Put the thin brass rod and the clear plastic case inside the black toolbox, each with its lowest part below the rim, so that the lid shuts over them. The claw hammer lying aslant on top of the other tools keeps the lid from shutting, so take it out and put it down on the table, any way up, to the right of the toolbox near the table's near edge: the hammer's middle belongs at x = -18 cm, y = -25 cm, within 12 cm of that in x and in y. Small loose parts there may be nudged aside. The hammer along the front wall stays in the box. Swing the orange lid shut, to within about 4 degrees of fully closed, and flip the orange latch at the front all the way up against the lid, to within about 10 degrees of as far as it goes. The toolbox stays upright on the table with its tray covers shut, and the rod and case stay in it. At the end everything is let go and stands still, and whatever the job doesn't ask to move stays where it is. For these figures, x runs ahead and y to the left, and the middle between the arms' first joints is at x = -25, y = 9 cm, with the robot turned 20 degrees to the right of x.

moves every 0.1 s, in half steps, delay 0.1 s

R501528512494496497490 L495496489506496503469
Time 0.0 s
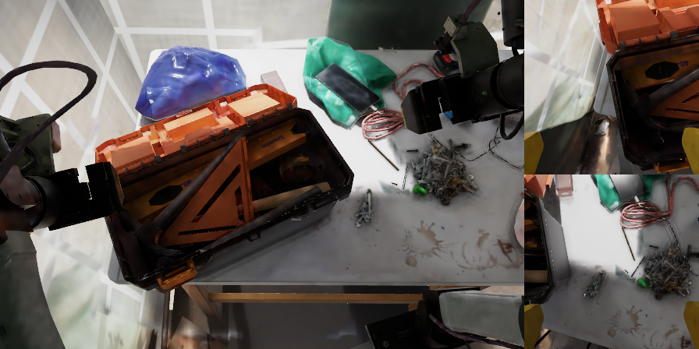C562 R569615342485588544595500532094 L438617302488588547596498528094

R502556522489492495490 L490492479513492506469
R502580532485488492494 L487486468519490508482
R501560530489490495500 L489482475519490508500
R502554534493490493490 L488476481521492508468
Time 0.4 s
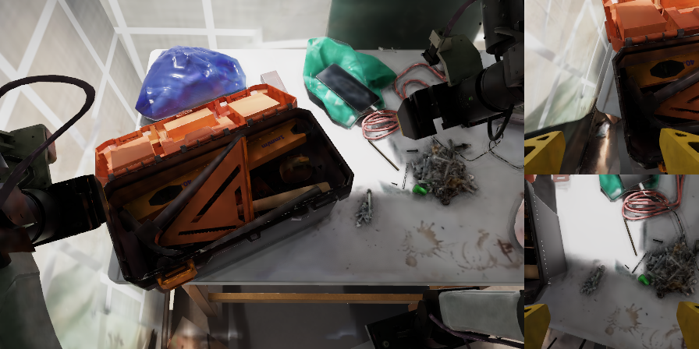C562 R568624344486592536594501535085 L437617298484586549595499532064

R504554537495488493490 L488482483521492506468
R506572539489486493495 L483486476523490507482
R505558531491490493500 L490484485519494506500
R504558533491490493490 L494478485521496508468
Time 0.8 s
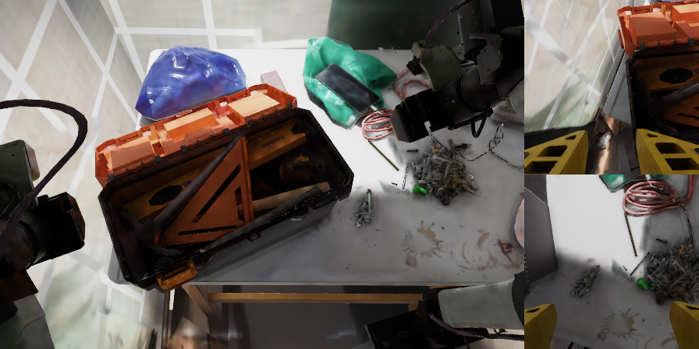C562 R569634349487595529592500540076 L435615293478581555592499539032

R504560533493488493490 L491478487523496509468
R504574537489486493494 L486482478525494509487
R505562527489488493500 L489482487521496508500
R505562529489488493490 L496484500515502508500
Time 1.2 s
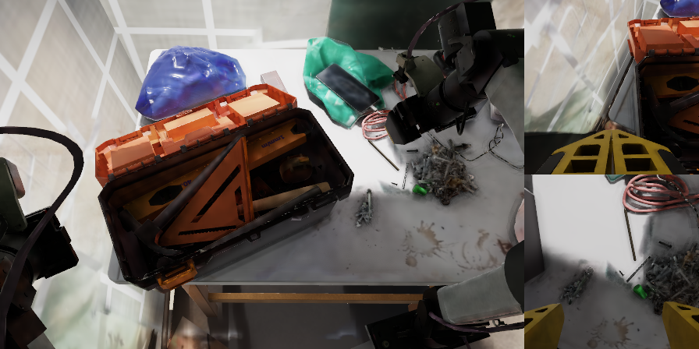C562 R569644353488597523589500545066 L433614289471575560590499544000

R507562529489488493490 L501488510509506505500
R506576533487486492494 L499494512506506503500
R505564523487490494500 L499494510506504501500
R505564523487490492490 L499496508506504501500
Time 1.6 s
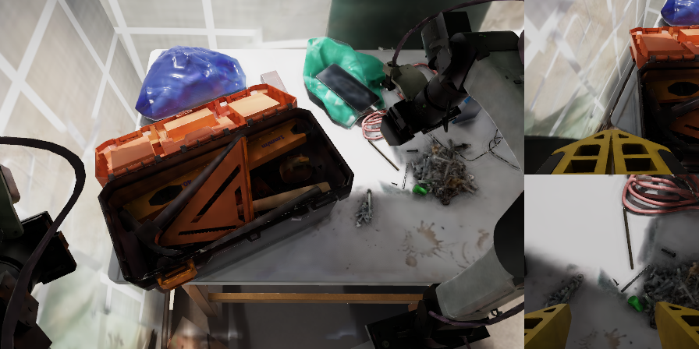C562 R569654358491598516587500550056 L433613289470572563590499544000

R505564527487488492490 L499496506
R507572531485488492494
R505560525487488494500
R503544525492490495490
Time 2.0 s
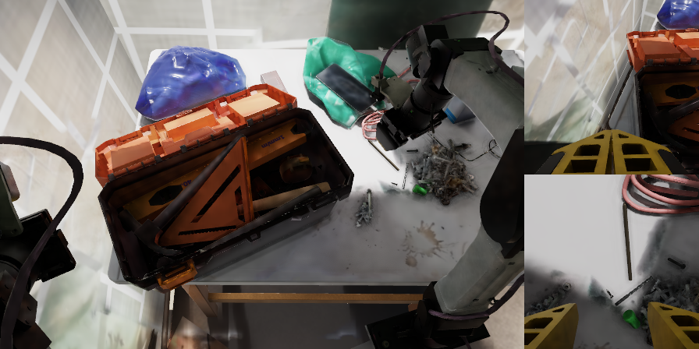C562 R570667362494600506584502554046 L433612290471571564590498543000

R503526527496490496490
R501524526496492496494
R502526522494492495500
R502524516494494497500
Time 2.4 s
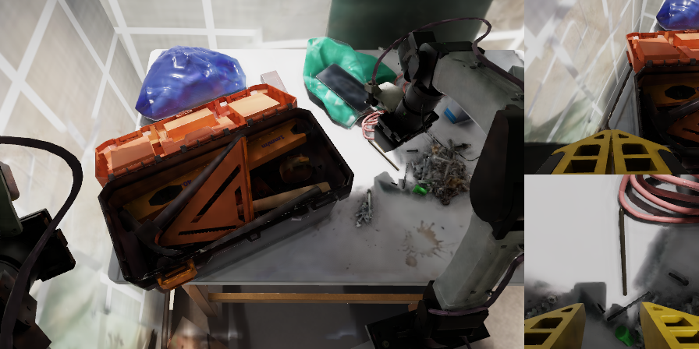C562 R570673365496600503582502557036 L433612290471570565590498543000

R503518512494494497500
R501512512496494498500
R501512512496494498500
R501512512496496498500
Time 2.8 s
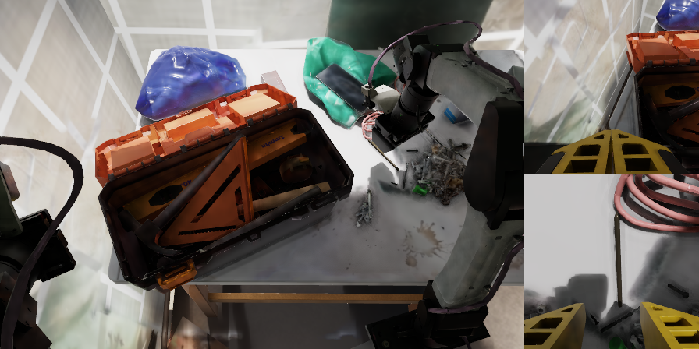C562 R571677367497600501581502559036 L433612290471570565590498543000

R501514510494496497500
R499510508
R500504504
hold
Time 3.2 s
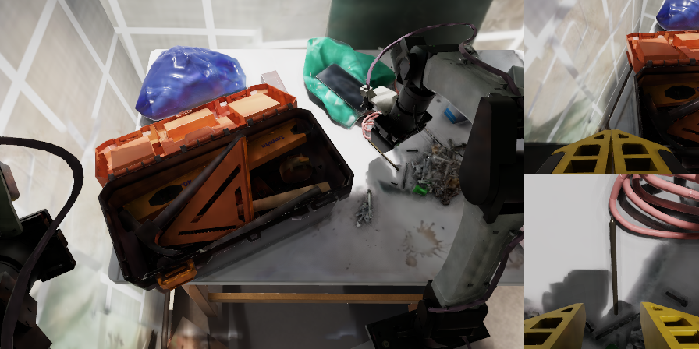C562 R571679368498600500580502559036 L433612290471570565590498543000

R500496502
R500496502
R500496502
hold
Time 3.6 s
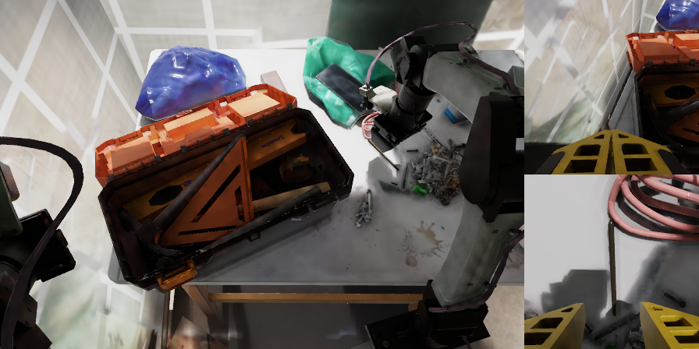C562 R571679369498600500580501560036 L433612290471570565590498543000

R501502494
R499504492
R498502496
hold
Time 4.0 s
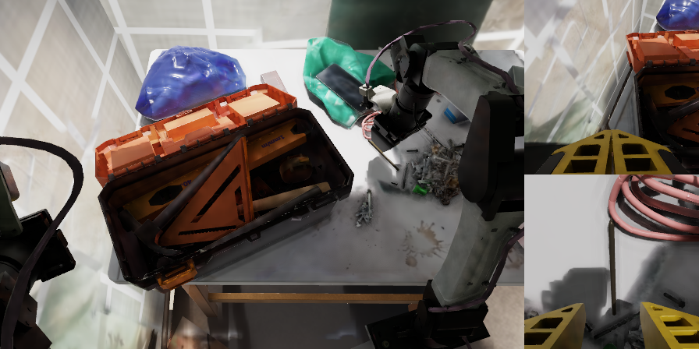C562 R571679368498600499580502560036 L433612290471570565590498543000

hold
hold
hold
R498522502502500500487
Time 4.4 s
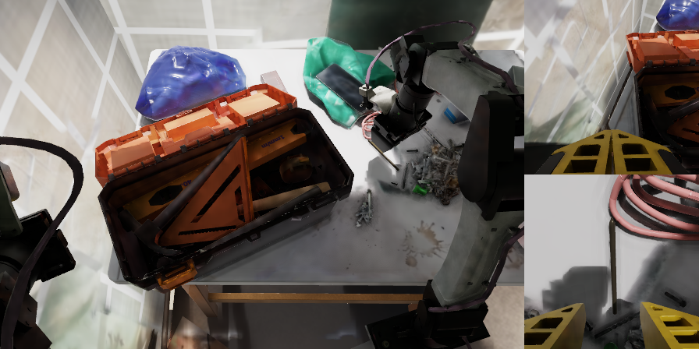C562 R571679368498600498580502560036 L433612290471570565590498543000

R498538504502500500487
R498552504500500500493
R498558500
R498544498
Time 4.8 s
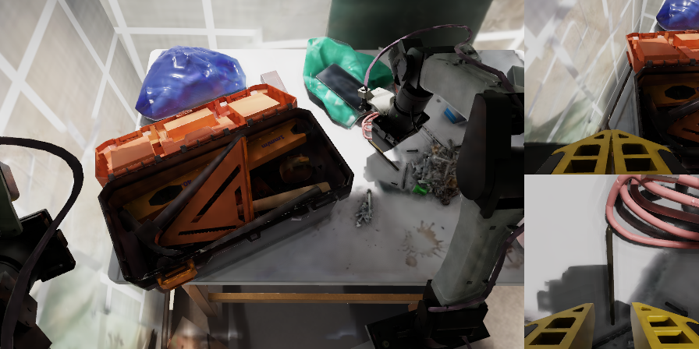C562 R571682369498600499580502560024 L433612290471570565590498543000

R498534498
R498528498
R498530496
R499534494
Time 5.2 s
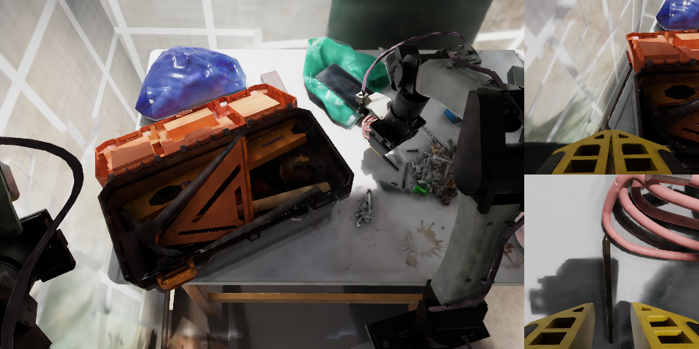C562 R571686370498600499580502560024 L433612290471570565590498543000

R499534492
R499534492
R497530492
R497524492
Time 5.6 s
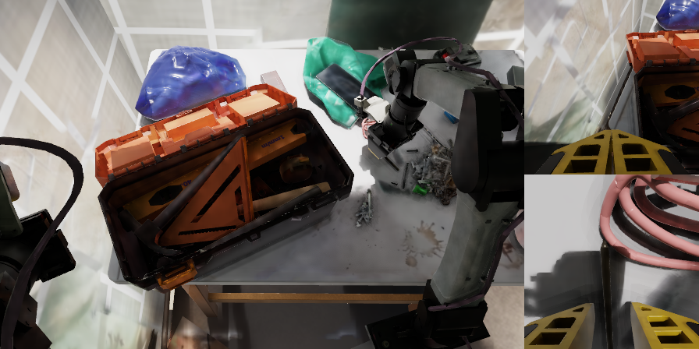C562 R571690370498600499580502560024 L433612290471570565590498543000

R499518492
R499516492
R497514490
R497512490
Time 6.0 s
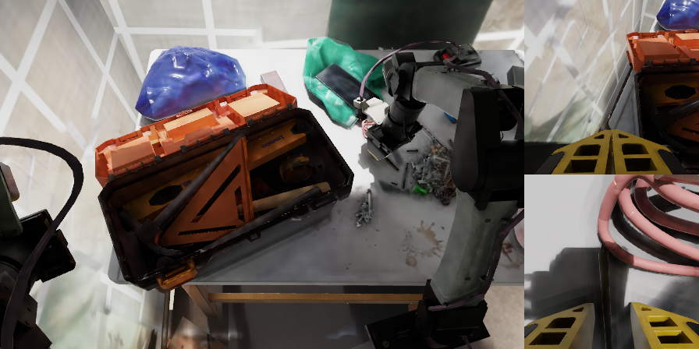C562 R571691370498600500580502560024 L433612290471570565590498543000

R499510492
R499510492
R499510492
R499510492498500500476
R499510492498500502476
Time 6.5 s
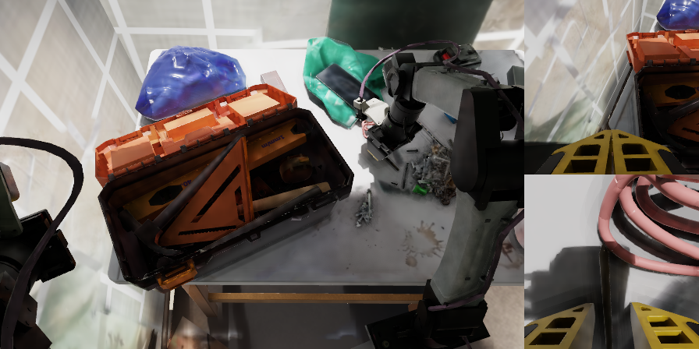C562 R571691370498600500580502560016 L433612289471570565590498543000

R499510492498500500492
R501510492
R501510490
R501510490
R505472492
R509436493498498500497
R492406495502484500497
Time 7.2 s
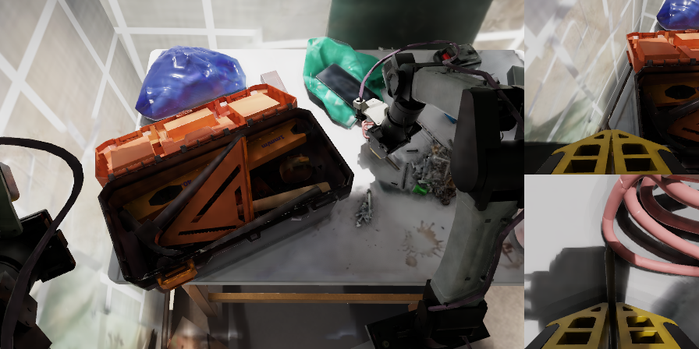C562 R571691369498600499580502560004 L433612289471570565590498543000

R474378501508470501497
R455368503514458502497
R442370498516450502497
R439382491514448502497
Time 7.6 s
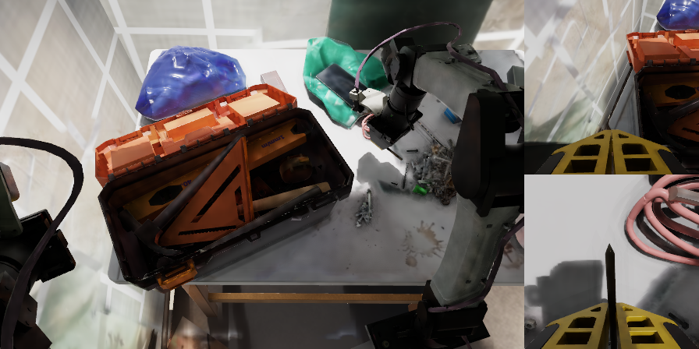C562 R566679370498600499571502571004 L433612289471570565590498543000

R441390487512448501497
R443392490512448501497
R443390490514448502497
R441390487516448502497
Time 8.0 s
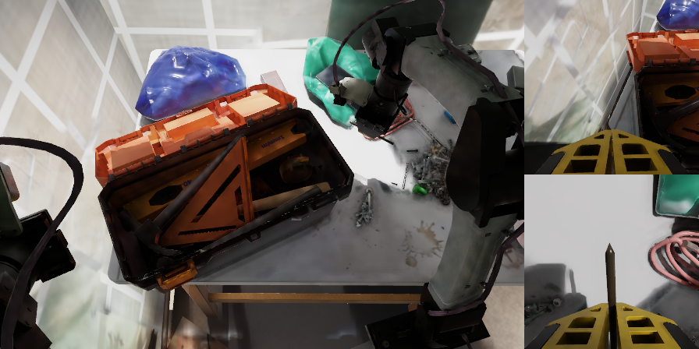C562 R556667369498600503550499587004 L433612289471570565590498543000

R441392485516446502497
R440400483516446504497
R438406483516446504497
R434416480516448504497
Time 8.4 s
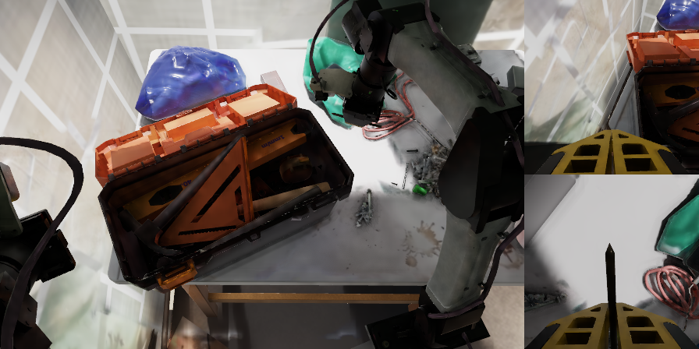C562 R546657368497600507525494597004 L433612289471570565590498543000

R430422478516448504497
R428434478514448504497
R426440480514448504497
R426450482513448506497
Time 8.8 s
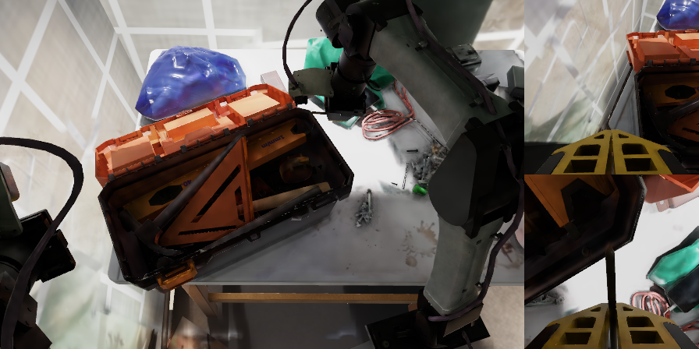C562 R534649365494599511498489599004 L433612289471570565590498543000

R422462481511448505497
R420474481510448503497
R417480483510448503497
R421498483509450505497
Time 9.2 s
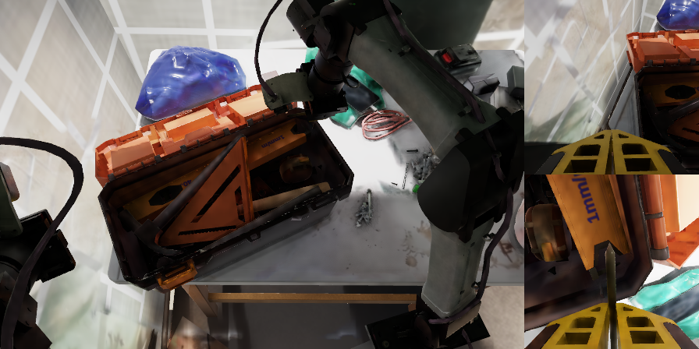C562 R522645362491599514472484595004 L433612289471570565590498543000

R431510486509456505497
R446512494508466505497
R466524498506478505497
R480528502503488506497
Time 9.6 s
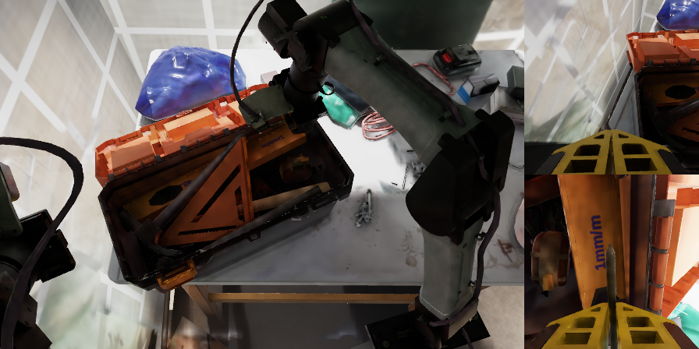C562 R512648359488598515453481586004 L433612289471570565590498543000

R488530501501494506497
R488516503503496508497
R485502506505496511497
R487498505505496509497
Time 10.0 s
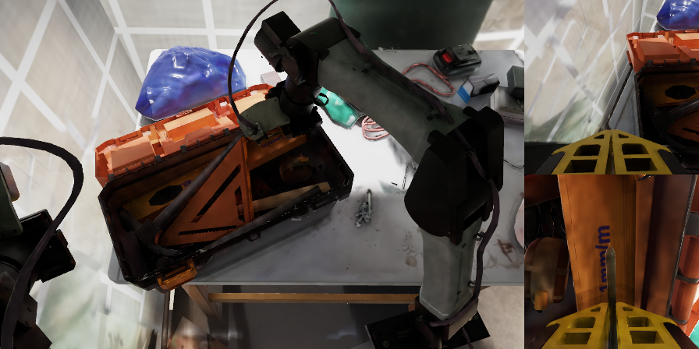C562 R512655359489598514450483585004 L433612289471570565590498543000

R490496503505498509497
R492498501503498508497
R492500499503498508497
R492498499503498508497
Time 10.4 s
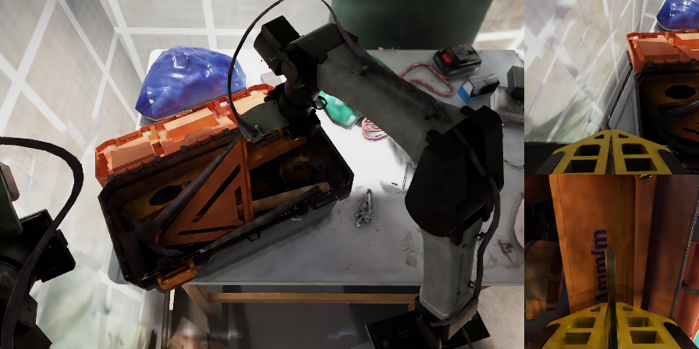C562 R511657359488598515450481585004 L433612289471570565590498543000

R492498499501498506497
R492498499501498506497
R492498497499498506497
R492498497
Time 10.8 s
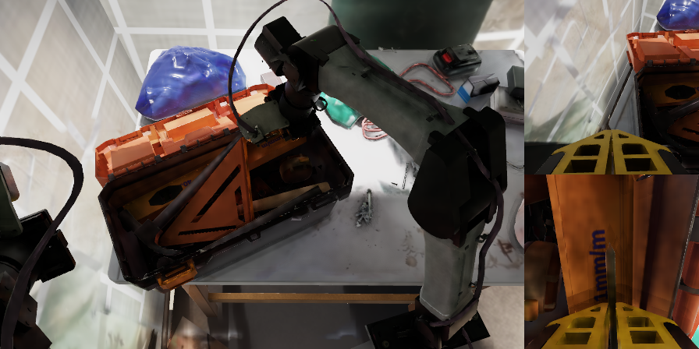C562 R511657360488598516450480584004 L433612289471570565590498543000

R492498497
R492498497
R494498495
R494498495
R494498495
R494498495
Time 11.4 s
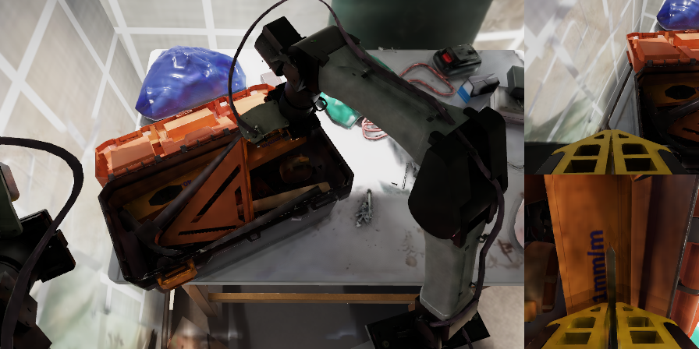C562 R511657360487598516450479584004 L433612289471570565590498543000

R494498495
R494498495498498504515
R494498495498498504515
R496498498500500504512
R502494502
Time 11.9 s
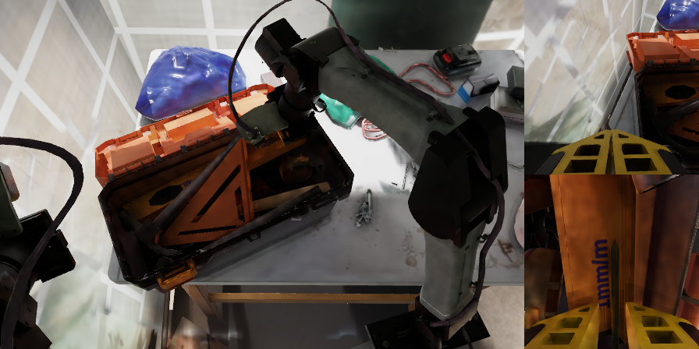C562 R510658359485598514450480584017 L433612289471570565590498543000

R506494505
R506492505
R512458497
R521424488
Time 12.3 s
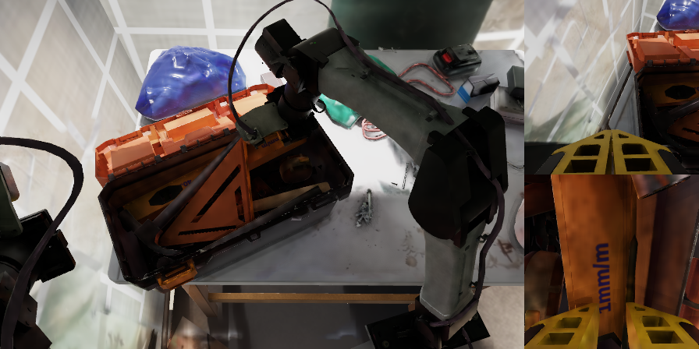C562 R510658359484598514450480584018 L433612289471570565590498543000

R525392477
R525368471506500499500
R499392456504496498506
R472430441500490498506
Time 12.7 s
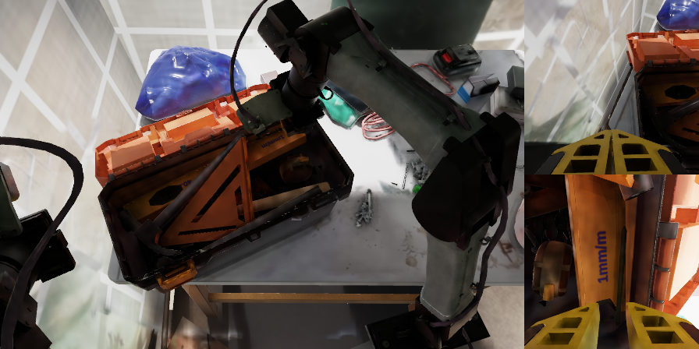C562 R511645357483597516450477583019 L433612289471570565590498543000

R453468430496488496500
R445490431496488496500
R442494443498492498500
R439500451500494500500
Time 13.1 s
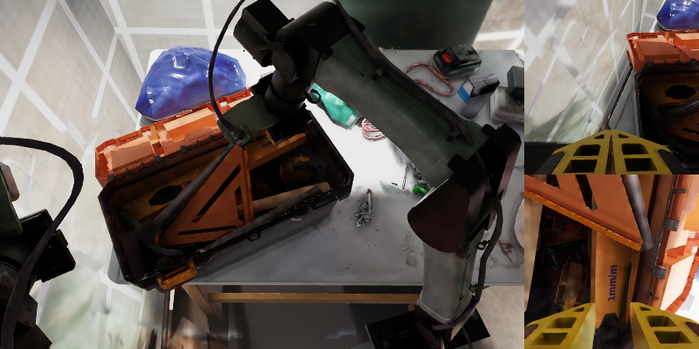C562 R502640346481597513442478578023 L433612289471570565590498543000

R435506454500494500508
R432514456500492500508
R428518462502492500500
R426518463502492500500
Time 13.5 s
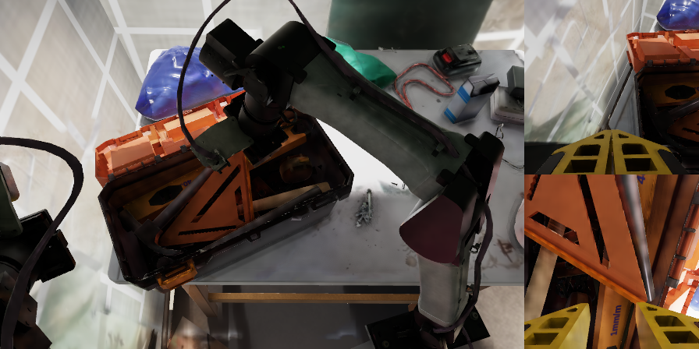C562 R492640337479597511436478574031 L433612289471570565590498543000

R424516463504494500500
R424516463504494502500
R424516461504494502508
R424518461502494502508
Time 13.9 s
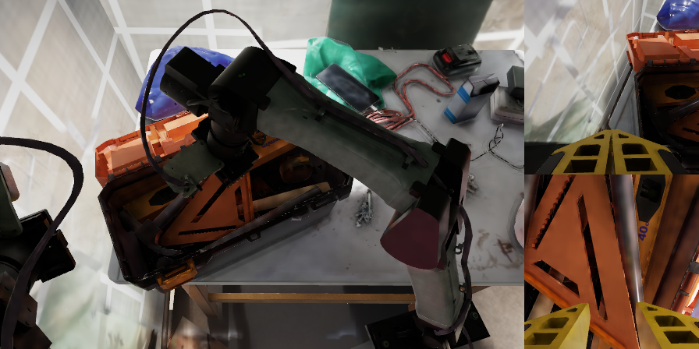C562 R480643328478597509430478568032 L433612289471570565590498543000

R427516466502494502500
R448514478
R458512483502498500500
R463510486
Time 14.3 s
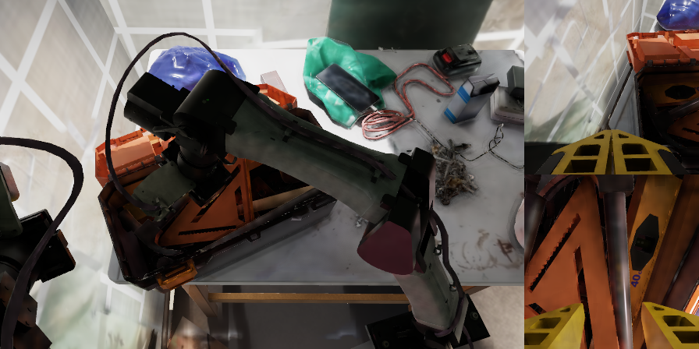C562 R470645322476597508427477564038 L433612289471570565590498543000

R463508486502498500500
R468512482
R475514487
R481512490500500496500
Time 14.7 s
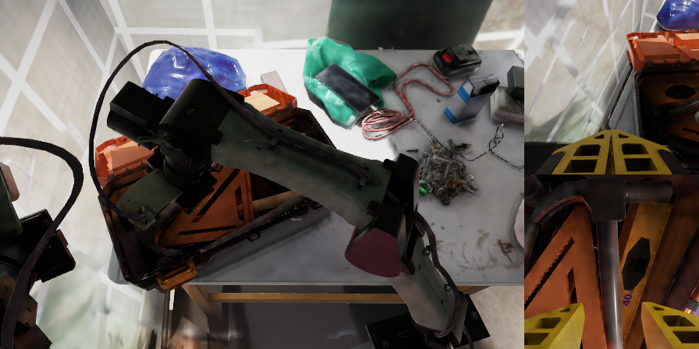C562 R465646319474596507425475562038 L433612289471570565590498543000

R483512492
R485512492
R485512490502500496500
R485514492
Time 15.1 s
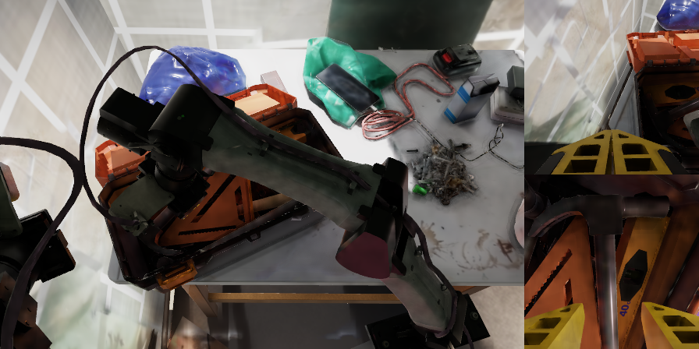C562 R462646317473596507425475561038 L433612289471570565590498543000

R489512495
R492510501
R498510504
R498508504
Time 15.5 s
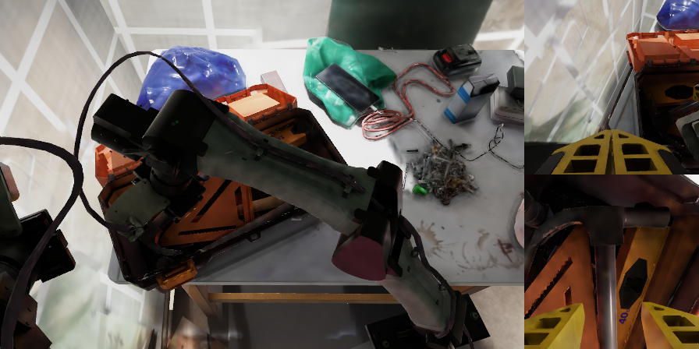C562 R461647316473596507424475560038 L433612289471570565590498543000

R498508504
R498508504
R498508504
R500508500
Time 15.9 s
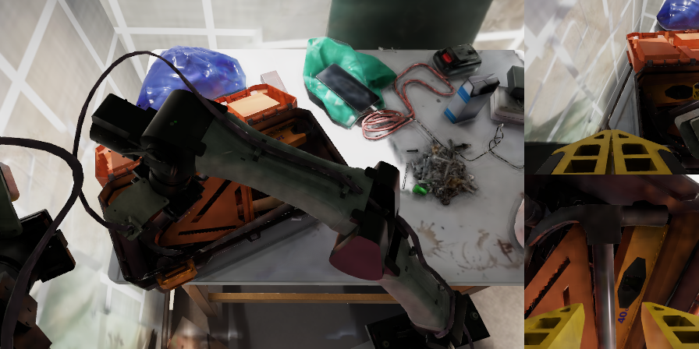C562 R461647316474596508424475560038 L433612289471570565590498543000

hold
hold
hold
hold
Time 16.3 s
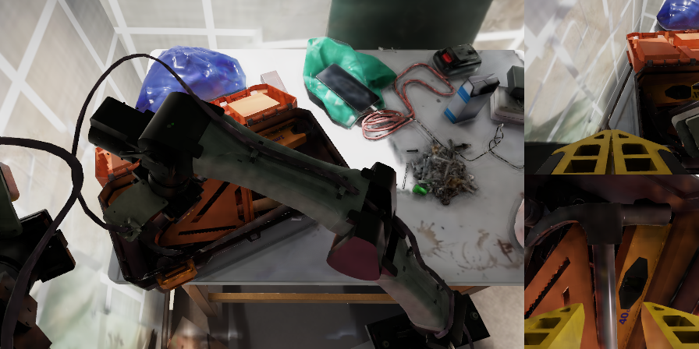C562 R461648316475597508425475561038 L433612289471570565590498543000

hold
R496524498496500498500
R491542495494500495500
R489556495493500493500
R487554494492500495500
R487550494494500497500
R487540494
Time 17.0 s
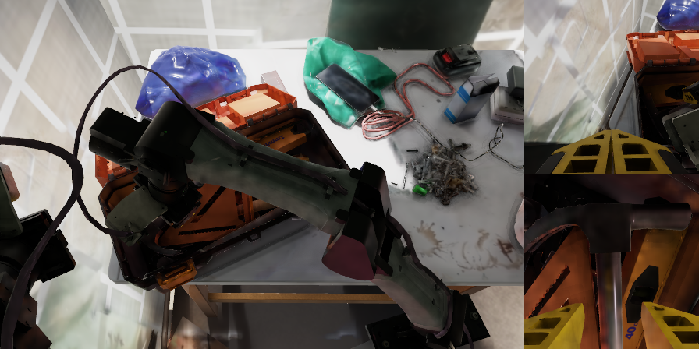C562 R460654316479598507424479562038 L433612289471570565590498543000

R485532494
R484526496
R486526496
R488526497
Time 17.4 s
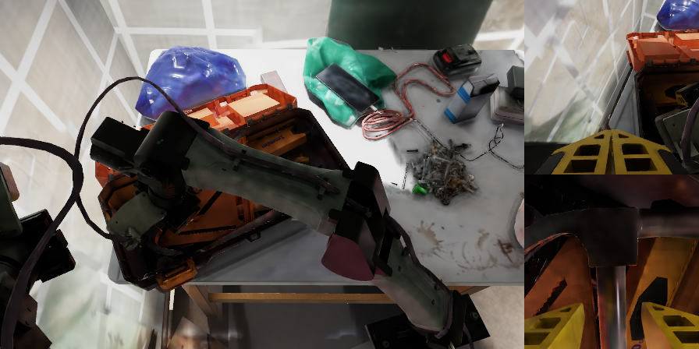C562 R459658316479598507424480562038 L433612289471570565590498543000

R490528497
R491524495496500500500
R492520495
R492514495
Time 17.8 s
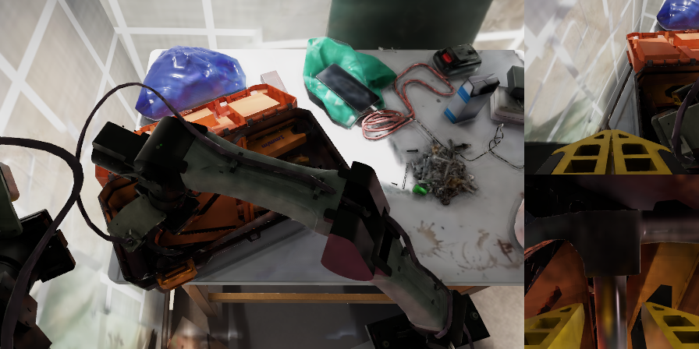C562 R458661316480598506424480562038 L433612289471570565590498543000

R492508495
R492502497
R492502497
R492502497
R494502497
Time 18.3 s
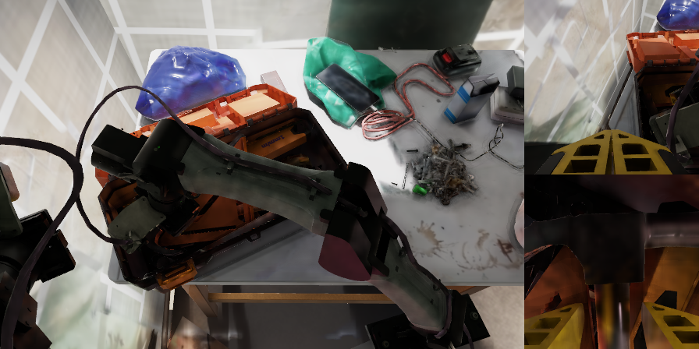C562 R458662316480598506424481562038 L433612289471570565590498543000

R494502497
R496502498
hold
hold
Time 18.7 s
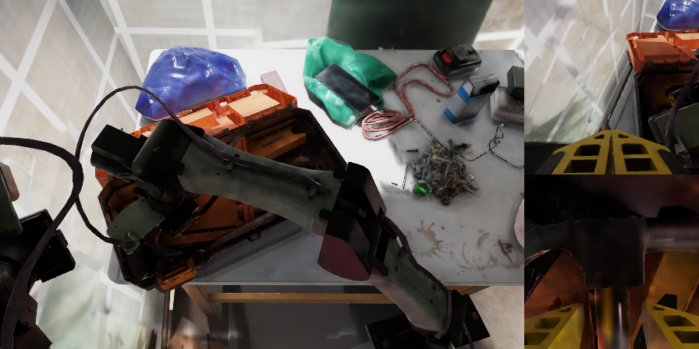C562 R458662316480598505424481562038 L433612289471570565590498543000

hold
hold
hold
R502500500500500500462
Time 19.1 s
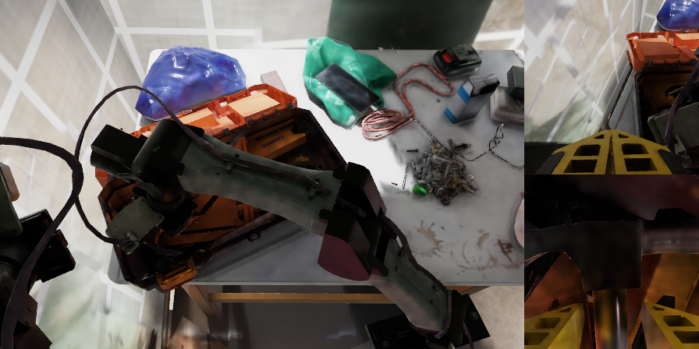C562 R457662315479598505424481562038 L433612289471570565590498543000

R502502500500500500462
R502502504500500500481
R502500504500500500480
R502500502500500500480
R494492499498500504490
R488484499495502506490
R478468496490504513490
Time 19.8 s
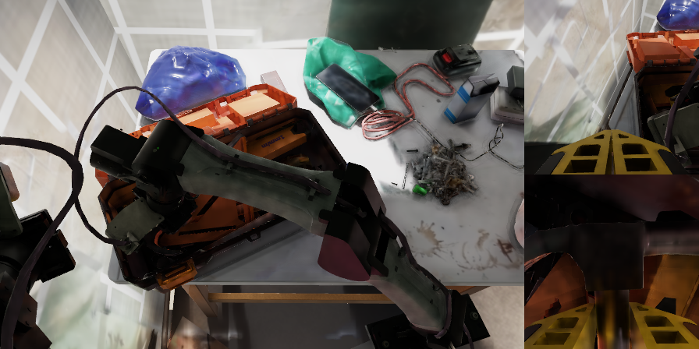C562 R457662315479598504424481562021 L433612289471570565590498543000

R470452495486506519490
R466426494487506527490
R465402492488504535490
R468372496506500539490
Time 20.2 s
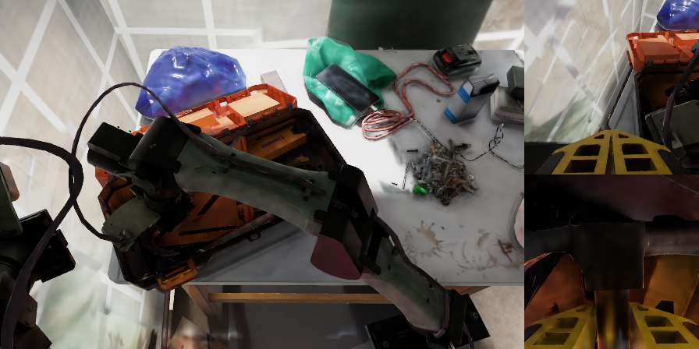C562 R456662315479598501426483565021 L433612289471570565590498543000

R475348503524498541490
R477354504524498537490
R478358502522496537490
R505352511524496537490
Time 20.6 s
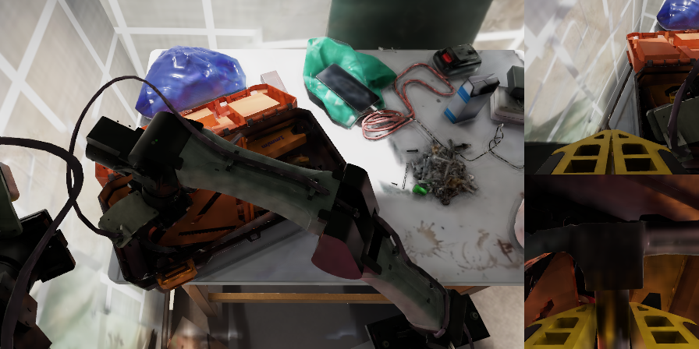C562 R455659316476597503427480565021 L433612289471570565590498543000

R534348520526496535490
R534356520524498533490
R535354526526498533490
R542374537523500531490
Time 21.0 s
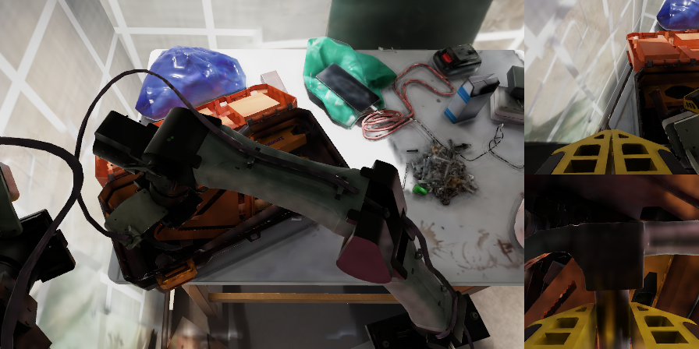C562 R460651315472596507426474562021 L433612289471570565590498543000

R566396542517502526490
R580404543514504522490
R558402537513502526490
R551402526513504528490
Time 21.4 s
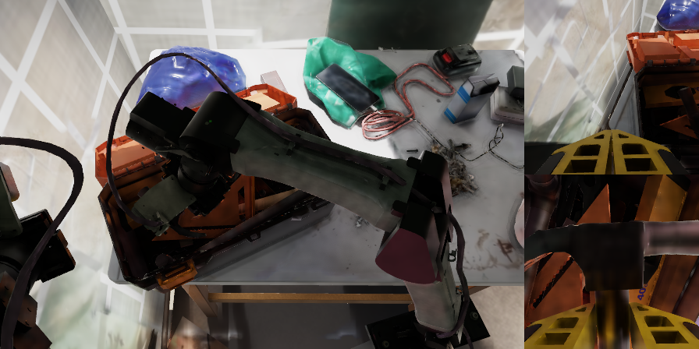C562 R472648320473596510428473564021 L433612289471570565590498543000

R555408516511504527490
R569418510509506525490
R553418508509504525490
R555418514509506525490
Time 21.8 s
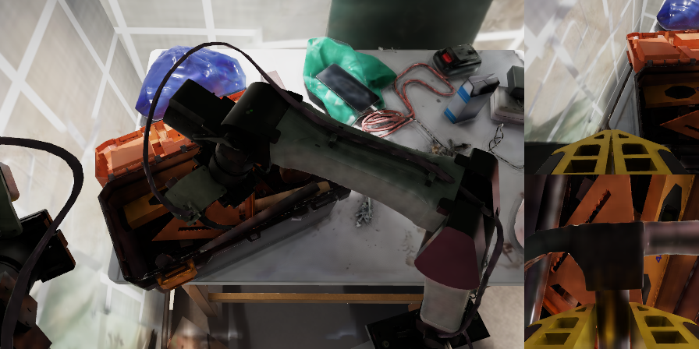C562 R483646321473596511431473567021 L433612289471570565590498543000

R559422517509508525490
R573430512507508523490
R559432509508506521490
R557432510510506521490
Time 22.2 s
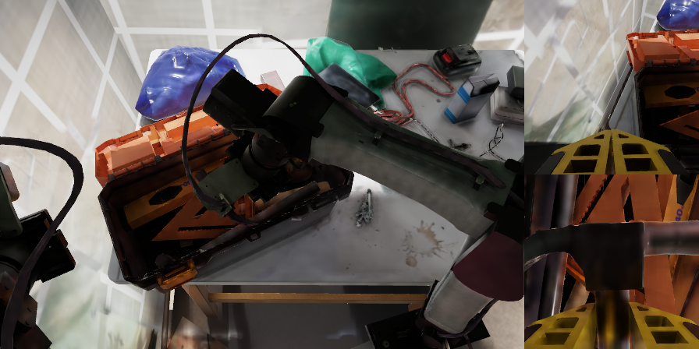C562 R495645324473596511435474572021 L433612289471570565590498543000

R559436509508506521490
R574442506506508519490
R560442507506506517490
R562442505508504517490
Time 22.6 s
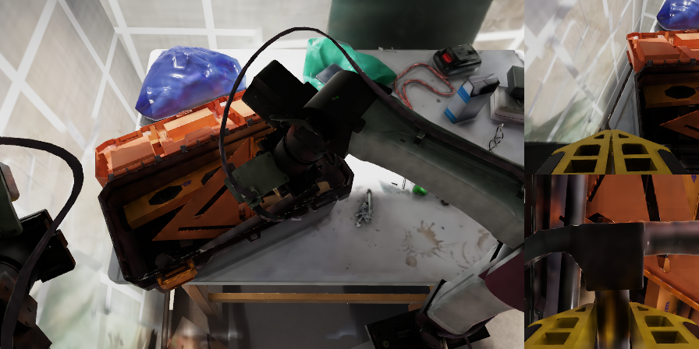C562 R506644326474596512440474576021 L433612289471570565590498543000

R566446503506504517490
R578452501504506515490
R562450501506504515490
R562452501509504513490
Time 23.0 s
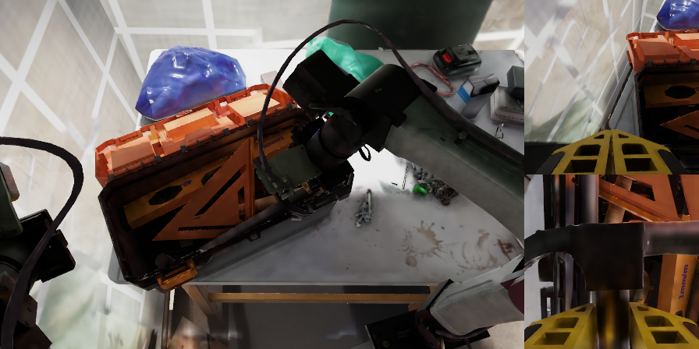C562 R519642328474596512446475580021 L433612289471570565590498543000

R564456499507502513490
R577460497505504513490
R565460497505502513490
R563460495507502511490
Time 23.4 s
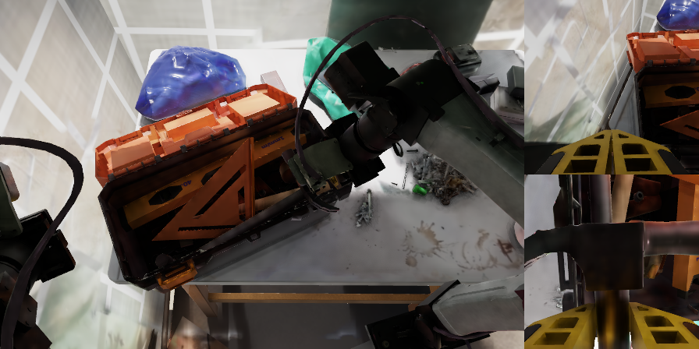C562 R531642329475596512451477584021 L433612289471570565590498543000

R563462495505500511490
R573464494505502511490
R561464493505502511490
R561468491505500509490
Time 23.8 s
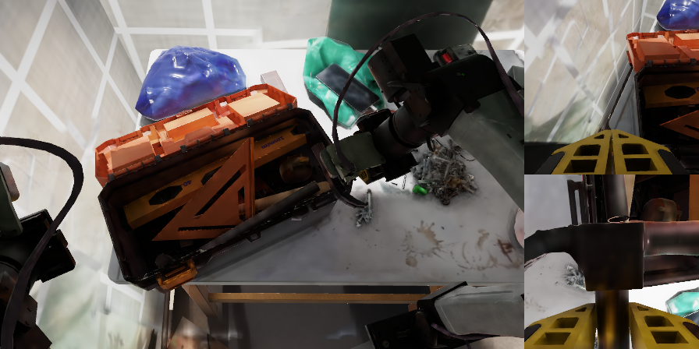C562 R543641331476596512457479588021 L433612289471570565590498543000

R562472489505500511490
R572476488503502510490
R558474488505500509490
R550488485501498506490
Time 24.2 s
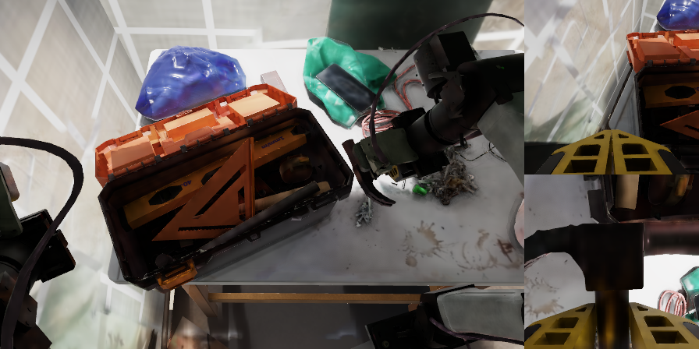C562 R556642332477597511463481591021 L433612289471570565590498543000

R544504481499498506490
R555520480495502506490
R542512485
R528520487497500506490
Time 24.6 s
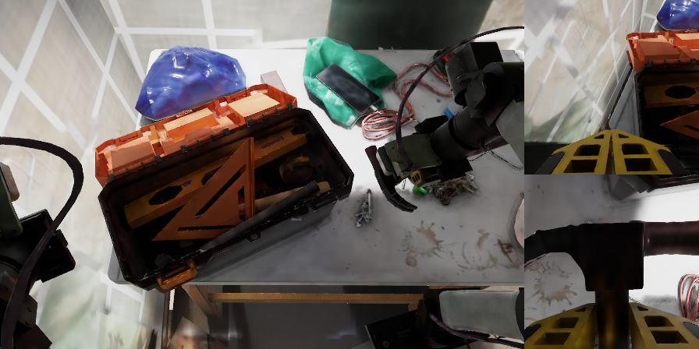C562 R566647331478597507467486593021 L433612289471570565590498543000

R517534488496498504490
R520554484490500503490
R515542488492502503490
R515544492492502501490
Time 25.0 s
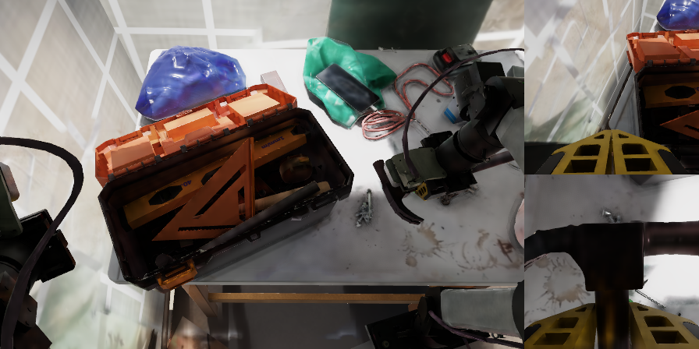C562 R570656329478598500468493595021 L433612289471570565590498543000

R513548493494502499490
R515562488490504499490
R513546487492502499490
R511546493494502499490
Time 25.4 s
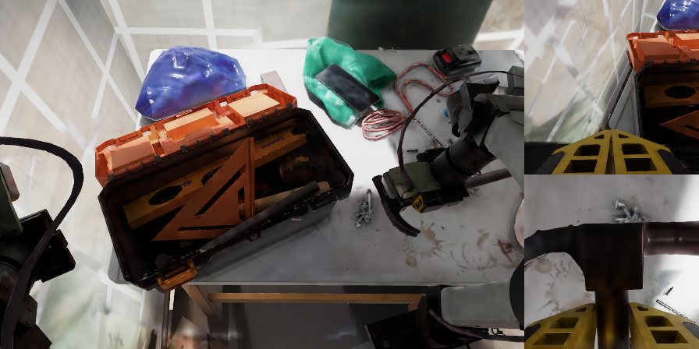C562 R572667327479597493470500595021 L433612289471570565590498543000

R508546499
R508554497498500500490
R507540495
R506530501
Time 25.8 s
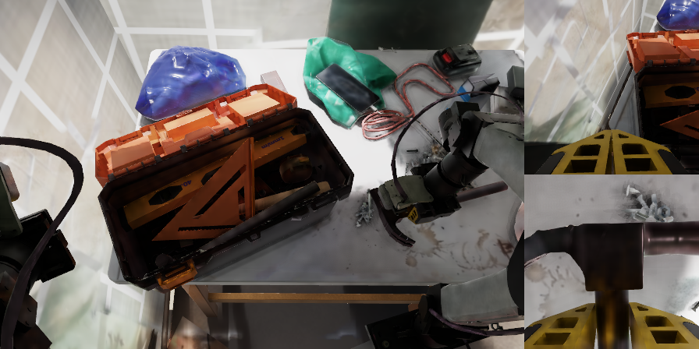C562 R573678326479597490471504596021 L433612289471570565590498543000

R504520504
R502520500
R500518498
R500512496
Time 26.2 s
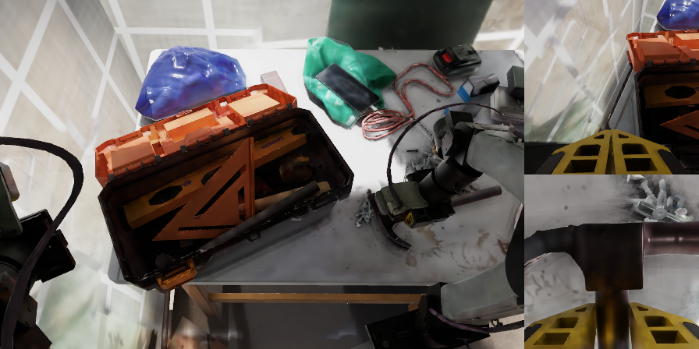C562 R574684327480598492471502596021 L433612289471570565590498543000

R501512490
R500510486
R501506492
R501510488
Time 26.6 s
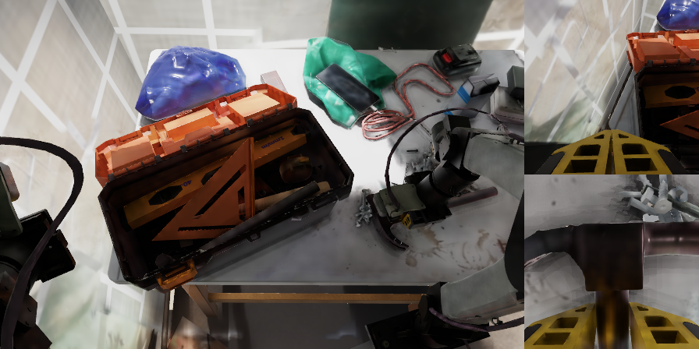C562 R574687328479598493471500596021 L433612289471570565590498543000

R502510486494500499490
R504508482492502499490
R504508482490502497490
R506508481490502497490
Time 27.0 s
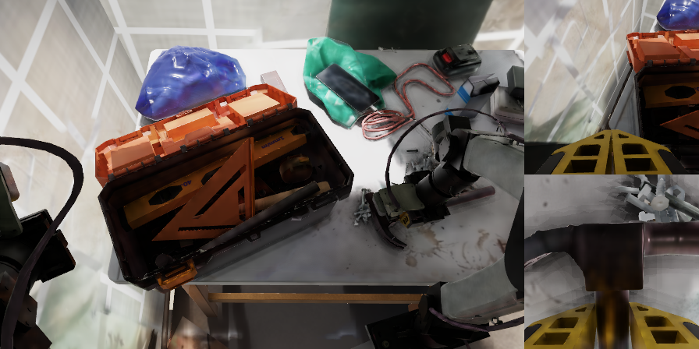C562 R573687328478597495471498596021 L433612289471570565590498543000

R506506481490500497490
R508506481490502497490
R506506481490500497490
R504506480490500497490
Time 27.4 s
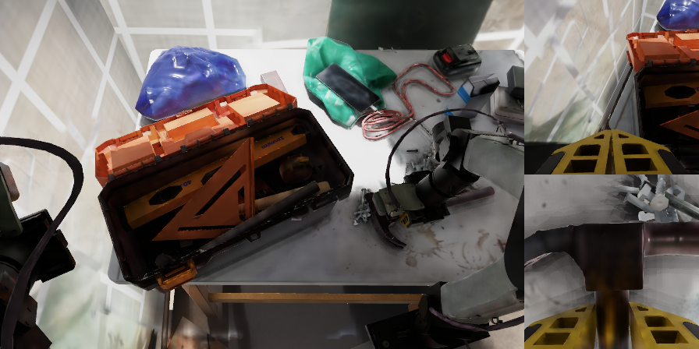C562 R573688328477597495471498596021 L433612289471570565590498543000

R504504482492500497490
R504504482492500497490
R506504483492500495516
R504504482492500495516
R504504482492500497514
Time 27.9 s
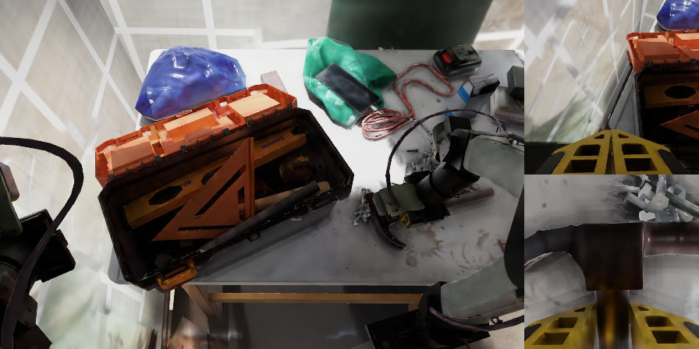C562 R574688328478597494471500596028 L433612289471570565590498543000

R501494494
R498490500
R496490500
R504450504500502502500
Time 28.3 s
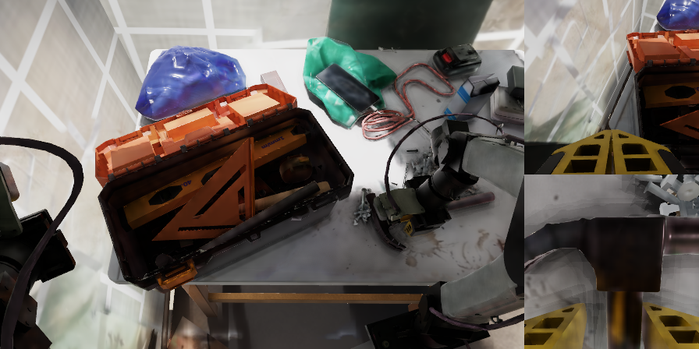C562 R574689326480598491472503596035 L433612289471570565590498543000

R513408511
R510398537503518506507
R502410557505534511507
R485446559500544516507
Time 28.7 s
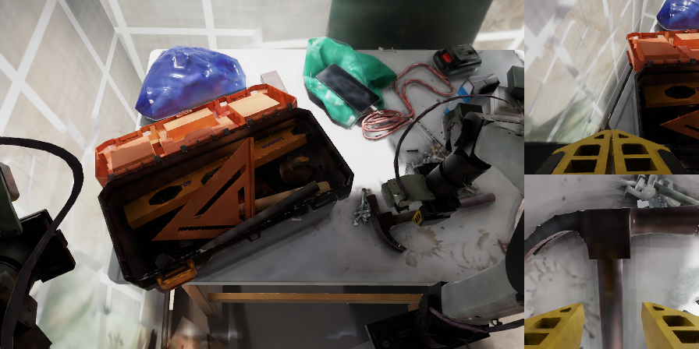C562 R576679329479598492476503597040 L433612289471570565590498543000

R475470560498552520500
R470484567498556522506
R469484575502558522500
R466480587504558523506
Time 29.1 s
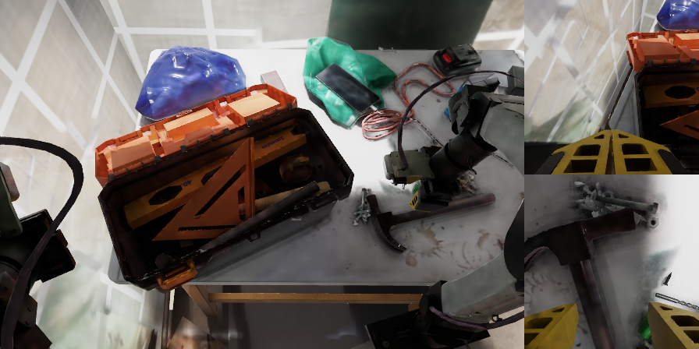C562 R575674336472596494499506600048 L433612289471570565590498543000

R465478593505558525500
R461476596505556527506
R459476594505556527500
R455476594503554528506
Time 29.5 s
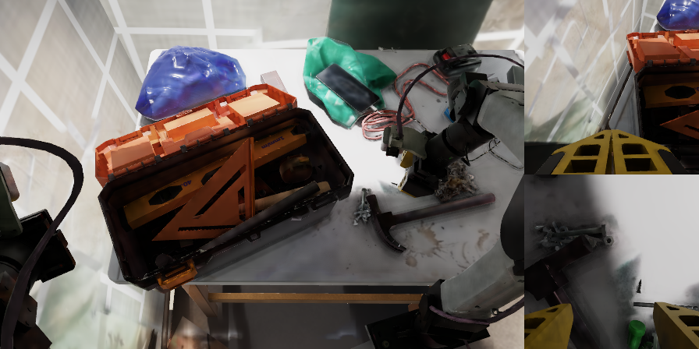C562 R572673345464593499527511596055 L433612289471570565590498543000

R453474593501554530500
R453474593500552532506
R451474593498552532500
R450474591498550534506
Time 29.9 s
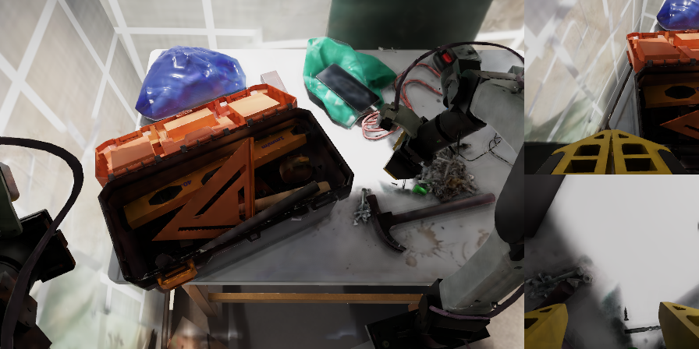C562 R567672354456589505549520585062 L433612289471570565590498543000

R448472591496548536505
R446472589494548538506
R444470586494546538500
R440470584492544537500
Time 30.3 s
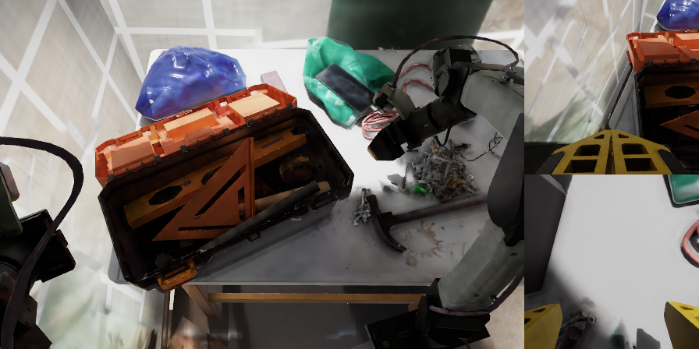C562 R562671363447584509565534568069 L433612289471570565590498543000

R439470582492542539500
R439470582490542539500
R439470580487540541500
R437470577487538541500
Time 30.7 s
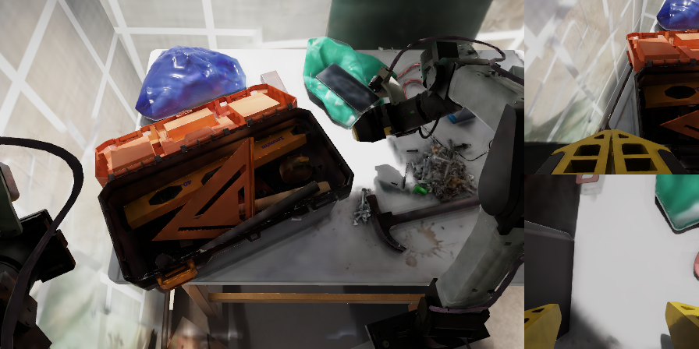C562 R555670370438578512572550547070 L433612289471570565590498543000

R435468575485536543500
R432468571485534543500
R432468571483532542500
R430468567481530542500
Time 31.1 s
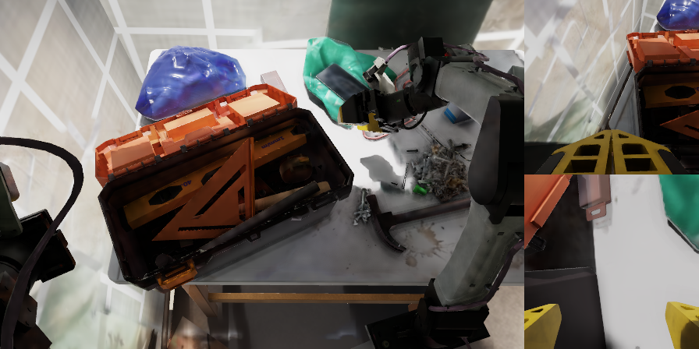C562 R548670376430570514571567524070 L433612289471570565590498543000

R430468565481528542500
R431468561479526542500
R429468558477524542500
R429468556477522542500
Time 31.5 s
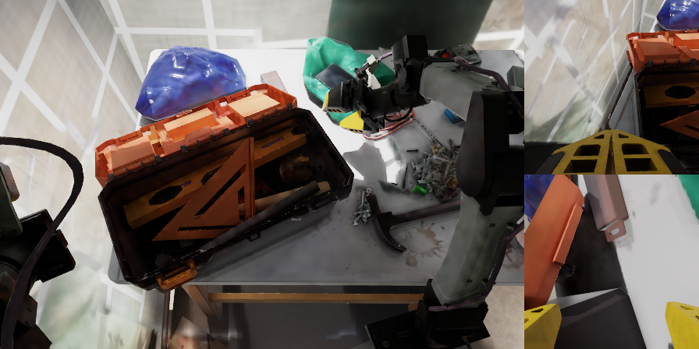C562 R540671380422561514562579499070 L433612289471570565590498543000

R428468552475520541500
R447468544488514533500
R449468543490510531500
R453468541493508529500
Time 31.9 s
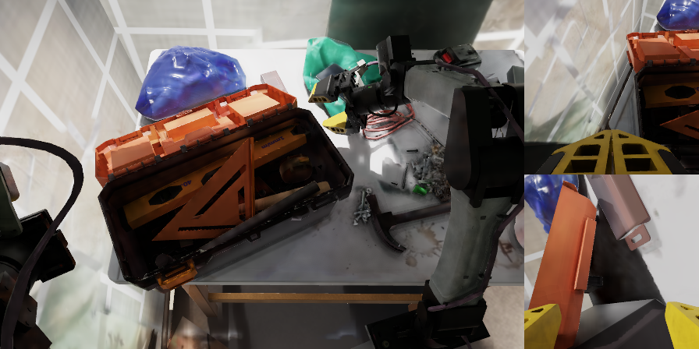C562 R532671383416553513549584477070 L433612289471570565590498543000

R451470539493506527500
R458472534500504522500
R462470532502502520500
R466470532504502521500
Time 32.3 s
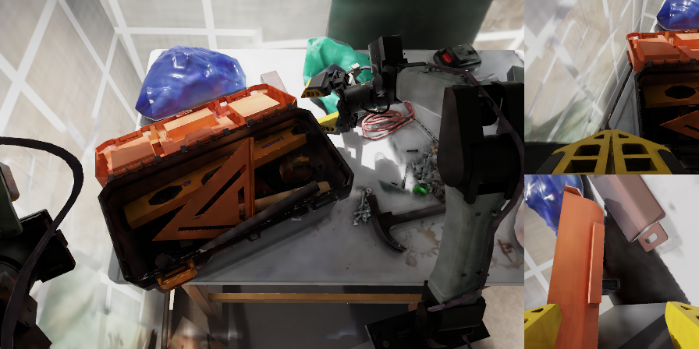C562 R528672385413548512541584464070 L433612289471570565590498543000

R466472530504502521500
R464476530504500521500
R463474528504500521500
R465476526506500519500
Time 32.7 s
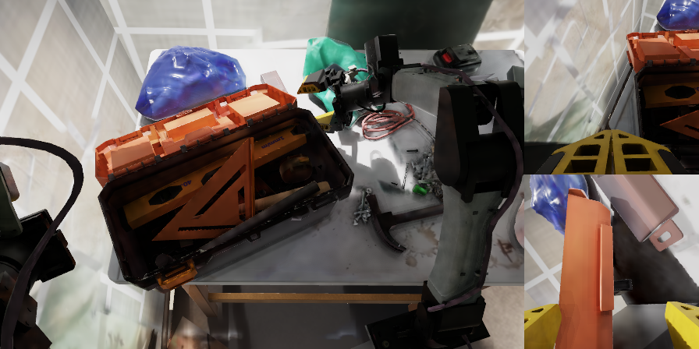C562 R525671386411544512535583456070 L433612289471570565590498543000

R473474525510498517500
R479474524515496514500
R483478522515496512500
R484480520517496510500
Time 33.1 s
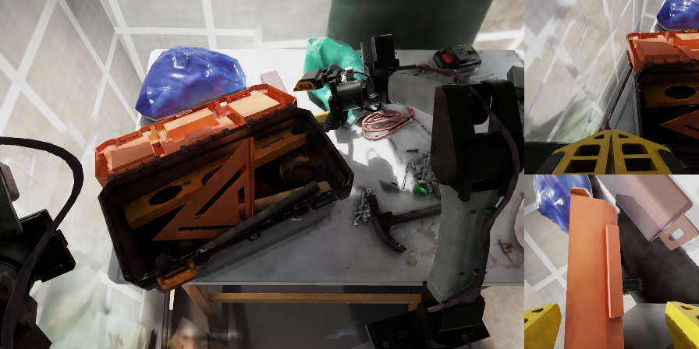C562 R523671386410541512531582452070 L433612289471570565590498543000

R484480520517494510500
R486480519517494508500
R490482517515496506500
R495484511514498504500
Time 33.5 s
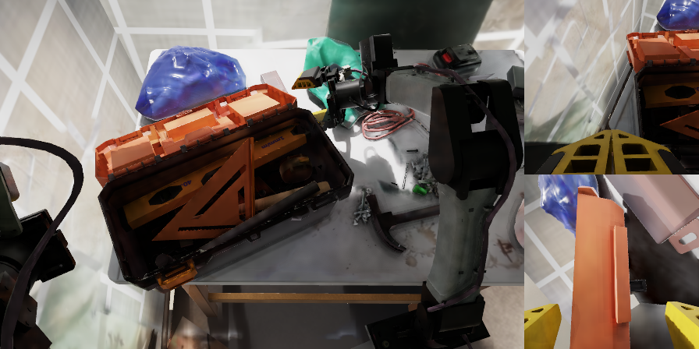C562 R521670388408538512529584455070 L433612289471570565590498543000

R497490508510498501500
R500494504
hold
hold
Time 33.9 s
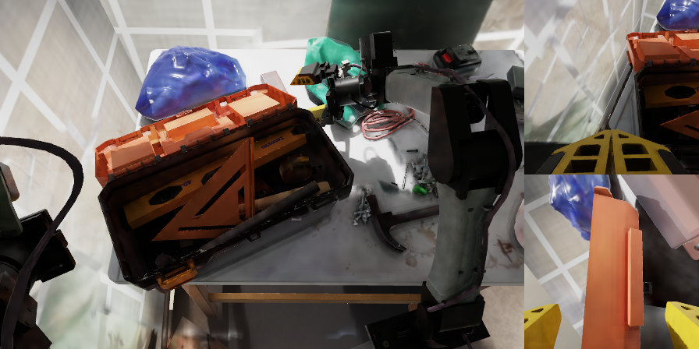C562 R521668389408536513528587459070 L433612289471570565590498543000

hold
hold
R475508503
R453516509
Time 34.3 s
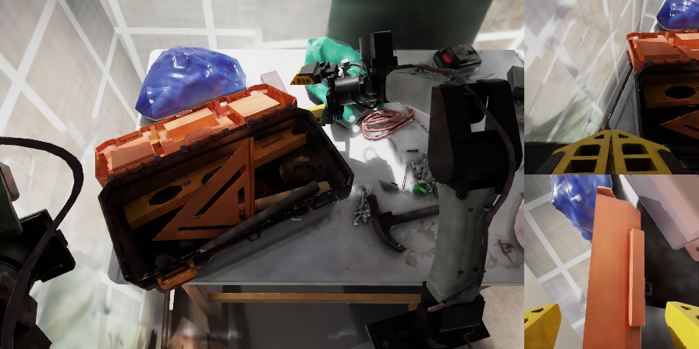C562 R521668389408536513528587460070 L433612289471570565590498543000

R434520517500498500500
R431524522
R452508531512498499500
R472490535524496503500
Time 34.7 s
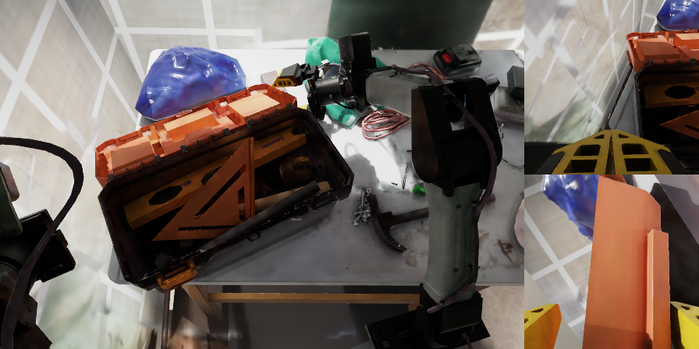C562 R510670390407535508529588462070 L433612289471570565590498543000

R488472537538494504500
R490458537549488508500
R486442537561484511500
R484430538569482514500
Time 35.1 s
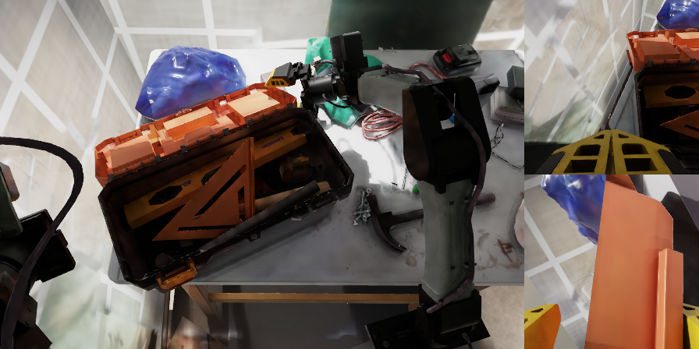C562 R507671392406533507530591470070 L433612289471570565590498543000

R486424537575482514500
R486418537579482517500
R486410537581482517500 L522500523508516503500
R486404537582482519500 L541500543514530504500
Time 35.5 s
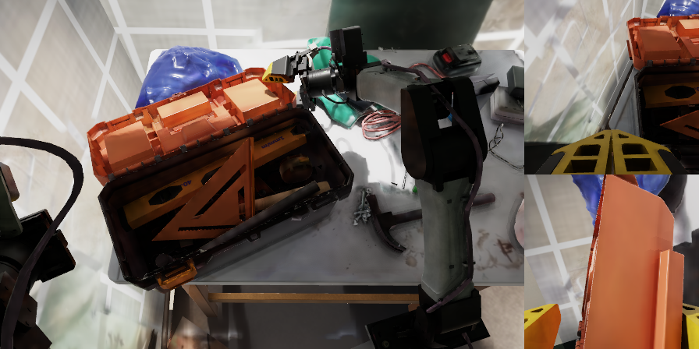C562 R505667394404528505528596493071 L433612290471570565590498543000

R486398535584482520500 L560500561522542504500
R488392531586484520500 L569498570526548505500
R489386527588484522500 L568492574529550507500
R491382523588486522500 L568488576531550508500
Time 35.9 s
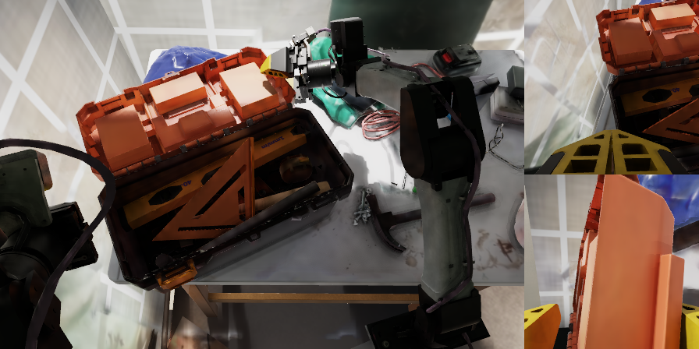C562 R504660396402522504522596518071 L440614297483565574597496526000

R494374519590486522505 L564488578531548508500
R496366514592486522505 L560490577531544508500
R499358506594488521500 L542500573523532507500
R504352500596490521500 L526506569518520504500
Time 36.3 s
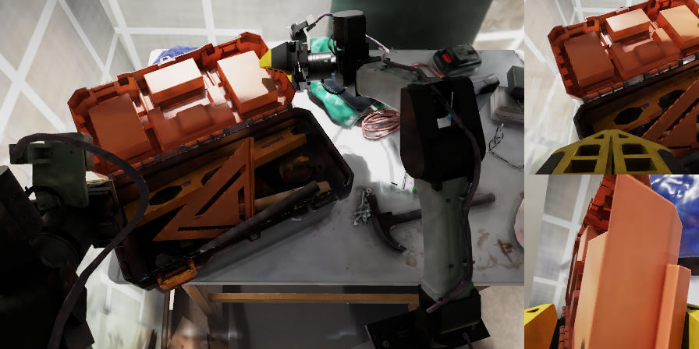C562 R503655398401515503515590542075 L449615307499556583600497503000

R507344491598492519500 L510504551512512503500
R507354489585494516500 L505500531510506503500
R512348479585496516500 L502496514508502501500
R512358481573496514500 L505496509506502501500
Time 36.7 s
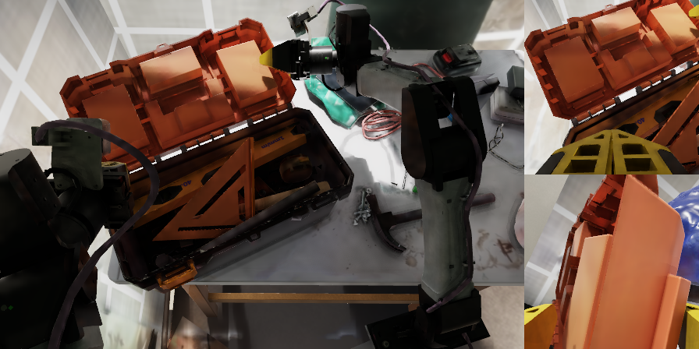C562 R502649398401511503510577562076 L451616314503552585600498497000

R515352472577496515500 L506498505
R520346462581496515500 L506502505
R520358466573496514505 L506502503
R525356455575496512505 L504500500
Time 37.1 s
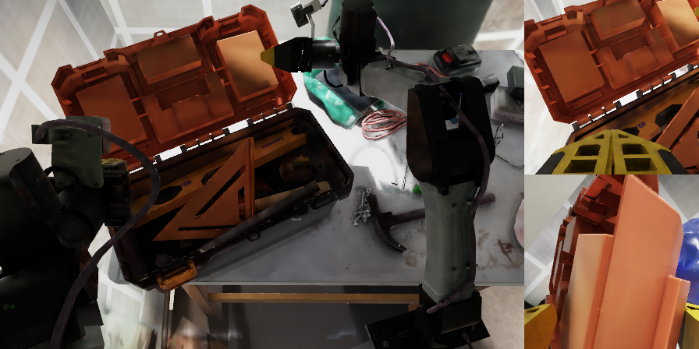C562 R503642397400508504508563577077 L451616315503550586600499497000

R528360445579496513500
R534364433585496512500
R537368424585496512500
R540380416585496510500
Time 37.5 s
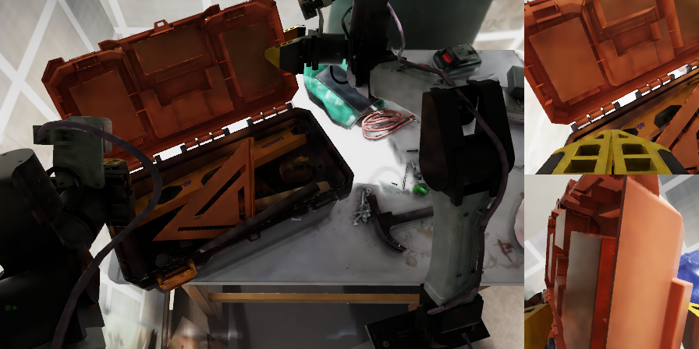C562 R505632392400504505507542590081 L451616315504550587600499497000

R542394412585496510500
R544408408583496509506
R545422406582496507506
R544436412578498507505
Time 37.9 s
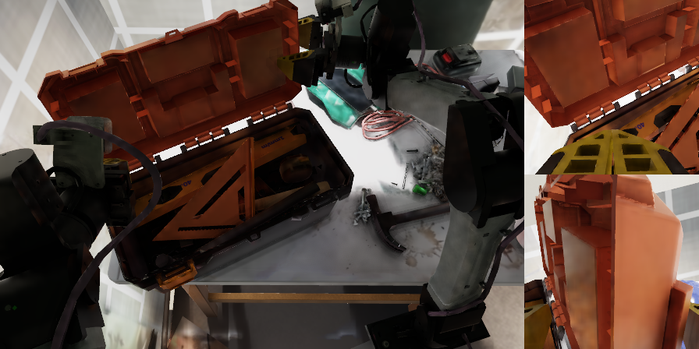C562 R510624381400500506506513599085 L451616315504550587600499496000

R539448422572498506500
R534456433562500507500
R525464453546500505500
R523472460536502504500
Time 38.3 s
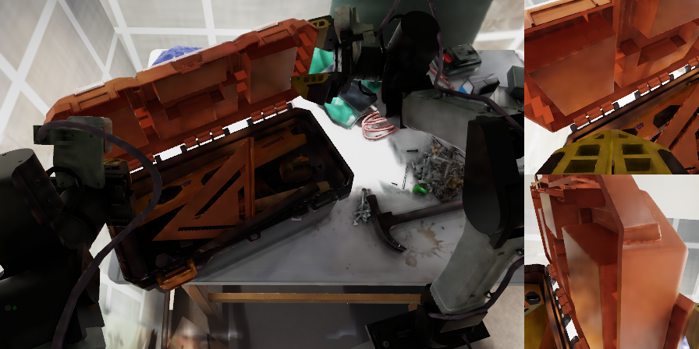C562 R516620371400497504504485599088 L451615315504550587600498496000

R520478464532504504500
R522482466526504503500
R520484468524504503500
R519484472520504502500
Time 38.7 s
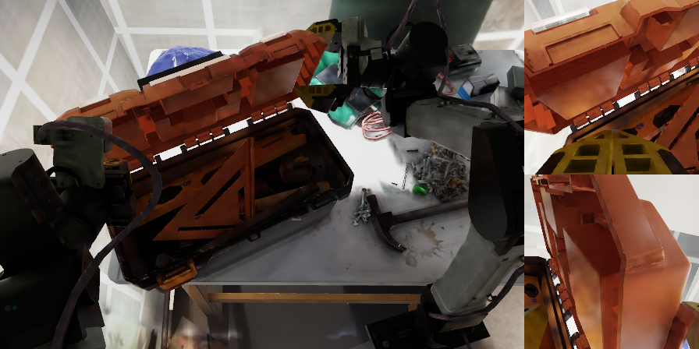C562 R517619367400496502503472596088 L451615315504550587600498496000

R519488474518506504500
R519490474516506504500
R518490480514506504500
R517488488508508503500
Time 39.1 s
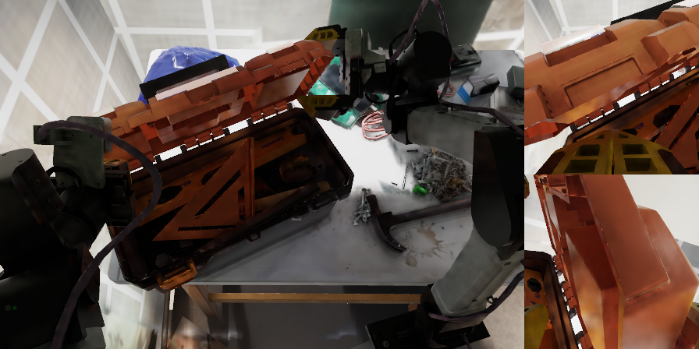C562 R518620363400495500502464593088 L451615315504550587600498496000

R515484494506508503500
R515486496502508502500
R514488498500508502500
R514490500498508502500
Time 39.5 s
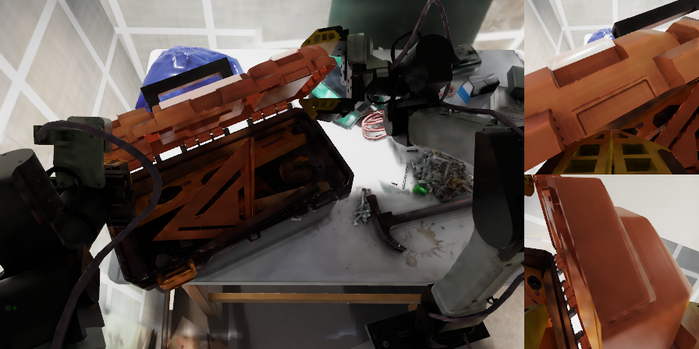C562 R518619362400495499501460592088 L452616315504550587600498496000

R510490499498508502500
R506494503498506502500
R501500506496504502500
R501504508496504502500
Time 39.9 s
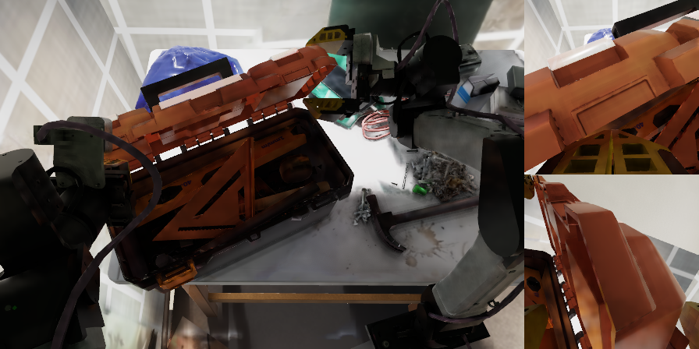C562 R520617361400495501503459591088 L452616315504550587600498496000

R501506506496504502500
R499506506
R500504504
hold
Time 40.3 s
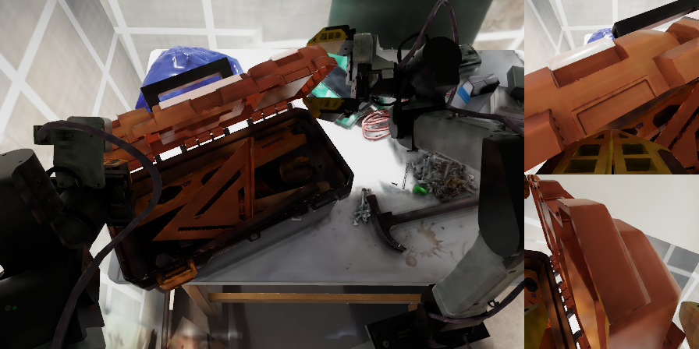C562 R520618362400494503505460592088 L452616315504550587600498496000

hold
hold
R528502499497500494500
R559502499491504489500
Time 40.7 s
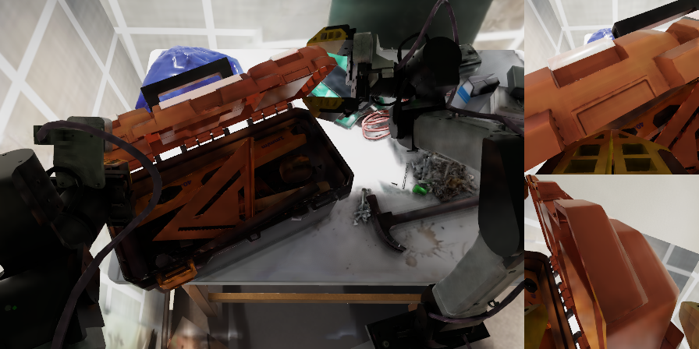C562 R520618362400494504506461592088 L452616315504550587600498496000

R557500494493502489500
R554496506487502489496
R546504523479502488500
R537506528477502487500
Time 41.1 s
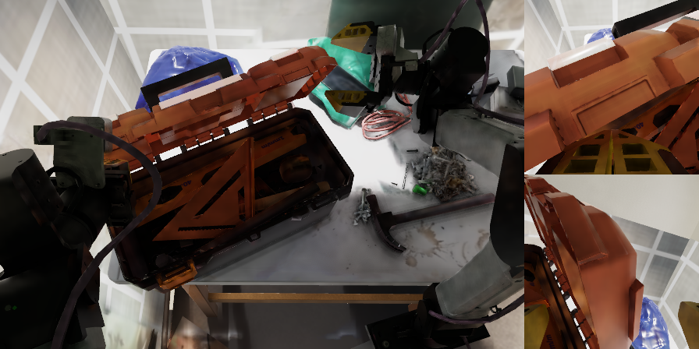C562 R530618365401499511510466594086 L452616315504550587600498496000

R529504548475506491500
R518512558468508494500
R509518563468508496500
R508530575462512496493
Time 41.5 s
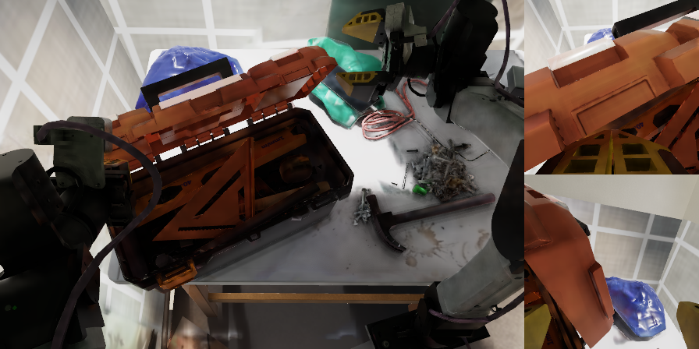C562 R535617374401504516515477596085 L452616315504550587600498496000

R511532582460516496493
R510524572466514494500
R508528571467516492500
R506534571463516492500
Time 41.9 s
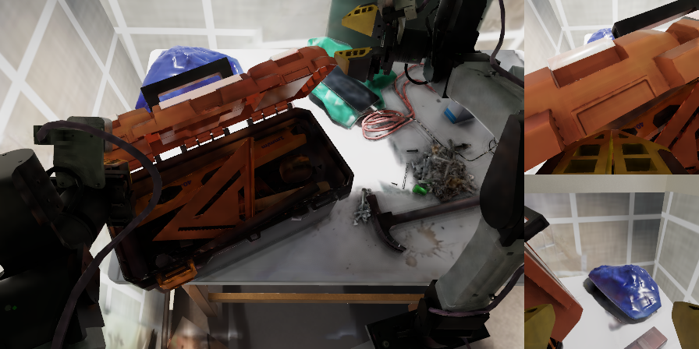C562 R536621386403510524523495597078 L452616315504550587600498496000

R505532559469514492500
R501542561465514492493
R499550562459516489493
R497536548469512490500
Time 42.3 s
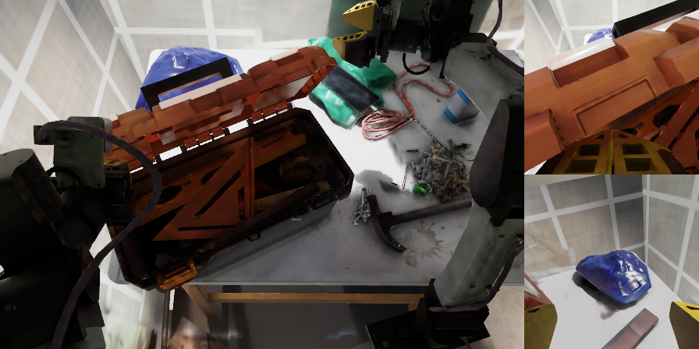C562 R538626397407519531533509594074 L452616315504550587600498496000

R495546544465514488500
R488554539459516487500
R479562546456518483495
R473574543452520481495
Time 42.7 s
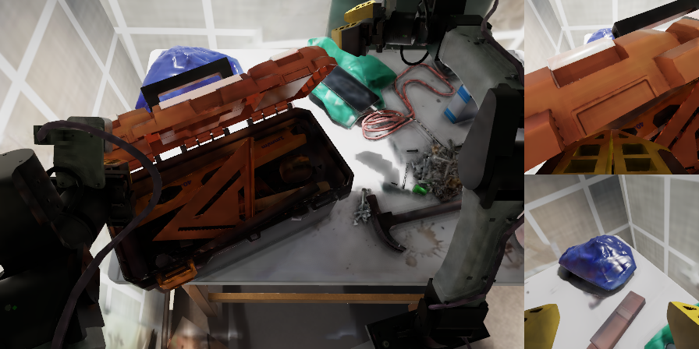C562 R539632407412531537544521587071 L452616315504550587600498496000

R469582529450520478500
R468586519450520476500
R465586506451520474500
R464586500453522473500
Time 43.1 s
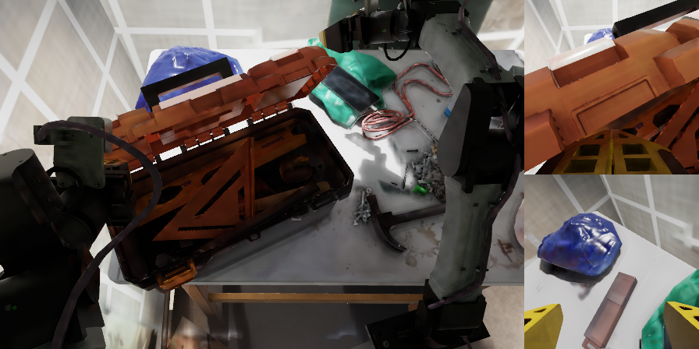C562 R536643413421549538557533575068 L452616315504550587600498496000

R461588488453522469500
R460588481455520467500
R459586471458520465500
R460586463458520463500
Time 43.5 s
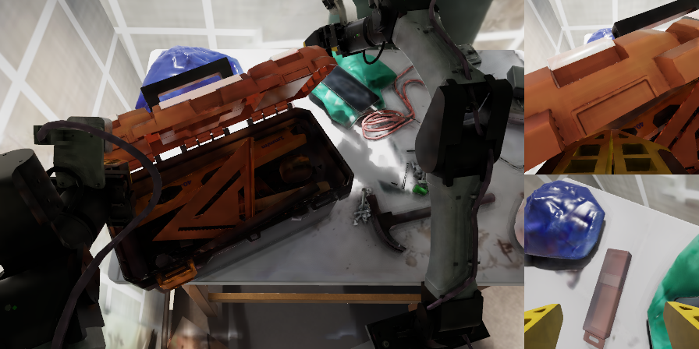C562 R530655413435568534570537560067 L452616315504550587600498496000

R463580454462518464500
R469570454468514466500
R475558457471512471500
R485538470480508482500
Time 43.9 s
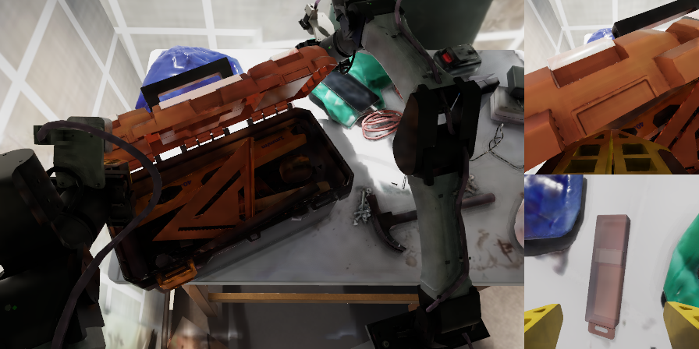C562 R524665407452584526582533548067 L452616315504550587600498496000

R487532474484506484500
R487528474485504486500
R483528476487502489500
R477526475487500490500
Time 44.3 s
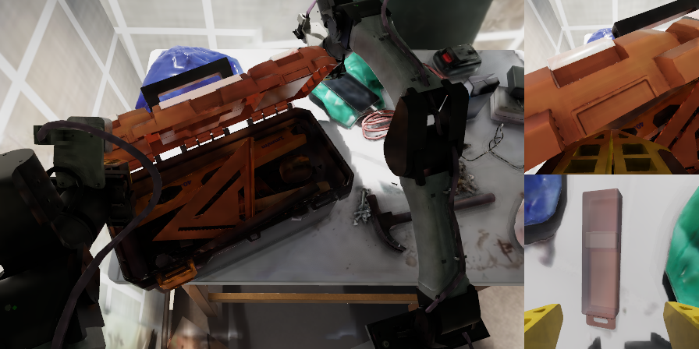C562 R524669404461589522587527541067 L452616315504550587600498496000

R477524475489500491500
R478522479489500493500
R480522480489500493500
R478522479489500493500
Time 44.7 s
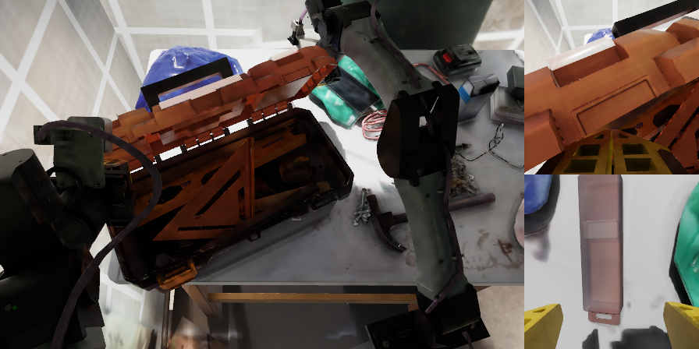C562 R522672402467592520589524538067 L452616315504550587600498496000

R482520482491498495500
R482516484492496497500
R485510488494496499500
R485508490496496502500
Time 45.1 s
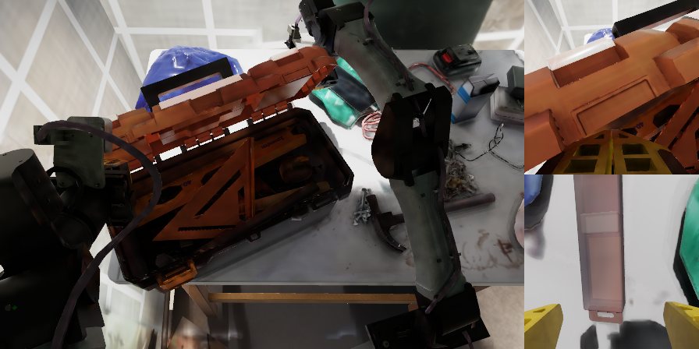C562 R521673401470594518591522536067 L452616315504550587600498496000

R485508490496496502500
R483508490496494504500
R485508490496494502500
R487506492498496504500
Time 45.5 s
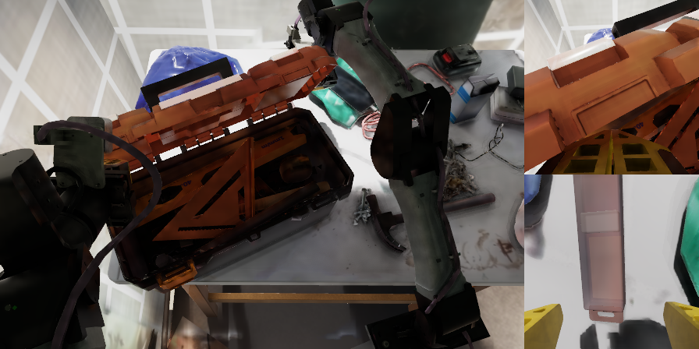C562 R521674401471594517591522536067 L452616315504550587600498496000

R491502495
R494498497
hold
hold
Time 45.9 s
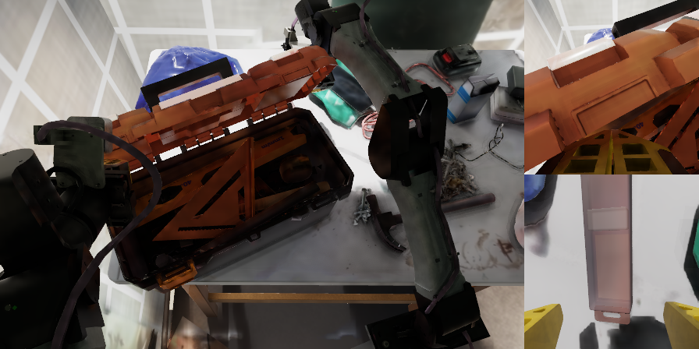C562 R520674400469594515590523537067 L452616315504550587600498496000

hold
R502496500
R502492502
R502490502
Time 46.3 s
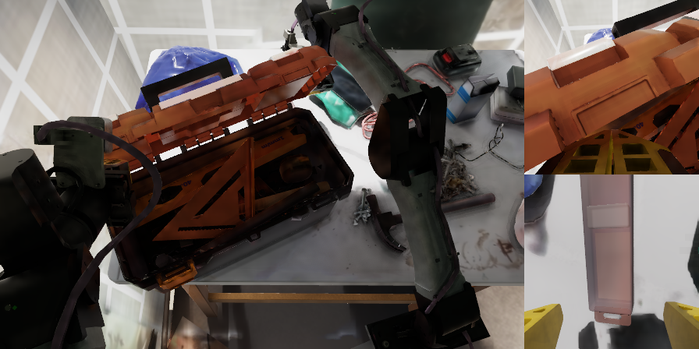C562 R519676399469594514590524537067 L452616315504550587600498496000

R502486504
R502486502
R502486502
R502488502
R502488502
R502488502
R502488502
R502488502
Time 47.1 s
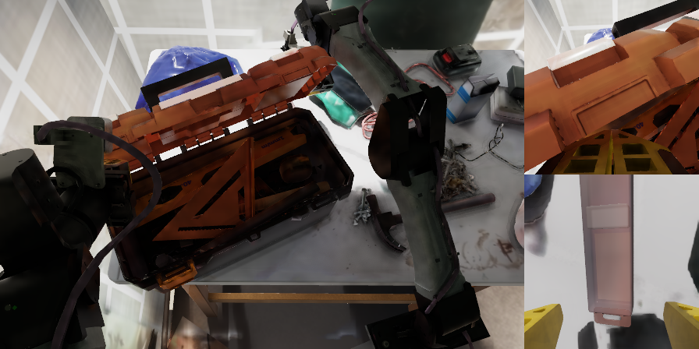C562 R519676399469594515590524537067 L452616315504550587600498496000

R502492500
hold
hold
hold
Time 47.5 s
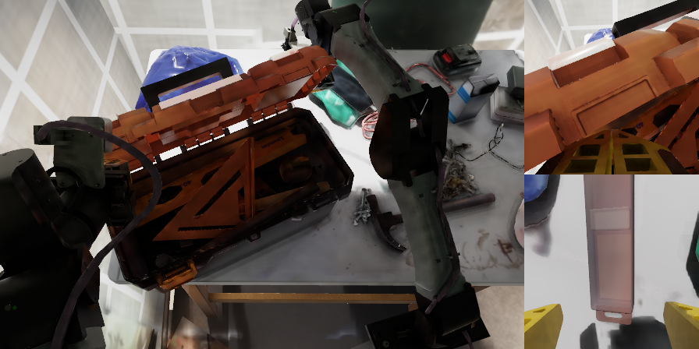C562 R519674400468594516590524538067 L452616315504550587600498496000

R500506500
R500506500
R491528505
R485546508
R483558512
R481566510
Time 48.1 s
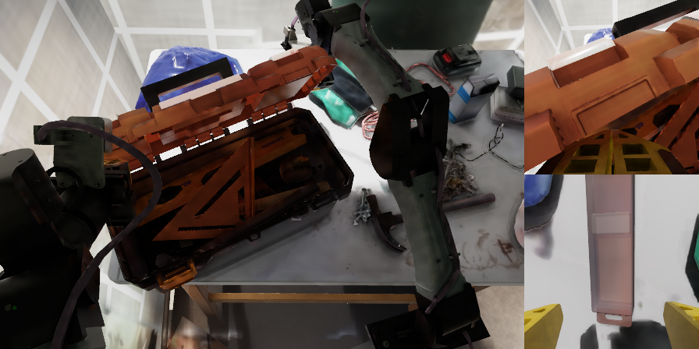C562 R519674401468593518589524538067 L452616315504550587600498496000

R481576506494500497500
R482584502491500495500
R484588500491502495500
R486582500491502495500
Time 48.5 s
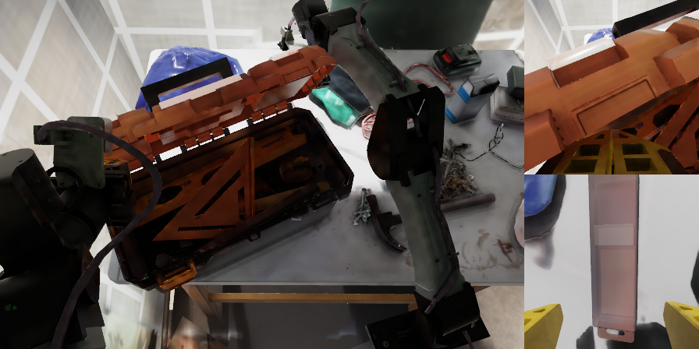C562 R517677402467593519589524539067 L452616315504550587600498496000

R486570502492502495500
R488568503492502495500
R488568503492502495500
R490564503494504497500
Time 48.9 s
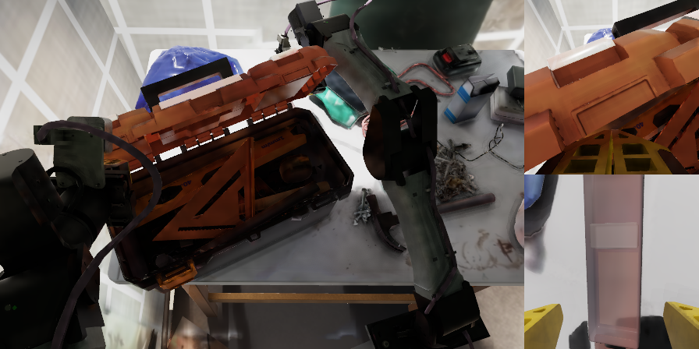C562 R516681402467593517589524539067 L452616315504550587600498496000

R490554503496504498500
R492548503496504498500
R494548497492502495500
R494548495492502495500
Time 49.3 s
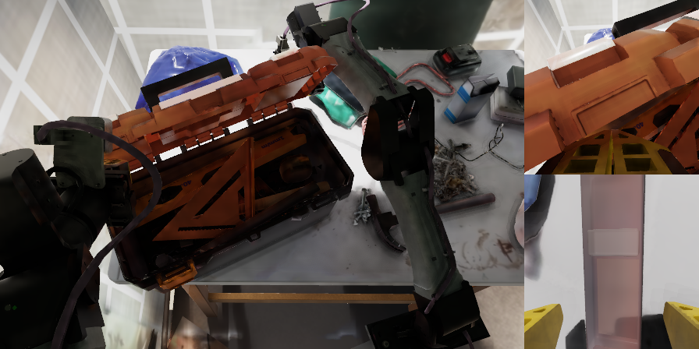C562 R515682403467593518589524539067 L452616315504550587600498496000

R495548493492502495500
R497550494492502495500
R497546494492502495500
R498536496494502497500
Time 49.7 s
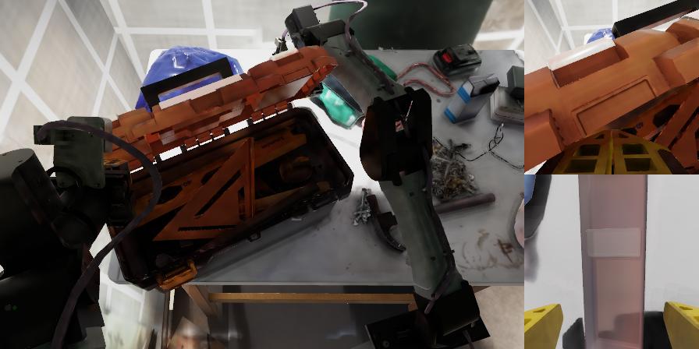C562 R515685403468593517589524539067 L452616315504550587600498496000

R500516498
R502498502
hold
R502498502500500500460
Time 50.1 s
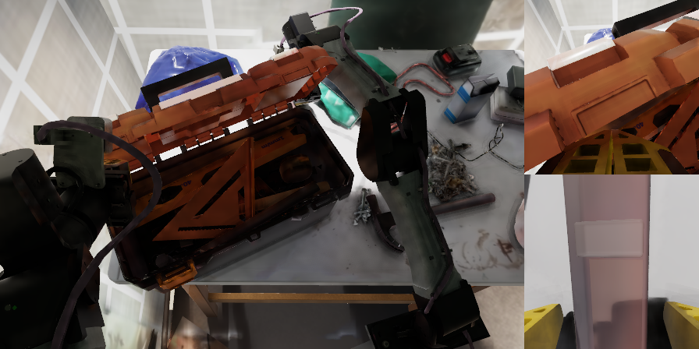C562 R514689402469594515590524538067 L452616315504550587600498496000

R502498502500500500460
R502498502500500500460
R502498502500500500460
R502498500500500500460
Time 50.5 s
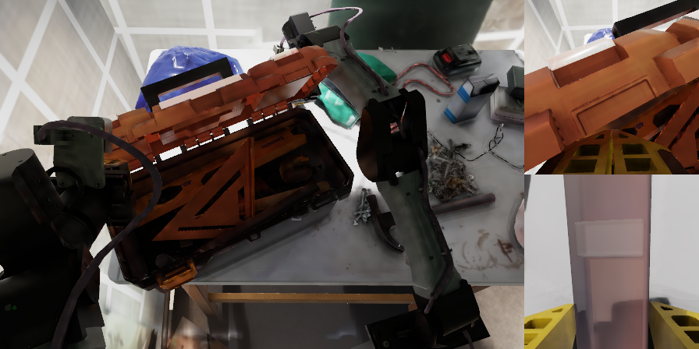C562 R514689403469594515590524538047 L452616315504550587600498496000

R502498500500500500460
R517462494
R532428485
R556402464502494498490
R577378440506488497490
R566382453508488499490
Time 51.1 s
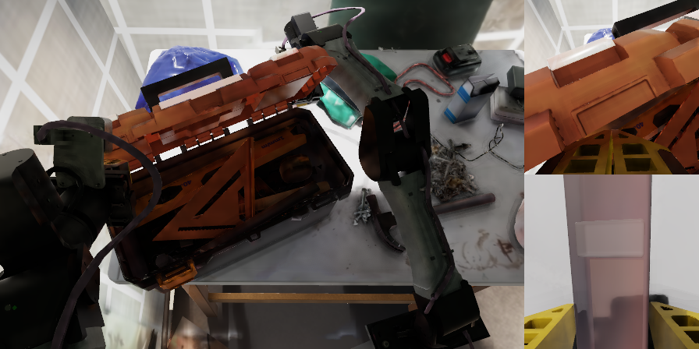C562 R518687398471595511590523538047 L452616315504550587600498496000

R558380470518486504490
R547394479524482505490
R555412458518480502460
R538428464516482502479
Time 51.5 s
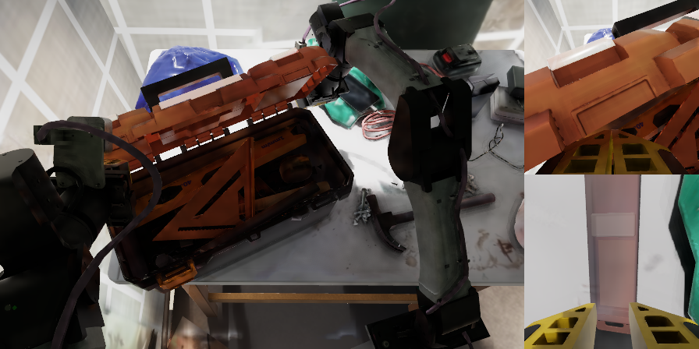C562 R528676391472595511588521542012 L452616315504550587600498496000

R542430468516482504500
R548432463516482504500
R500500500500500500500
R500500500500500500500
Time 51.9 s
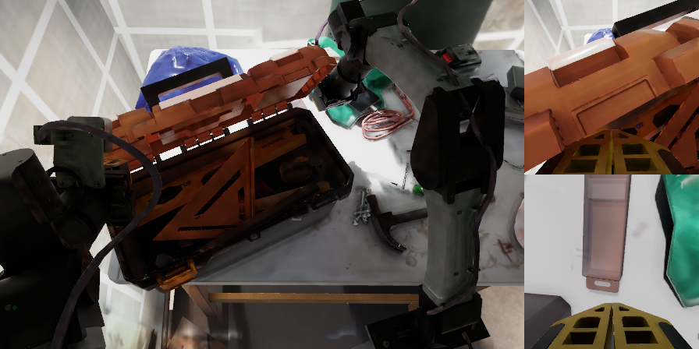C562 R535670386473595512586519548000 L452616315504550587600498496000

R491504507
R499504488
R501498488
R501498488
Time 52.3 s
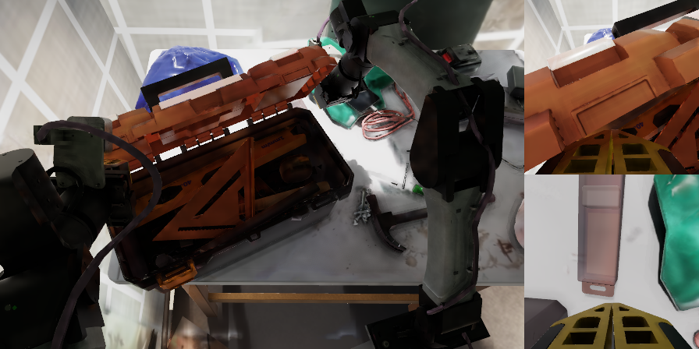C562 R535670388473595513586518548000 L452616315504550587600498496000

R489506495500504500540
R478512500500506498540
R471512507502510498540
R471514511504510498523
R476512515504510498516
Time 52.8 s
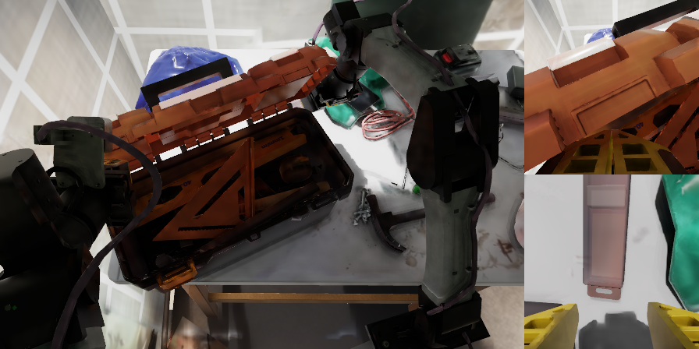C562 R532672387474596513587518546051 L452616315504550587600498496000

R482508516504510498505
R484504518506510501500
R482500518506508501500
R480498520508508501500
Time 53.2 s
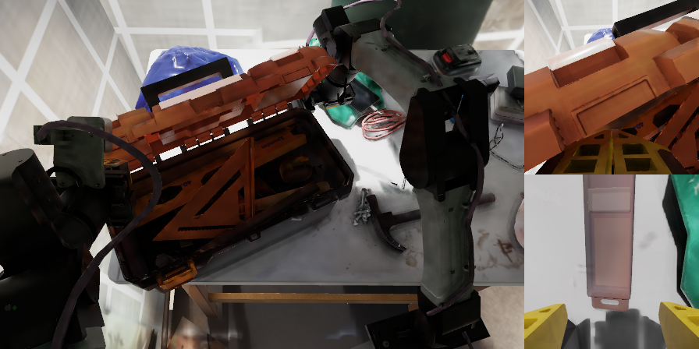C562 R530675388476596514589516542061 L452616315504550587600498496000

R482498518506506501500
R486496515506504501500
R492492513506504501500
R495490511506502501500
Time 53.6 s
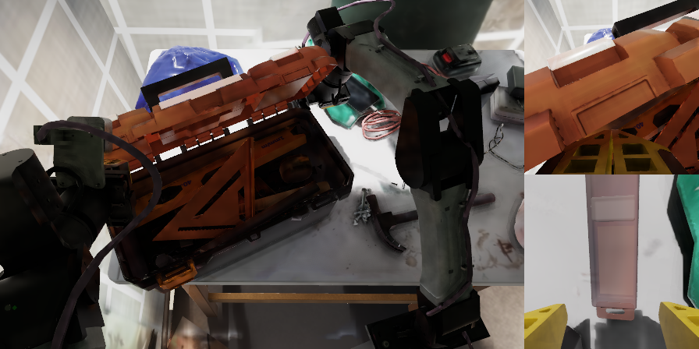C562 R528676389476596515590516540061 L452616315504550587600498496000

R495490511
R495490511
R495492509
R495494506
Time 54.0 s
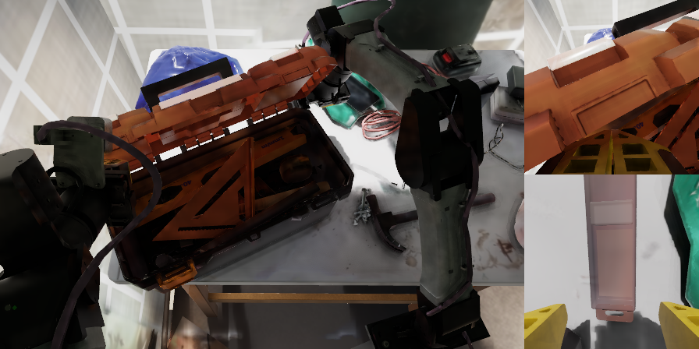C562 R528675390477596517590515540061 L452616315504550587600498496000

R498498502
hold
hold
hold
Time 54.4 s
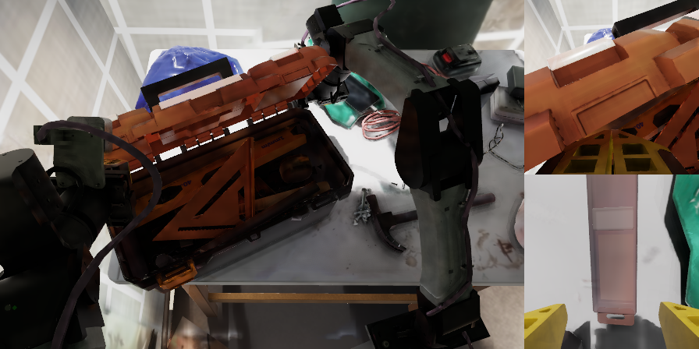C562 R527675390476596518590515540061 L452616315504550587600498496000

hold
R495522509
R490542515
R488556521500502500500
R488552517
R489542513
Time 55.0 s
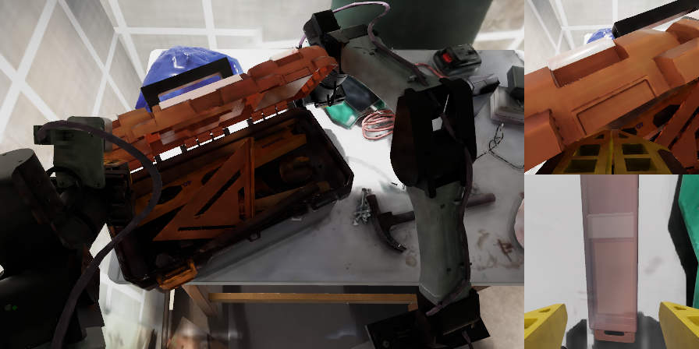C562 R526680392476596517590515540061 L452616315504550587600498496000

R490530513
R491526511
R493528507
R495528506
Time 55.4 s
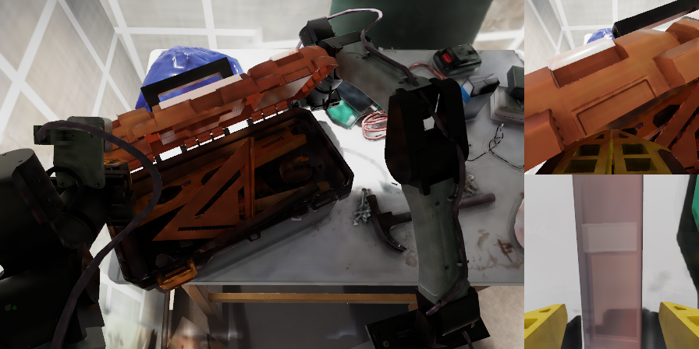C562 R525684394476595518591515540061 L452616315504550587600498496000

R495528506
R496528504
R496528504
R496522502
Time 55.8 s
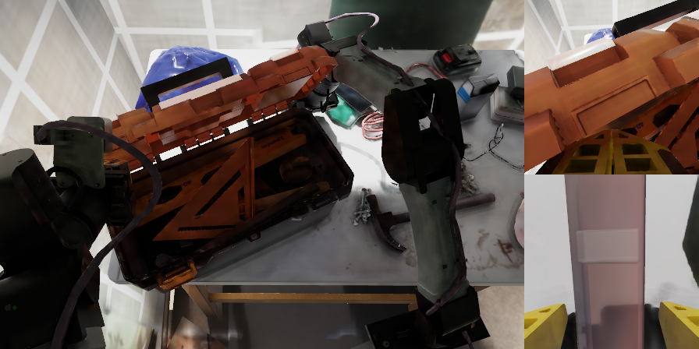C562 R524687395476595519591515540061 L452616315504550587600498496000

R496514500
R498510500
R498508500
R500508500
R500508500
R500508500
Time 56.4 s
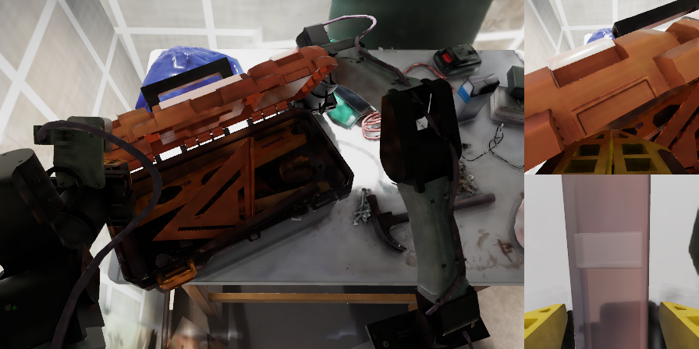C562 R524689395476595518591515540061 L452616315504550587600498496000

R500504500
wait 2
R500506500
R498510500
R498510500500500500460
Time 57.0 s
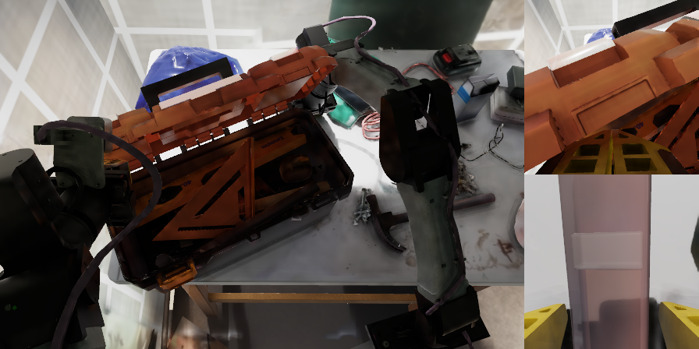C562 R524689395476595518591515540061 L452616315504550587600498496000

R500510498498500500460
R500510496498500500460
R502508496498500500460
R502510496498500500460
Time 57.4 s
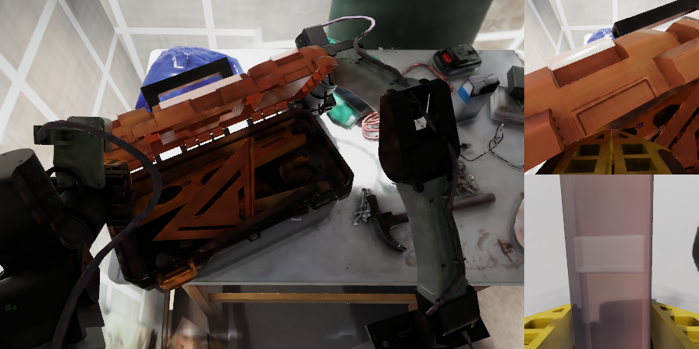C562 R524690396476595519591515540046 L452616315504550587600498496000

R517470490
R530430483
R555402458500492498490
R570372435502484496490
R562380447506486499490
R564370447514480502490
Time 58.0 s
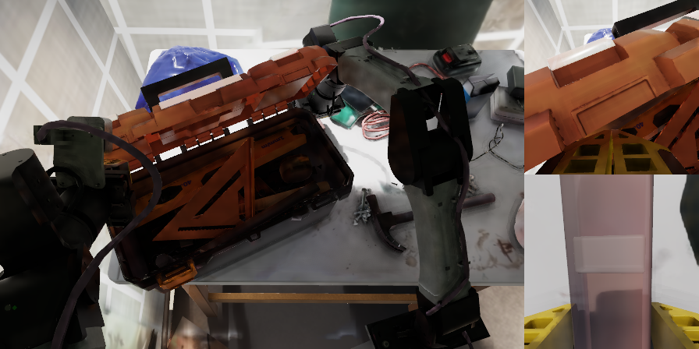C562 R529684389479597514590514541046 L452616315504550587600498496000

R566378435516474502490
R579384408512468497490
R583376405514464498490
R583372407518462500490
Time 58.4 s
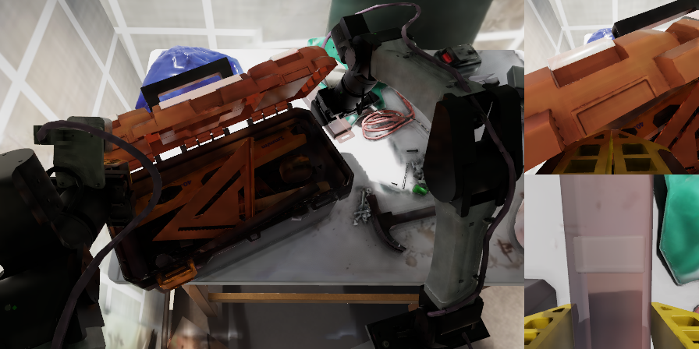C562 R540671379480597515586511550046 L452616315504550587600498496000

R581376402516462500490
R573386391514456498490
R561394384515452496490
R531414381513446495490
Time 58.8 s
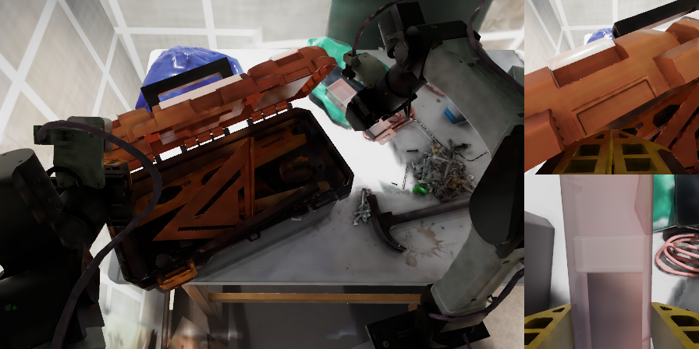C562 R553654367480596519577504564046 L452616315504550587600498496000

R509430384513442495490
R496452413508454497490
R479466417508454497490
R463470417511450495490
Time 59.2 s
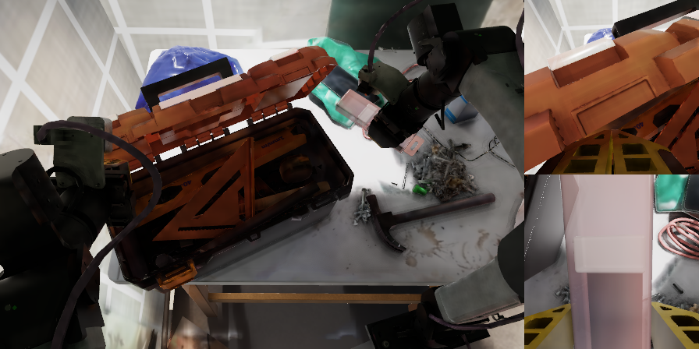C562 R557645354480596520562497579046 L452616315504550587600498496000

R450472408515446494490
R446468407517444494490
R443470415519448492490
R442476423517452492490
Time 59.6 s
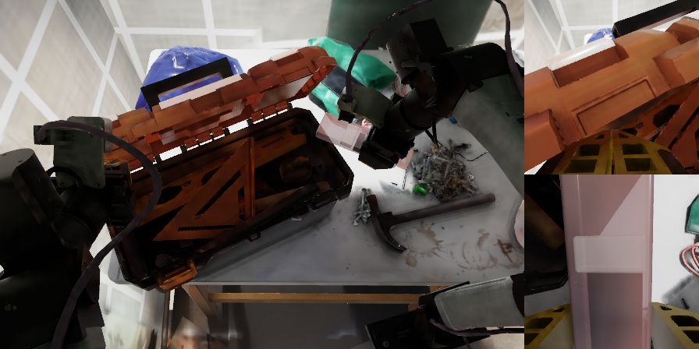C562 R547643342478596519538491592046 L452616315504550587600498496000

R458484441513464493490
R457486449513468493490
R453488452513472493490
R439486449515468496490
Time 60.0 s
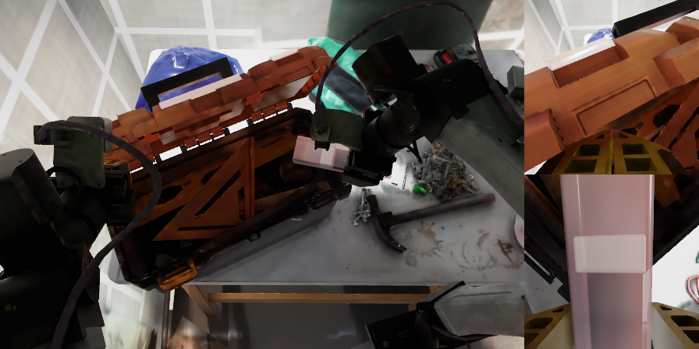C562 R537642333478596518517485597046 L452616315504550587600498496000

R431488454512474497490
R431488466512482499490
R426490476512486499490
R443486490512492503490
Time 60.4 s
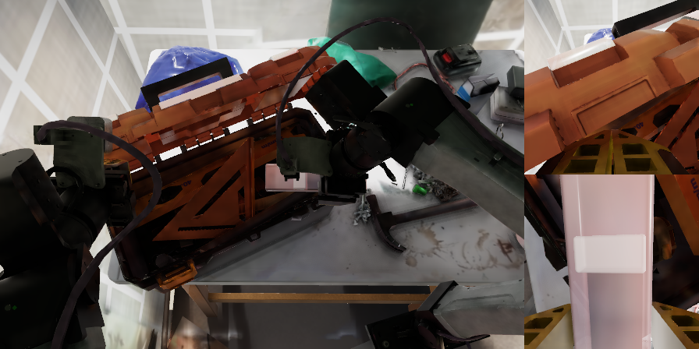C562 R525643325480596517498482598046 L452616315504550587600498496000

R438480495513494506490
R432474494513494508490
R417476489513490508490
R432478492509492507490
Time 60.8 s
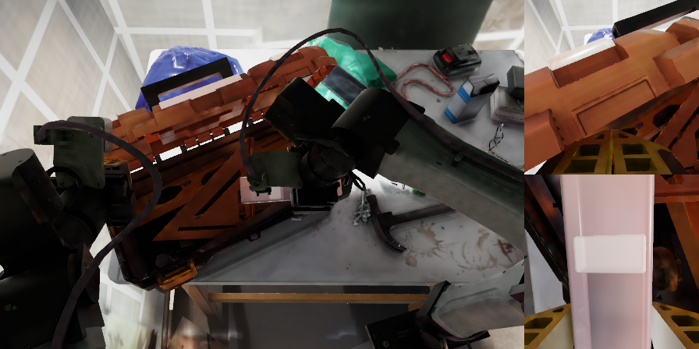C562 R514644322481596519490479597046 L452616315504550587600498496000

R436478493509494507490
R432476492509492507490
R417476487511488507490
R435478489509492507490
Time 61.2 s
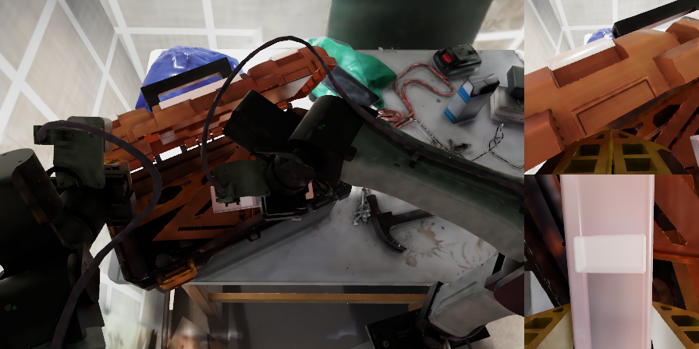C562 R502645320481596520483477596046 L452616315504550587600498496000

R437486491509494507490
R436490495508494505490
R420494493509490505490
R440490495507494507490
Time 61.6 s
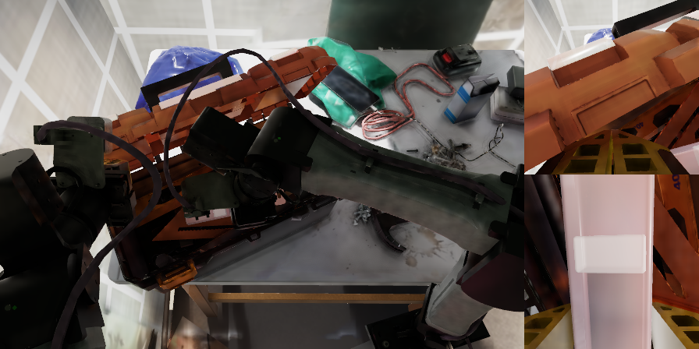C562 R491647317481596520477476594046 L452616315504550587600498496000

R450504500507496509490
R457512505505500509490
R451518511507500509490
R457512507505500509490
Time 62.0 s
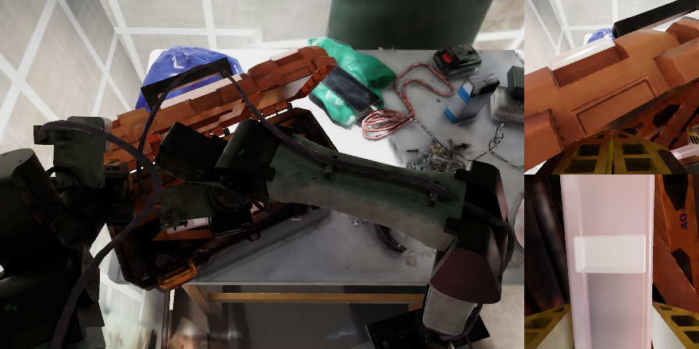C562 R483652316481596520473476593046 L452616315504550587600498496000

R463506508505500511490
R469496509507502513490
R471496509507502513490
R475500507505502511490
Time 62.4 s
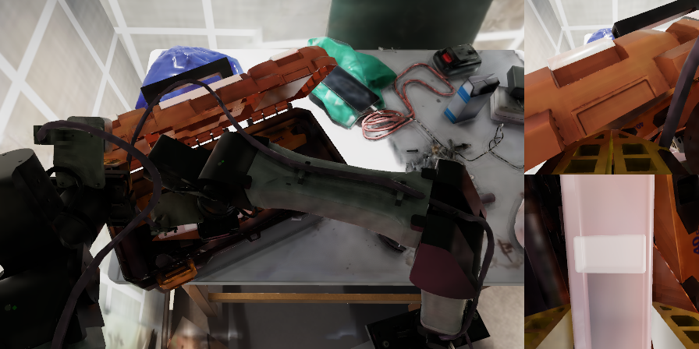C562 R478658316481596520473475593046 L452616315504550587600498496000

R479502506503500508490
R485502506503502506490
R487502505503502506490
R487504505
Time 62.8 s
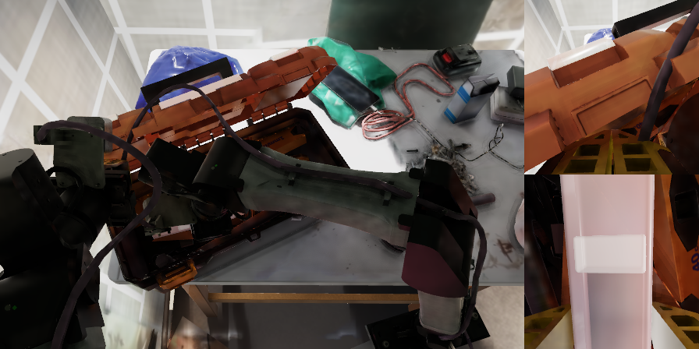C562 R475660317479596521473474593046 L452616315504550587600498496000

R487506505
R494504503
hold
R502500504
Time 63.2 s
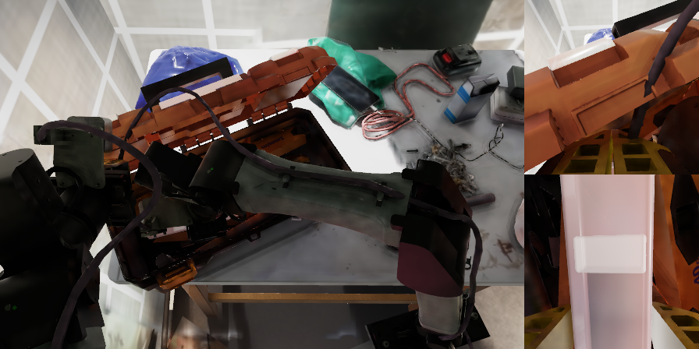C562 R473661317478595521473473592046 L452616315504550587600498496000

R504500504
R506500505
R506500503
R506498503
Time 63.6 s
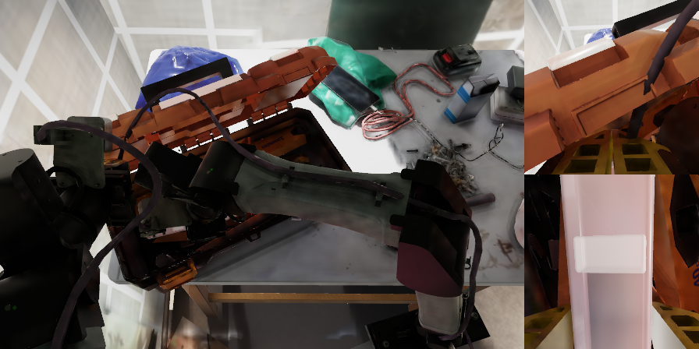C562 R473661317477595521474473592046 L452616315504550587600498496000

R508496505
R508494505
R508494505
R506494503
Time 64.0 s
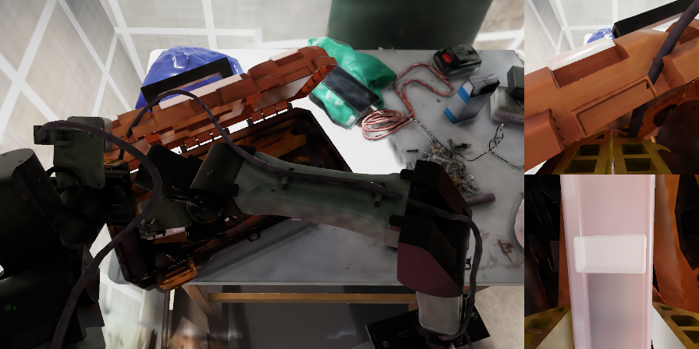C562 R472662316477595521474473593046 L452616315504550587600498496000

R506494503
R506494503
R506494503
R506494503
R504494500
R504494500
R504496500
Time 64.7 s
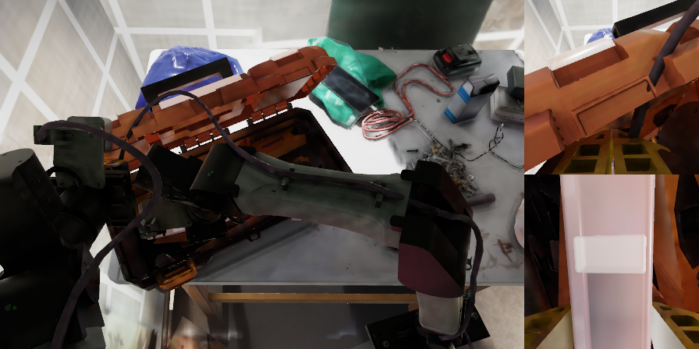C562 R473662317477595522474472593046 L452616315504550587600498496000

R502496500
hold
hold
hold
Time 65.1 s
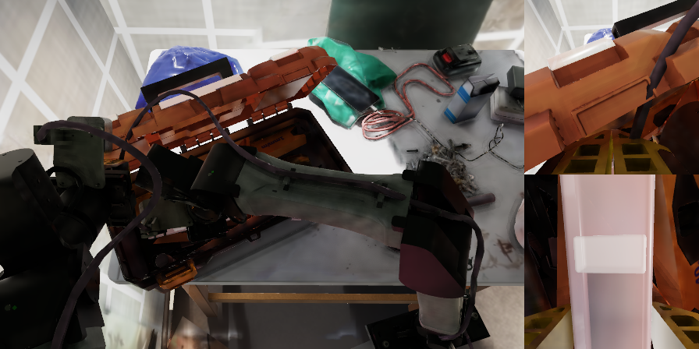C562 R473661317477595523474472592046 L452616315504550587600498496000

R500498498498498500514
R500498498498498500511
R500498498498498500510
R492498497
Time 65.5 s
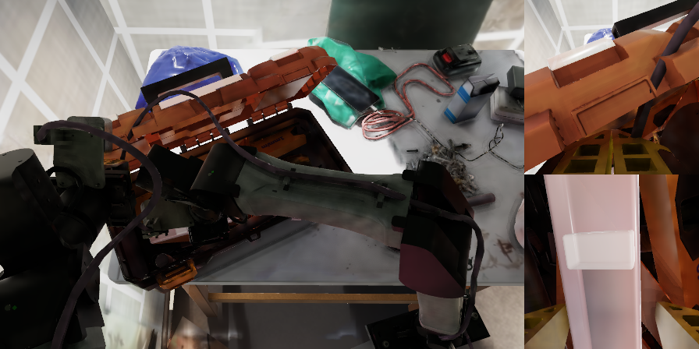C562 R474662317479595523474472592057 L452616315504550587600498496000

R490496497
R490496499
R504464496
R521430496
R546404485497502508500
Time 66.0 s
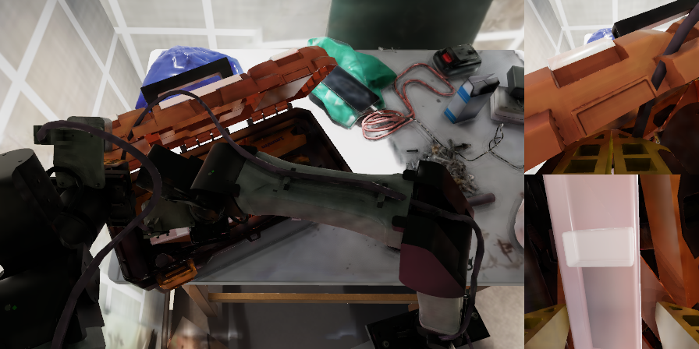C562 R475661317480595523474472592057 L452616315504550587600498496000

R563392473494506513500
R576420454488510515505
R579462440482514514505
R580504434477516509500
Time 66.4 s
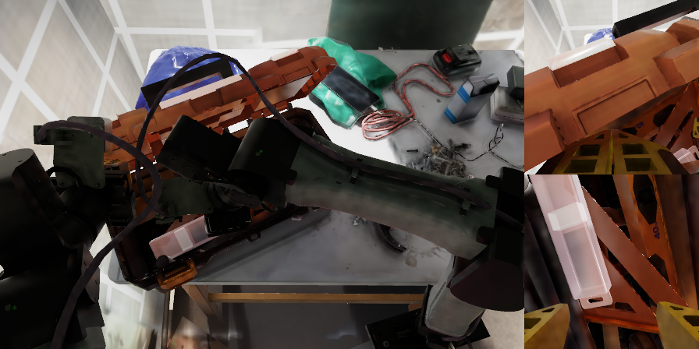C562 R484642314470592525479469593059 L452616315504550587600498496000

R572516434477518509505
R564508435476518515505
R553498440480518518500
R530496451484512516500
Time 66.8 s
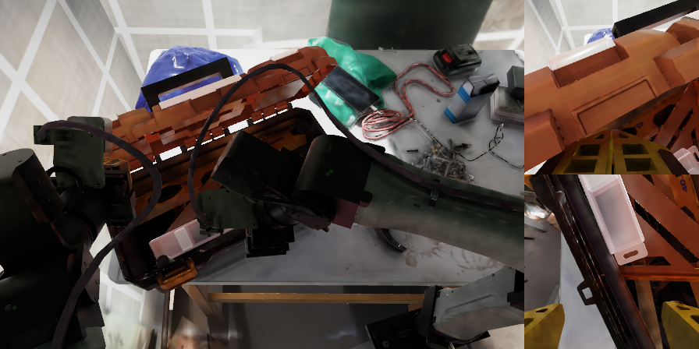C562 R498641306468592520489476596065 L452616315504550587600498496000

R519500456484510514505
R516510462485510510505
R520514462485510508500
R516508466487508509500
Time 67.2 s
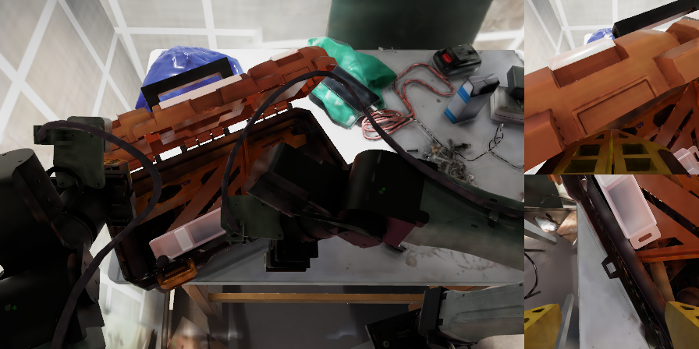C562 R504639301462591518497479598070 L452616315504550587600498496000

R510506469489506507500
R507510473489504505500
R505514474490504503500
R507514477490504503500
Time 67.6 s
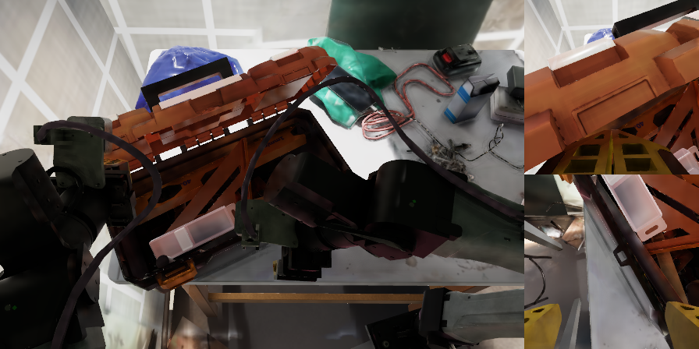C562 R508638298458589517501482598070 L452616315504550587600498496000

R507512477490504503500
R507512477490502503500
R502514480492500501500
R498516484492500499500
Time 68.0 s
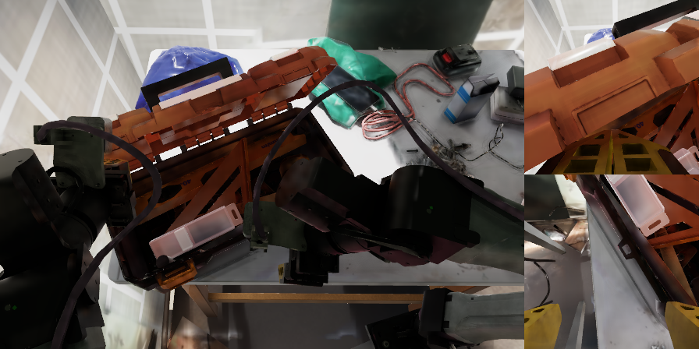C562 R510637296456588517504483599070 L452616315504550587600498496000

R496518485492500497500
R494518485492498497500
R493518487492498497500
R493518487494498497500
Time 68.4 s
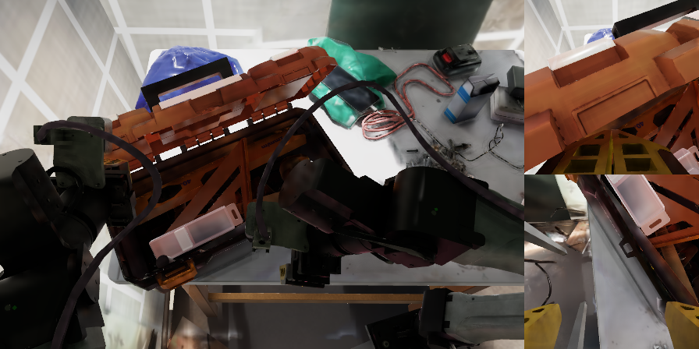C562 R510637296455588516504484599070 L452616315504550587600498496000

R495516489494498497500
R495512493
R494506499
R494504501
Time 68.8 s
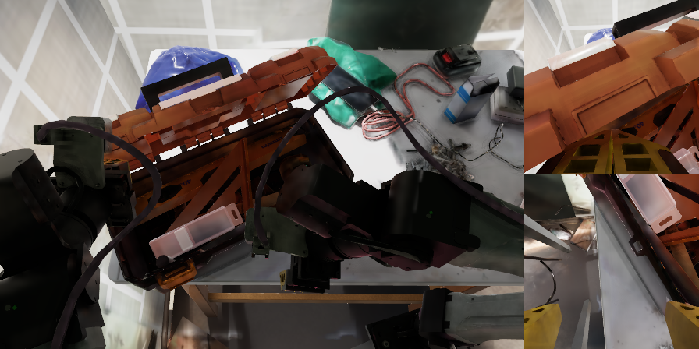C562 R510639294456589513503487599070 L452616315504550587600498496000

R496502502
hold
hold
hold
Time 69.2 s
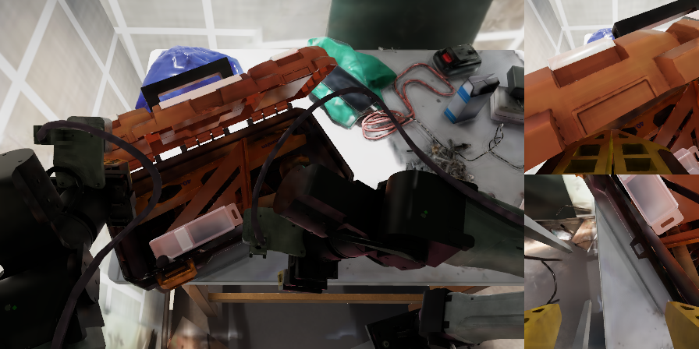C562 R509639294456589513503487599070 L452616315504550587600498496000

L510514481498500500500
L520530462496500500500
L529550441490500501500
L534568431484500498500
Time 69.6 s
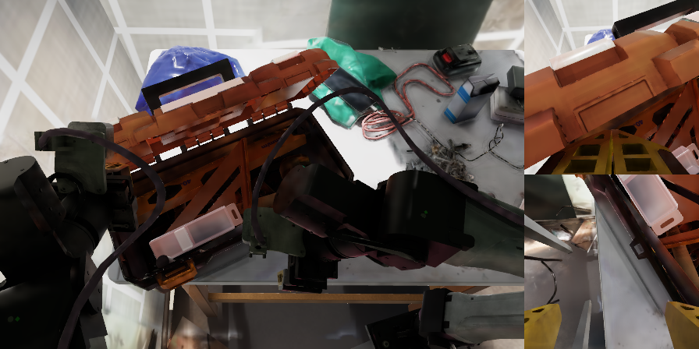C562 R509639294456589513503487599070 L453616312504549587600499496000

L526566445482500498500
L522578448476500497500
L522584446474500497500
L520584450474498499500
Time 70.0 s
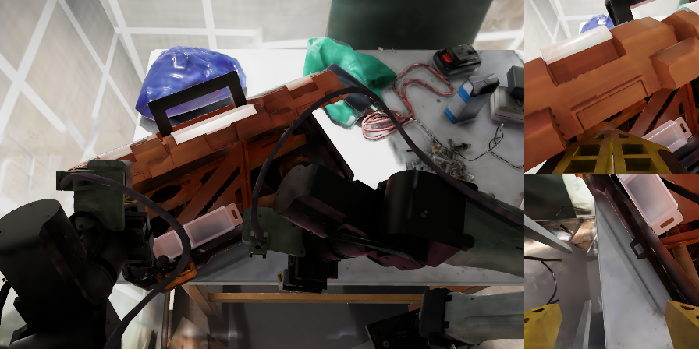C562 R509639294456589513503487599070 L457622303504552585600500496000

L520590448474498499500
L518594450474498499500
L513584455476498499500
R481506492501514508500 L511588457476496499500
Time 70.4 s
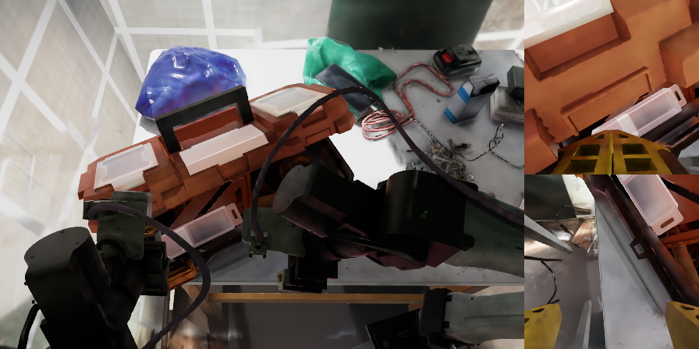C562 R509639294456589513503487599070 L461633296505560580600499495000

R462512484502526518500 L509588459478496500500
R444516478503538528507 L506584460482496500500
R435508485504548537507 L502572464484496500500
R430498492503554543507 L502542466490496501500
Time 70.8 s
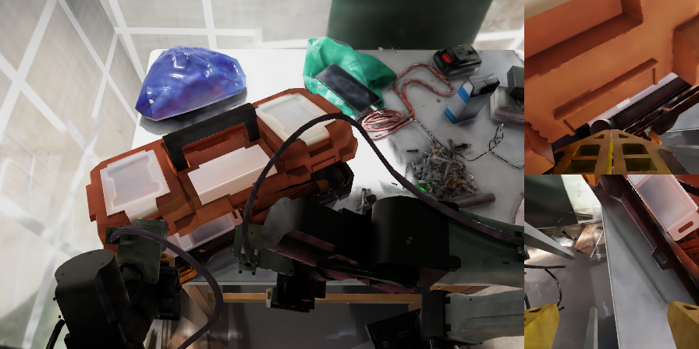C562 R505644289453587516510488599074 L464645289506568573600498494000

R430490496503556547500 L504520466496496502500
R436490499501552544506 L492482465
R446488500499548542500 L482456464
R451486503498544540500 L474436461
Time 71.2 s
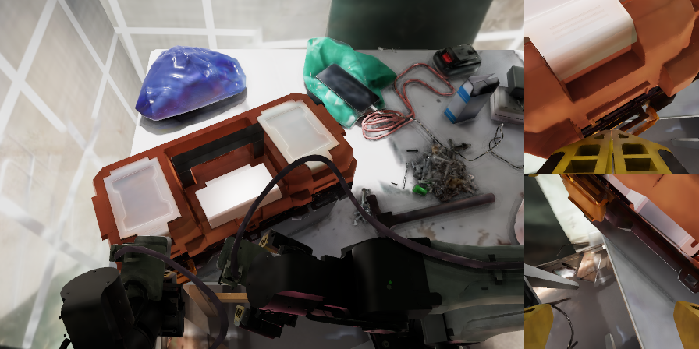C562 R497646285444579526531491595082 L463646284503569572600499497000

R456484501498540538500 L477430469496502500514
R460486500496538538500 L487444474491506495513
R462488498496536536500 L490452479489506491511
R472486503499528530500 L502472482491508489500
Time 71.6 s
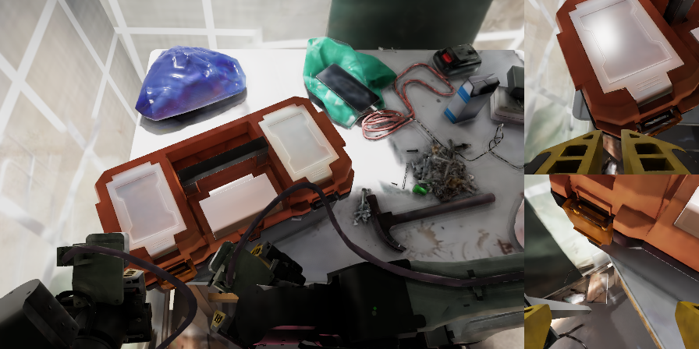C562 R491647282438571534546499589083 L454631281492567574600503507013

R472486503497528530506 L494474495493500489528
R472486503496528532506 L485474506495492487528
R470488499494528534500 L468466515495482489515
R470490497494530536500 L451464521495472489528
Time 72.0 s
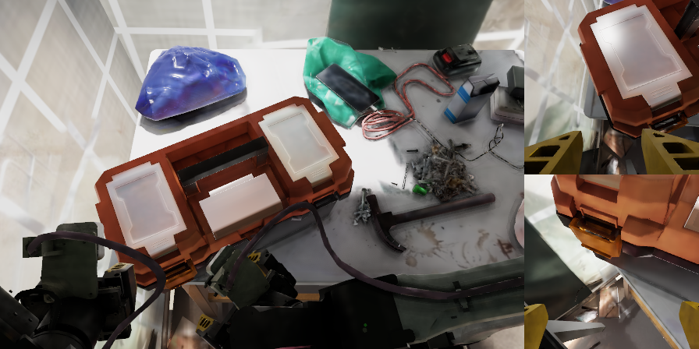C562 R488648280434564538555507583088 L450624281490568573599503511040

R470488497492532539500 L441464522495464489528
R472486499492530537500 L441466522497462492515
R474484501492530539505 L437462521499460494528
R474482501489530541505 L435460521498458496527
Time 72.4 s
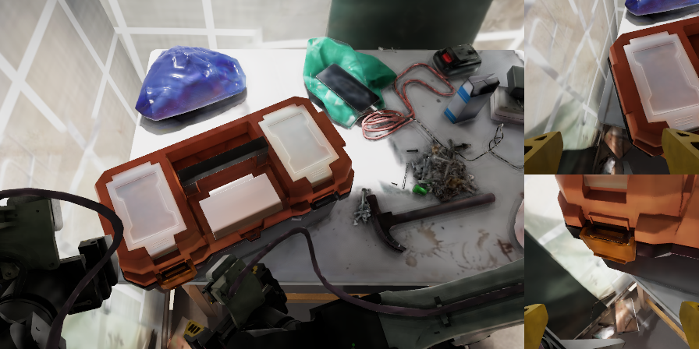C562 R484649278430557543562519577089 L441617285481569570597500525073

R476484501490528539500 L437462519498460496515
R474484501487530543500 L458478511498470496500
R474484501485532547500 L480496500498482496500
R476484501482532550500 L495508493497490494500
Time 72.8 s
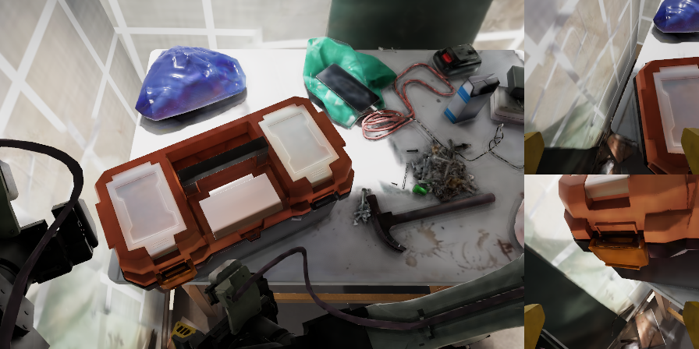C562 R481650276426548547565533568093 L432611290471569566591500540093

R476484501480532554500 L501506492498494496500
R479480506478532556500 L503506494498496496500
R479480508478532556500 L505506494
R483478510475532558500 L503506494
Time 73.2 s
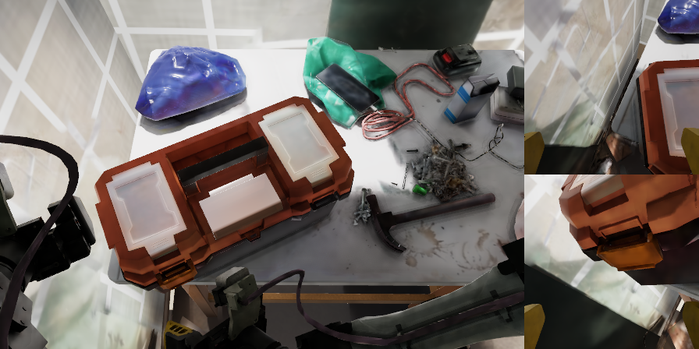C562 R478652275423538552564553556093 L432611290470570565590499543093

R485480510473530557500 L503506494
R489480513473528557500 L505506494
R490480513471528557500 L504506496
R494482513472526555500 L504504498
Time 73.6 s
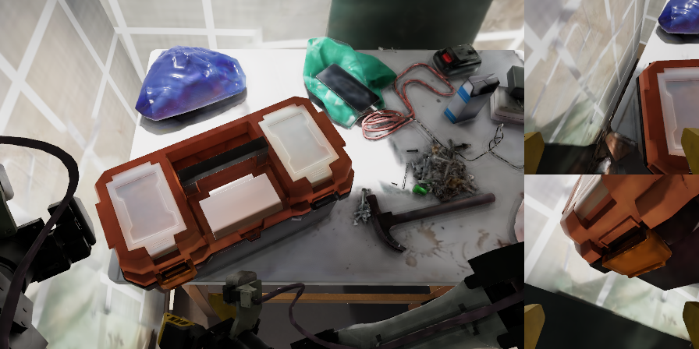C562 R476652276422526557555573541093 L432611289470570565590498543093

R496482516472524555500
R500484518470524555500
R502486520470522555500
R505488523468522555500
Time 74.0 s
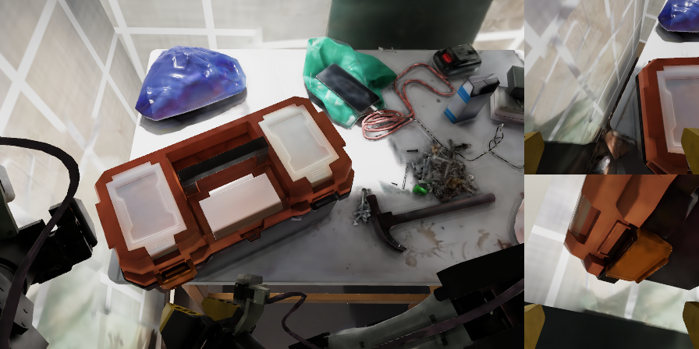C562 R475653277423516561539589526093 L432611289470570565590498544093

R507490525468522555500
R507490527468522555500
R507490527468520555500
R507490523477516540500
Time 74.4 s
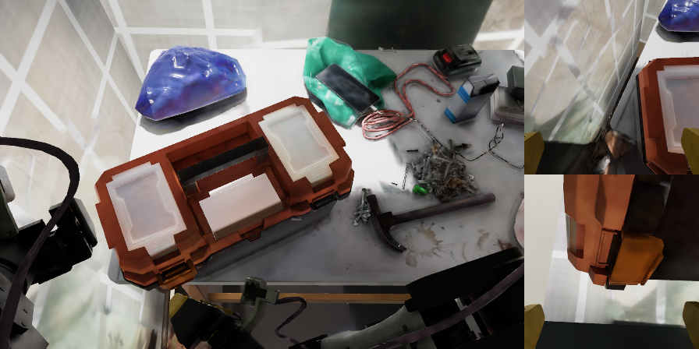C562 R475654278424508565518598509093 L432611289470570564590498544093

R508488519485512526500
R506486517492510515500
R506492515497508508500
R506496515500508504500
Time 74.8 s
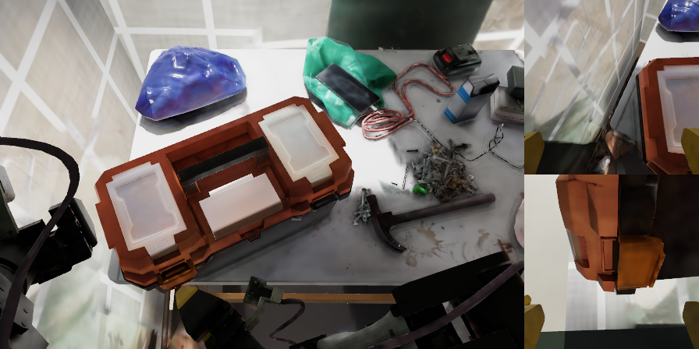C562 R475653279425503566505600501093 L432611289470570564590498544093

R505498513500508502500
R505500511500506500500
R501502506
R500502504
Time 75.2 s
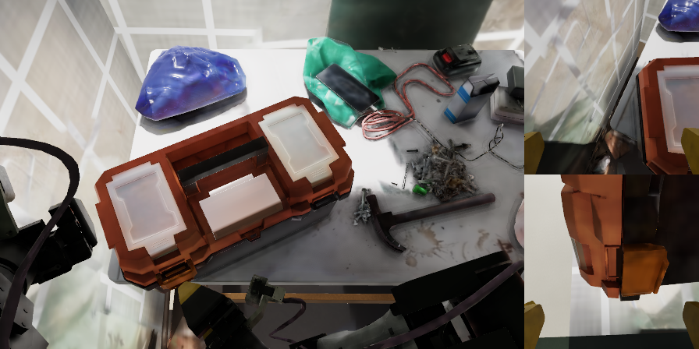C562 R476652280427502568503600500093 L432611289470570564590498544093

hold
hold
hold
hold
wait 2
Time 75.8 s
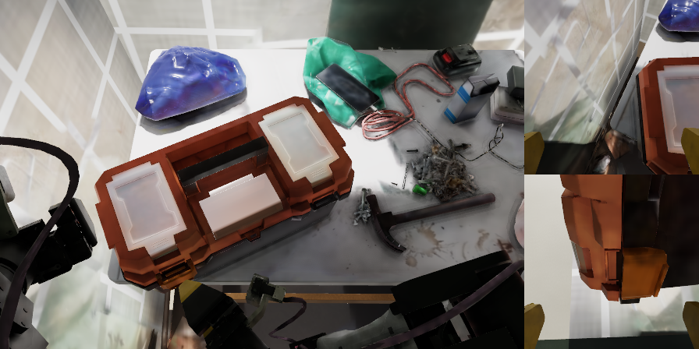C562 R476652281428502569503600500093 L432611289470570564590498544093

hold
hold
hold
hold
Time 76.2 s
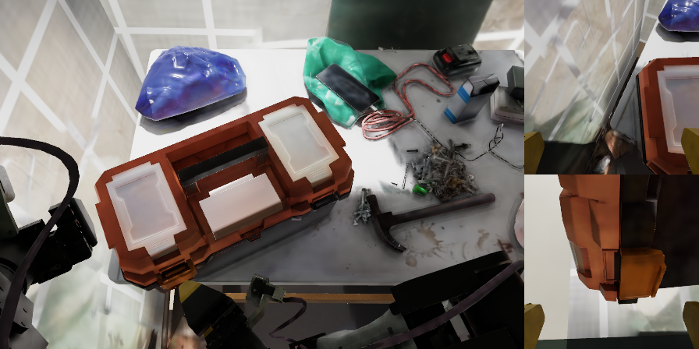C562 R476653281428503569504600501093 L432611289470570564590498544093

hold
R480504520
R461510544500502502500
R463508540
R468496531
R473484521503494508500
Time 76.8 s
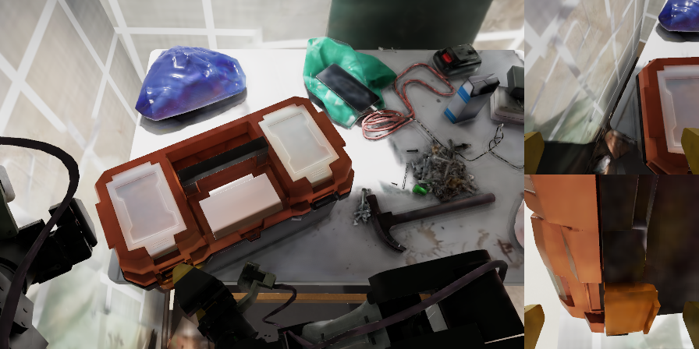C562 R472656288431504572507600500093 L432611289470570564590498544093

R474480517503494508500
R476482519503494506500
R485480510501494506500
R488478499501494506500
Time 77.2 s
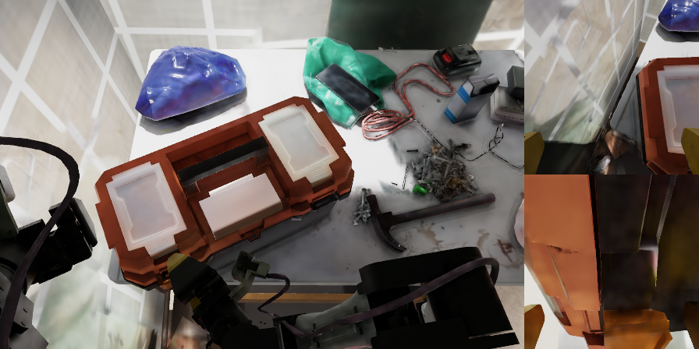C562 R470656292430503572505600501093 L432611289470570564590498544093

R491472493501494506500
R493464493501496506500
R493458493502496504500
R495452491502496504500
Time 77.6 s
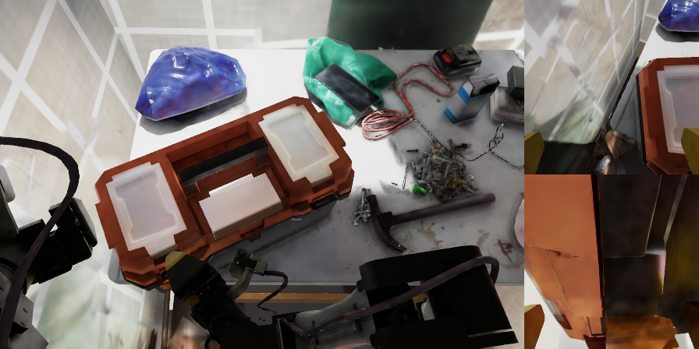C562 R469655292430503571505600501093 L432611289470570564590498544093

R502448484501496506500
R504448478501498506500
R509452477501498506500
R509454471
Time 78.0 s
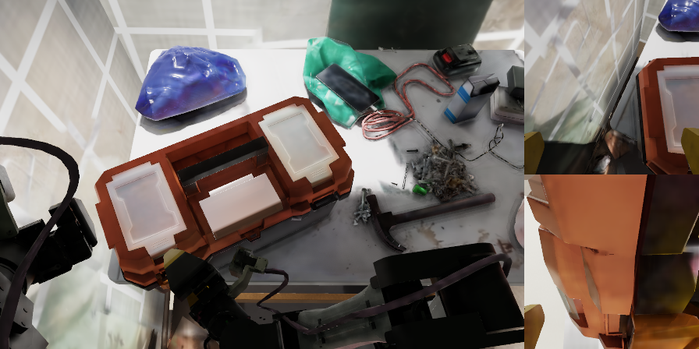C562 R469652292429503571505600501093 L432611289470570564590498544093

R508450469510498497500
R504444466517498490500
R500438466528498481500
R496434467533500478500
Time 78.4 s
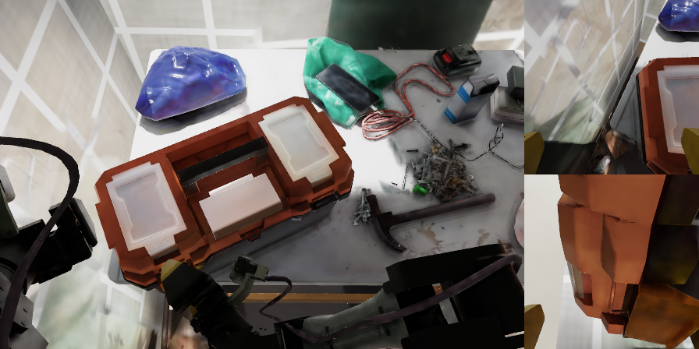C562 R470651288428505570512599506093 L432611289470570564590498544093

R493430473537500476500
R491426477539500476500
R490426483539498476500
R487424487539500478500
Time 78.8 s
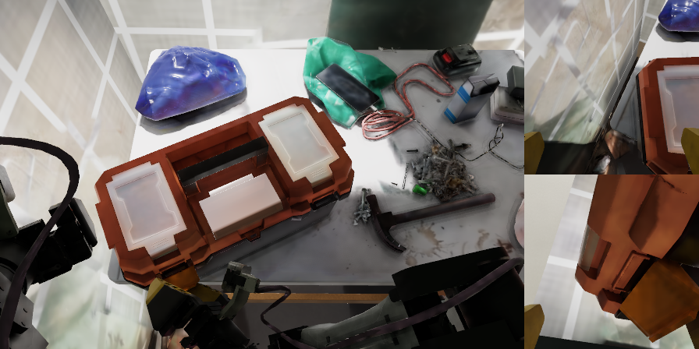C562 R469650283428507569532592524093 L432611289470570564590498544093

R487426492539500478500
R487432494539500476500
R488448499541500472500
R488460499542500470500
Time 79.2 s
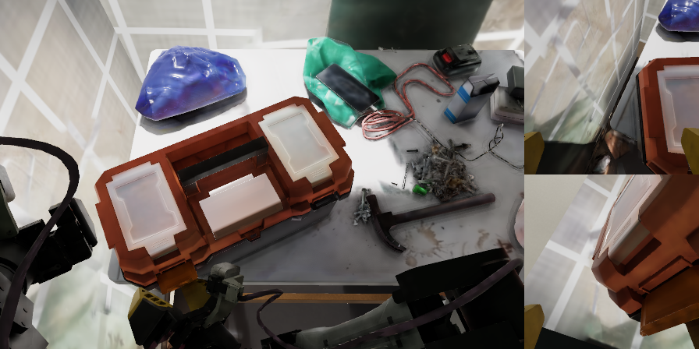C562 R466645282428505569544580540094 L432611289470570564590498544093

R486470500542500468500
R482472502542500468500
R481474506540498470500
R481478508537500474500
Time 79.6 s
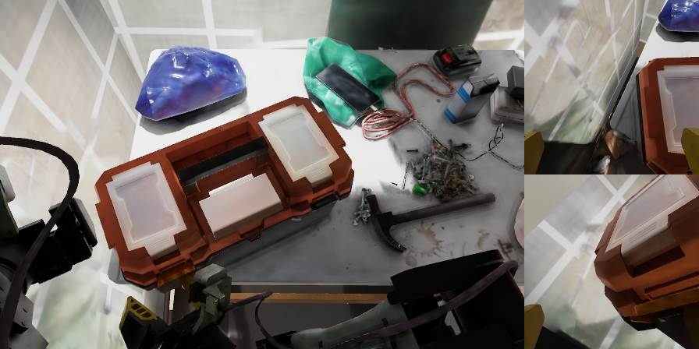C562 R464645281428506569558560556094 L432611289470570564590498544093

R483478510530500481500
R483482510524498487500
R485482510519498490500
R487482513515498494500
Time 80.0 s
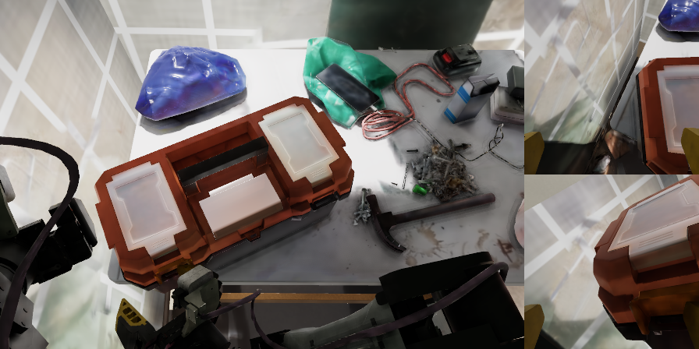C562 R462646283428506569565542563094 L432611289470570564590498544093

R487482511510498499500
R489482511506498503500
R491482511503500506500
R490480513501502506500
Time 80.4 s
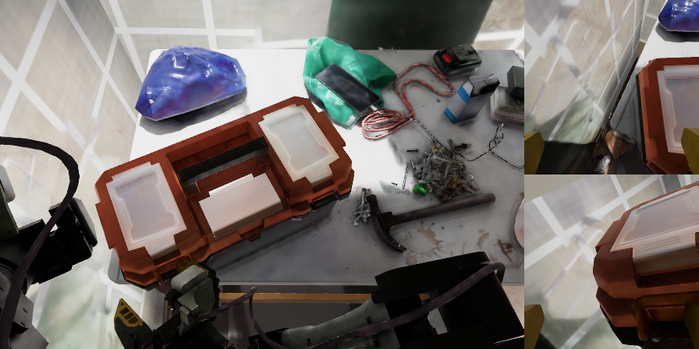C562 R462646283428506569566536566094 L432611289470570564590498544093

R492480513501502506500
R492480513501502508500
R492480513501502508500
R492480513501502508500
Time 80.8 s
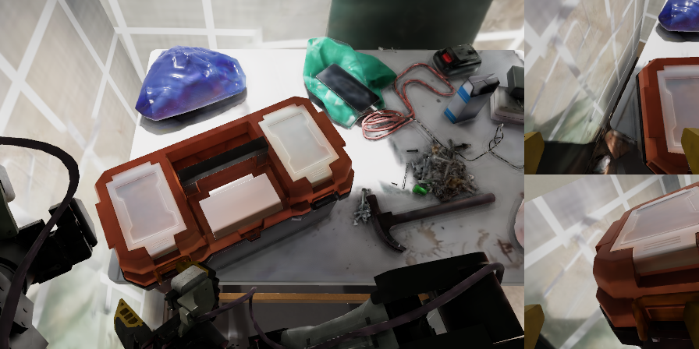C562 R462646283428506569566536566094 L432611289470571564590498544093

R492480513501500508500
R492480513501500508500
R512478503499500508500
R531476493499500508500
R555466492499502508500
R570456490499500508500
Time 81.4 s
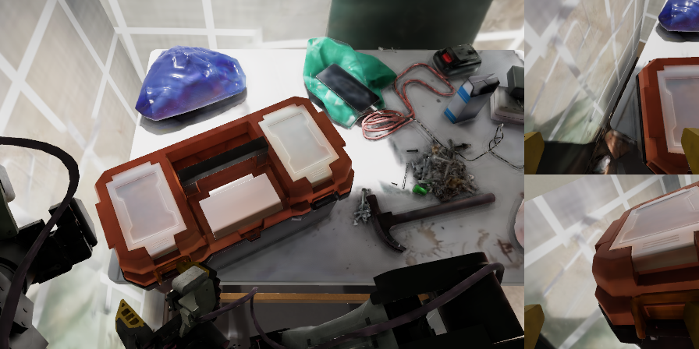C562 R463646283427506569566535567094 L432611289470570564590498544093

R571448494499502508500
R559450493499502508500
R549464491
R543476493
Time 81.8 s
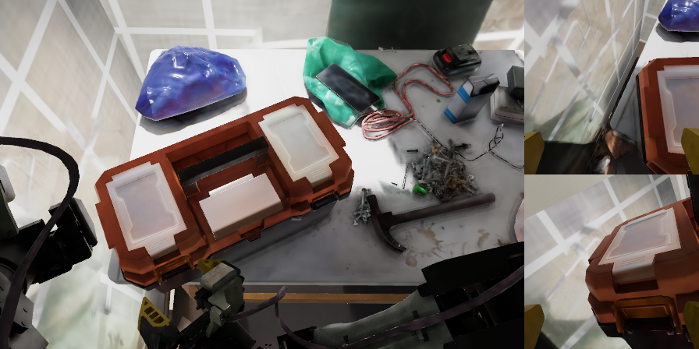C562 R472640282428504569565538566094 L432611289470570564590498544093

R537482494
R533480496
R531480495
R531480495
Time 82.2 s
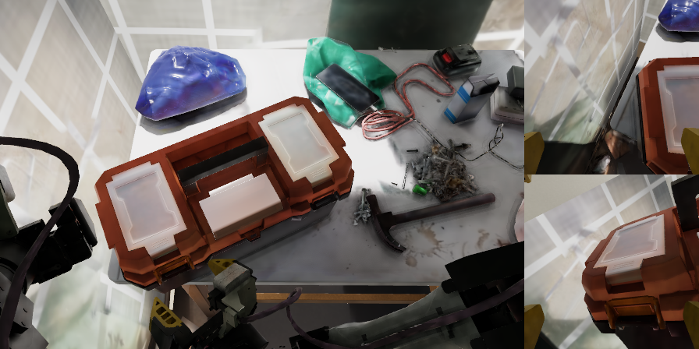C562 R476639282428504570566537566094 L432611289470570564590498544093

R529480495
R527480495
R523484495
R519488496
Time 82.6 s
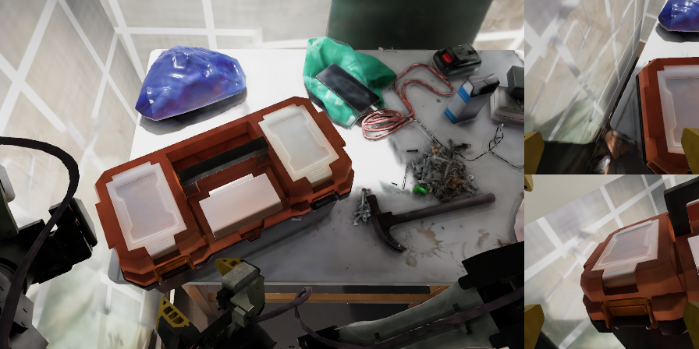C562 R478637282428504570566537566094 L432611289470570564590498544093

R515490496
R513490495
R513490495
R513488495
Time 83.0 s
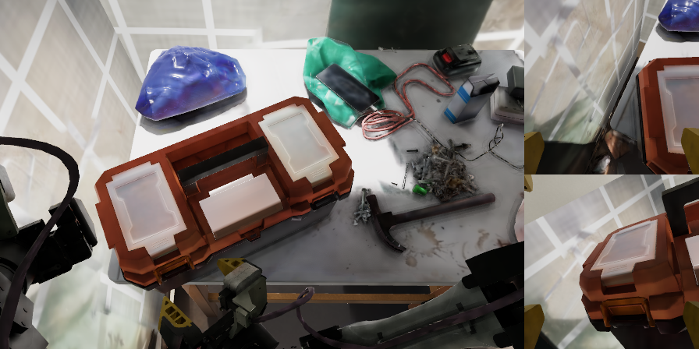C562 R479637282429504570566536566094 L432611289470570564590498544093

R510490497
R506492499
hold
hold
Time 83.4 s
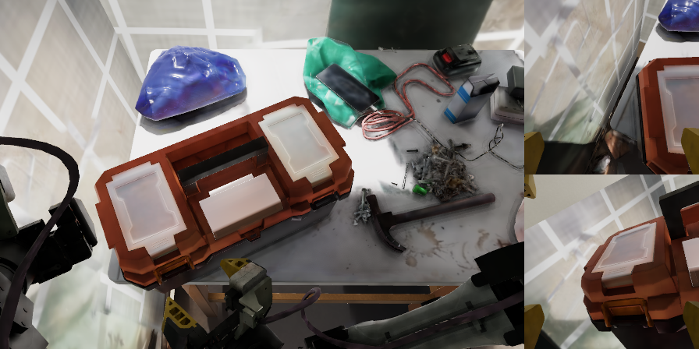C562 R480636282428504570566538566094 L432611289470570564590498544093

hold
hold
hold
hold
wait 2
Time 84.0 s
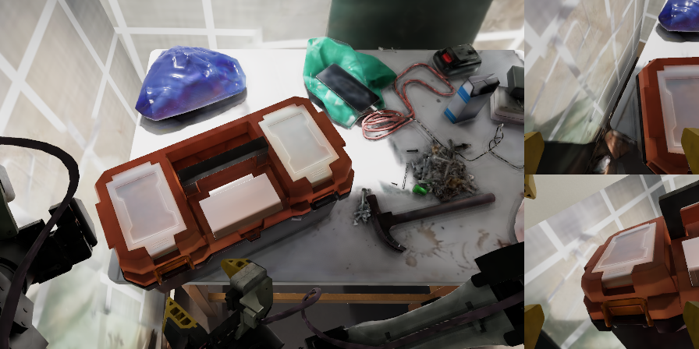C562 R481636281428503570565538566094 L432611289470570564590498544093

hold
hold
hold
hold
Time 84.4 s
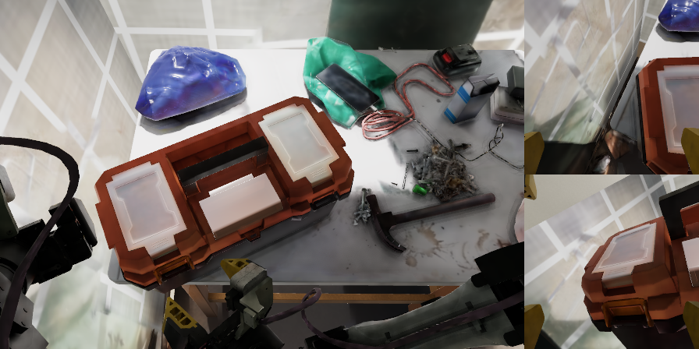C562 R481636281428503570565538566094 L432611289470570564590498544093

hold
hold
hold
hold
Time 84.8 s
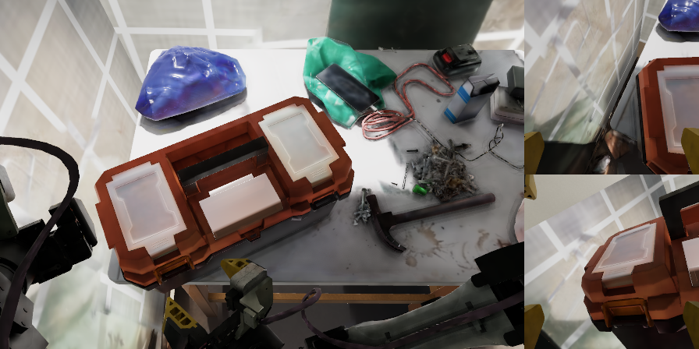C562 R481636281428503570565538566094 L432611289470570564590498544093

done
